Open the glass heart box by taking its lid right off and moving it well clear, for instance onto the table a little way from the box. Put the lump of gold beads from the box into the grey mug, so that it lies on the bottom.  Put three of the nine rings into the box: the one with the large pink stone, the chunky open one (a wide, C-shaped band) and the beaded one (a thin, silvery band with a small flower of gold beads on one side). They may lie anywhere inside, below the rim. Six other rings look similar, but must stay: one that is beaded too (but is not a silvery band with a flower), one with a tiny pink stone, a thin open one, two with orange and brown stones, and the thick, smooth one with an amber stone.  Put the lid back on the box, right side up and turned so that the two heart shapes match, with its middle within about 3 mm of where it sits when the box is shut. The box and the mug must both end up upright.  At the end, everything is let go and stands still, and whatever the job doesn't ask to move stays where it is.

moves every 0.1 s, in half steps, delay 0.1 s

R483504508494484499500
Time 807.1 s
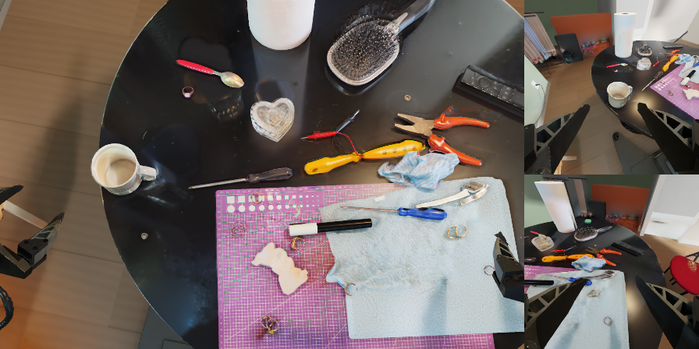C573 R594704296493558581599498510082e565690177 L417702306543558570585501447083e433687198

R466506519488470498500
R463506523488464498500
R461508524488462498500
R463508523487462494500
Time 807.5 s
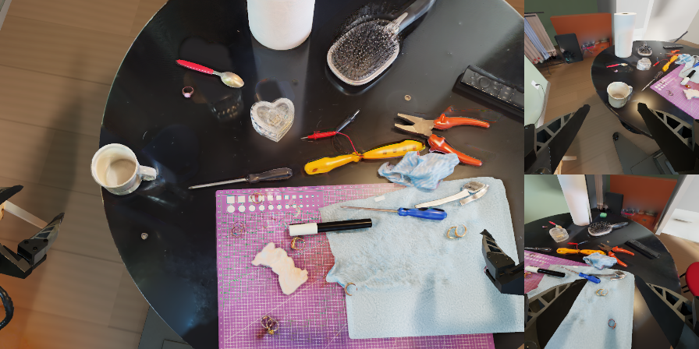C573 R588705299478565573595498531082e578688181 L417702306543558570585501447083e433687198

R461508524487464494500
R461508524487464494500
R461508524487464494500
R461506524489462491500
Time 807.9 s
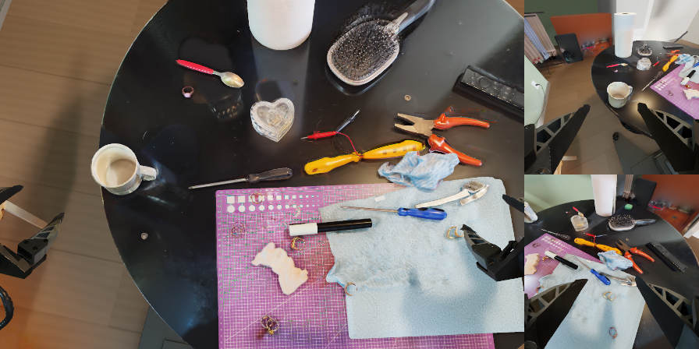C573 R580707304463572558584498555082e594683190 L417702306543558570585501447083e433687198

R461506524489462491500
R463506523490464489500
R463506523490464489500
R463508523490462489500e543454579
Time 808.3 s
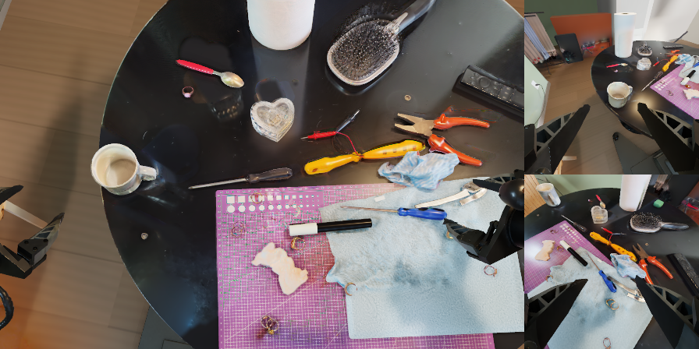C573 R572708308455579541566499575082e606676204 L417702306543558570585501447083e433687198

R465506527492464487500e538452582
R467508525494464485500
R465506523494462487500
R463506525494464487500
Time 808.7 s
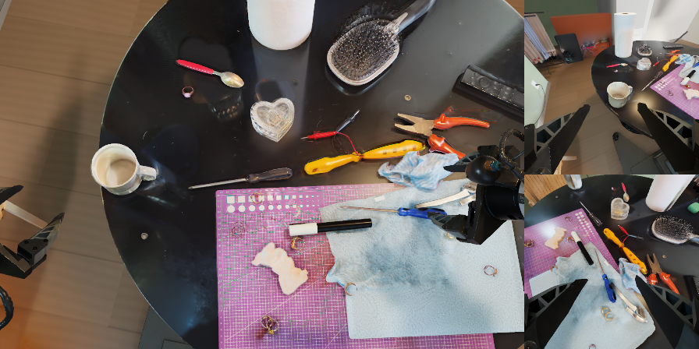C573 R564710312453585524543499590082e612669221 L417702306543558570585501447083e433687198

R463504527496464486500e498466583
R461504526496464486500e495462581
R467506527498464484500
R463506525498464486500
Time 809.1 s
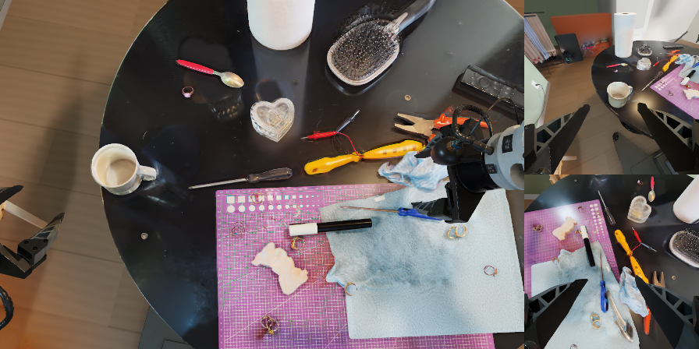C573 R556712317458590509518499598082e610664237 L417702306543558570585501447083e433687198

R465506525498464486500
R465506525500464484500e478456570
R465504523500464484500
R465506525502464486500
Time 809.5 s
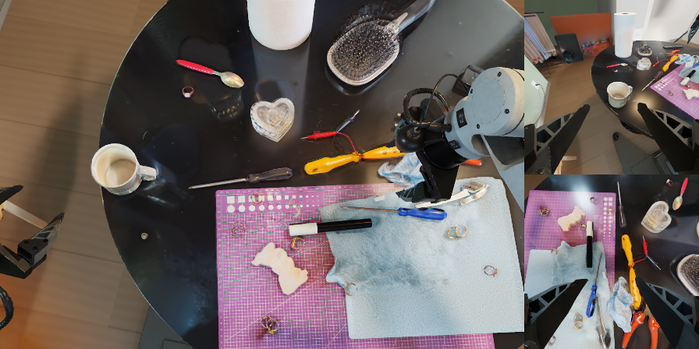C573 R549713321466594498491499600082e604658252 L417702306543558570585501447083e433687198

R465506525502464486500
R467506523504464485500
R465506523504464485500
R467508523506464485500
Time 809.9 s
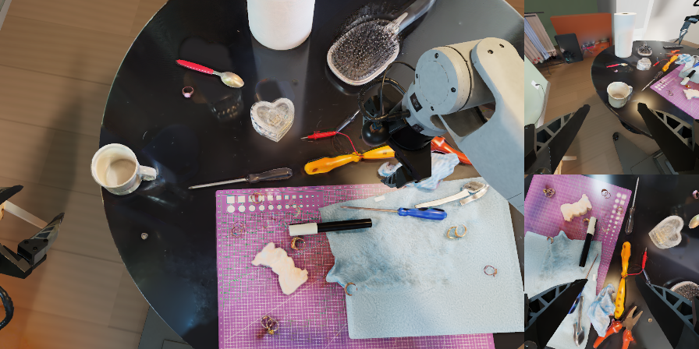C573 R541715326477597492464499593082e596652263 L417702306543558570585501447083e433687198

R467506525506464485500
R467506525506466487500e455462541
R465506525508466487500e457462536
R484504516505480491500
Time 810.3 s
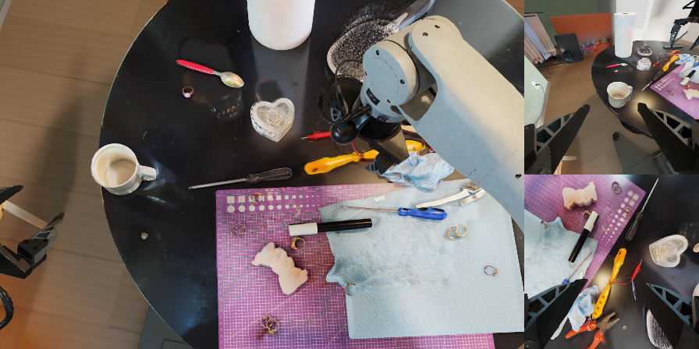C573 R533716331488599492441499581082e587647272 L417702306543558570585501447083e433687198

R484504514505482493500
R484504516507478493500
R476504514507478493500e473464520
R489502510503488495500e486458514
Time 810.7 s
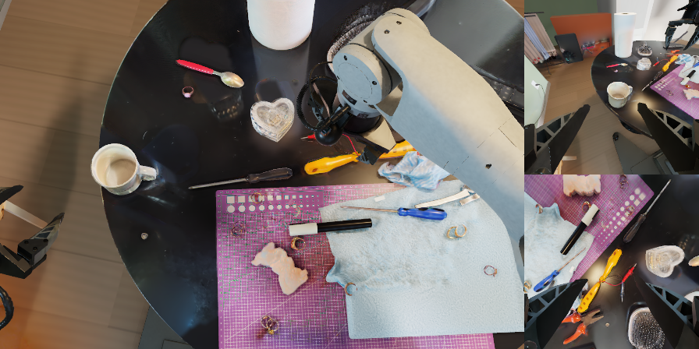C573 R529717334494600495429499571082e581643275 L417702306543558570585501447083e433687198

R499500510503490493500
R493502511503488495500
R487502508504488497500
R491500507504492497500e487472508
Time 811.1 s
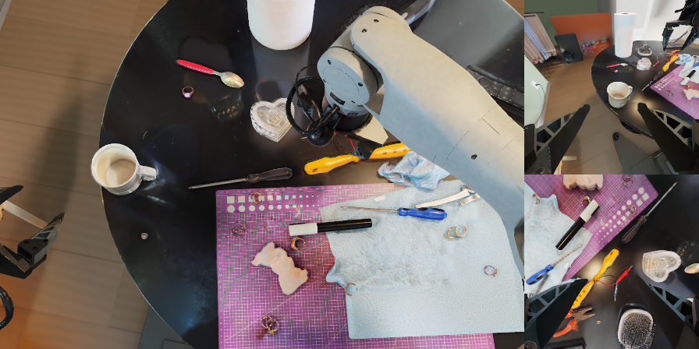C573 R527718336497600497423500564082e578638277 L417702306543558570585501447083e433687198

R493502507504492497500e487466510
R499500510503492495500
R497502507501492496500
R495500505502494498500
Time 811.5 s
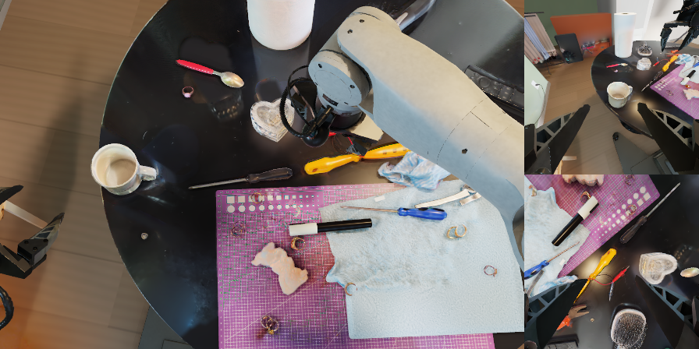C573 R525718337499600499420500560082e576635279 L417702306543558570585501447083e433687198

R497500505e494484503
Re498484502
R504498501
hold
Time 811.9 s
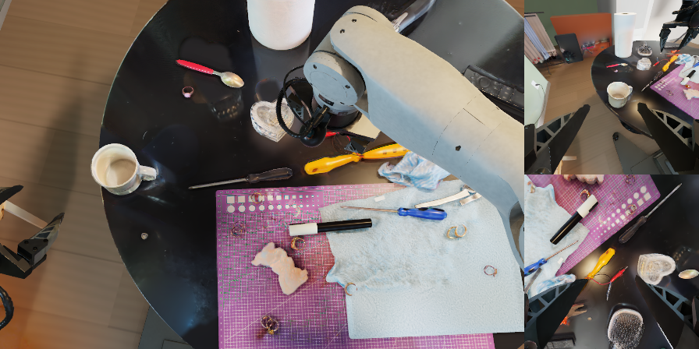C573 R524718337500600500418500558082e574633279 L417702306543558570585501447083e433687198

hold
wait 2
R476508516507500495500
R452516531513500492500
R447516528511498492500
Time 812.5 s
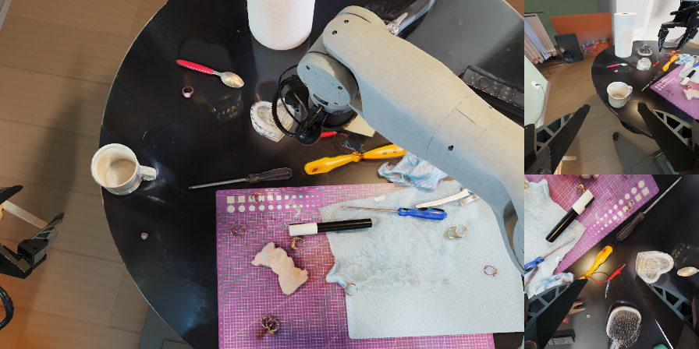C573 R521719340502600503419500558082e571633280 L417702306543558570585501447083e433687198

R454520529511500490500
R452520531511500490500
R451518525509500493500
R476512516507500495500
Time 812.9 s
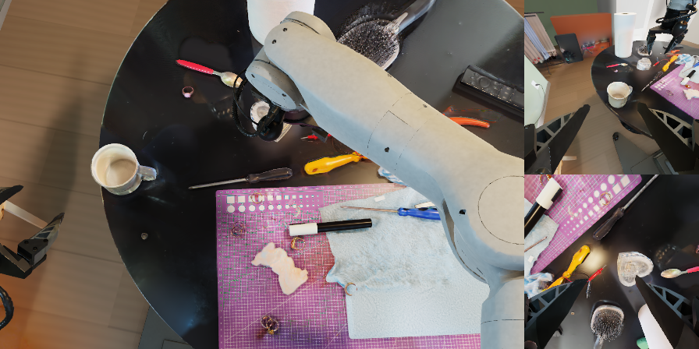C573 R511722346508599511418500557082e557635282 L417702306543558570585501447083e433687198

R482510513505500495500
R480510515505500495500e462500499
R475510512506500497500e459500498
R486506514505500495500
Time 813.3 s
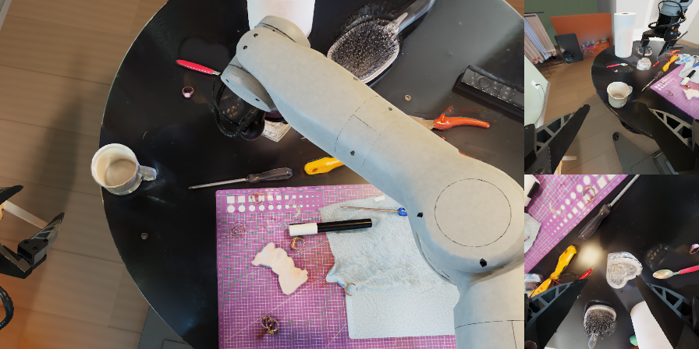C573 R506724349511598515418500557082e549636282 L417702306543558570585501447083e433687198

R488504512
R487506506502500498500
R493506505
R493506505504500497500
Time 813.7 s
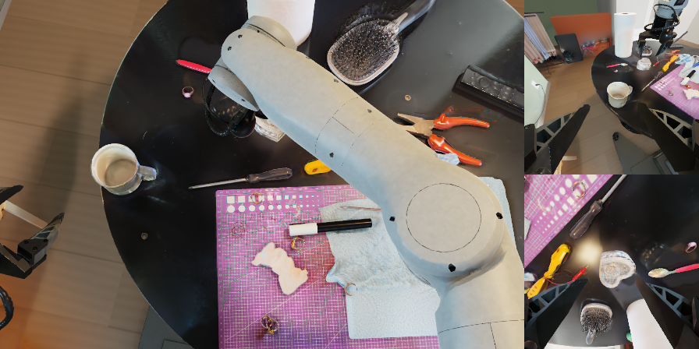C573 R503725351512598518418500558082e543637281 L417702306543558570585501447083e433687198

R493504505
R490504503
R493504505
R496504503
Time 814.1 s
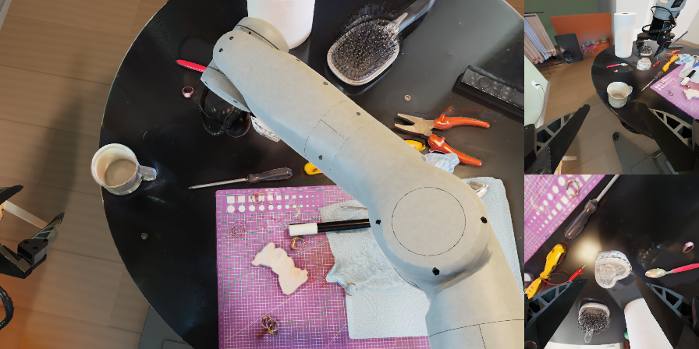C573 R501725352513597519418500558082e540638280 L417702306543558570585501447083e433687198

hold
hold
hold
R500512498502496500500
R498522498502492500500
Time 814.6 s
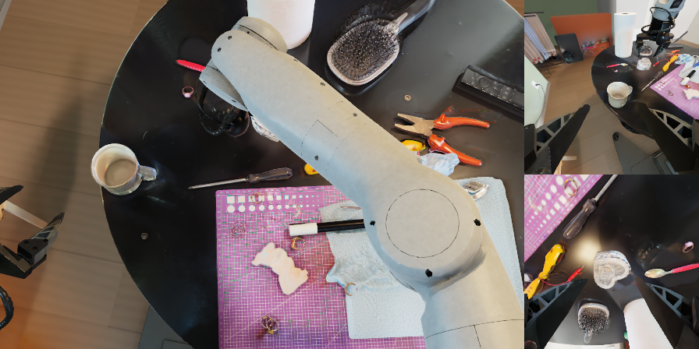C573 R501726352513597520418500557082e539639280 L417702306543558570585501447083e433687198

R499532496
R502538498
R500524498
R502514498
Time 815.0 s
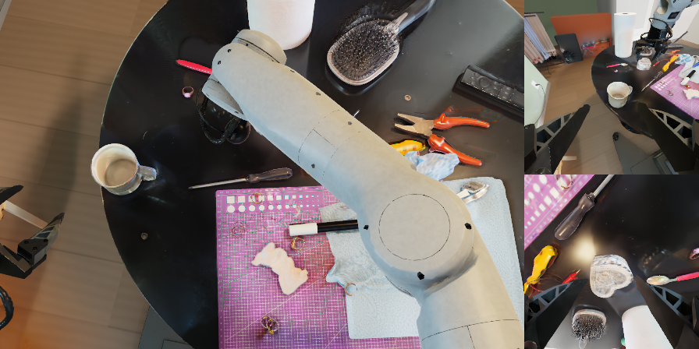C573 R501732352513597520416499555082e538641279 L417702306543558570585501447083e433687198

R500508500
R500508500
R500504500
R500502500500500500494
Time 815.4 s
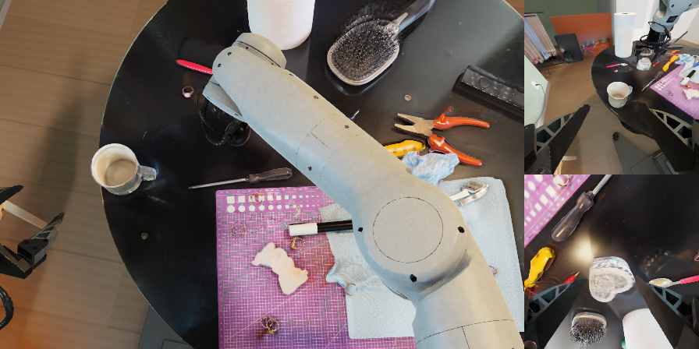C573 R501733352513597520416500555082e537643279 L417702306543558570585501447083e433687198

R500502500500500500494
R500502500500500500488
R500500498500500500488
R500500498500500500488
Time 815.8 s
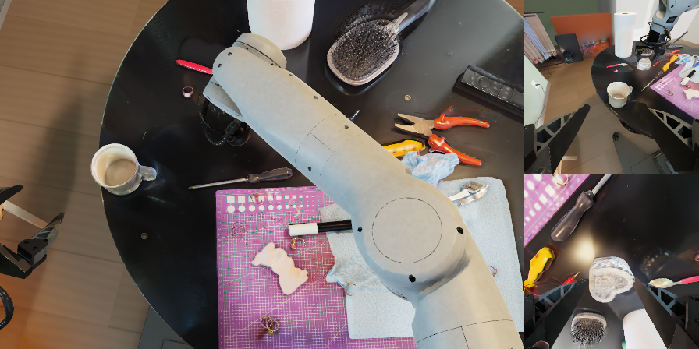C573 R501733352513597520416499555071e537643279 L417702306543558570585501447083e433687198

R500500500500500500488
R500500500500500500494
R500500500500500500494
R500488500500500500494
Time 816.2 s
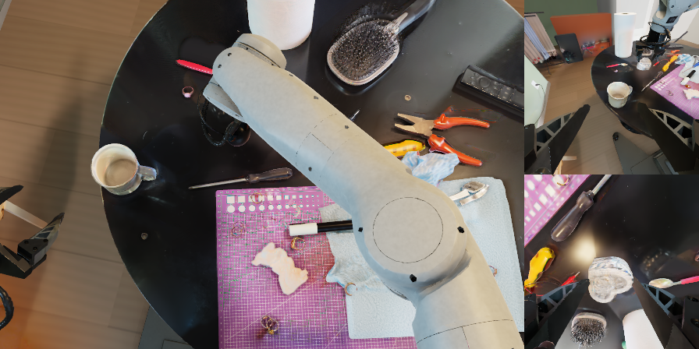C573 R501733352513597520416500555069e538643279 L417702306543558570585501447083e433687198

R500476500500500500504
R500466502
R500462502
R500476502e508496503
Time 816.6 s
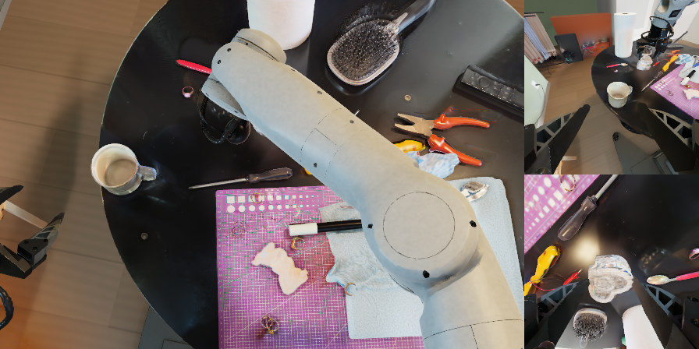C573 R501729351513597520416500555069e540640280 L417702306543558570585501447083e433687198

R498490502e502506500
R495502497
hold
hold
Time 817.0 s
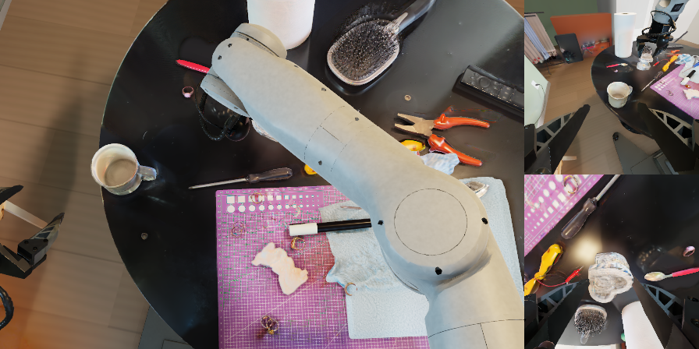C573 R501727352513597520416499555069e542640280 L417702306543558570585501447083e433687198

hold
R506498471500498500500
R512498442500496500500
R513494436500492500500
R509494434500490500500
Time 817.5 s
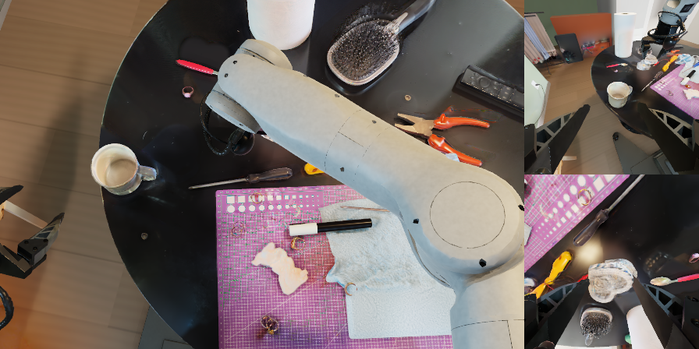C573 R503727344513597520416499554069e551638282 L417702306543558570585501447083e433687198

R513496432500492498500
R513498436500492498500
R511496436500492500500
R515496433500492500500
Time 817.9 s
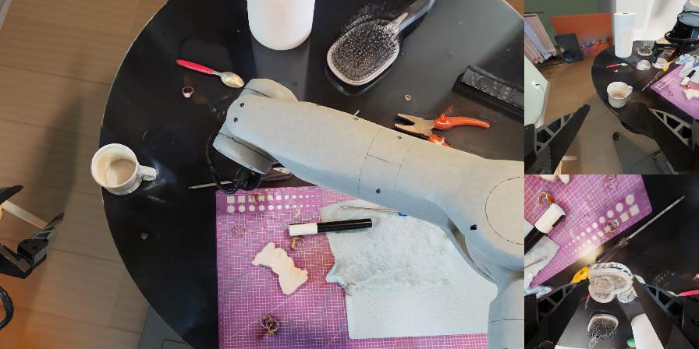C573 R505727331512597521413500550069e562635282 L417702306543558570585501447083e433687198

R513498436500492500500
R513498436500492500500
R515498431500492500500e530478496
R513500436500494500500e523476495
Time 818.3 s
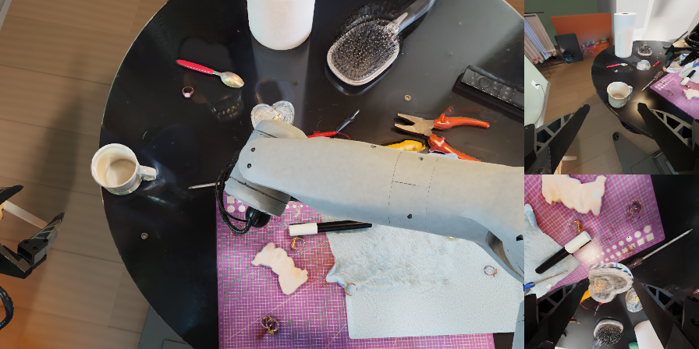C573 R508726318510597522411499545069e570633280 L417702306543558570585501447083e433687198

R513500436500494498500
R515500431500494500500
R515500435500492500500
R515500435500492500500
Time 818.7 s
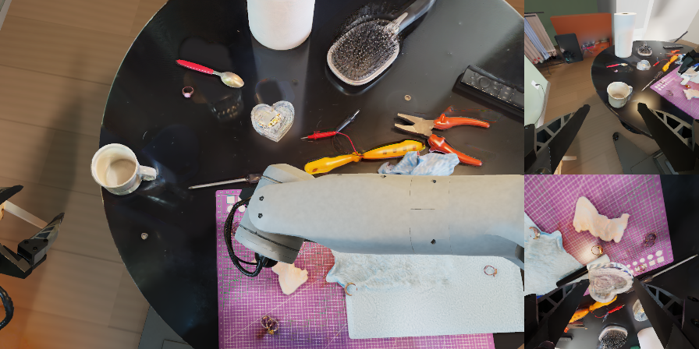C573 R510726304510597522409500542069e575630279 L417702306543558570585501447083e433687198

R515500431500492500500
R513500436500494500500
R513500436500494500500
R515502431500492500500
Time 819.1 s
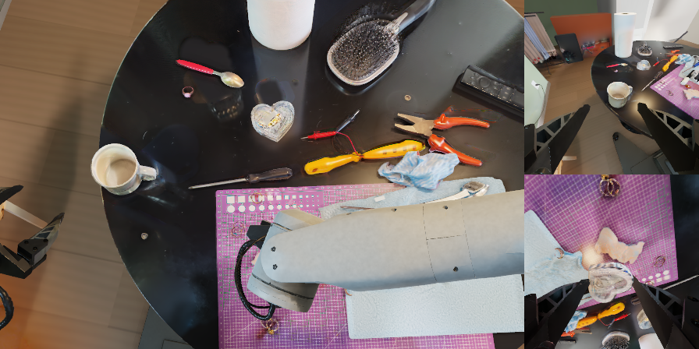C573 R513727291509597523407500538069e579629278 L417702306543558570585501447083e433687198

R515504433500492500500
R515506433e496490501
R515508431500496500500e492492503
R515508435498494498500
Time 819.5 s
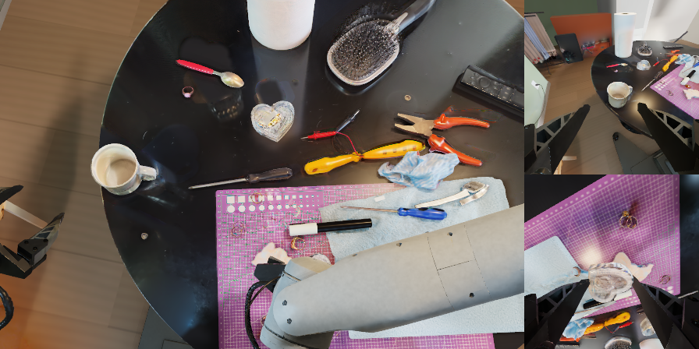C573 R516728278508597523406499534069e580629278 L417702306543558570585501447083e433687198

R511530450
R507550461
R507548467
R504534483
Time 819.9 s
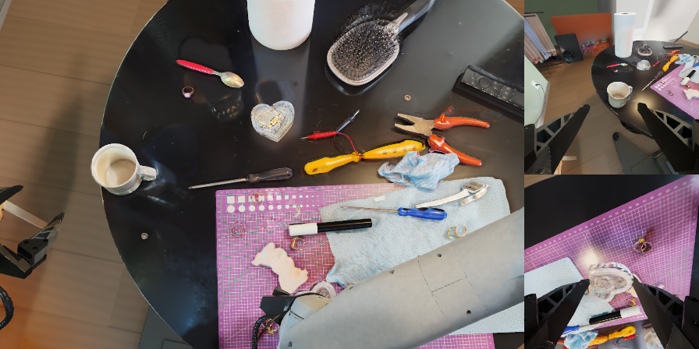C573 R518734268507597523405500532069e578632278 L417702306543558570585501447083e433687198

R501524494
R500518498
R500514498e507524495
R500508500e509522495
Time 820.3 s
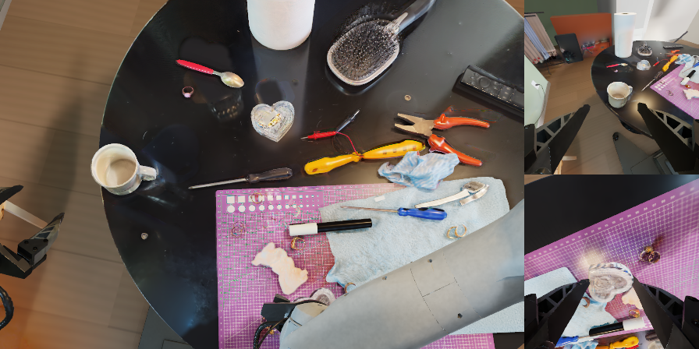C573 R518738267508597523405500532069e576635278 L417702306543558570585501447083e433687198

R502506498
R502506498500500500514
R502506498500500500514
R502502498500500500509
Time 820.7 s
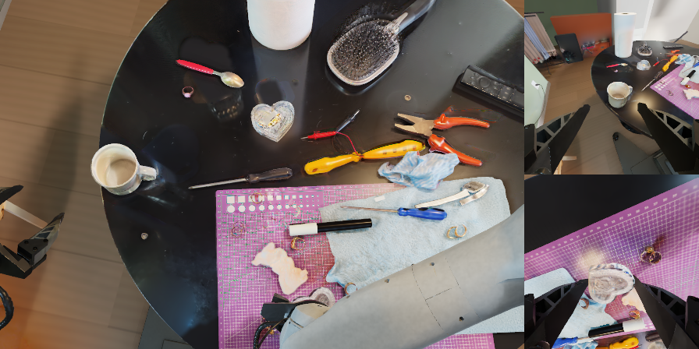C573 R518739267507597523405500532077e578638278 L417702306543558570585501447083e433687198

hold
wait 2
R500470500
R500438500
R499454504
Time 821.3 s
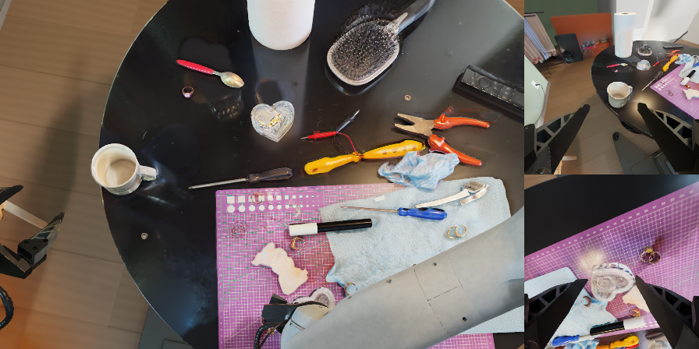C573 R518736266508597523405500532082e578636278 L417702306543558570585501447083e433687198

R499484504
hold
hold
R507498505496484501460
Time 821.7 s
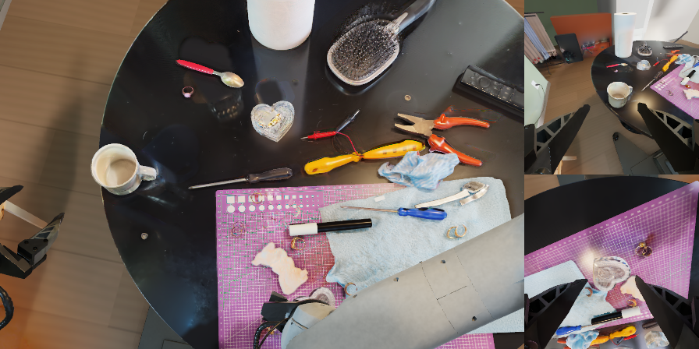C573 R518732267507597523405499532082e580633278 L417702306543558570585501447083e433687198

R514500510494468501460
R520500515494466501464
R520500515494464501484
R519498518494464499494
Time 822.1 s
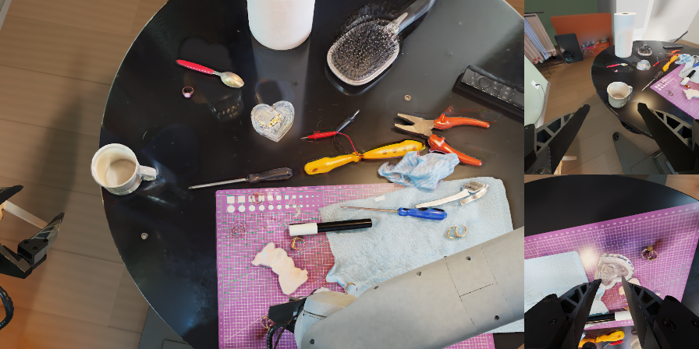C573 R520732268501598519401499510036e585628276 L417702306543558570585501447083e433687198

R521498517494464499500
R519500520496464499500
R523500519496464499500
R521500517494464499500e520478485
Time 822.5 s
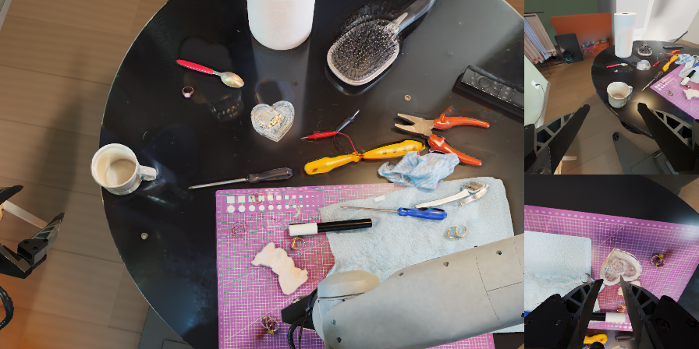C573 R523732271497599514402500482033e589622273 L417702306543558570585501447083e433687198

R523500519493466497500e516482488
R519500518495466497500
R519500520495464497500
R521500517495464497500
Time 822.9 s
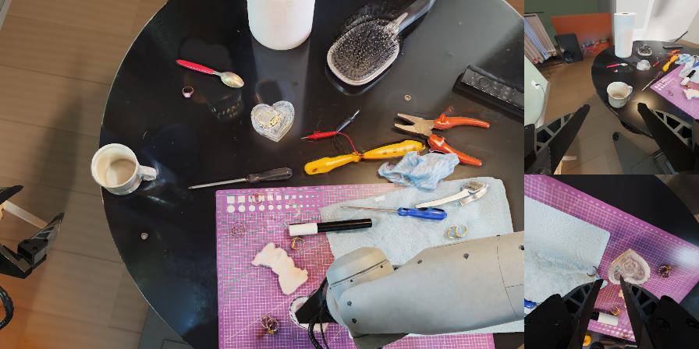C573 R527732273496600508410499456033e592617271 L417702306543558570585501447083e433687198

R521500519495464495500
R514500512497480496500
R512500512500484498500e504498497
R511500509497478496500
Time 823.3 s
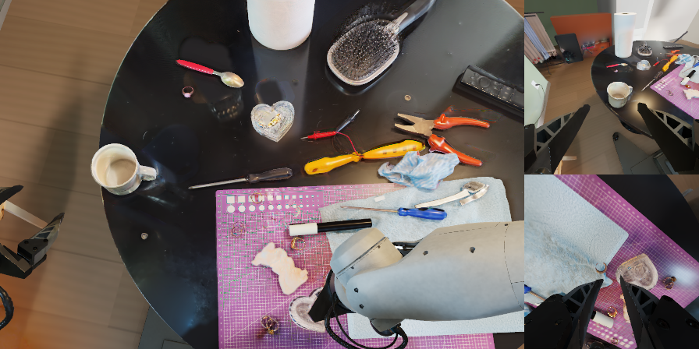C573 R530732276497600504421500438033e592614270 L417702306543558570585501447083e433687198

R512500510497478496500
R507500509498488498500
R507502507498490498500
R507502507498484498500
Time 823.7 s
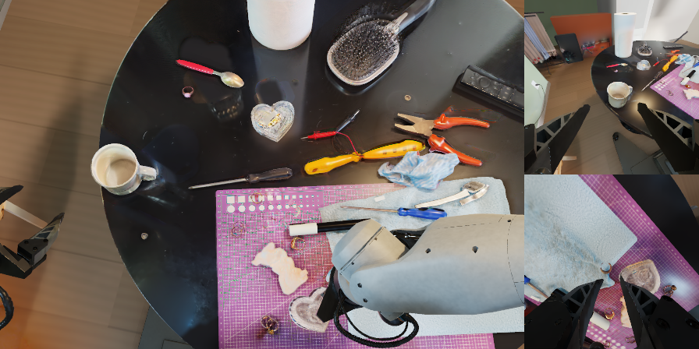C573 R532732277498600501430500429033e592613270 L417702306543558570585501447083e433687198

R509500509499482496500
R511500509499484496500
R507500505500488498500
R505500503
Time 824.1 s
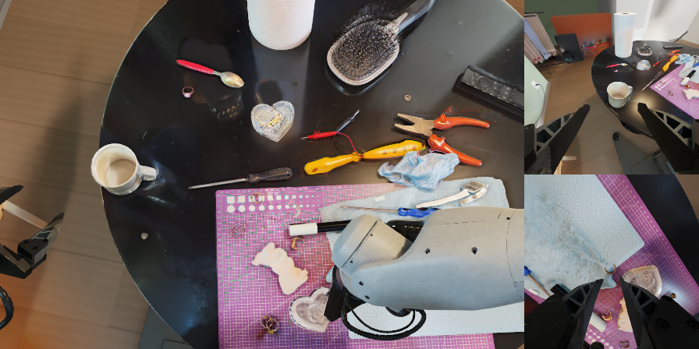C573 R533732278500600500439500421033e591612270 L417702306543558570585501447083e433687198

hold
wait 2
L498500500e498500500
L493502505501502504500e490496501
L485502510499504510500e480492503
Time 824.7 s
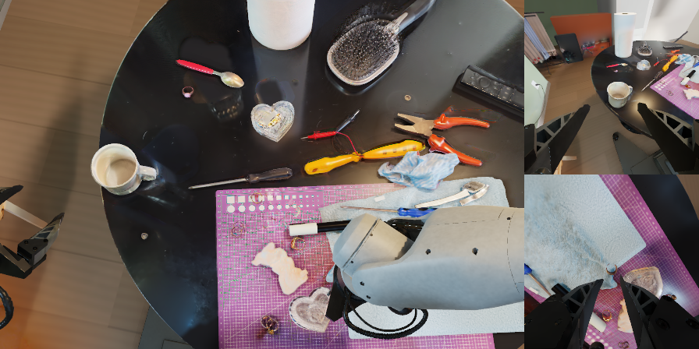C573 R534732278500600500440500420033e591612270 L417702306542558570585501447083e432687198

L480504515498504514500e470488504
L475506520499506520500e462484505
L469506523499508524500e455480508
L464506529500510526500e445474512
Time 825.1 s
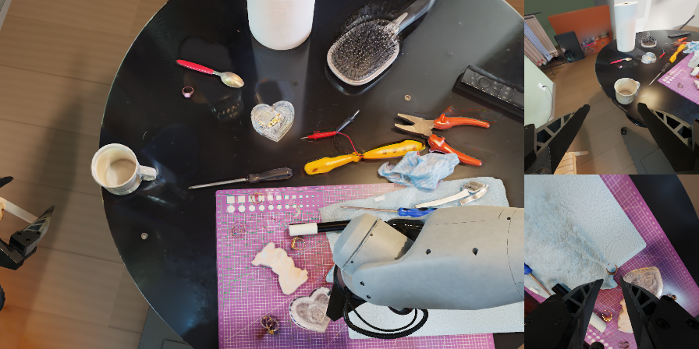C573 R534732278500600500440500420033e591612270 L412703310537563568583511445083e425684200

L459504536500512530500e438468517
L457502540499516535500e432460522
L458498546499518538500e429454526
L457494553502520540500e428448530
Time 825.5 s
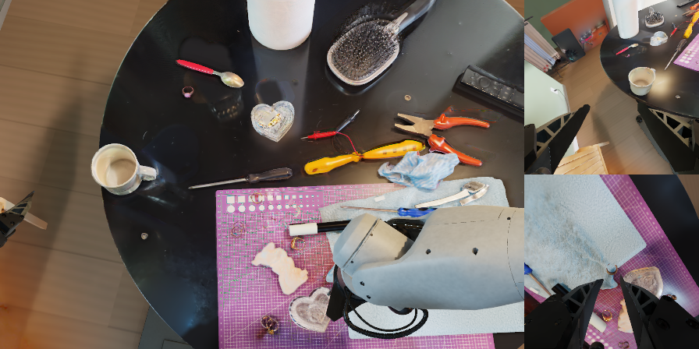C573 R534732278500600500440500420033e591612270 L403703317528570566573529438083e413677203

L462492558502522542500e428440536
L465490564502524544500e430434544
L474486570502528546500e433426552
L480484574502532546500e438420559
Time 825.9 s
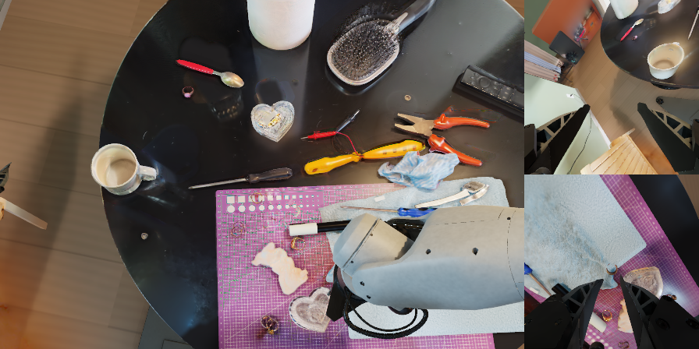C573 R534732278500600500440500420033e591612270 L395700330516574565549551429083e399665211

L491484578502536546500e445416568
L500484583504538546500e454412575
L514484585505542548500e463408582
L526486583502544546500e474406588
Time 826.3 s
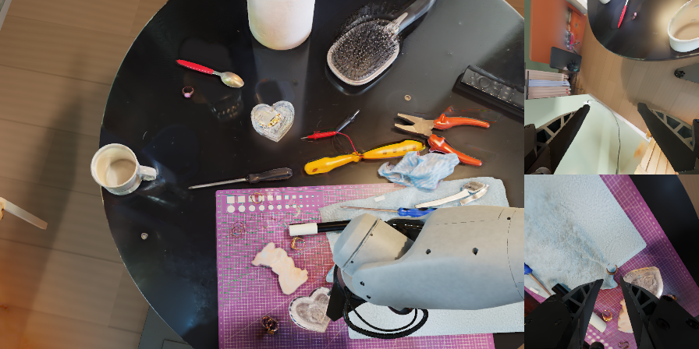C573 R534732278500600500440500420033e591612270 L394696347508575565511564424083e389648225

L542490581500546544500e487406595
L554494579500548542500e500408601
L567500575500552540500e515412603
L578510568497554539500e529418605
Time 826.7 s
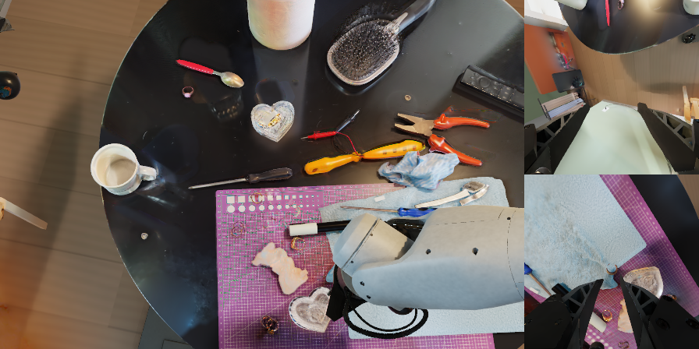C573 R534732278500600500440500420033e591612270 L403693364507576565466563430083e387630244

L591518558495556537500e543422605
L594516551495556535500e555428603
L603518544495558533500e567436600
L607534529490558532500e578446598
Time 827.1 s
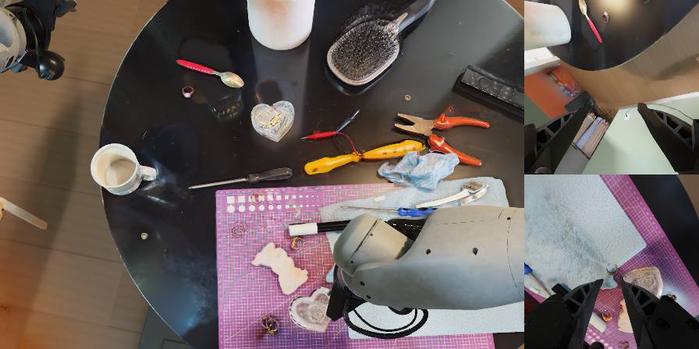C573 R534732278500600500440500420033e591612270 L422696376514579559428549451083e396615265

L610538519488556530500e588454593
L612540508488554528500e597462585
L611544498486552526500e604470576
L609546489485552524500e607480568
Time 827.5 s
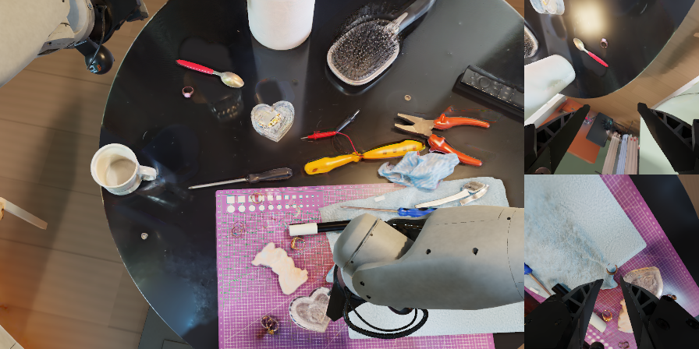C573 R534732278500600500440500420033e591612270 L445703379519587546406530482083e414606282

L606546481485550524500e609488559
L603546471483546525500e610496549
L600542468483544523500e611502541
L596540464482542519500e607506531
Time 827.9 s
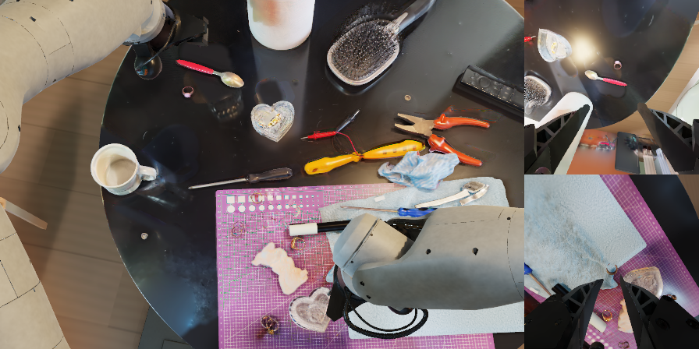C573 R534732278500600500440500420033e591612270 L467711375518594529402514513083e435604294

L587538459484538518500e602510524
L581536458484536518500e597512515
L576532455486534518500e592516509
L571530458488530516500e583516502
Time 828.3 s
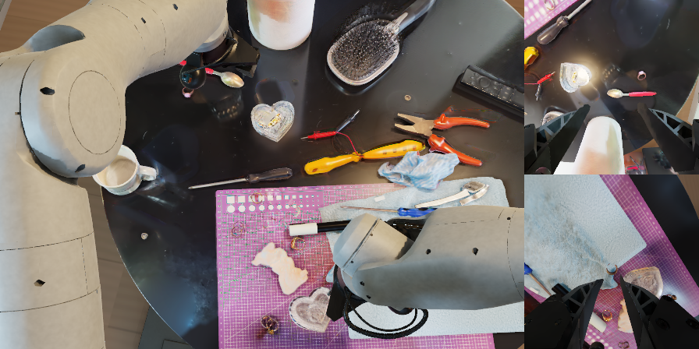C573 R534732278500600500440500420033e591612270 L485718366512598513408506538083e455606298

L565526457488526514500e577516499
L555522462490522512500e566516497
L548518465491520511500e556514494
L538516470493516509500e548512493
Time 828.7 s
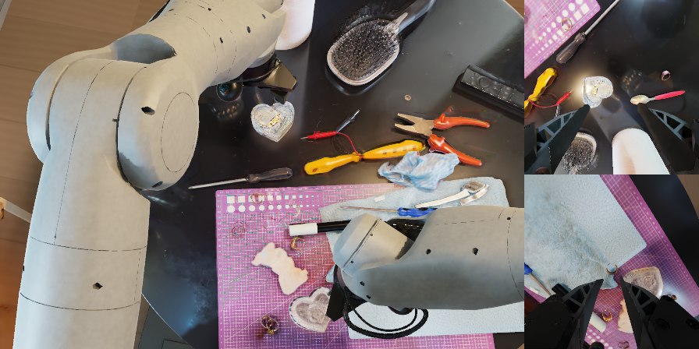C573 R534732278500600500440500420033e591612270 L497723358505600504415502553083e469608298

L531512475495512507500e537510493
L520510483497508507500e525506494
L513506490499506504500e516504498
L503502495e506502499
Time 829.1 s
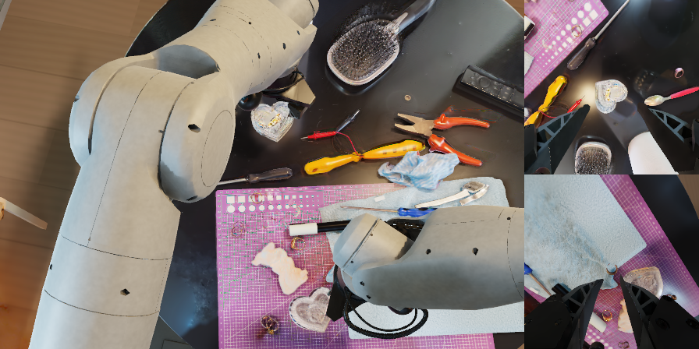C573 R534732278500600500440500420033e591612270 L503725354500600500419500559083e476610297

hold
hold
hold
hold
L500510498500500500460
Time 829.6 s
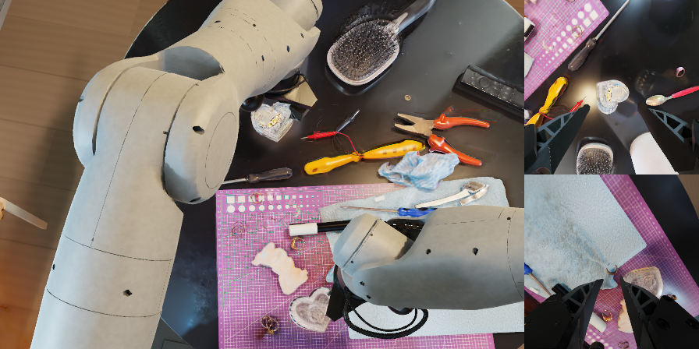C573 R534732278500600500440500420033e591612270 L503725353500600500420500560083e477611297

L500518498500500500460
L501524496500500500460
L502524498500500500473
L502526498500500500485
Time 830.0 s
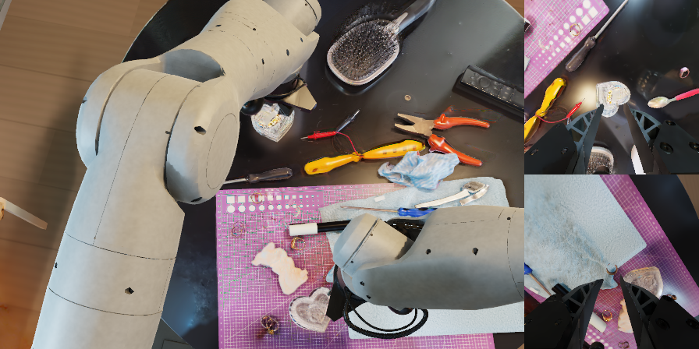C573 R534732278500600500440500420033e591612270 L503728353500600500420500560033e477612297

L500526498500500500495e520518497
L502526498e522518497
L500524500
L502526498
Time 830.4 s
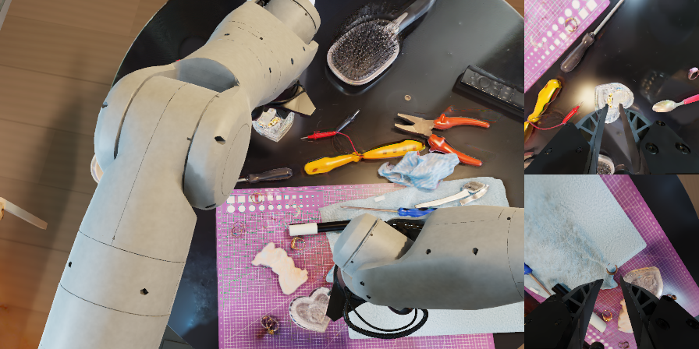C573 R534732278500600500440500420033e591612270 L503732352500600500420500560023e480616297

L500528498
L500528500
L500522500
L500516500
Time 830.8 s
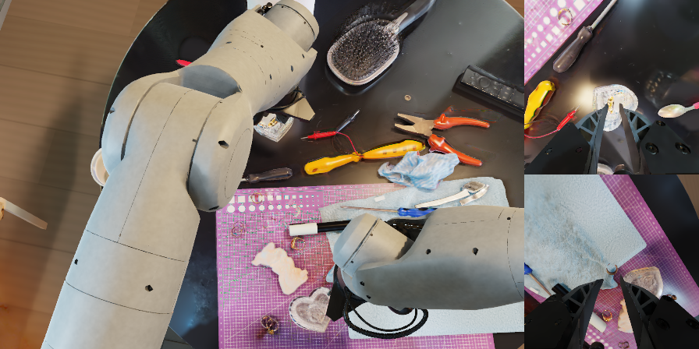C573 R534732278500600500440500420033e591612270 L504737352500600500420500560023e480620297

L500512500
L500508500e514508496
L500506500e514506496
L500504502500502500478
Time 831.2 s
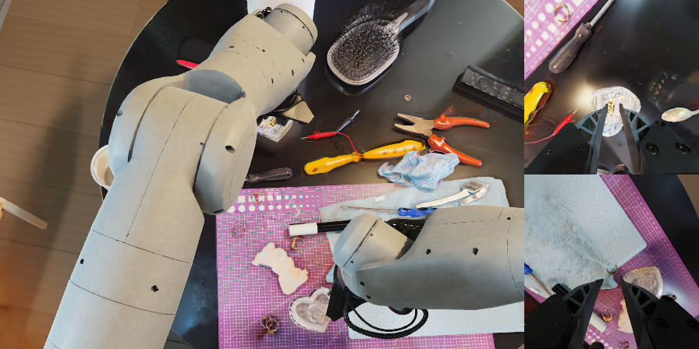C573 R534732278500600500440500420033e591612270 L503739352500600500420500560023e481621297

L502502502500502500478
L500502500500500500489
L500502500500500500489
L500502500500500500489
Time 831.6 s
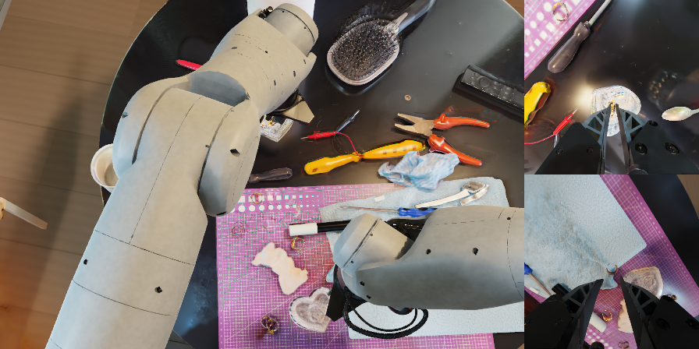C573 R534732278500600500440500420033e591612270 L504739352500600500420500560012e482621297

L500490500
L500478500
L500480502
L502476502
L502472500
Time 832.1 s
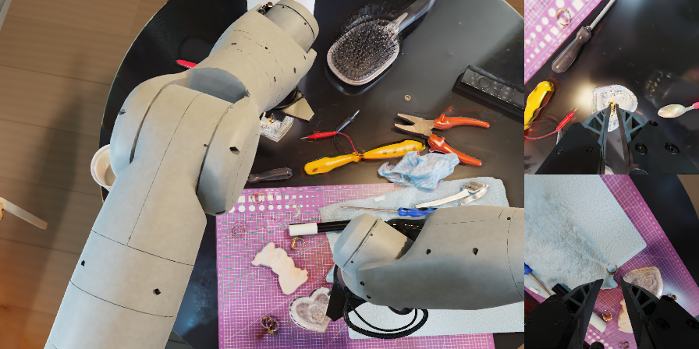C573 R534732278500600500440500420033e591612270 L503737352500600500420500560012e482619297

L505466503
L504470501
L504482499
L504492499
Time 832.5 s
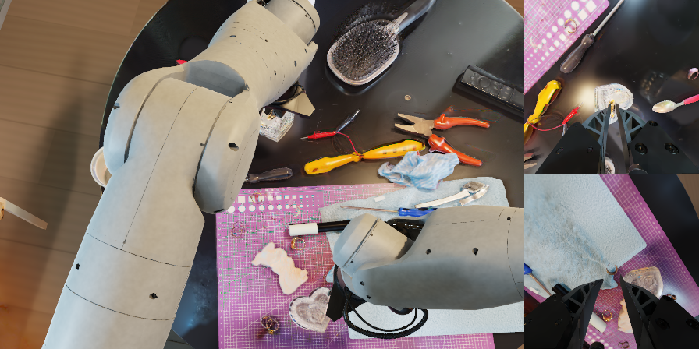C573 R534732278500600500440500420033e591612270 L503732352500600500420500560012e481615296

L504498499
hold
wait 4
L480496505500498502490e492494501
L423484515503492508490e467476507
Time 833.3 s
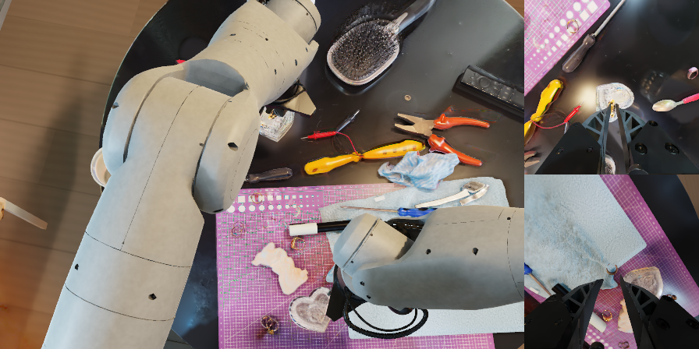C573 R534732278500600500440500420033e591612270 L503731352500600500420500560012e480613296

L351470521506486513490e433454510
L300456514506480513490e402436506
L276450489504476512490e378426495
L282454458501474508490e362424481
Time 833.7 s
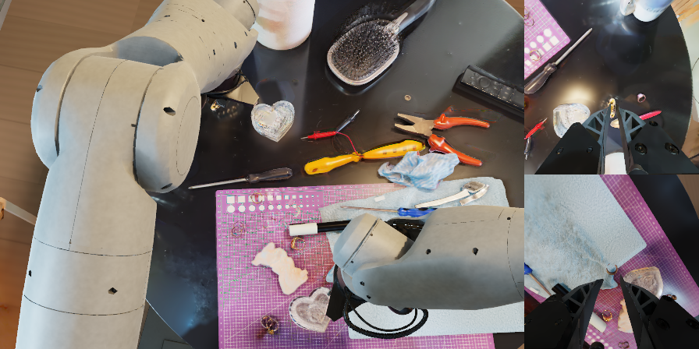C573 R534732278500600500440500420033e591612270 L473725354491600503415491553012e466605296

L316466425498476500490e356432464
L363480404499480492490e358444449
L417492397498486486490e369458442
L460498405497492482490e389474443
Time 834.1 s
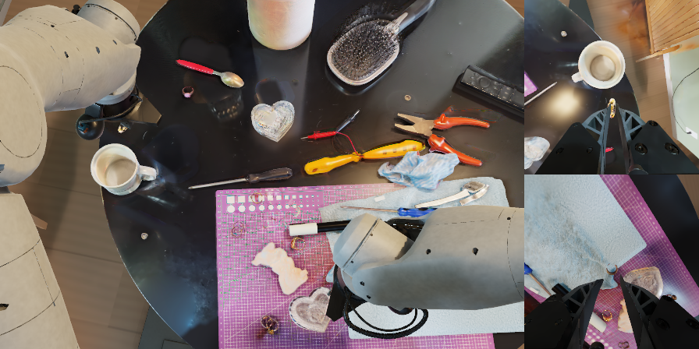C573 R534732278500600500440500420033e591612270 L439720339491600501409491541012e440593290

L490502429500496484490e416488451
L500502456501496490490e449496469
L503500481e480498487
L499500496
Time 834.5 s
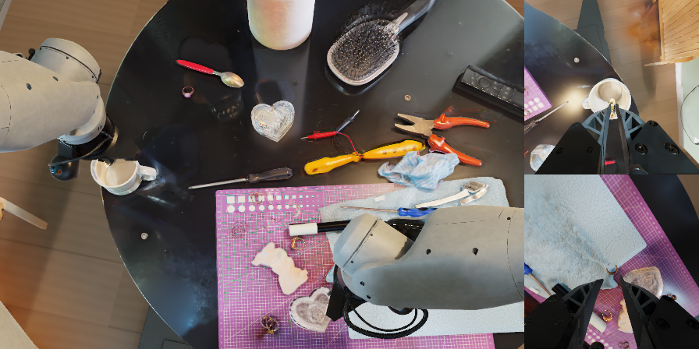C573 R534732278500600500440500420033e591612270 L436720327500600500407500538012e425590282

hold
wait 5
L500512498
L500524498
L502530498
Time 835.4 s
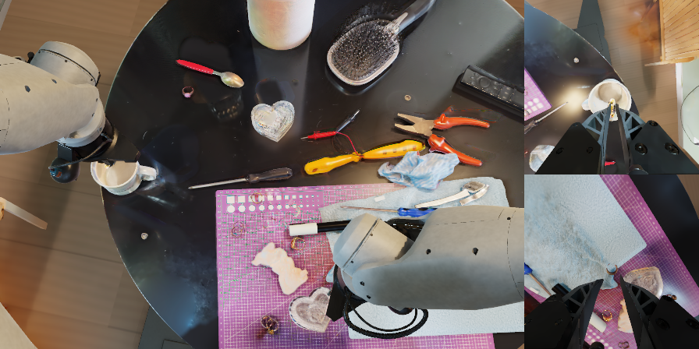C573 R534732278500600500440500420033e591612270 L436721326500600500407500538012e424591282

L502530500
L502522500
L502522500
L502526502
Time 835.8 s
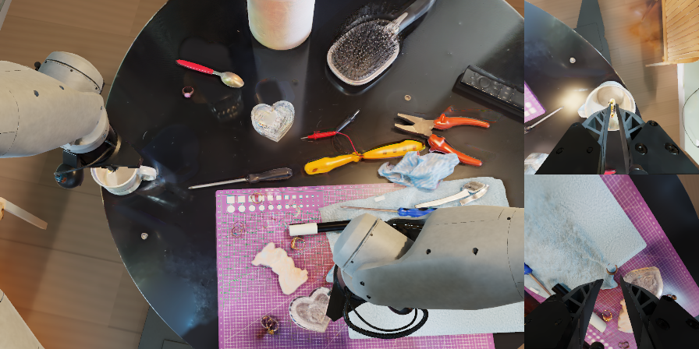C573 R534732278500600500440500420033e591612270 L436727326500600500407500538012e425594285

L502530500
L502532500
L502532500
L500530500
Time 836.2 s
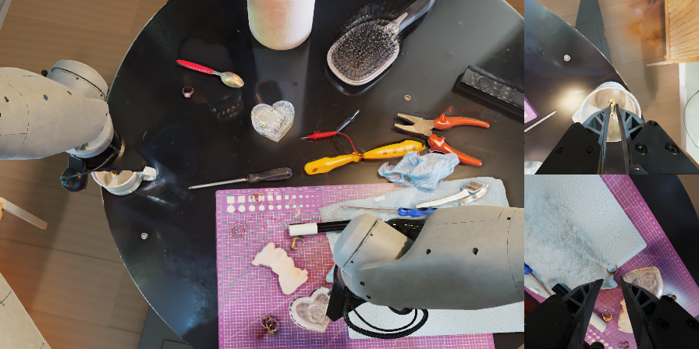C573 R534732278500600500440500420033e591612270 L436732326500600500407500538012e425598287

L500520500
L502512500
L504508501
L502504502500502500514
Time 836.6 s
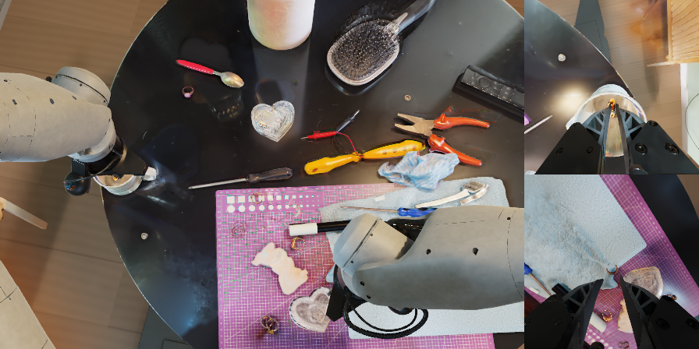C573 R534732278500600500440500420033e591612270 L436736326500600500407500537012e425601289

L503500504500502500506
L503500504
hold
hold
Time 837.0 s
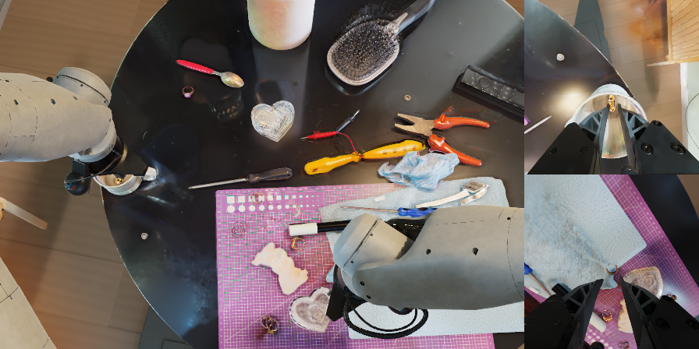C573 R534732278500600500440500420033e591612270 L436736326500600500407500538018e426601289

hold
hold
L500488500
L500476500
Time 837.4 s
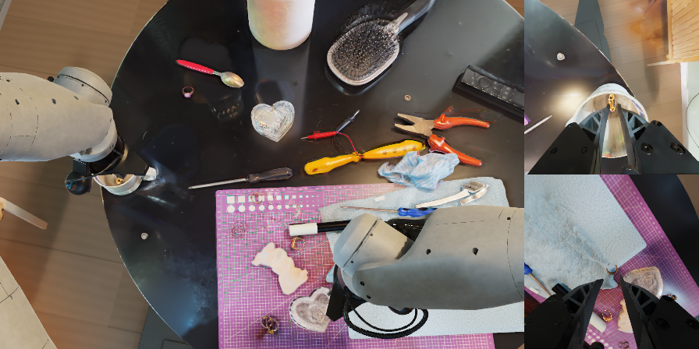C573 R534732278500600500440500420033e591612270 L436736326500600500408500538018e426601289

L500468502
L498468500
L498468500
L498470500502498500515
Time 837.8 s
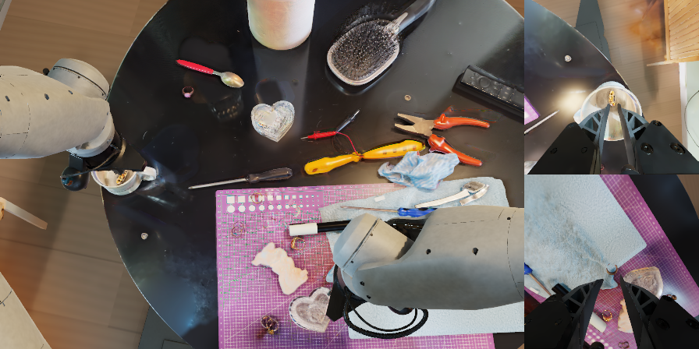C573 R534732278500600500440500420033e591612270 L436730326500600500408500538018e425597286

L498470500502498500515
L498468500500500500508
L498468500
L498470500
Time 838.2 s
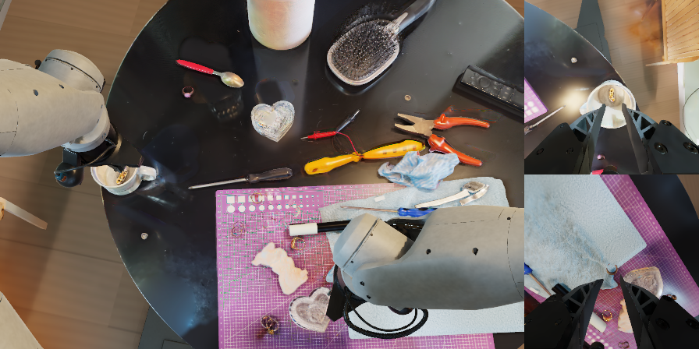C573 R534732278500600500440500420033e591612270 L436724326500600500408500538032e424593284

L498470500
L498474502
L498486502
hold
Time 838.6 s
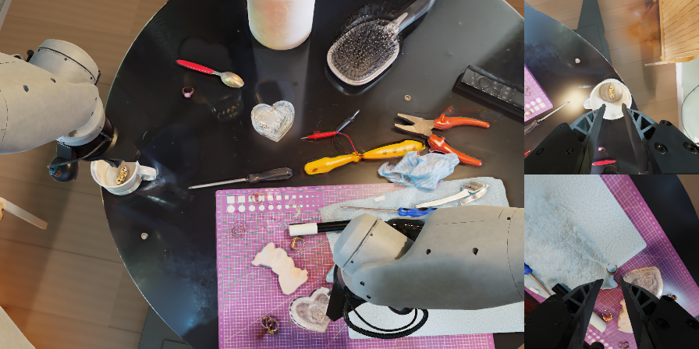C573 R534732278500600500440500420033e591612270 L436719326500600500408500538032e424590281

hold
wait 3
L499502504500498500500e503502504
L493502523501494504500e512506512
L489506548503488508500e521516523
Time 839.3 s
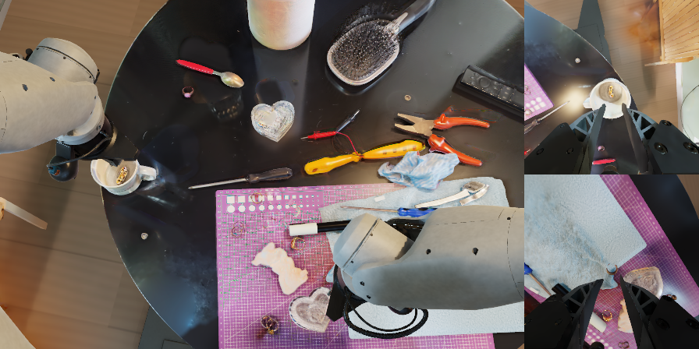C573 R534732278500600500440500420033e591612270 L436719327499600500407499537032e425590282

L490508572507486509500e533524534
L496512583507484509500e542534542
L509516594507482509500e549544548
L528522597507482505500e555554549
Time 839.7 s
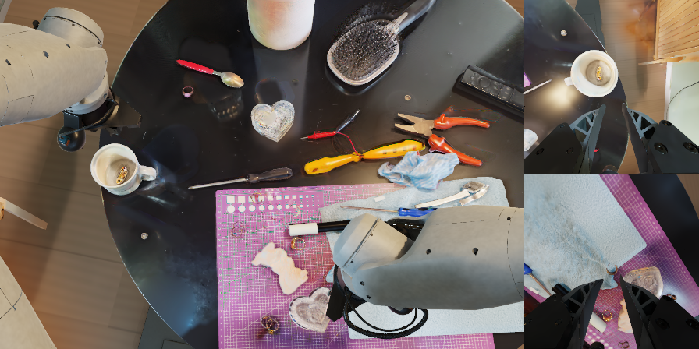C573 R534732278500600500440500420033e591612270 L434720342493600504404493525032e432595288

L546530595506484501500e557564546
L561536588508486499500e557568543
L577540574507486495500e555572535
L583540559505488491500e552570527
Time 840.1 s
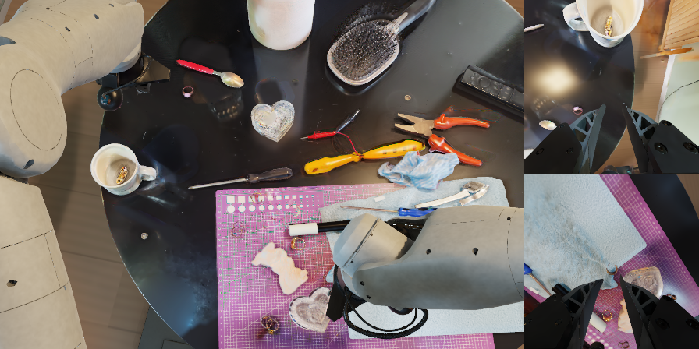C573 R534732278500600500440500420033e591612270 L444725361493599509401492512032e442606297

L583540547503490490500e547568522
L575536534501492492500e538560515
L561530520501494492500e529546508
L540520511501496494500e517528504
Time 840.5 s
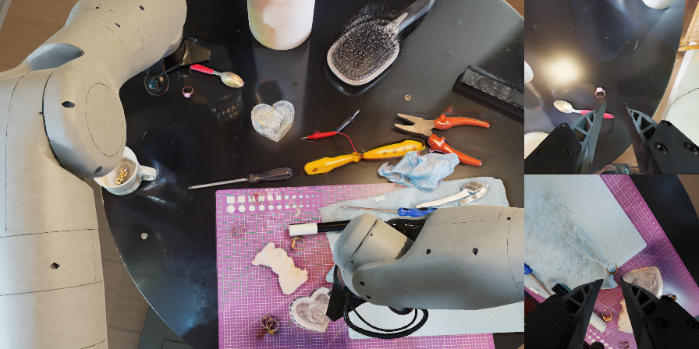C573 R534732278500600500440500420033e591612270 L459731370499599511400498505032e451618301

L515510504e506514501
L504502501
hold
hold
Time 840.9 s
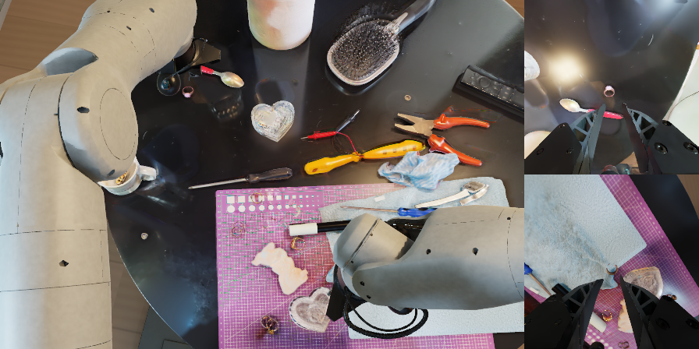C573 R534732278500600500440500420033e591612270 L463733371500599511400500504032e453621301

hold
L503512495
L503522490
L502530484
L502526486
L503524490
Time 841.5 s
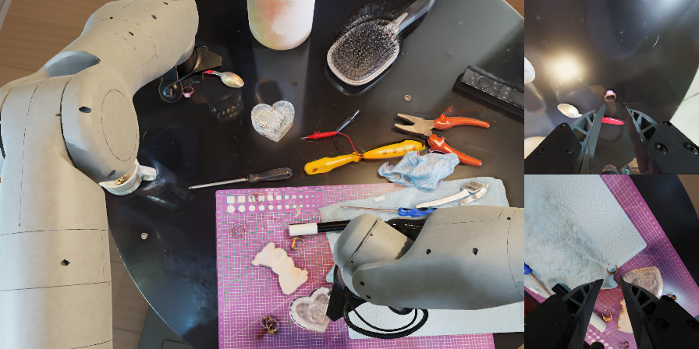C573 R534732278500600500440500420033e591612270 L463737370500599511400500504032e453622301

L501524496
L502520500e516518502
L502516500e518514501
L496510501
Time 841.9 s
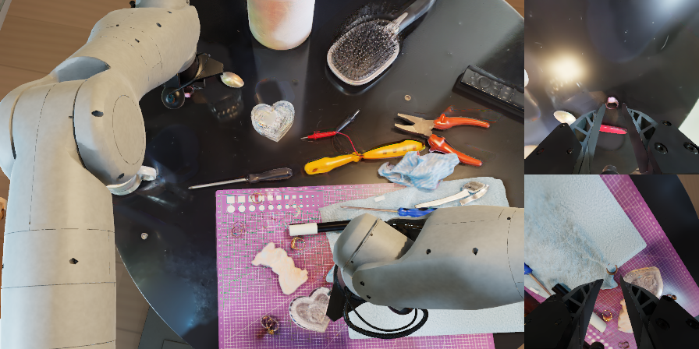C573 R534732278500600500440500420033e591612270 L464741369501599511400500504032e454624301

L496506501
L498502500500500500494
L500500500500500500494
L498500500500500500488
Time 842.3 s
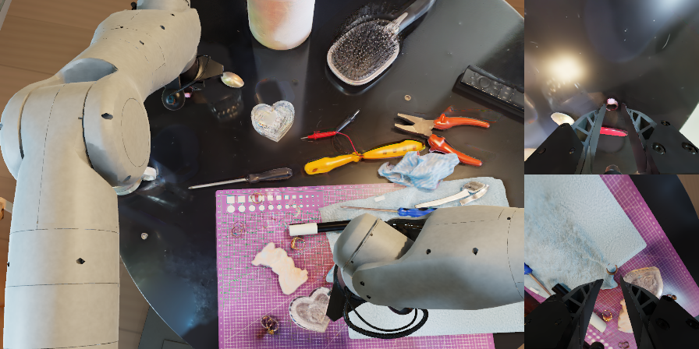C573 R534732278500600500440500420033e591612270 L463742369501599511400500504028e455625301

L498502500500500500488
L498502500500500500488
L498500500498500500489
L500500498498500500494
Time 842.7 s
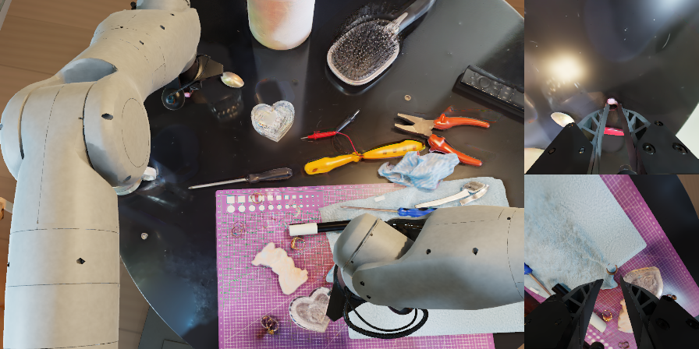C573 R534732278500600500440500420033e591612270 L463741369501599511400500504020e455625301

L500500500500500500494
L502488500500500500494
L500476500500500500504
L498468502
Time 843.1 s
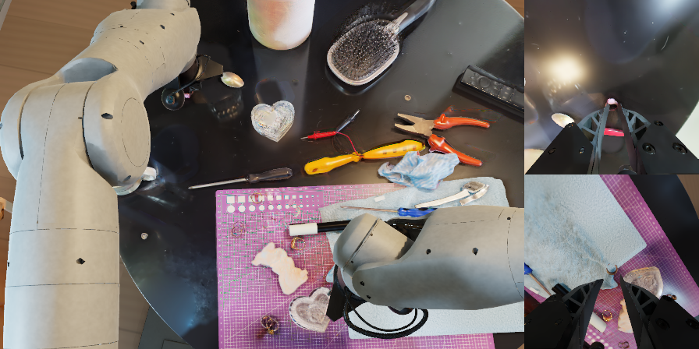C573 R534732278500600500440500420033e591612270 L464741368501599510400500504020e455624301

L497466505
L499466504
L498466502
L498470502e508474497
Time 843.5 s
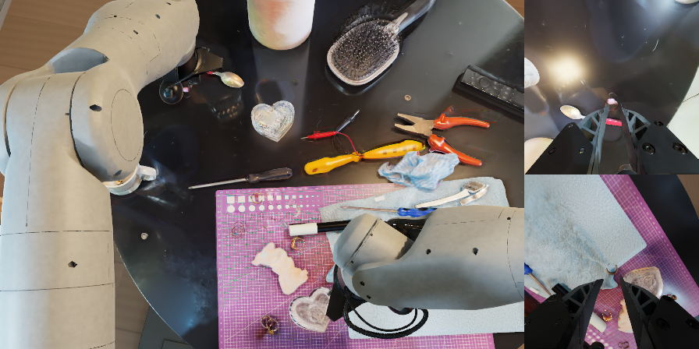C573 R534732278500600500440500420033e591612270 L464735368500599511400500504020e455619301

L498482502e510484499
L500492502
hold
hold
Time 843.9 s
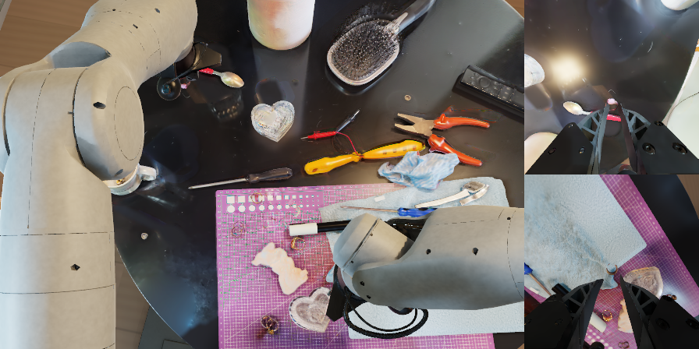C573 R534732278500600500440500420033e591612270 L463732369500599511400500504020e456617301

hold
L507498503e502500500
L526498511504494499500e508500501
L549498515508488497500e518502499
L573498514507482495500e526502500
L584500506505478495500e530504500
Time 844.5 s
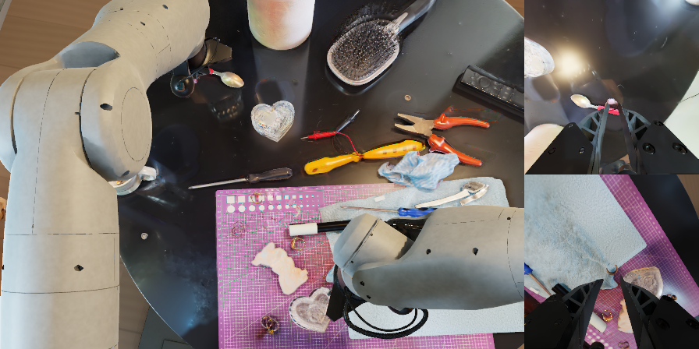C573 R534732278500600500440500420033e591612270 L469731371501599514400501497020e458617301

L596500496503474493500e536506499
L596502480497470494500e538506499
L596502464492468497500e538506497
L594504448488468498500e536506497
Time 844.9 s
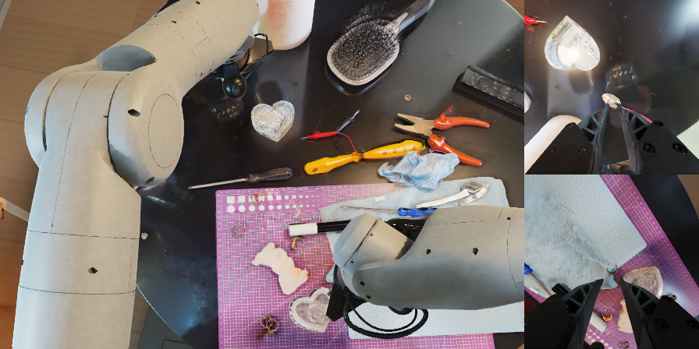C573 R534732278500600500440500420033e591612270 L487731369500599515403504475020e465618300

L586504437483472496500e532506496
L572502435481478497500e528504496
L555500446484484498500e522504497
L535500465490490499500e514504498
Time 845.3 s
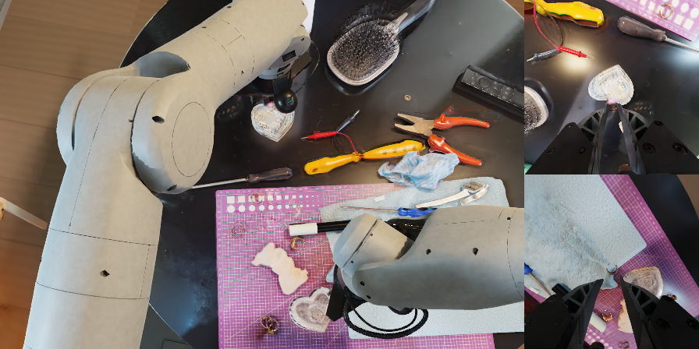C573 R534732278500600500440500420033e591612270 L502731357500600503410501456020e471619300

L516502486e506504499
L505502495
hold
hold
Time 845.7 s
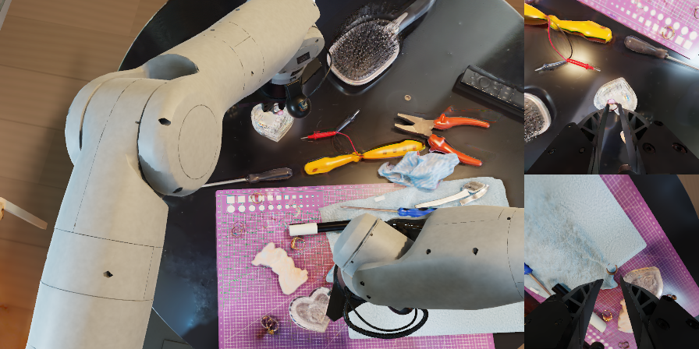C573 R534732278500600500440500420033e591612270 L505731355500600500412500453020e472619299

hold
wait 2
L500508500
L500516500
L502516498
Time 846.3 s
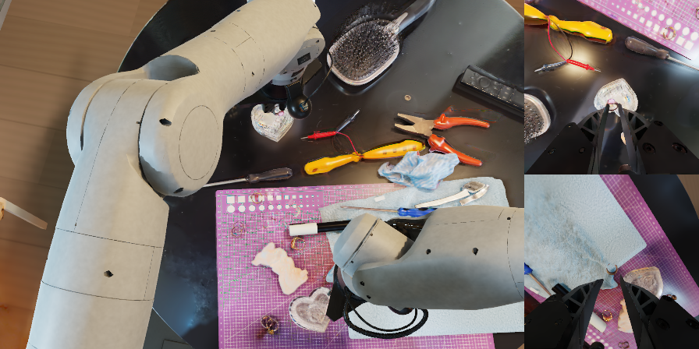C573 R534732278500600500440500420033e591612270 L506732354500600500412500453020e472620299

L500516498
L498516500
L496518501
L496510501e518504496
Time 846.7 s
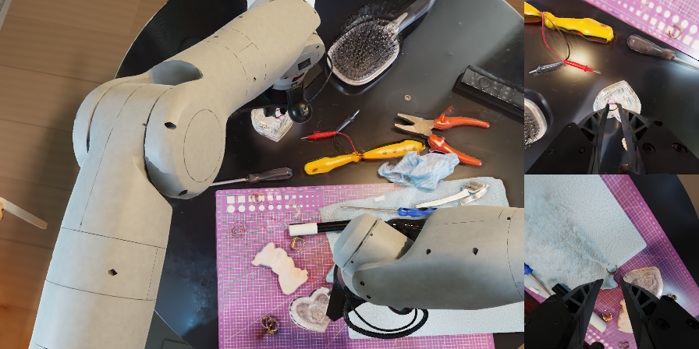C573 R534732278500600500440500420033e591612270 L506735354500600500412500453020e473622299

L498508500e518502496
L497506505
L498506502
L498506500
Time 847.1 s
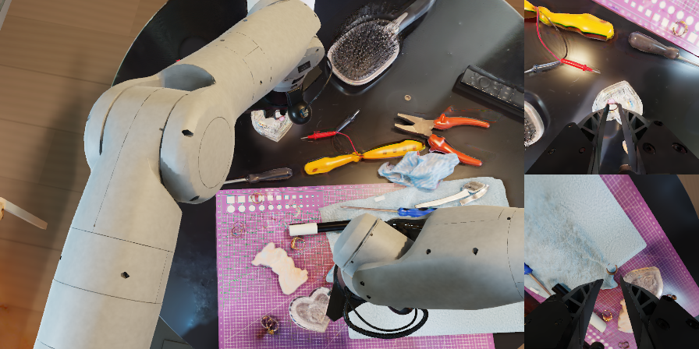C573 R534732278500600500440500420033e591612270 L506737354500600500412500453020e475623299

L498502500500502500514
L496502501500502500505
L496500501
hold
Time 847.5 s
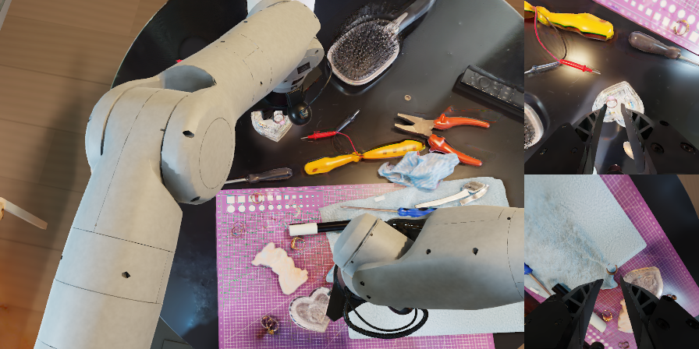C573 R534732278500600500440500420033e591612270 L506737354500600500411500454027e475623299

hold
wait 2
L498488502
L500476500
L500468502
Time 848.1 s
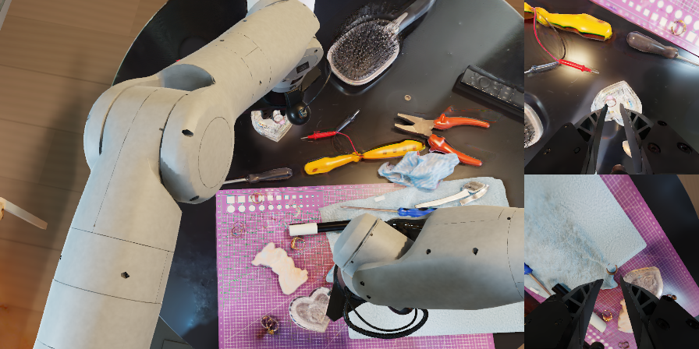C573 R534732278500600500440500420033e591612270 L505736354500600500411500454025e475622299

L502474502e511476494
L502486502e514486496
L500496502
hold
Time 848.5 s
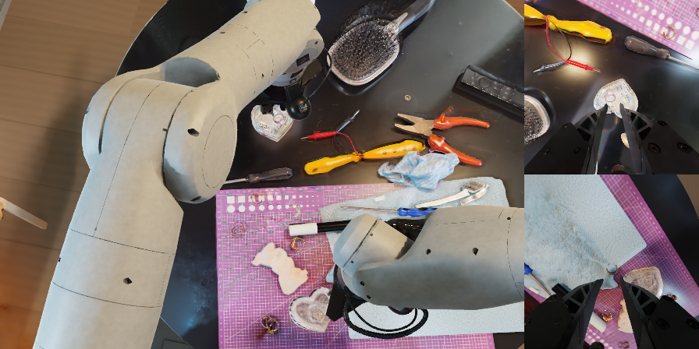C573 R534732278500600500440500420033e591612270 L505732354500600500411500454025e476618298

hold
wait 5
L465494511502500502500e486490502
L380474535507500507500e448462505
L280450545510500511500e402428504
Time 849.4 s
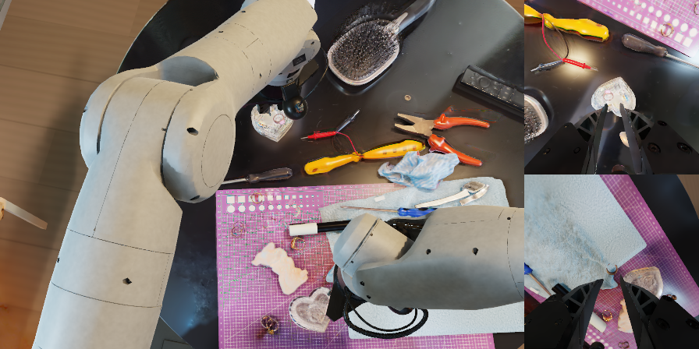C573 R534732278500600500440500420033e591612270 L500732355499600501411500455025e473616298

L228436520507498507500e368410492
L243442468498494498500e361412475
L306458430491492491500e378430465
L388476437493494491500e419456471
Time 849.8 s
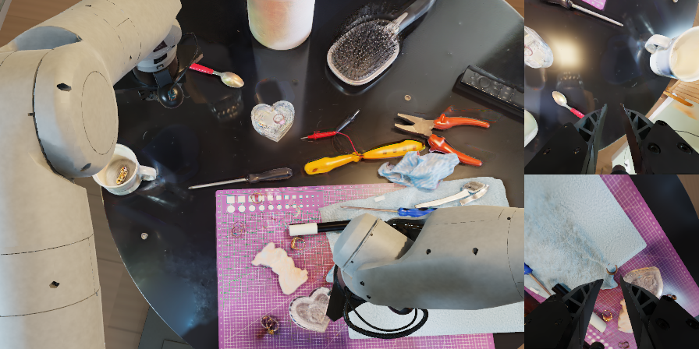C573 R534732278500600500440500420033e591612270 L452722355496600502411498455025e452602297

L462490471497496492500e464480485
L495496495
hold
hold
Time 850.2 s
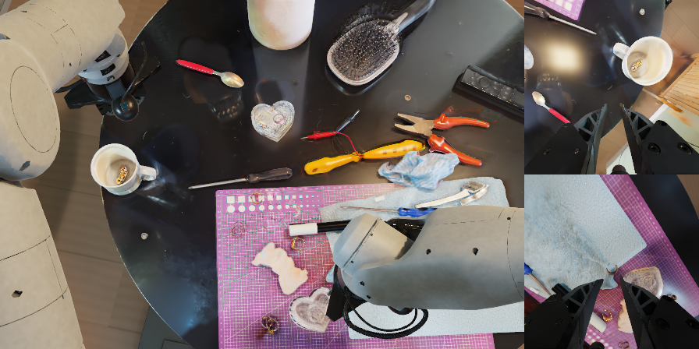C573 R534732278500600500440500420033e591612270 L443720349500600499412500453025e443598294

hold
R505514495
R510530488
R509534489
R503528495
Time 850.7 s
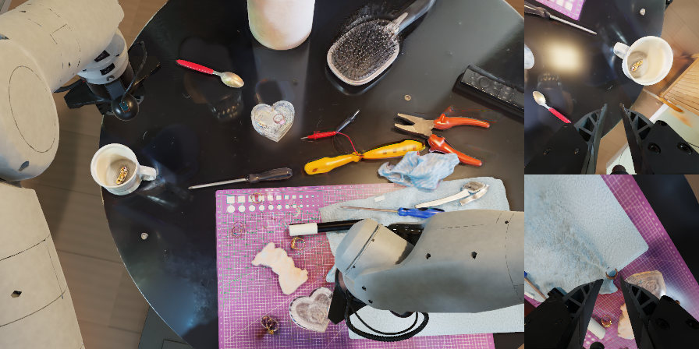C573 R535735277500600501440500420033e592614270 L443720349500600499412500453025e443598294

R500520500
R502514498
R502508500
R500506500
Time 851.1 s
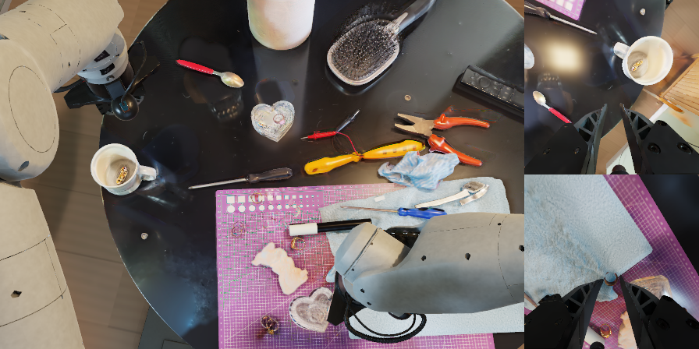C573 R535739277500600500440500420033e591617271 L443720349500600500412500453025e443598294

R500504500500500500494
R500502498500500500494
R500500500500500500488
R500500500500500500488
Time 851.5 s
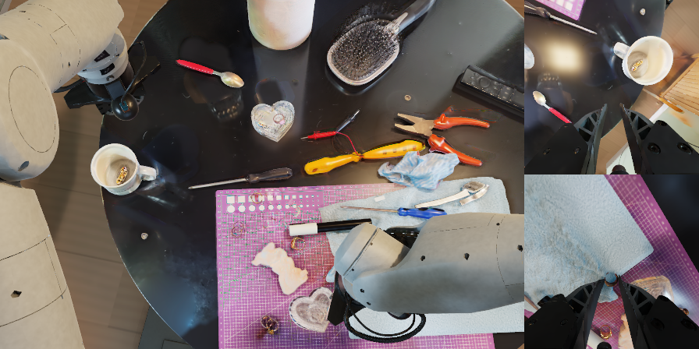C573 R535739277500600500440500420026e591617271 L443720349500600500412500453025e443598294

R500500500500500500488
R500500500498500500489
R500500500498500500494
R500500500500500500494
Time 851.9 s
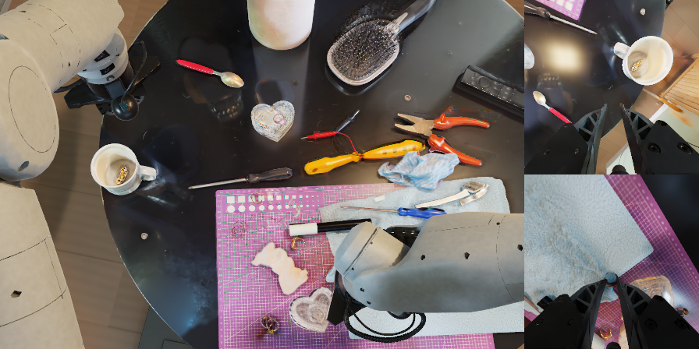C573 R535739277500600500440500420021e591617271 L443720349500600500412500453025e443598294

R500488500500500500494
R500476500500500500504
R500462502
R500456502
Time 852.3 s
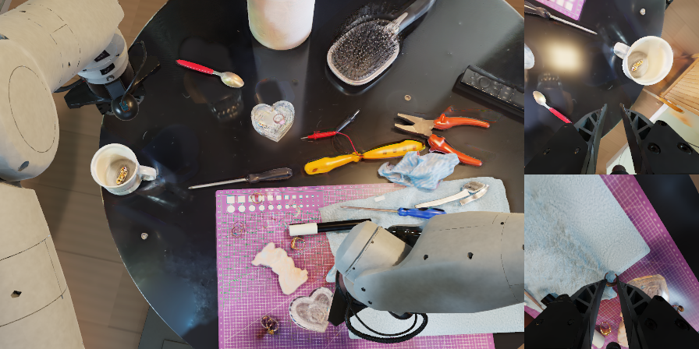C573 R535736277500600500440500420021e591615271 L443720349500600500412500453025e443598294

R499472504
R499490504
hold
hold
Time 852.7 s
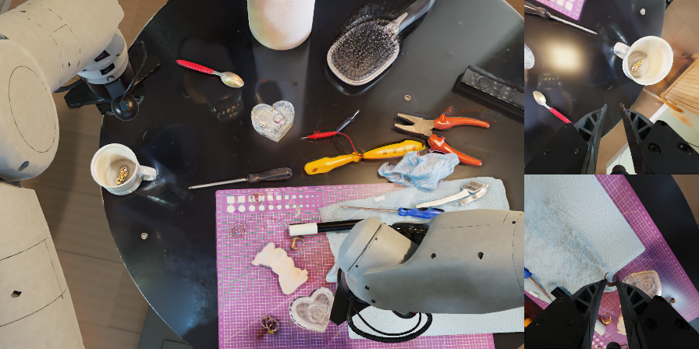C573 R535732277500600500440500420021e592612270 L443720349500600500412500453025e443598294

R499500506502502500500e498500500
R493502525504504499500e493504505
R487504552508508499500e486508512
R481506577514512500500e478514517
R472508599518516501500e471520520
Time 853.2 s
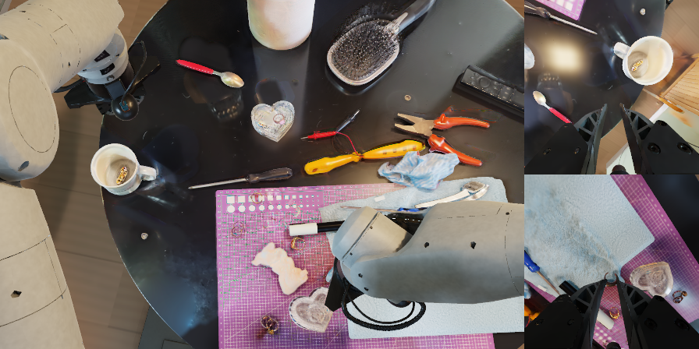C573 R533732284501600505437504423021e590613271 L443720349500600500412500453025e443598294

R464506614520520501500e465526525
R455502627522526501500e457530526
R450496632523528505500e453534527
R444492635523532507500e449536525
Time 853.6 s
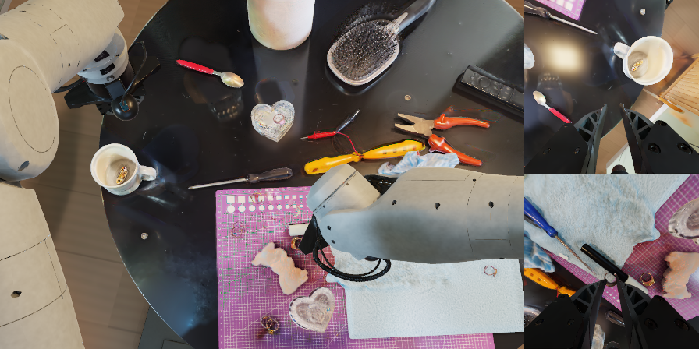C573 R526733308502598520425514435021e583618276 L443720349500600500412500453025e443598294

R444486633521536507500e445540524
R441484625520538509500e440544521
R444482617518542512500e440544517
R446484603514544512500e437544513
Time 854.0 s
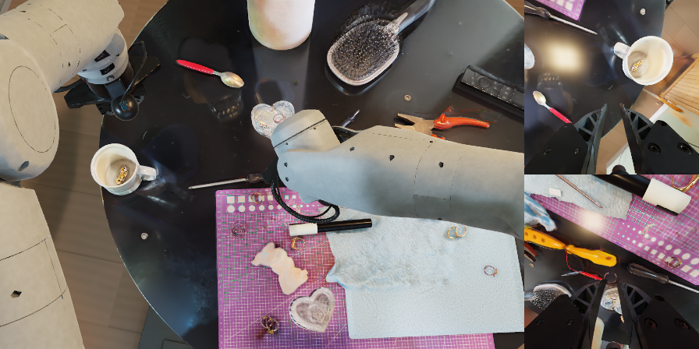C573 R515730335504594534410518460021e571626280 L443720349500600500412500453025e443598294

R450486586510544515500e437544509
R457490569504546516500e440544504
R467496553500546514500e439542500
R471502536498546514500e441540498
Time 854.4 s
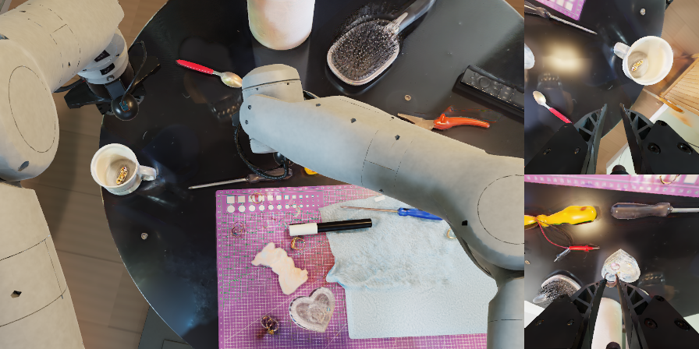C573 R506727351507593537401511492021e559634282 L443720349500600500412500453025e443598294

R476510519494544513500e447536493
R481514507490540512500e451532493
R486516498490536512500e456526492
R489518491489532510500e464522491
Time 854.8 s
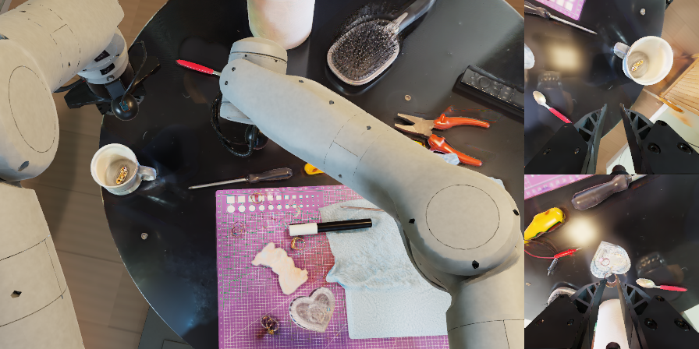C573 R501728355509595530402503521021e548641281 L443720349500600500412500453025e443598294

R492518489491524507500e471518492
R492514489493518505500e479514493
R499510492494512503500e487508496
R495506497e496504499
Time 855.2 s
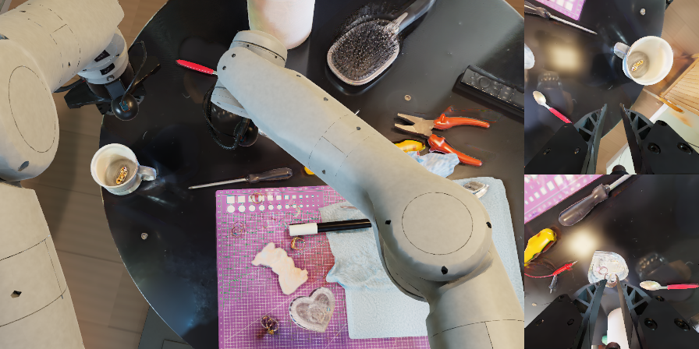C573 R500731353509597523407500537021e542644280 L443720349500600500412500453025e443598294

R500502500
hold
hold
hold
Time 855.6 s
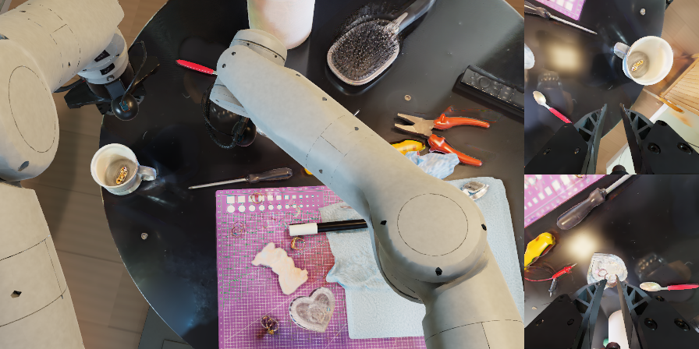C573 R500731353509597522408500538021e541645279 L443720349500600500412500453025e443598294

hold
R500510500
R500518500
R498522498
R500522498
R500518500
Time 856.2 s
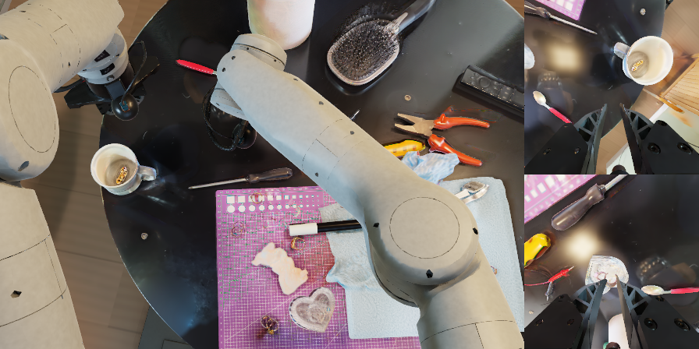C573 R500734353509597522408500538021e540646279 L443720349500600500412500453025e443598294

R500512500
R500506500
R500504500
R500502500500498500514
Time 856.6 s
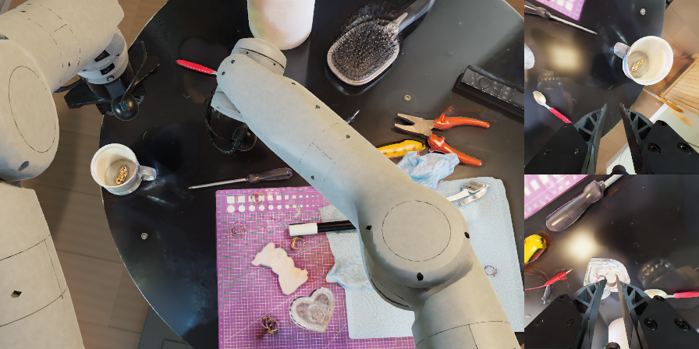C573 R500736353509597522408500538021e538647278 L443720349500600500412500453025e443598294

R498502500500498500505
hold
hold
hold
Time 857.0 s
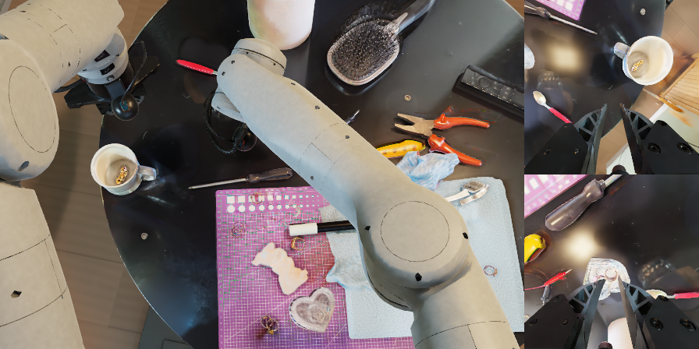C573 R500737353509597522407500538026e538647278 L443720349500600500412500453025e443598294

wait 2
R500488500
R500476500
R500472502502502500494
R500476502502502500494
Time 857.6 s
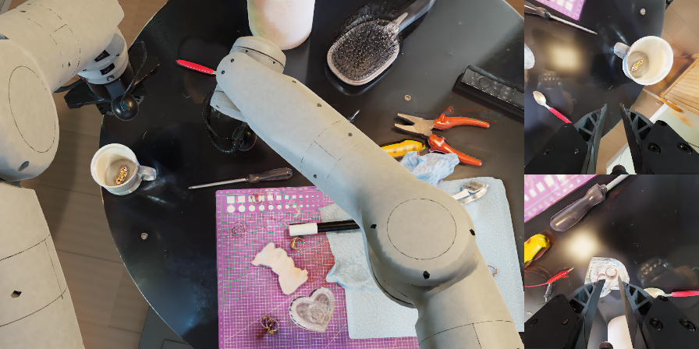C573 R500734353509597522407500538025e540646278 L443720349500600500412500453025e443598294

R498488500500500502491
R500494502500500502494
hold
hold
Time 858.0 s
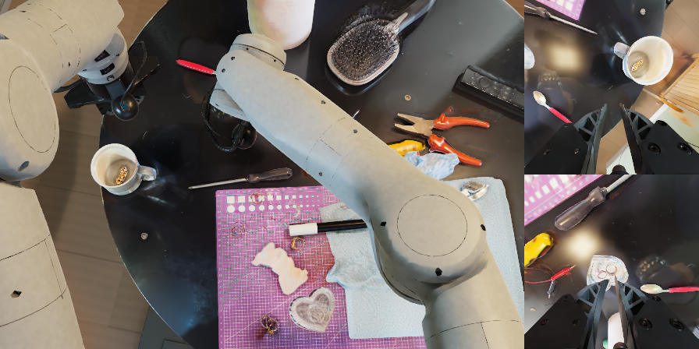C573 R500733353509597523407500537016e541645279 L443720349500600500412500453025e443598294

hold
hold
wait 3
R509498505e502498502
R531492516503498495500e517492504
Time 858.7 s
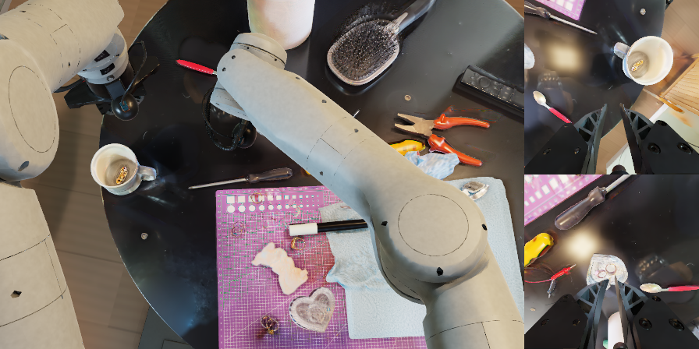C573 R500732353509597523407500538016e543645279 L443720349500600500412500453025e443598294

R567486531509494489500e538482509
R601478542512492484500e560472512
R634474546512490482500e578462511
R661470538509490479500e594452507
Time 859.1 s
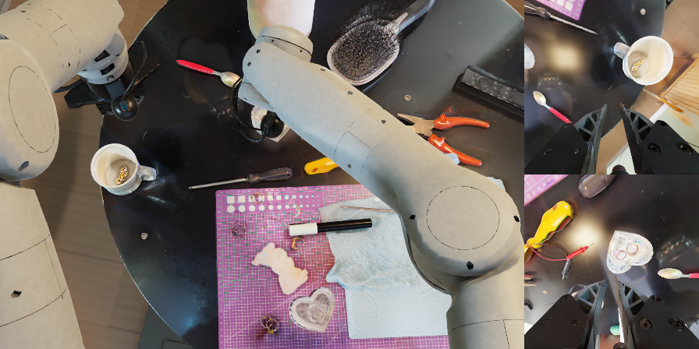C573 R515729359514595528406504534016e552641281 L443720349500600500412500453025e443598294

R687470522507490477500e607444497
R702472500503492477500e615436486
R714476470497496478500e619430471
R711484436490498483500e619430455
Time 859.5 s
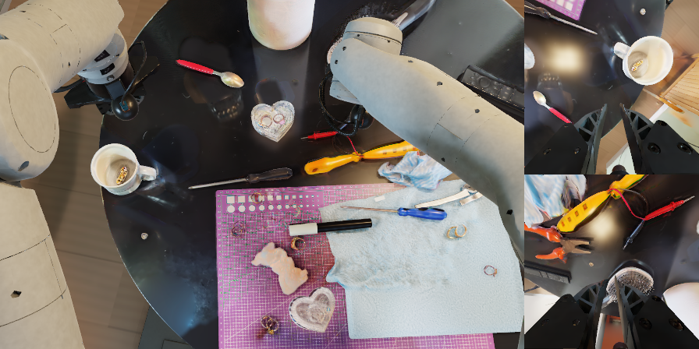C573 R553723362526591533406516529016e574629279 L443720349500600500412500453025e443598294

R704492402484502490500e619432439
R686502373481506497500e614436423
R652512347480508505500e605444412
R611522331480508513500e593456404
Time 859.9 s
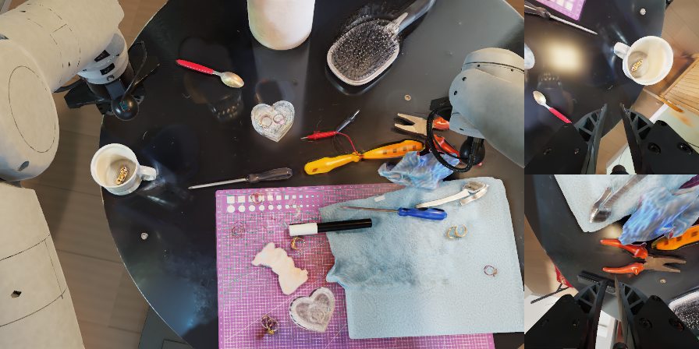C573 R592723341531593522407523530016e597616266 L443720349500600500412500453025e443598294

R570528324478510519500e581468402
R529530330479510525500e567480404
R495528347484510529500e556490409
R473524368488508528500e543498419
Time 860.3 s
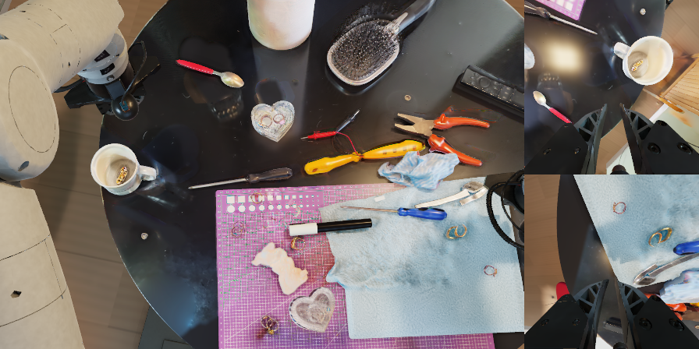C573 R604729306516598507407513534016e613610247 L443720349500600500412500453025e443598294

R463518394489506524500e531504435
R465512426493504519500e522506453
R476506457498502512500e512504472
R492502483e505500489
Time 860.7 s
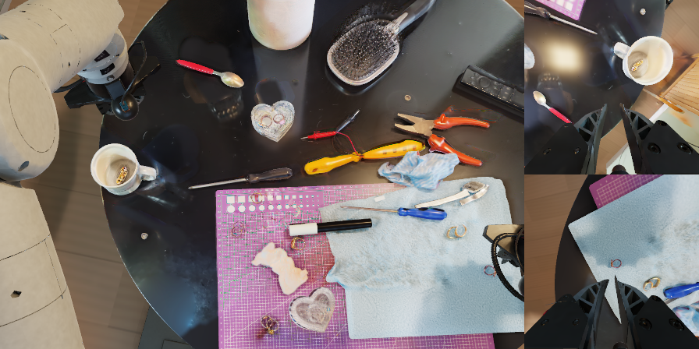C573 R598732287501600500407500538016e619611235 L443720349500600500412500453025e443598294

R499500496
hold
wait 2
R499518492
R496534486
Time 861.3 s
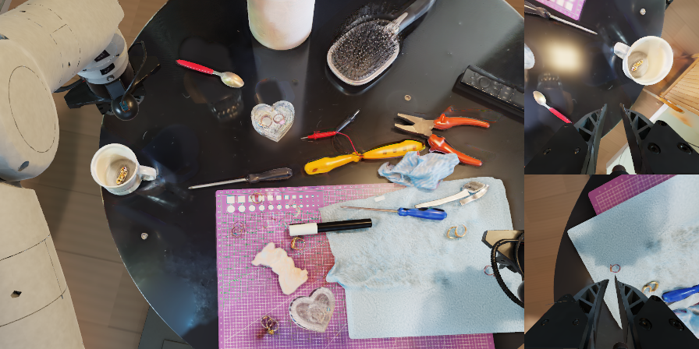C573 R597732286500600501407499538016e620611234 L443720349500600500412500453025e443598294

R496536484
R499530492
R500520500
R500514500
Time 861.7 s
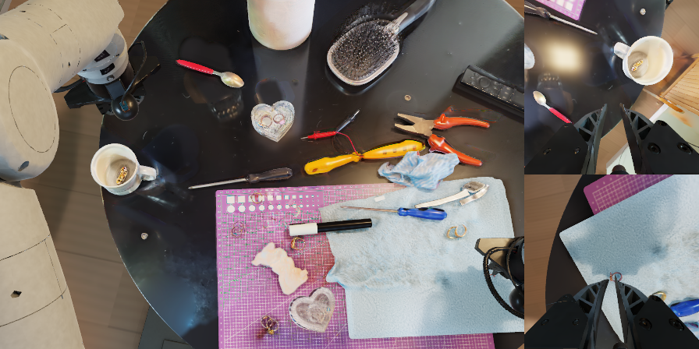C573 R596738284499600501407499538016e620613236 L443720349500600500412500453025e443598294

R500508500
R500504500
R500502500498500500494
R500502502500500500494
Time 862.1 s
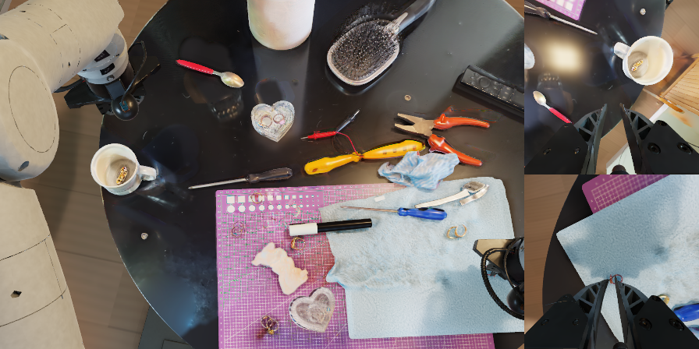C573 R596740284500600500407499538014e619614237 L443720349500600500412500453025e443598294

R500502500500500500493
R500502498500500500494
R500500498498500500495
hold
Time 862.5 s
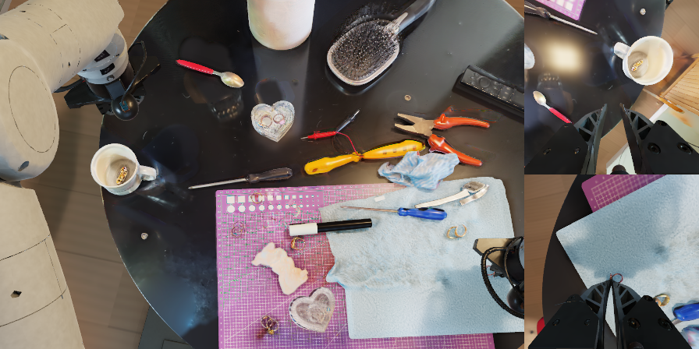C573 R596740284499600500407499538004e619614237 L443720349500600500412500453025e443598294

hold
hold
R502488500500500498504
R502476500
R498454502
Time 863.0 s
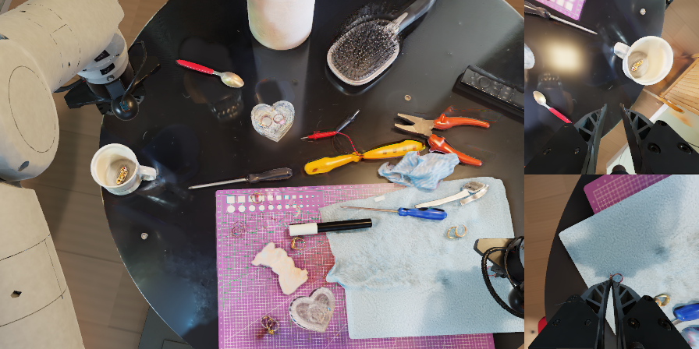C573 R597739284500600499407500538004e619613236 L443720349500600500412500453025e443598294

R498438502
R499456504
R499484504
hold
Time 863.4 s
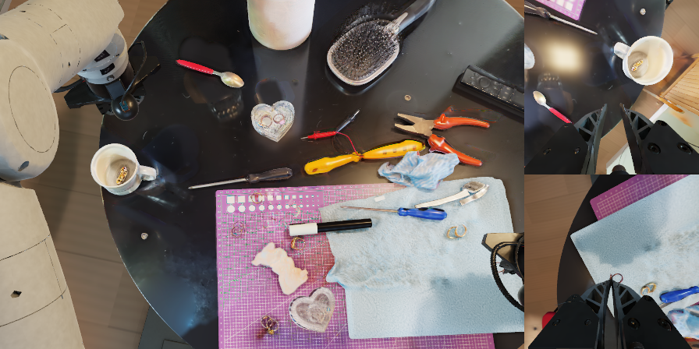C573 R596730284500600500407500538004e620610232 L443720349500600500412500453025e443598294

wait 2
R503498508502498500500e499498504
R515494534503490493500e491494523
R524488573506480485500e479490551
R518484613510472482500e465492578
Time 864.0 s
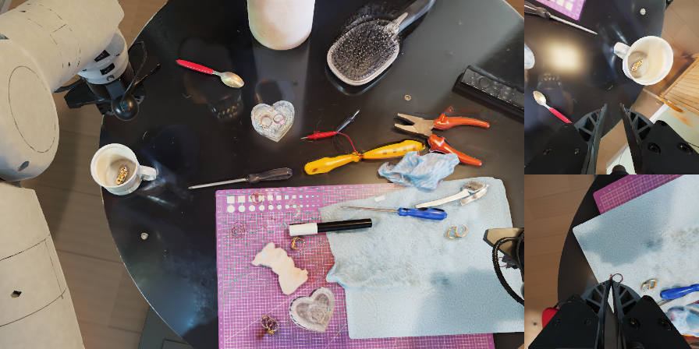C573 R598729289504600501406503533004e618609236 L443720349500600500412500453025e443598294

R496482642512464482500e449496596
R461482665512458482500e433506610
R411486674512454486500e416520617
R361494671513452494500e401536613
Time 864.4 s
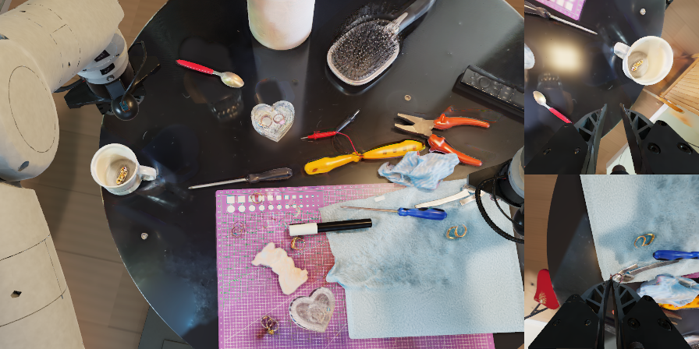C573 R594725319515598512401514507004e607609255 L443720349500600500412500453025e443598294

R313504652512452500500e389550602
R275512623509454507500e379560590
R256516587504458514500e377566572
R257518553500464516500e380568553
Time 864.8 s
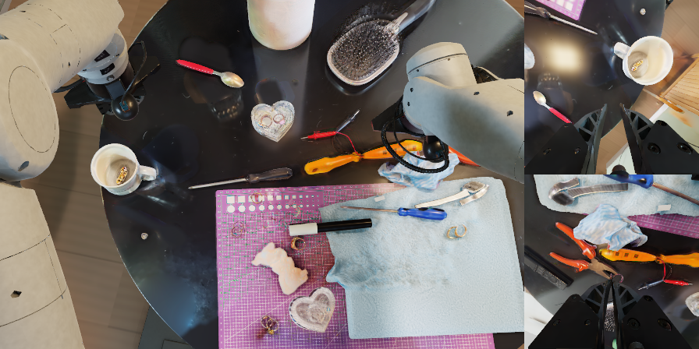C573 R555726347508597523404514474004e584618275 L443720349500600500412500453025e443598294

R275516522501470518500e392562535
R306512501499478518500e410552519
R357508492496486515500e431540510
R416504492497492508500e458524504
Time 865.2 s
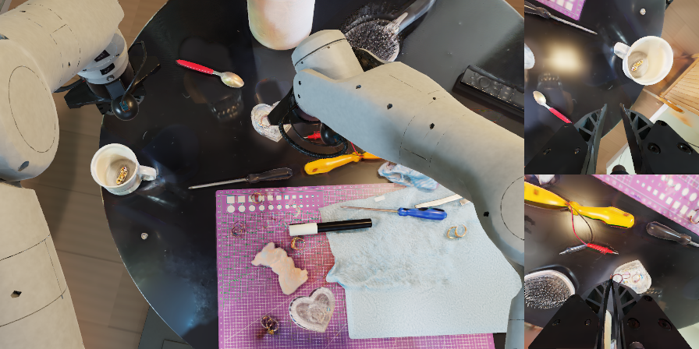C573 R512728351492597522410503456004e565629282 L443720349500600500412500453025e443598294

R469502496e484510500
R494500501
hold
hold
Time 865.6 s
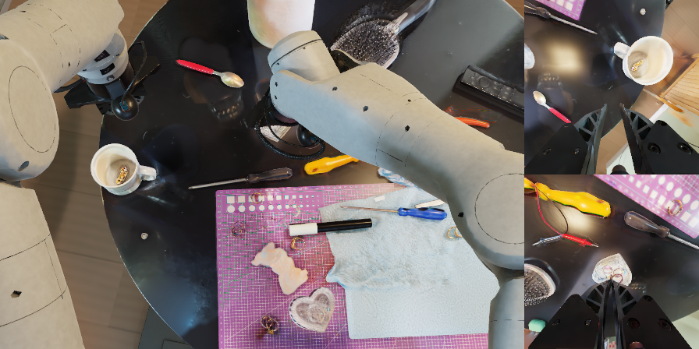C573 R505729351489597521411500453004e560632282 L443720349500600500412500453025e443598294

hold
R498520500
R498540500
R500540498
R502528498
R500516500e486496502
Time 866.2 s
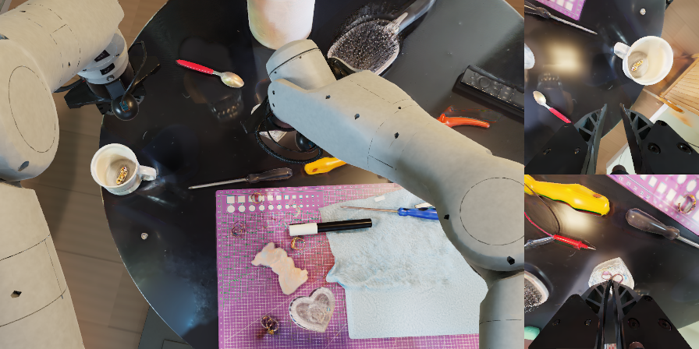C573 R505735351489597521412500453004e558635282 L443720349500600500412500453025e443598294

R500514500e486492502
R505504505
R505502503
R498500500500500500514
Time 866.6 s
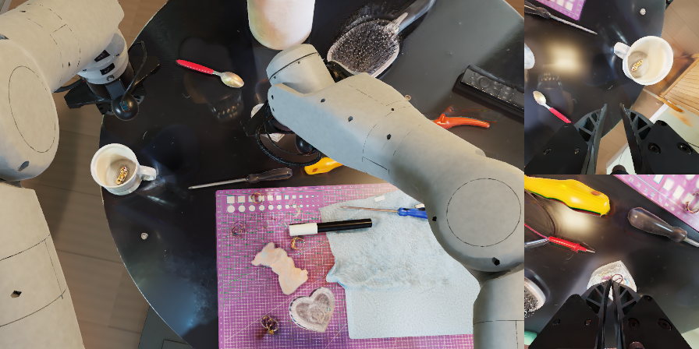C573 R505737350489597521412500453004e556635282 L443720349500600500412500453025e443598294

R498500500500500500506
hold
hold
hold
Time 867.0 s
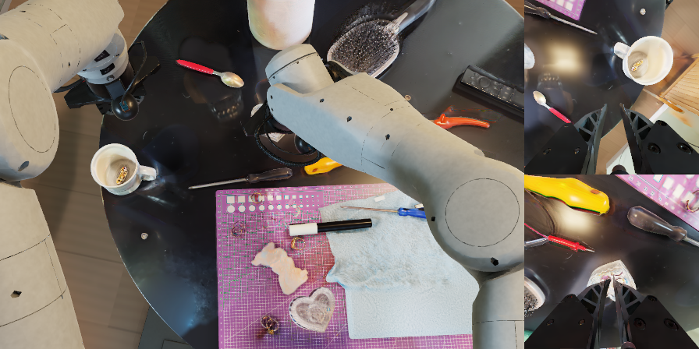C573 R505737351489597521412500453010e556635282 L443720349500600500412500453025e443598294

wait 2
R500470500
R500442500
R501452504
R498482502e500480500
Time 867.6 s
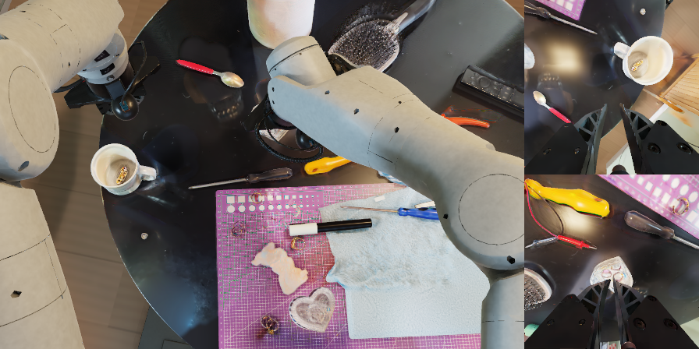C573 R505731350489597521411500454010e557632282 L443720349500600500412500453025e443598294

Re494490501
hold
hold
hold
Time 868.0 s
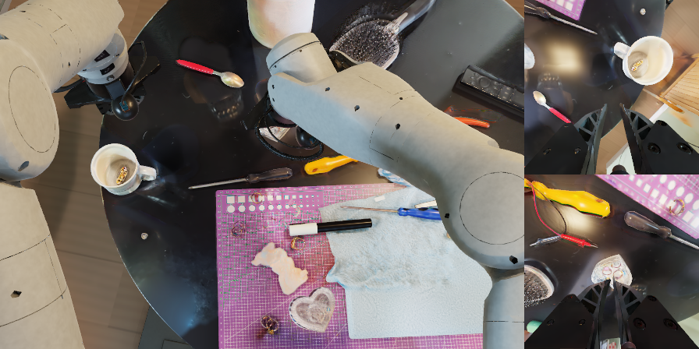C573 R505730350489597521412500453010e558629282 L443720349500600500412500453025e443598294

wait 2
R504500471500508502540
R510502442500518502540
R510502430500518500540
R506500428500516500540
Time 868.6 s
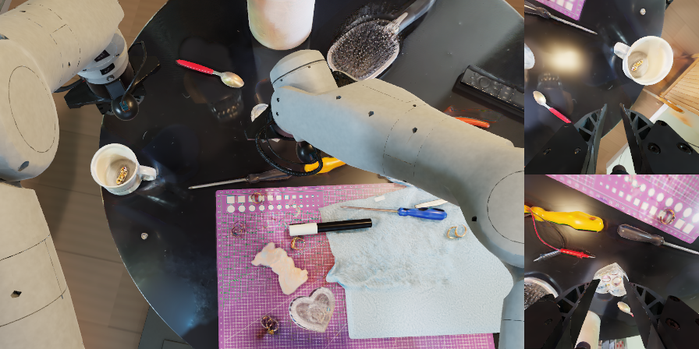C573 R506730344491597523408500462049e563627282 L443720349500600500412500453025e443598294

R506502426498518500527
R508502430498518500512
R508502430500518500500
R510500428500518500500
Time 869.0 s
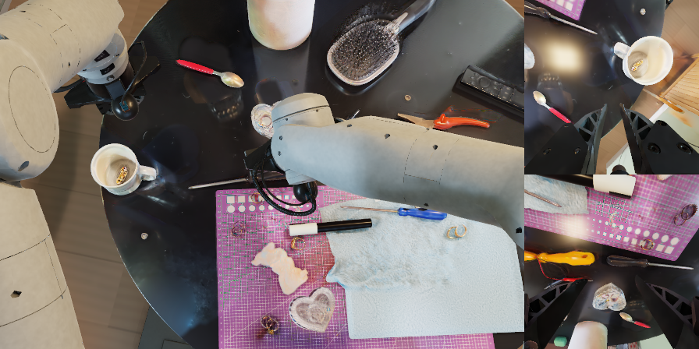C573 R508730330494597525403500475082e570624281 L443720349500600500412500453025e443598294

R508502428500516500500
R508502430500518502500
R510502426498520502500
R508502430498518500500
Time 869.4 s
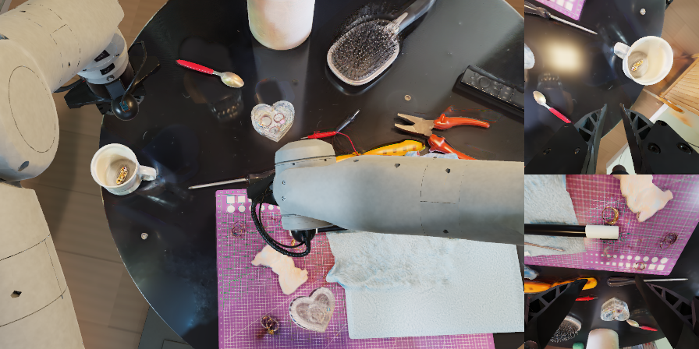C573 R510731316497596526401500489082e575624279 L443720349500600500412500453025e443598294

R506502428500518500500
R507504424500518500500
R510504426498516500500
R512504428498518500500
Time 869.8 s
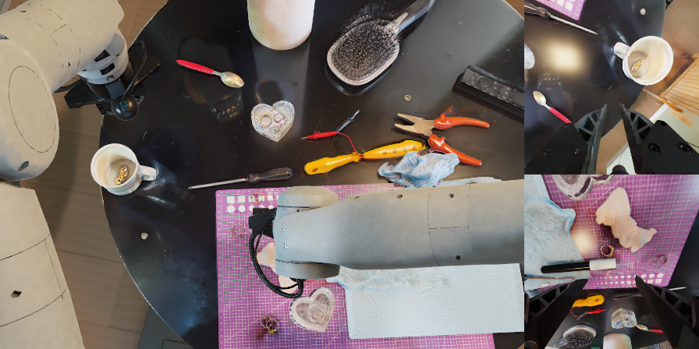C573 R512730303501596527400500504082e578624278 L443720349500600500412500453025e443598294

R511506424498520500500
R510506426498518500500
R510506426498518498500
R512504426498518498500
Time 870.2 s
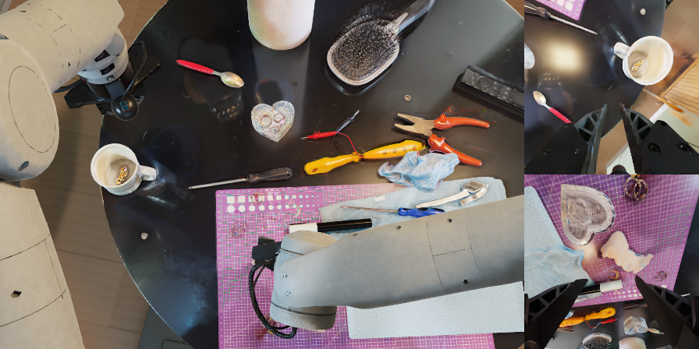C573 R514731289505596528402499518082e579627278 L443720349500600500412500453025e443598294

R508504430498516500500
R506504455498510500500
R505504463498506500500
R505504465500508500500
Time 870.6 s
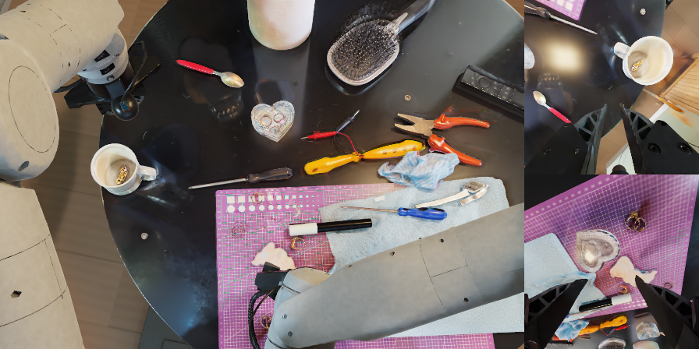C573 R516731278507596526404499529082e578629278 L443720349500600500412500453025e443598294

R505504465498508498500
R504502471498506498500
R503502475500506500500
R503502479
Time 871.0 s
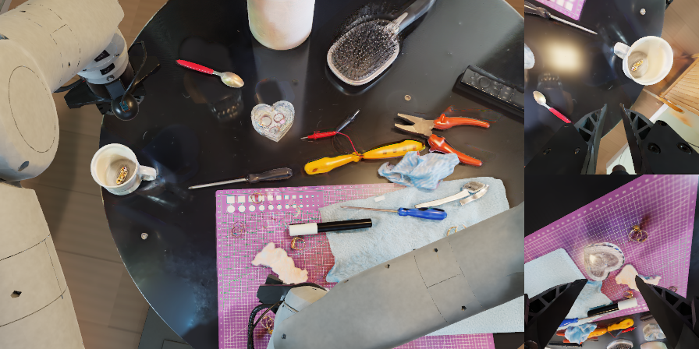C573 R517731273509596526406500534082e577631279 L443720349500600500412500453025e443598294

R504504483498502500500
R502502486
R502502486500504498500
R504502485
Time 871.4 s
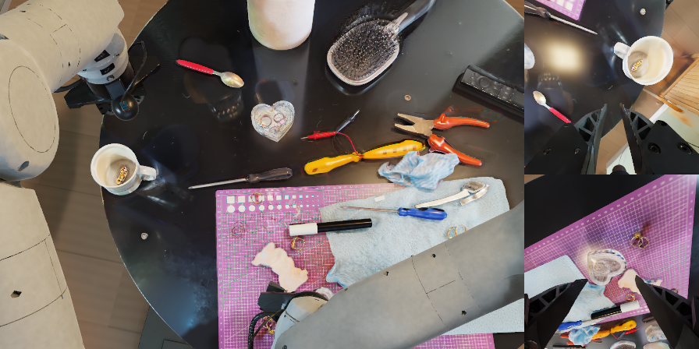C573 R517731270510596526407500536082e576632279 L443720349500600500412500453025e443598294

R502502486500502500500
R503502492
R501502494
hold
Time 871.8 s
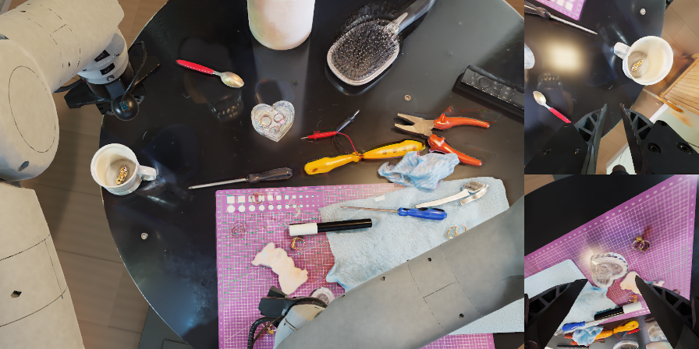C573 R517731268510596526407500538082e575632279 L443720349500600500412500453025e443598294

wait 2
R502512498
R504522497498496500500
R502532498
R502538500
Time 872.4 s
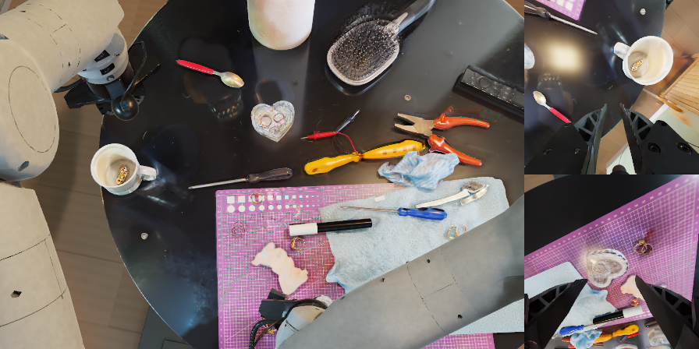C573 R518734268510596526407500536082e575634279 L443720349500600500412500453025e443598294

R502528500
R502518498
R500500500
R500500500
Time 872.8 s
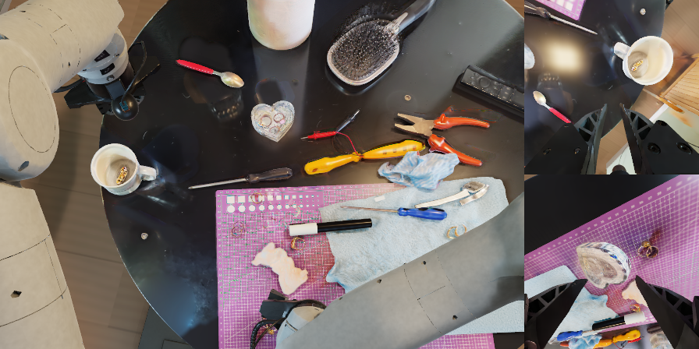C573 R518737268510596526407500536083e575636279 L443720349500600500412500453025e443598294

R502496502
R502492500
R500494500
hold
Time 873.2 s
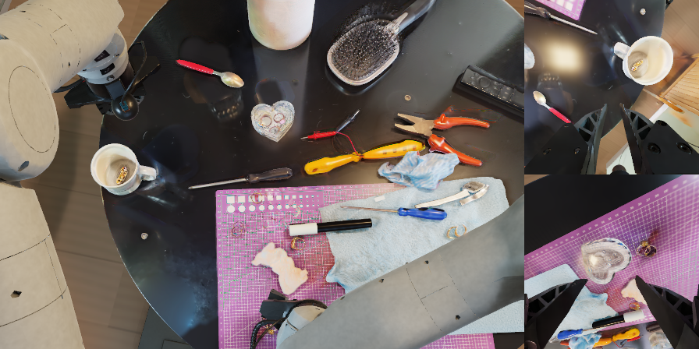C573 R518736268509596525407500536083e575635279 L443720349500600500412500453025e443598294

hold
hold
R500494502 L509498491500504500540
R500490502 L516496482500506500540
R500488502 L521496477500506500539
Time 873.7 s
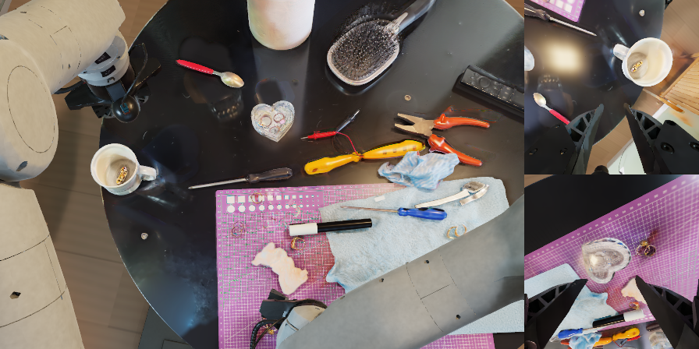C573 R518735268510596525407500536083e575634279 L443720347500600499411500454048e443597293

R500488500 L521494479502506500520
R500486500 L521494479502506500508
R500486500 L521494479500506500500
R500488502 L523494479500506500500
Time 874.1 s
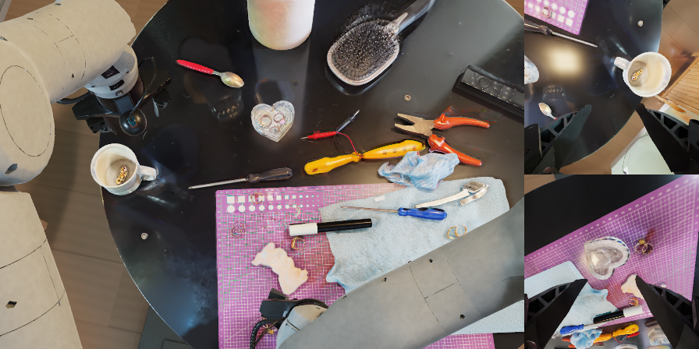C573 R518733268510596525407500536083e576633279 L447719343500600500409500458077e443593292

R500492502 L516496488
R507488503 L516496486500504500500
R513482504498498500500 L518496481500506500500
R515478508 L523496479500508500500
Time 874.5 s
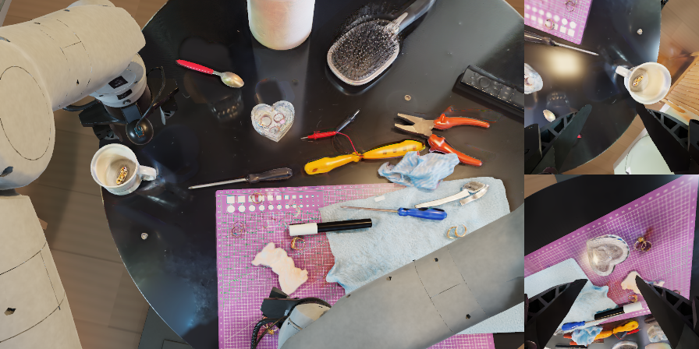C573 R519730268510596525407500536083e577631278 L450719339500600500408500460077e444591290

R513478508498498500500 L521496479500506500500
R513478508496496501500 L523494479500506500500
R513478508 L521494479500506500500
R514478510498498502500 L523494479500506500500
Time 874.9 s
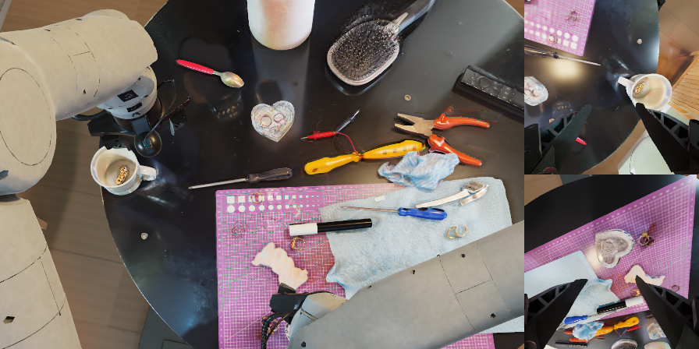C573 R521726269509597523406501534083e583627276 L454718335499600500407499464077e446588289

R509486505 L514496486
R513490508 L514496486502506498500
R519492507498498500500e522476487 L518498481502506498500
R525492509496498501500e528472482 L521496477500506500500
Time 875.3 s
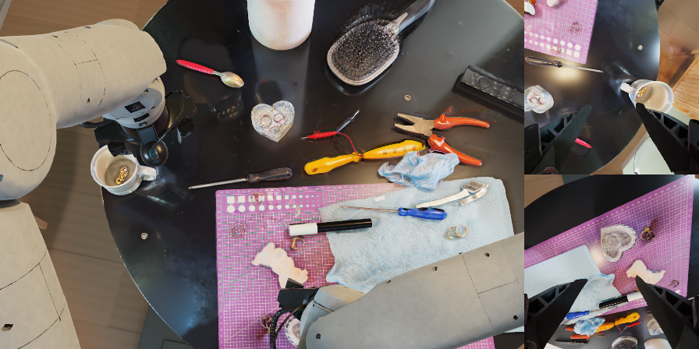C573 R524723271508597522405500533083e588624274 L457718331500600500405500468077e447586288

R526492511 L523496479500506500500
R526492511498498500500 L521496479500506500500
R525492509496496501500 L521496477500506500500
R525492509 L521494477500508500500
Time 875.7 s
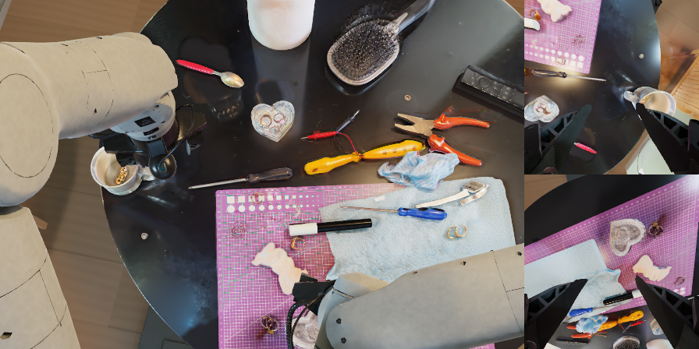C573 R529722272507598520405501531083e593620270 L461717327500600500404500471077e448584287

R517496506 L516496486
R517496506498498500500 L514498488
R521496507 L518498481500504500500
R528496510498498502500 L521498477500508500500
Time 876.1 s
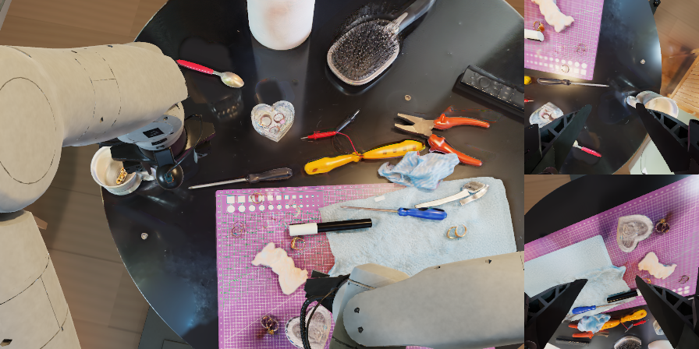C573 R533720274507598518404501529083e598618266 L464717323500600500403500474077e449583285

R527496508496496503500 L521498477500508500500
R528496510 L521498477500506500500
R526496511498498500500 L521498477500506500500
R526496511 L523498477500506500500
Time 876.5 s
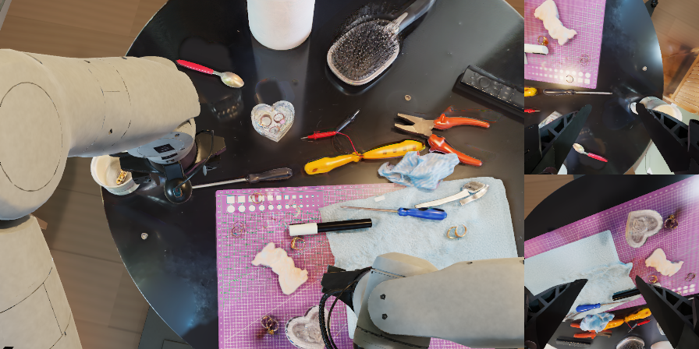C573 R538720275505599516404501527083e604616261 L467717318500600500402500478077e451581284

R518496510 L516498486
R517498508498498500500 L514500486500504500500
R521498509 L518500481500506500500
R528498512498500500500 L521502475500506500500
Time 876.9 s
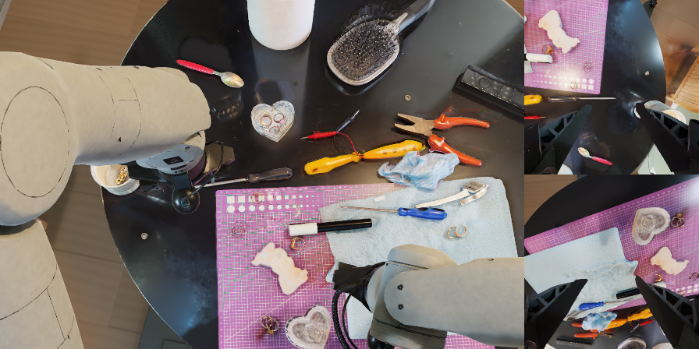C573 R542719276505599514403501525083e607614257 L471717315500600500402499481077e452580284

R528498510498498500500 L521502477502506500500
R528496512498498502500 L521500477500506498500
R526496512498498502500 L521500477500508498500
R528498512498498500500 L521500477500508500500
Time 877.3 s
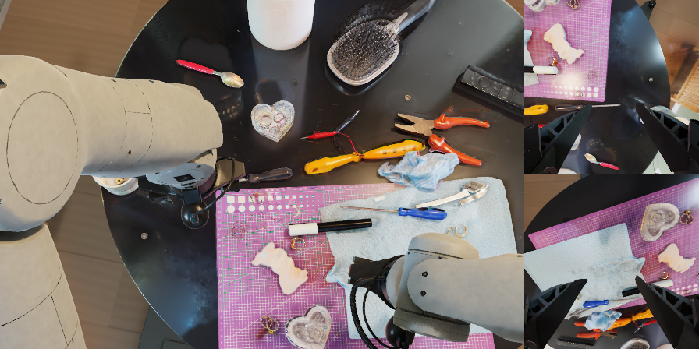C573 R548718278504599512403501524083e611613252 L474717310500600500401500485077e454579283

R517498508 L514500484
R517498508 L514502486
R523498509498498500500 L516502482500504500500
R528498510496498501500 L518504473500508500500
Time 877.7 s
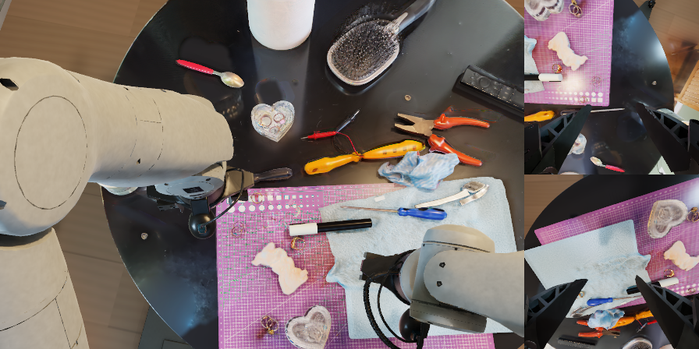C573 R552718279503599511402501522083e614612248 L478717307500600500401500488077e456579283

R528498512 L519504475500508500500
R528498510498498502500 L521504475500506500500
R528498510 L521504477500506500500
R528498512498498500500 L521504475498506500500
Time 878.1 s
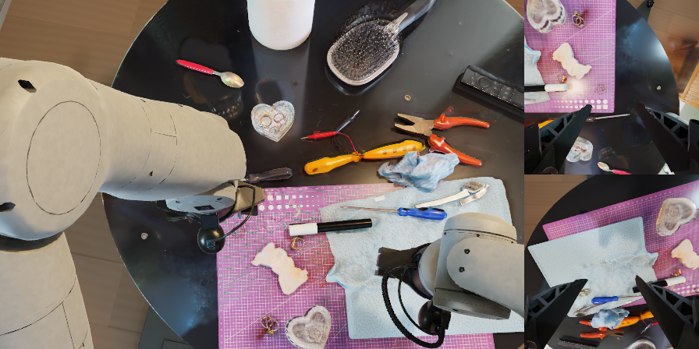C573 R557717281502600509402500520083e616612243 L481718302500600501400500493077e458579283

R517498508 L514502482
R518498510498500500500 L512504482500504500500
R523498509 L515506480500506500500
R528498510498500500500 L519506475500508500500
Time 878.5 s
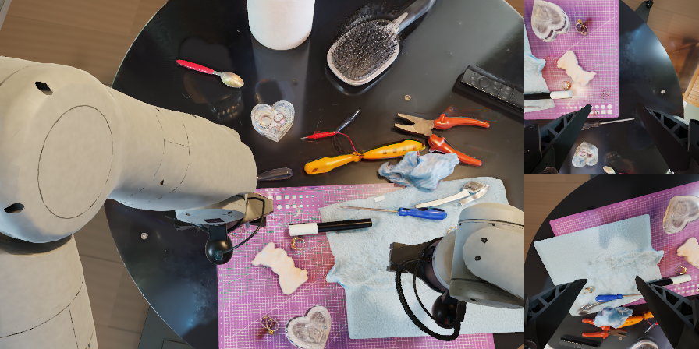C573 R561717282502600507402501519083e618612240 L484719299500600500400500496077e460579283

R527498508496498501500 L521506475500506500500
R528498510 L520506473498506500500
R528498512498498500500 L518508473498506500500
R528498510 L516508473500506502500
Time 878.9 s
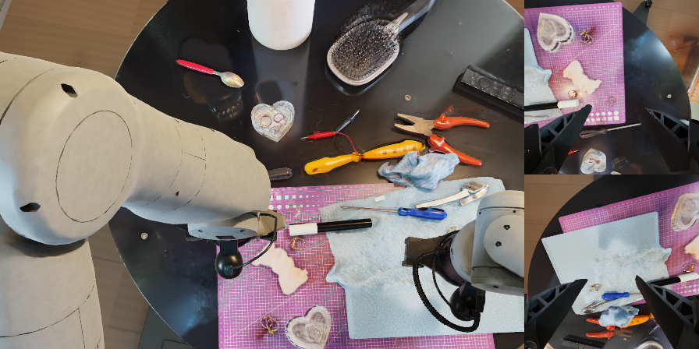C573 R566717284502600505401501517083e619612237 L488720294500600500400500500077e463579283

R519498507498498500500 L511504480
R517498508 L512504482498506500500
R521498509498498502500 L515508480
R527498508 L519510475500506500500
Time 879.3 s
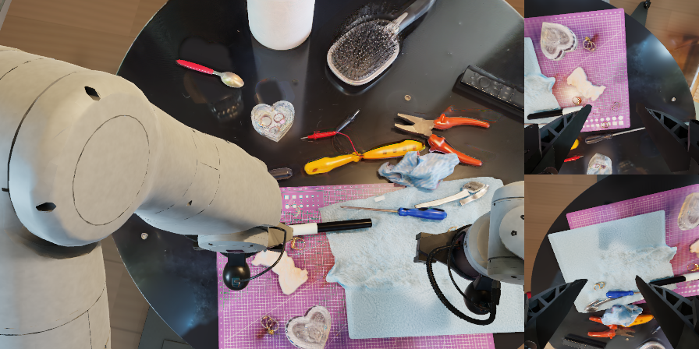C573 R570716285501600503401501515083e620612235 L491721291500600500400500503077e466580283

R530498510498498500500 L518508473500508500500
R528498510496498501500 L518508473498508500500
R528498510 L518508473498506500500
R528498510498498500500 L519508475500506500500
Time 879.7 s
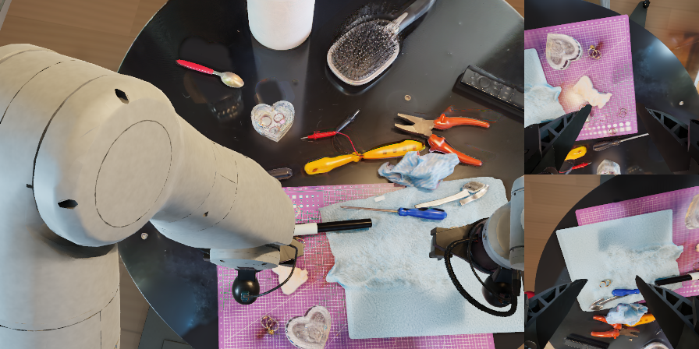C573 R576716287500600501401500513083e621613232 L495722286500600500400500507077e469581284

R519498505 L511506480
R509500505 L511506480498504500500
L515508478498506500500
L519508475500506500500
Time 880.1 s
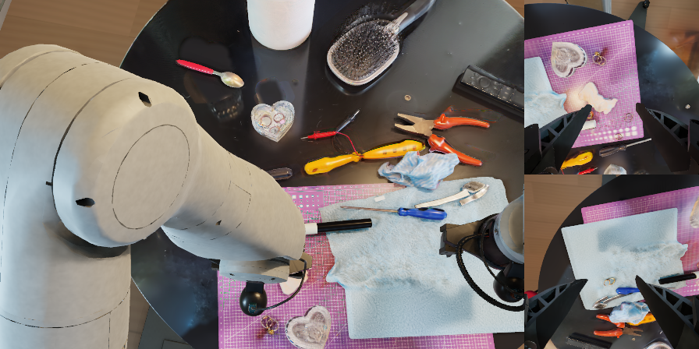C573 R579715288500600501401500513083e621613231 L498723283500600500401500510077e472582284

L517508475500506502500
L516510473498506502500
L519510475500506500500
L519508475500506500500
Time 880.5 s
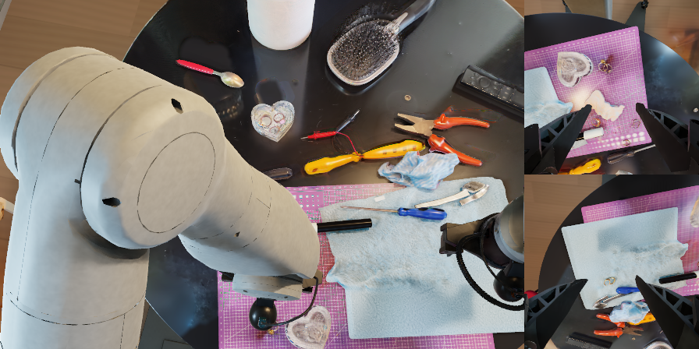C573 R579715288500600501401500513083e621613231 L501725278500600500401500514077e475584284

L511506480
L512506482498506500500
L515508480
L519508477500506500500
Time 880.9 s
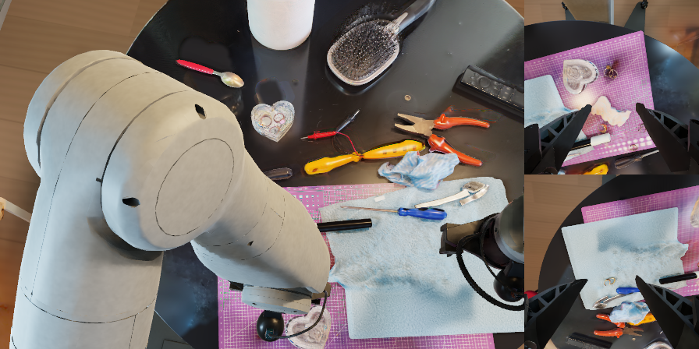C573 R579715288500600501401500512083e621613231 L504726275500600500402500517077e479586284

L519508475500508500500
L519510475500506500500
L517510475500506500500
L517508477500506500500
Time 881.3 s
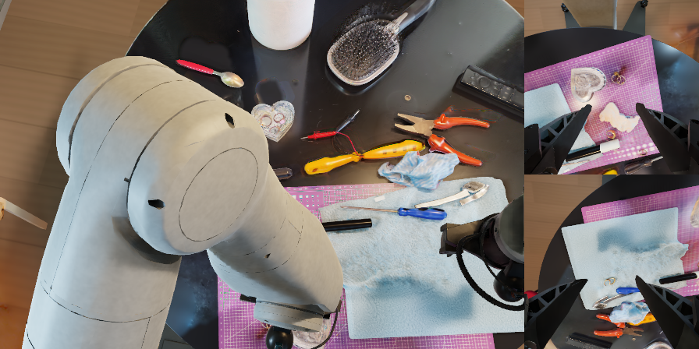C573 R579715288500600501401500512083e621613231 L508728270500600500402500521077e482588284

L512506484e500516512
L512506484500504500500e496518515
L514506482
L514504484498504500500
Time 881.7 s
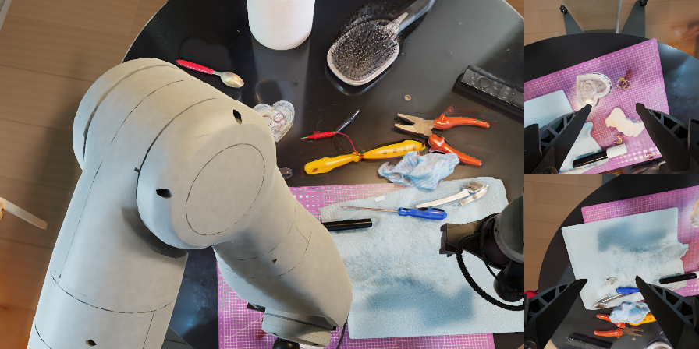C573 R579715288500600501401500512083e621613231 L510729267500600501403500524077e484591286

L510504486
L510504486500504500500
L508504487e496518513
L509504489e492520515
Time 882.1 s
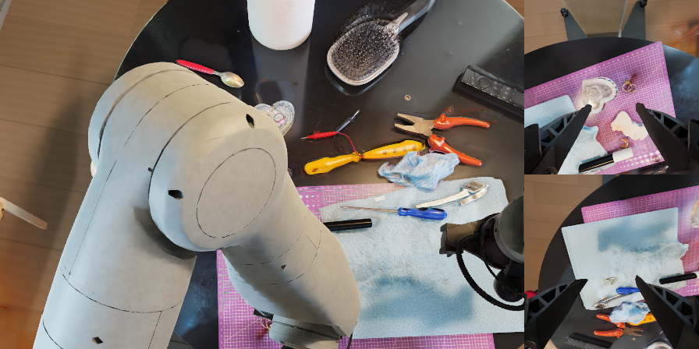C573 R579715288500600501401500512083e621613231 L512730265500600501404500527077e485592286

L510504488498502498500
L509504491
L507504491
L507502491
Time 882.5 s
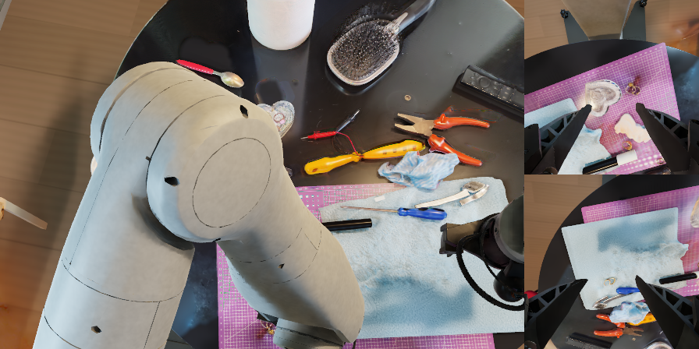C573 R579715288500600501401500512083e621613231 L514730263500600500404500528077e485595288

L505502493500502500500e493514511
L505502493e492516513
L507502491
L507502493500502500500
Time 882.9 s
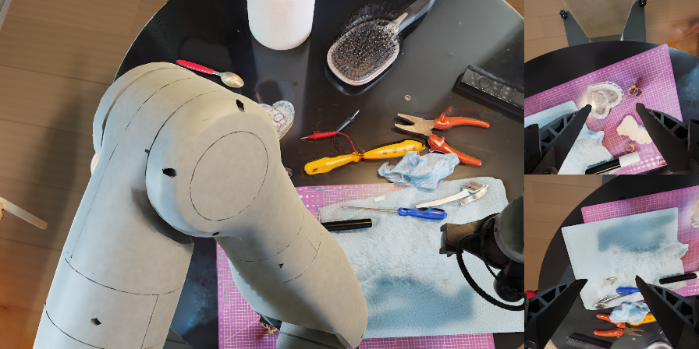C573 R579715288500600501401500512083e621613231 L515731262500600500404500529077e484597289

L507502493
L507502493
L505502493500502500500e495514509
L505504493e493516511
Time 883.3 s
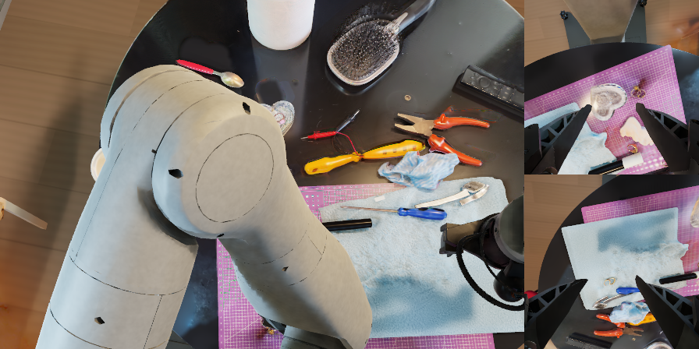C573 R579715288500600501401500512083e621613231 L516731261500600501405500530077e485598289

L507502491
L503500495
hold
hold
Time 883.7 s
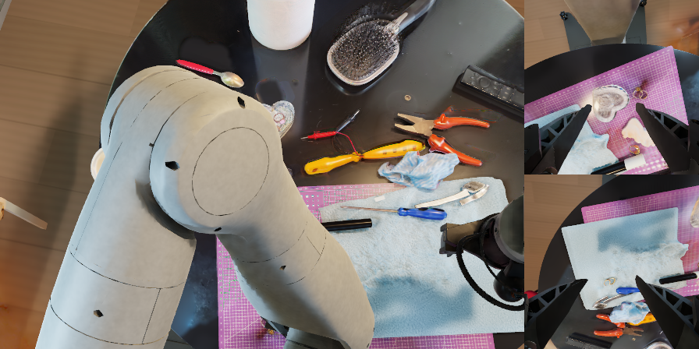C573 R579715288500600501401500512083e621613231 L516731260500600500405500530077e485600290

hold
L502510500
L500520500
L498528500
L498530498
L498528498
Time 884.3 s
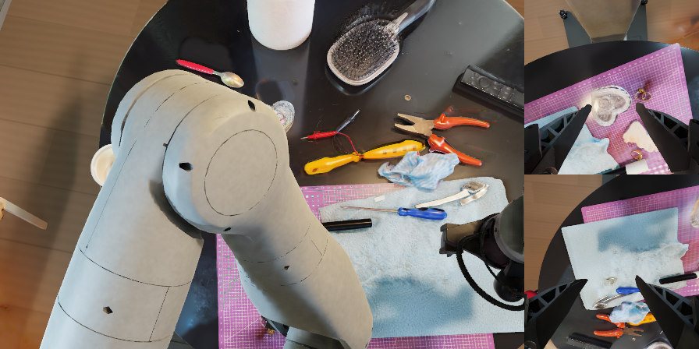C573 R579715288500600501401500512083e621613231 L517735260500600501405500530077e486602290

L498516498
L498510500
L500510500e497514507
L500508500e495514507
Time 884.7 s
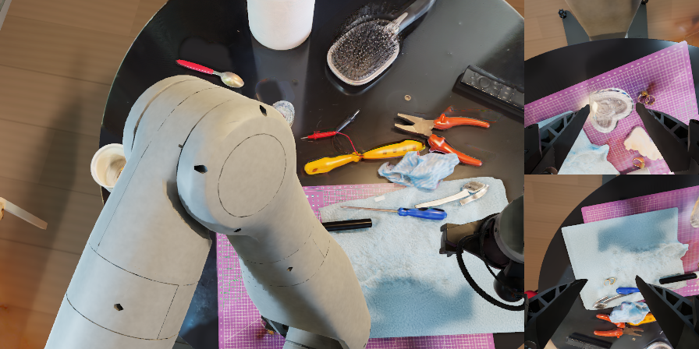C573 R579715288500600501401500512083e621613231 L517738260500600501405500530077e488605291

L500506498
L500502502500500500494
L500500502500500500494
L498500502500500500488
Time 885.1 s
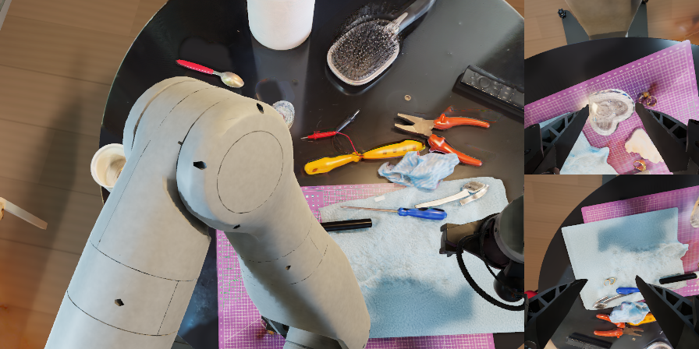C573 R579715288500600501401500512083e621613231 L517739259500600500405500530074e487607292

L498500502500500500488
L498500500500500500488
L500500500500500500494
L500500500500500500494
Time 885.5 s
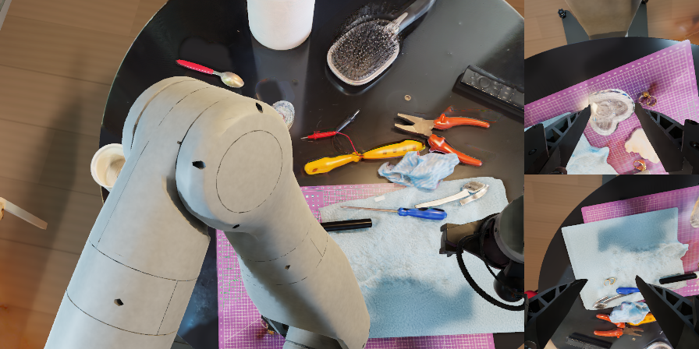C573 R579715288500600501401500512083e621613231 L517739259500600500405500530070e487607292

L500488500500500500494
L500476500500500500504
L502482500
L502480500
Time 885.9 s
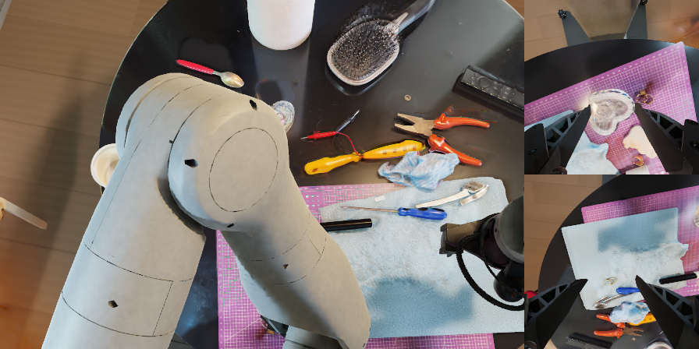C573 R579715288500600501401500512083e621613231 L516737260500600500405500530070e486605292

L502474498
L504468499
L504468499
L502480500
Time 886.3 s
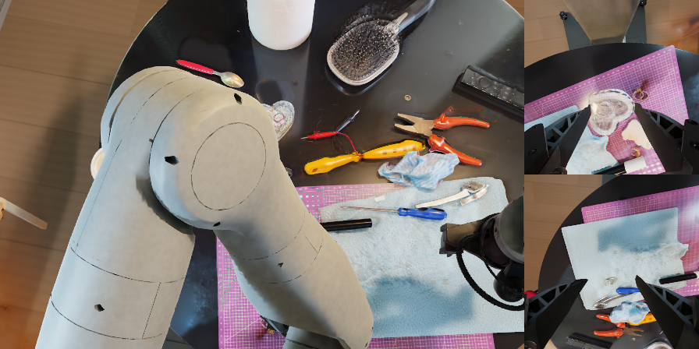C573 R579715288500600501401500512083e621613231 L516732260500600500405500530070e484601291

L502494500
hold
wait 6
L508500503e498500500
L531502516497504492500e494504503
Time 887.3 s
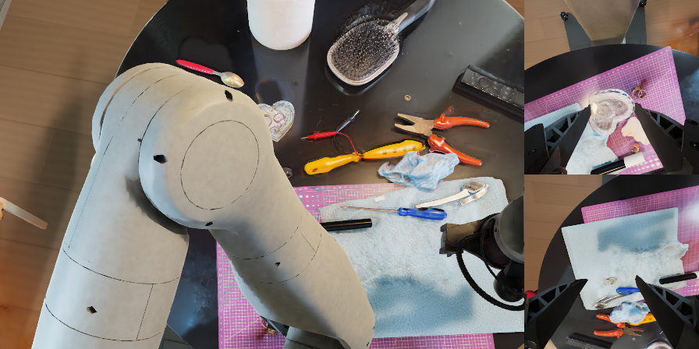C573 R579715288500600501401500512083e621613231 L516730260500600500405500530070e483600291

L558504536498506484500e489506508
L575504562499508480500e483512510
L586502581499512476500e480516515
L585500603501512476500e474518516
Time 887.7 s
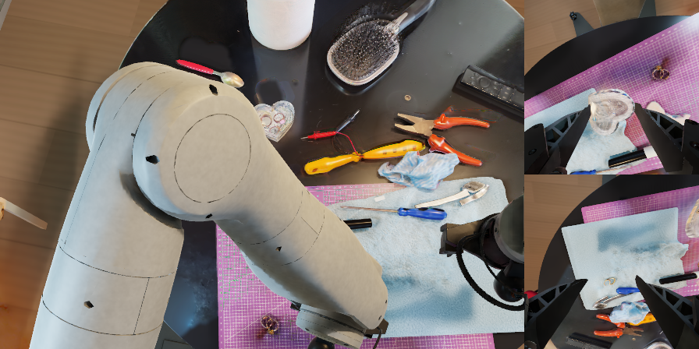C573 R579715288500600501401500512083e621613231 L529731268512599497408512537070e481601292

L574498625501514478500e472522518
L554498642503516481500e470526518
L526498658509514489500e468528519
L495498662509514495500e466528517
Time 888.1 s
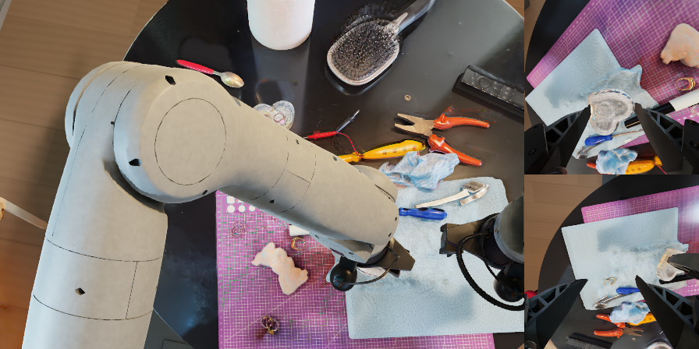C573 R579715288500600501401500512083e621613231 L543730292526597495417525550070e475606296

L463500667508514503500e466528515
L428502666510510511500e466528515
L405502655508504515500e465528513
L386500637505502520500e467526511
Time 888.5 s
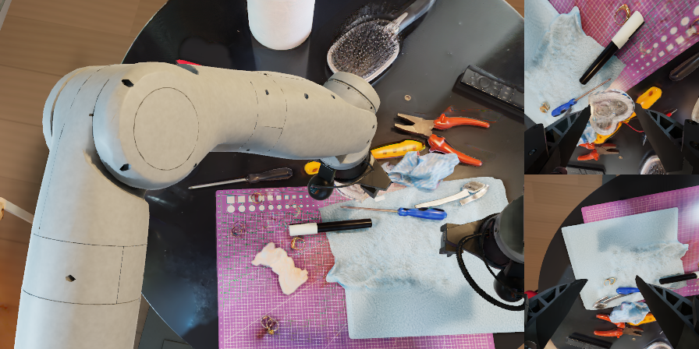C573 R579715288500600501401500512083e621613231 L534730324521598498422518560070e469611299

L378498620505498522500e471524508
L381496600503496522500e475520506
L392494576501494520500e480518505
L417494554500494516500e484514504
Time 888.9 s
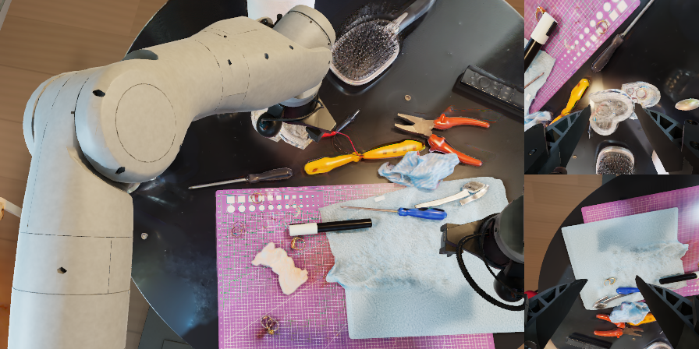C573 R579715288500600501401500512083e621613231 L510729346506600500421505561070e463616300

L448498530501496510500e490508501
L480500513e496502501
L494500503
hold
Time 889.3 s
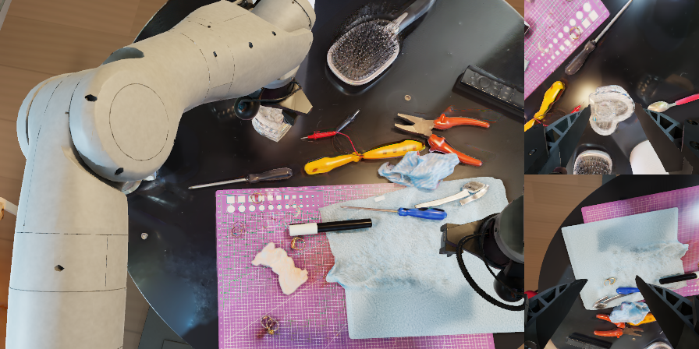C573 R579715288500600501401500512083e621613231 L502728351500600500419500559070e462617301

L496500503
L497498505
L497498505
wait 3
L500504500
L500510500
L500512500
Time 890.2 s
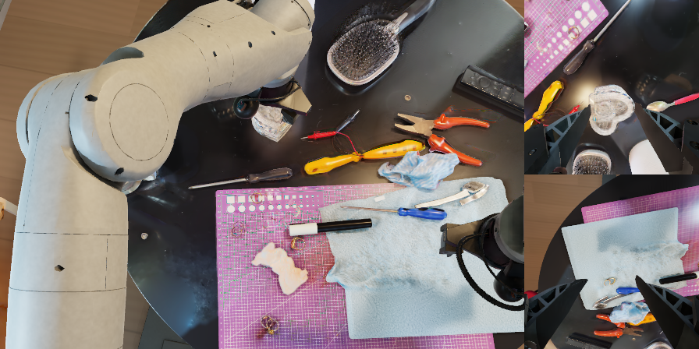C573 R579715288500600501401500512083e621613231 L501728352500600501419500559070e462617301

L502512498e530492496
L502512498e538488495
L496506503
L498506502
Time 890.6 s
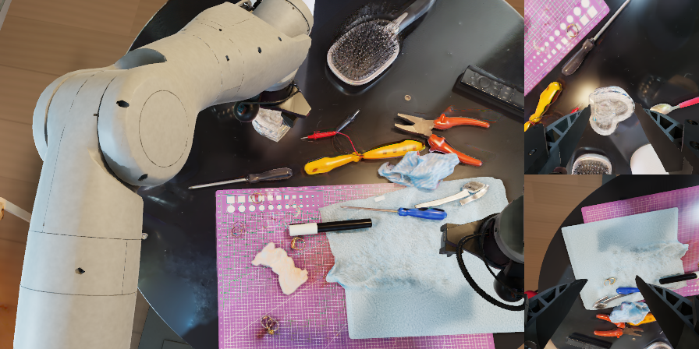C573 R579715288500600501401500512083e621613231 L501731352500600500419500559070e466617300

L502508500
L502510498e528498496
L502510498e533494493
L498506502
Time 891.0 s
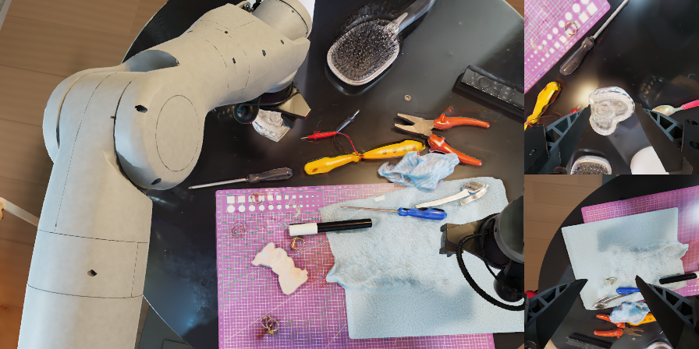C573 R579715288500600501401500512083e621613231 L501732352501600500419501558070e468617300

L500506502
L502506498
L501508496e520500495
L502510498e525502494
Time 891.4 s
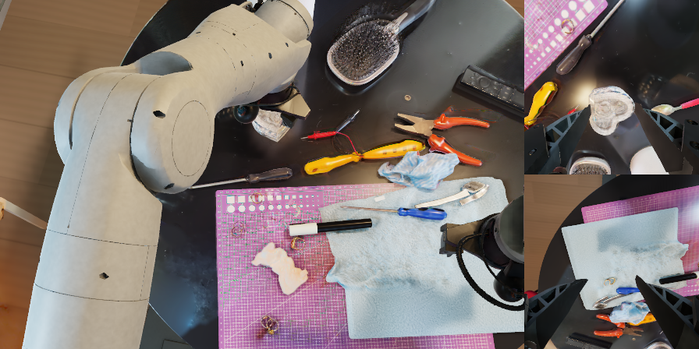C573 R579715288500600501401500512083e621613231 L501733352500600501419500558070e471616299

L499508496
L499508494
L499508494
L499508494
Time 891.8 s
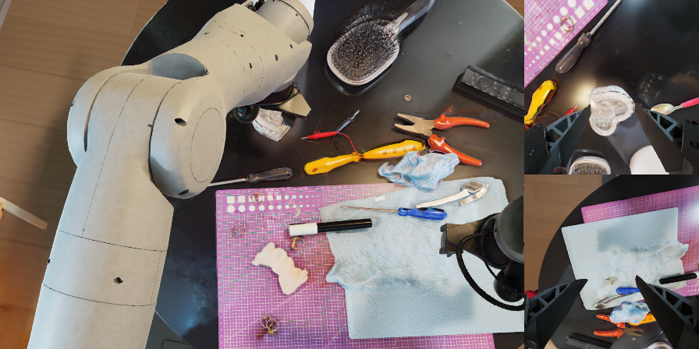C573 R579715288500600501401500512083e621613231 L502733353500600501419499559070e474616299

L499508492
L499508492
L499506492
L499506492
L499506492
L499506492
L499506492
L499506492
L499506492
L499494490
L496482488496500501500
L497472494
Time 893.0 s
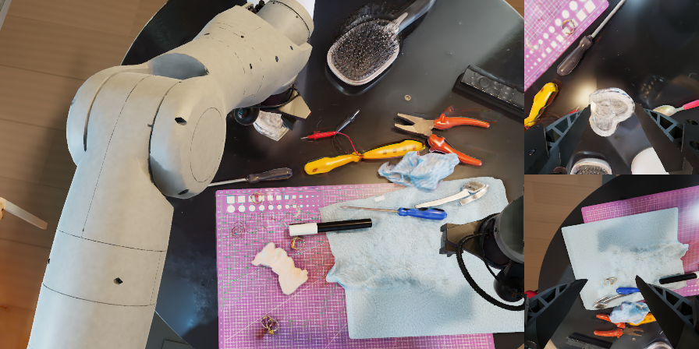C573 R579715288500600501401500512083e621613231 L501733351500600500419500559070e474615298

L501480504
L502492502e512494496
Le512498496
L500496502
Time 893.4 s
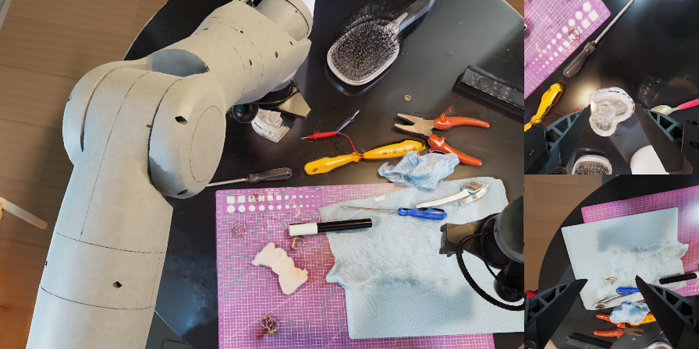C573 R579715288500600501401500512083e621613231 L501730351500600499419501559070e474613298

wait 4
L500502502
L500506502
L500508502
L500510502
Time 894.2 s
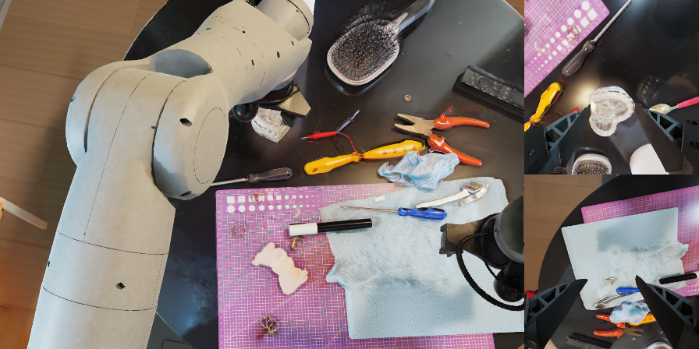C573 R579715288500600501401500512083e621613231 L501730351500600500419500559070e475613298

L500510502e520508495
L500510500e522506495
L498506502
L498506502
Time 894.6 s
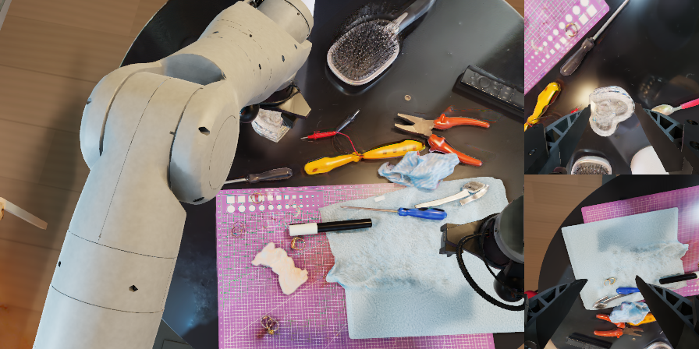C573 R579715288500600501401500512083e621613231 L501732352500600499419500559070e477614297

L498508500
L498508498
L498508500
L498508500e516504496
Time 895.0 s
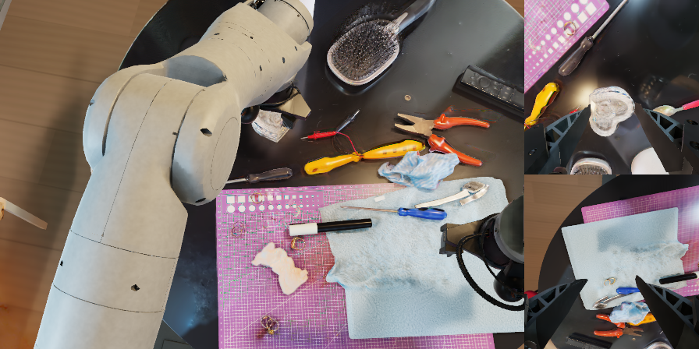C573 R579715288500600501401500512083e621613231 L501733352500600499419500559070e477615297

L498506500e516502496
L498504500
hold
hold
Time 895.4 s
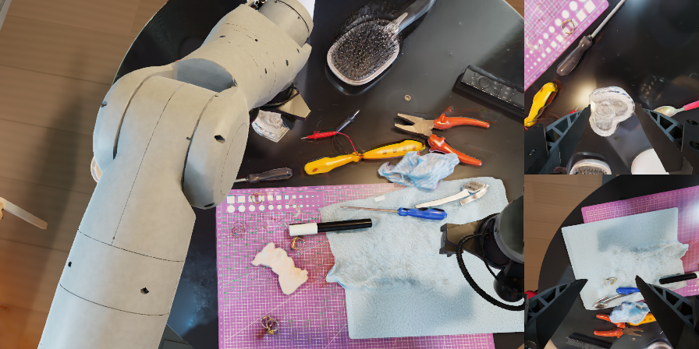C573 R579715288500600501401500512083e621613231 L501734352500600500419500559070e479616297

hold
L498502500
hold
L498502500500500500514
L498502500500500500514
L498500500500500500509
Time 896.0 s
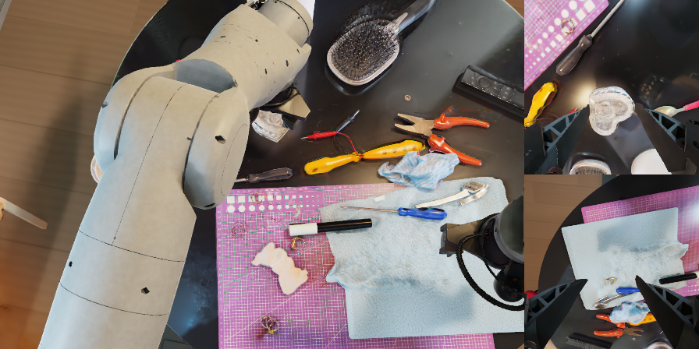C573 R579715288500600501401500512083e621613231 L501734352500600499419500559077e479616297

hold
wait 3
L498486500
L498474500
L500468502
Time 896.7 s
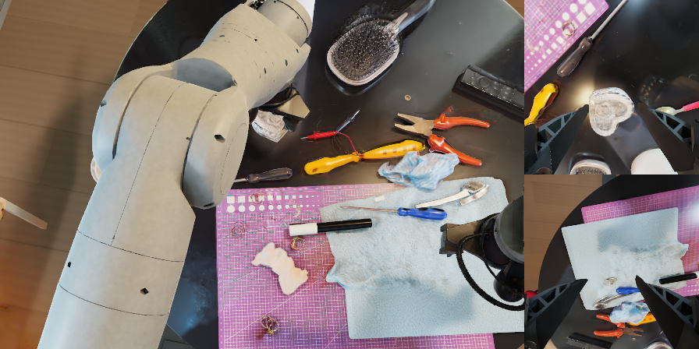C573 R579715288500600501401500512083e621613231 L501733352500600499419500559082e479615297

L500468500
L500468500
L502468500e511474490
L502468500e512476488
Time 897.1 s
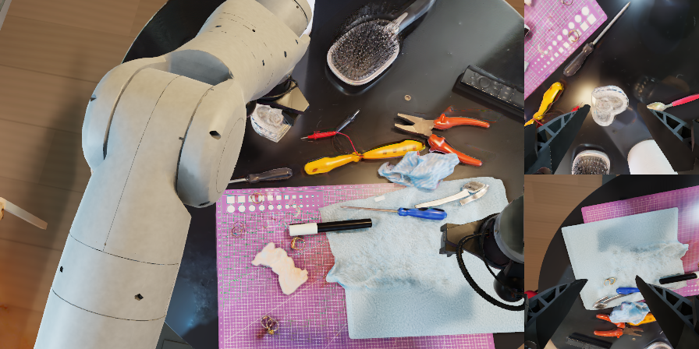C573 R579715288500600501401500512083e621613231 L500727352500600499419501559082e479610296

L498476502
L493480497
L486480490
L483476492
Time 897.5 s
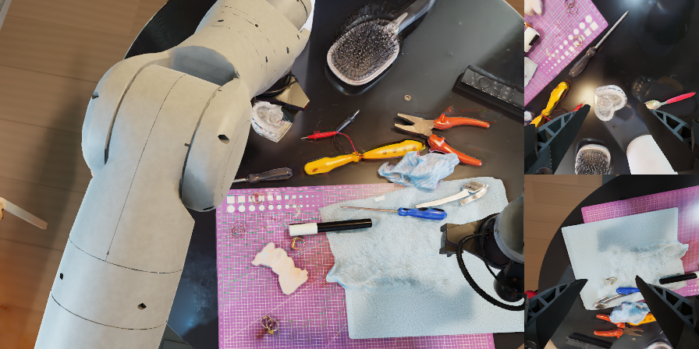C573 R579715288500600501401500512083e621613231 L500722351500600499419500559082e480605294

L481476495
L483476492
L482476490
L483476492
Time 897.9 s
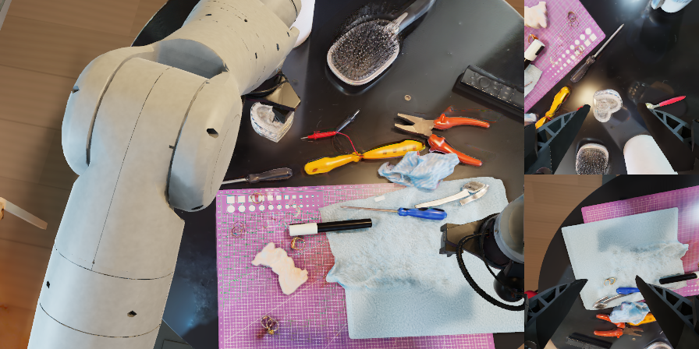C573 R579715288500600501401500512083e621613231 L496718349500600499419500559082e478600293

L487484496
L494492499e509492493
Le511498494
hold
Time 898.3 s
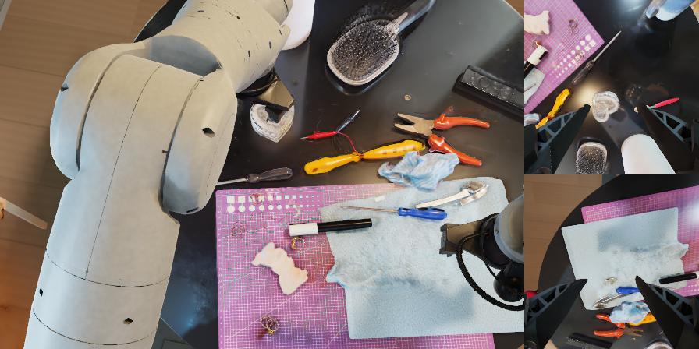C573 R579715288500600501401500512083e621613231 L494715348500600499419501559082e478597292

hold
hold
hold
hold
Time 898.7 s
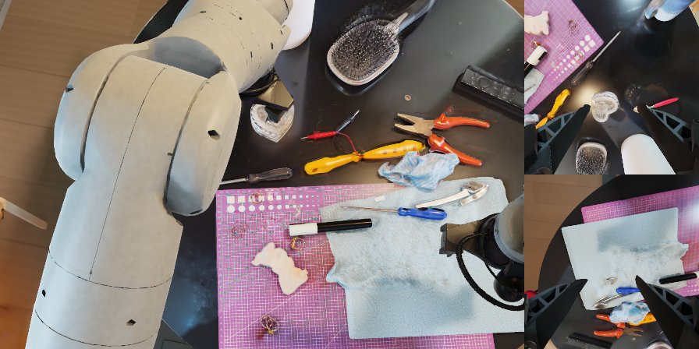C573 R579715288500600501401500512083e621613231 L494715348500600500419500559082e478597291

hold
hold
hold
hold
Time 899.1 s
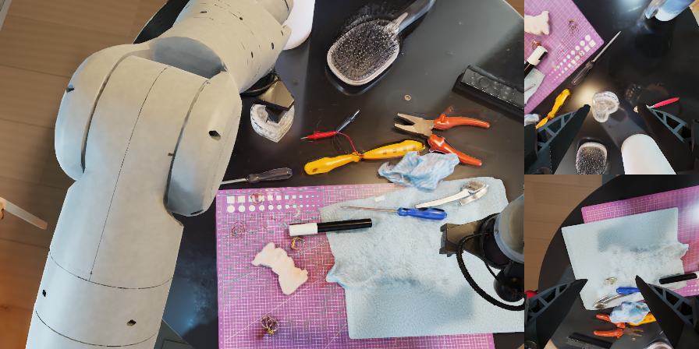C573 R579715288500600501401500512083e621613231 L494715348500600499419500559082e478597291

hold
hold
hold
hold
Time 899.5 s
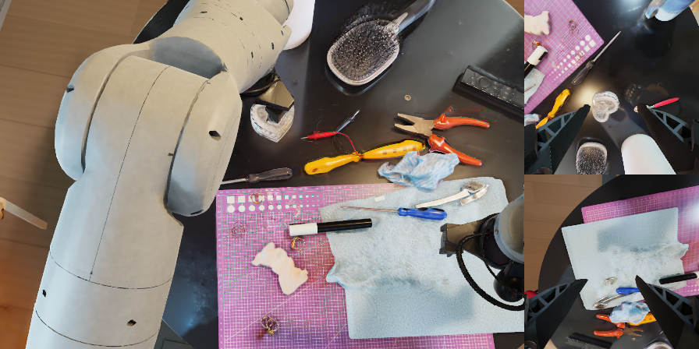C573 R579715288500600501401500512083e621613231 L494715348500600499419500559082e478597291

done
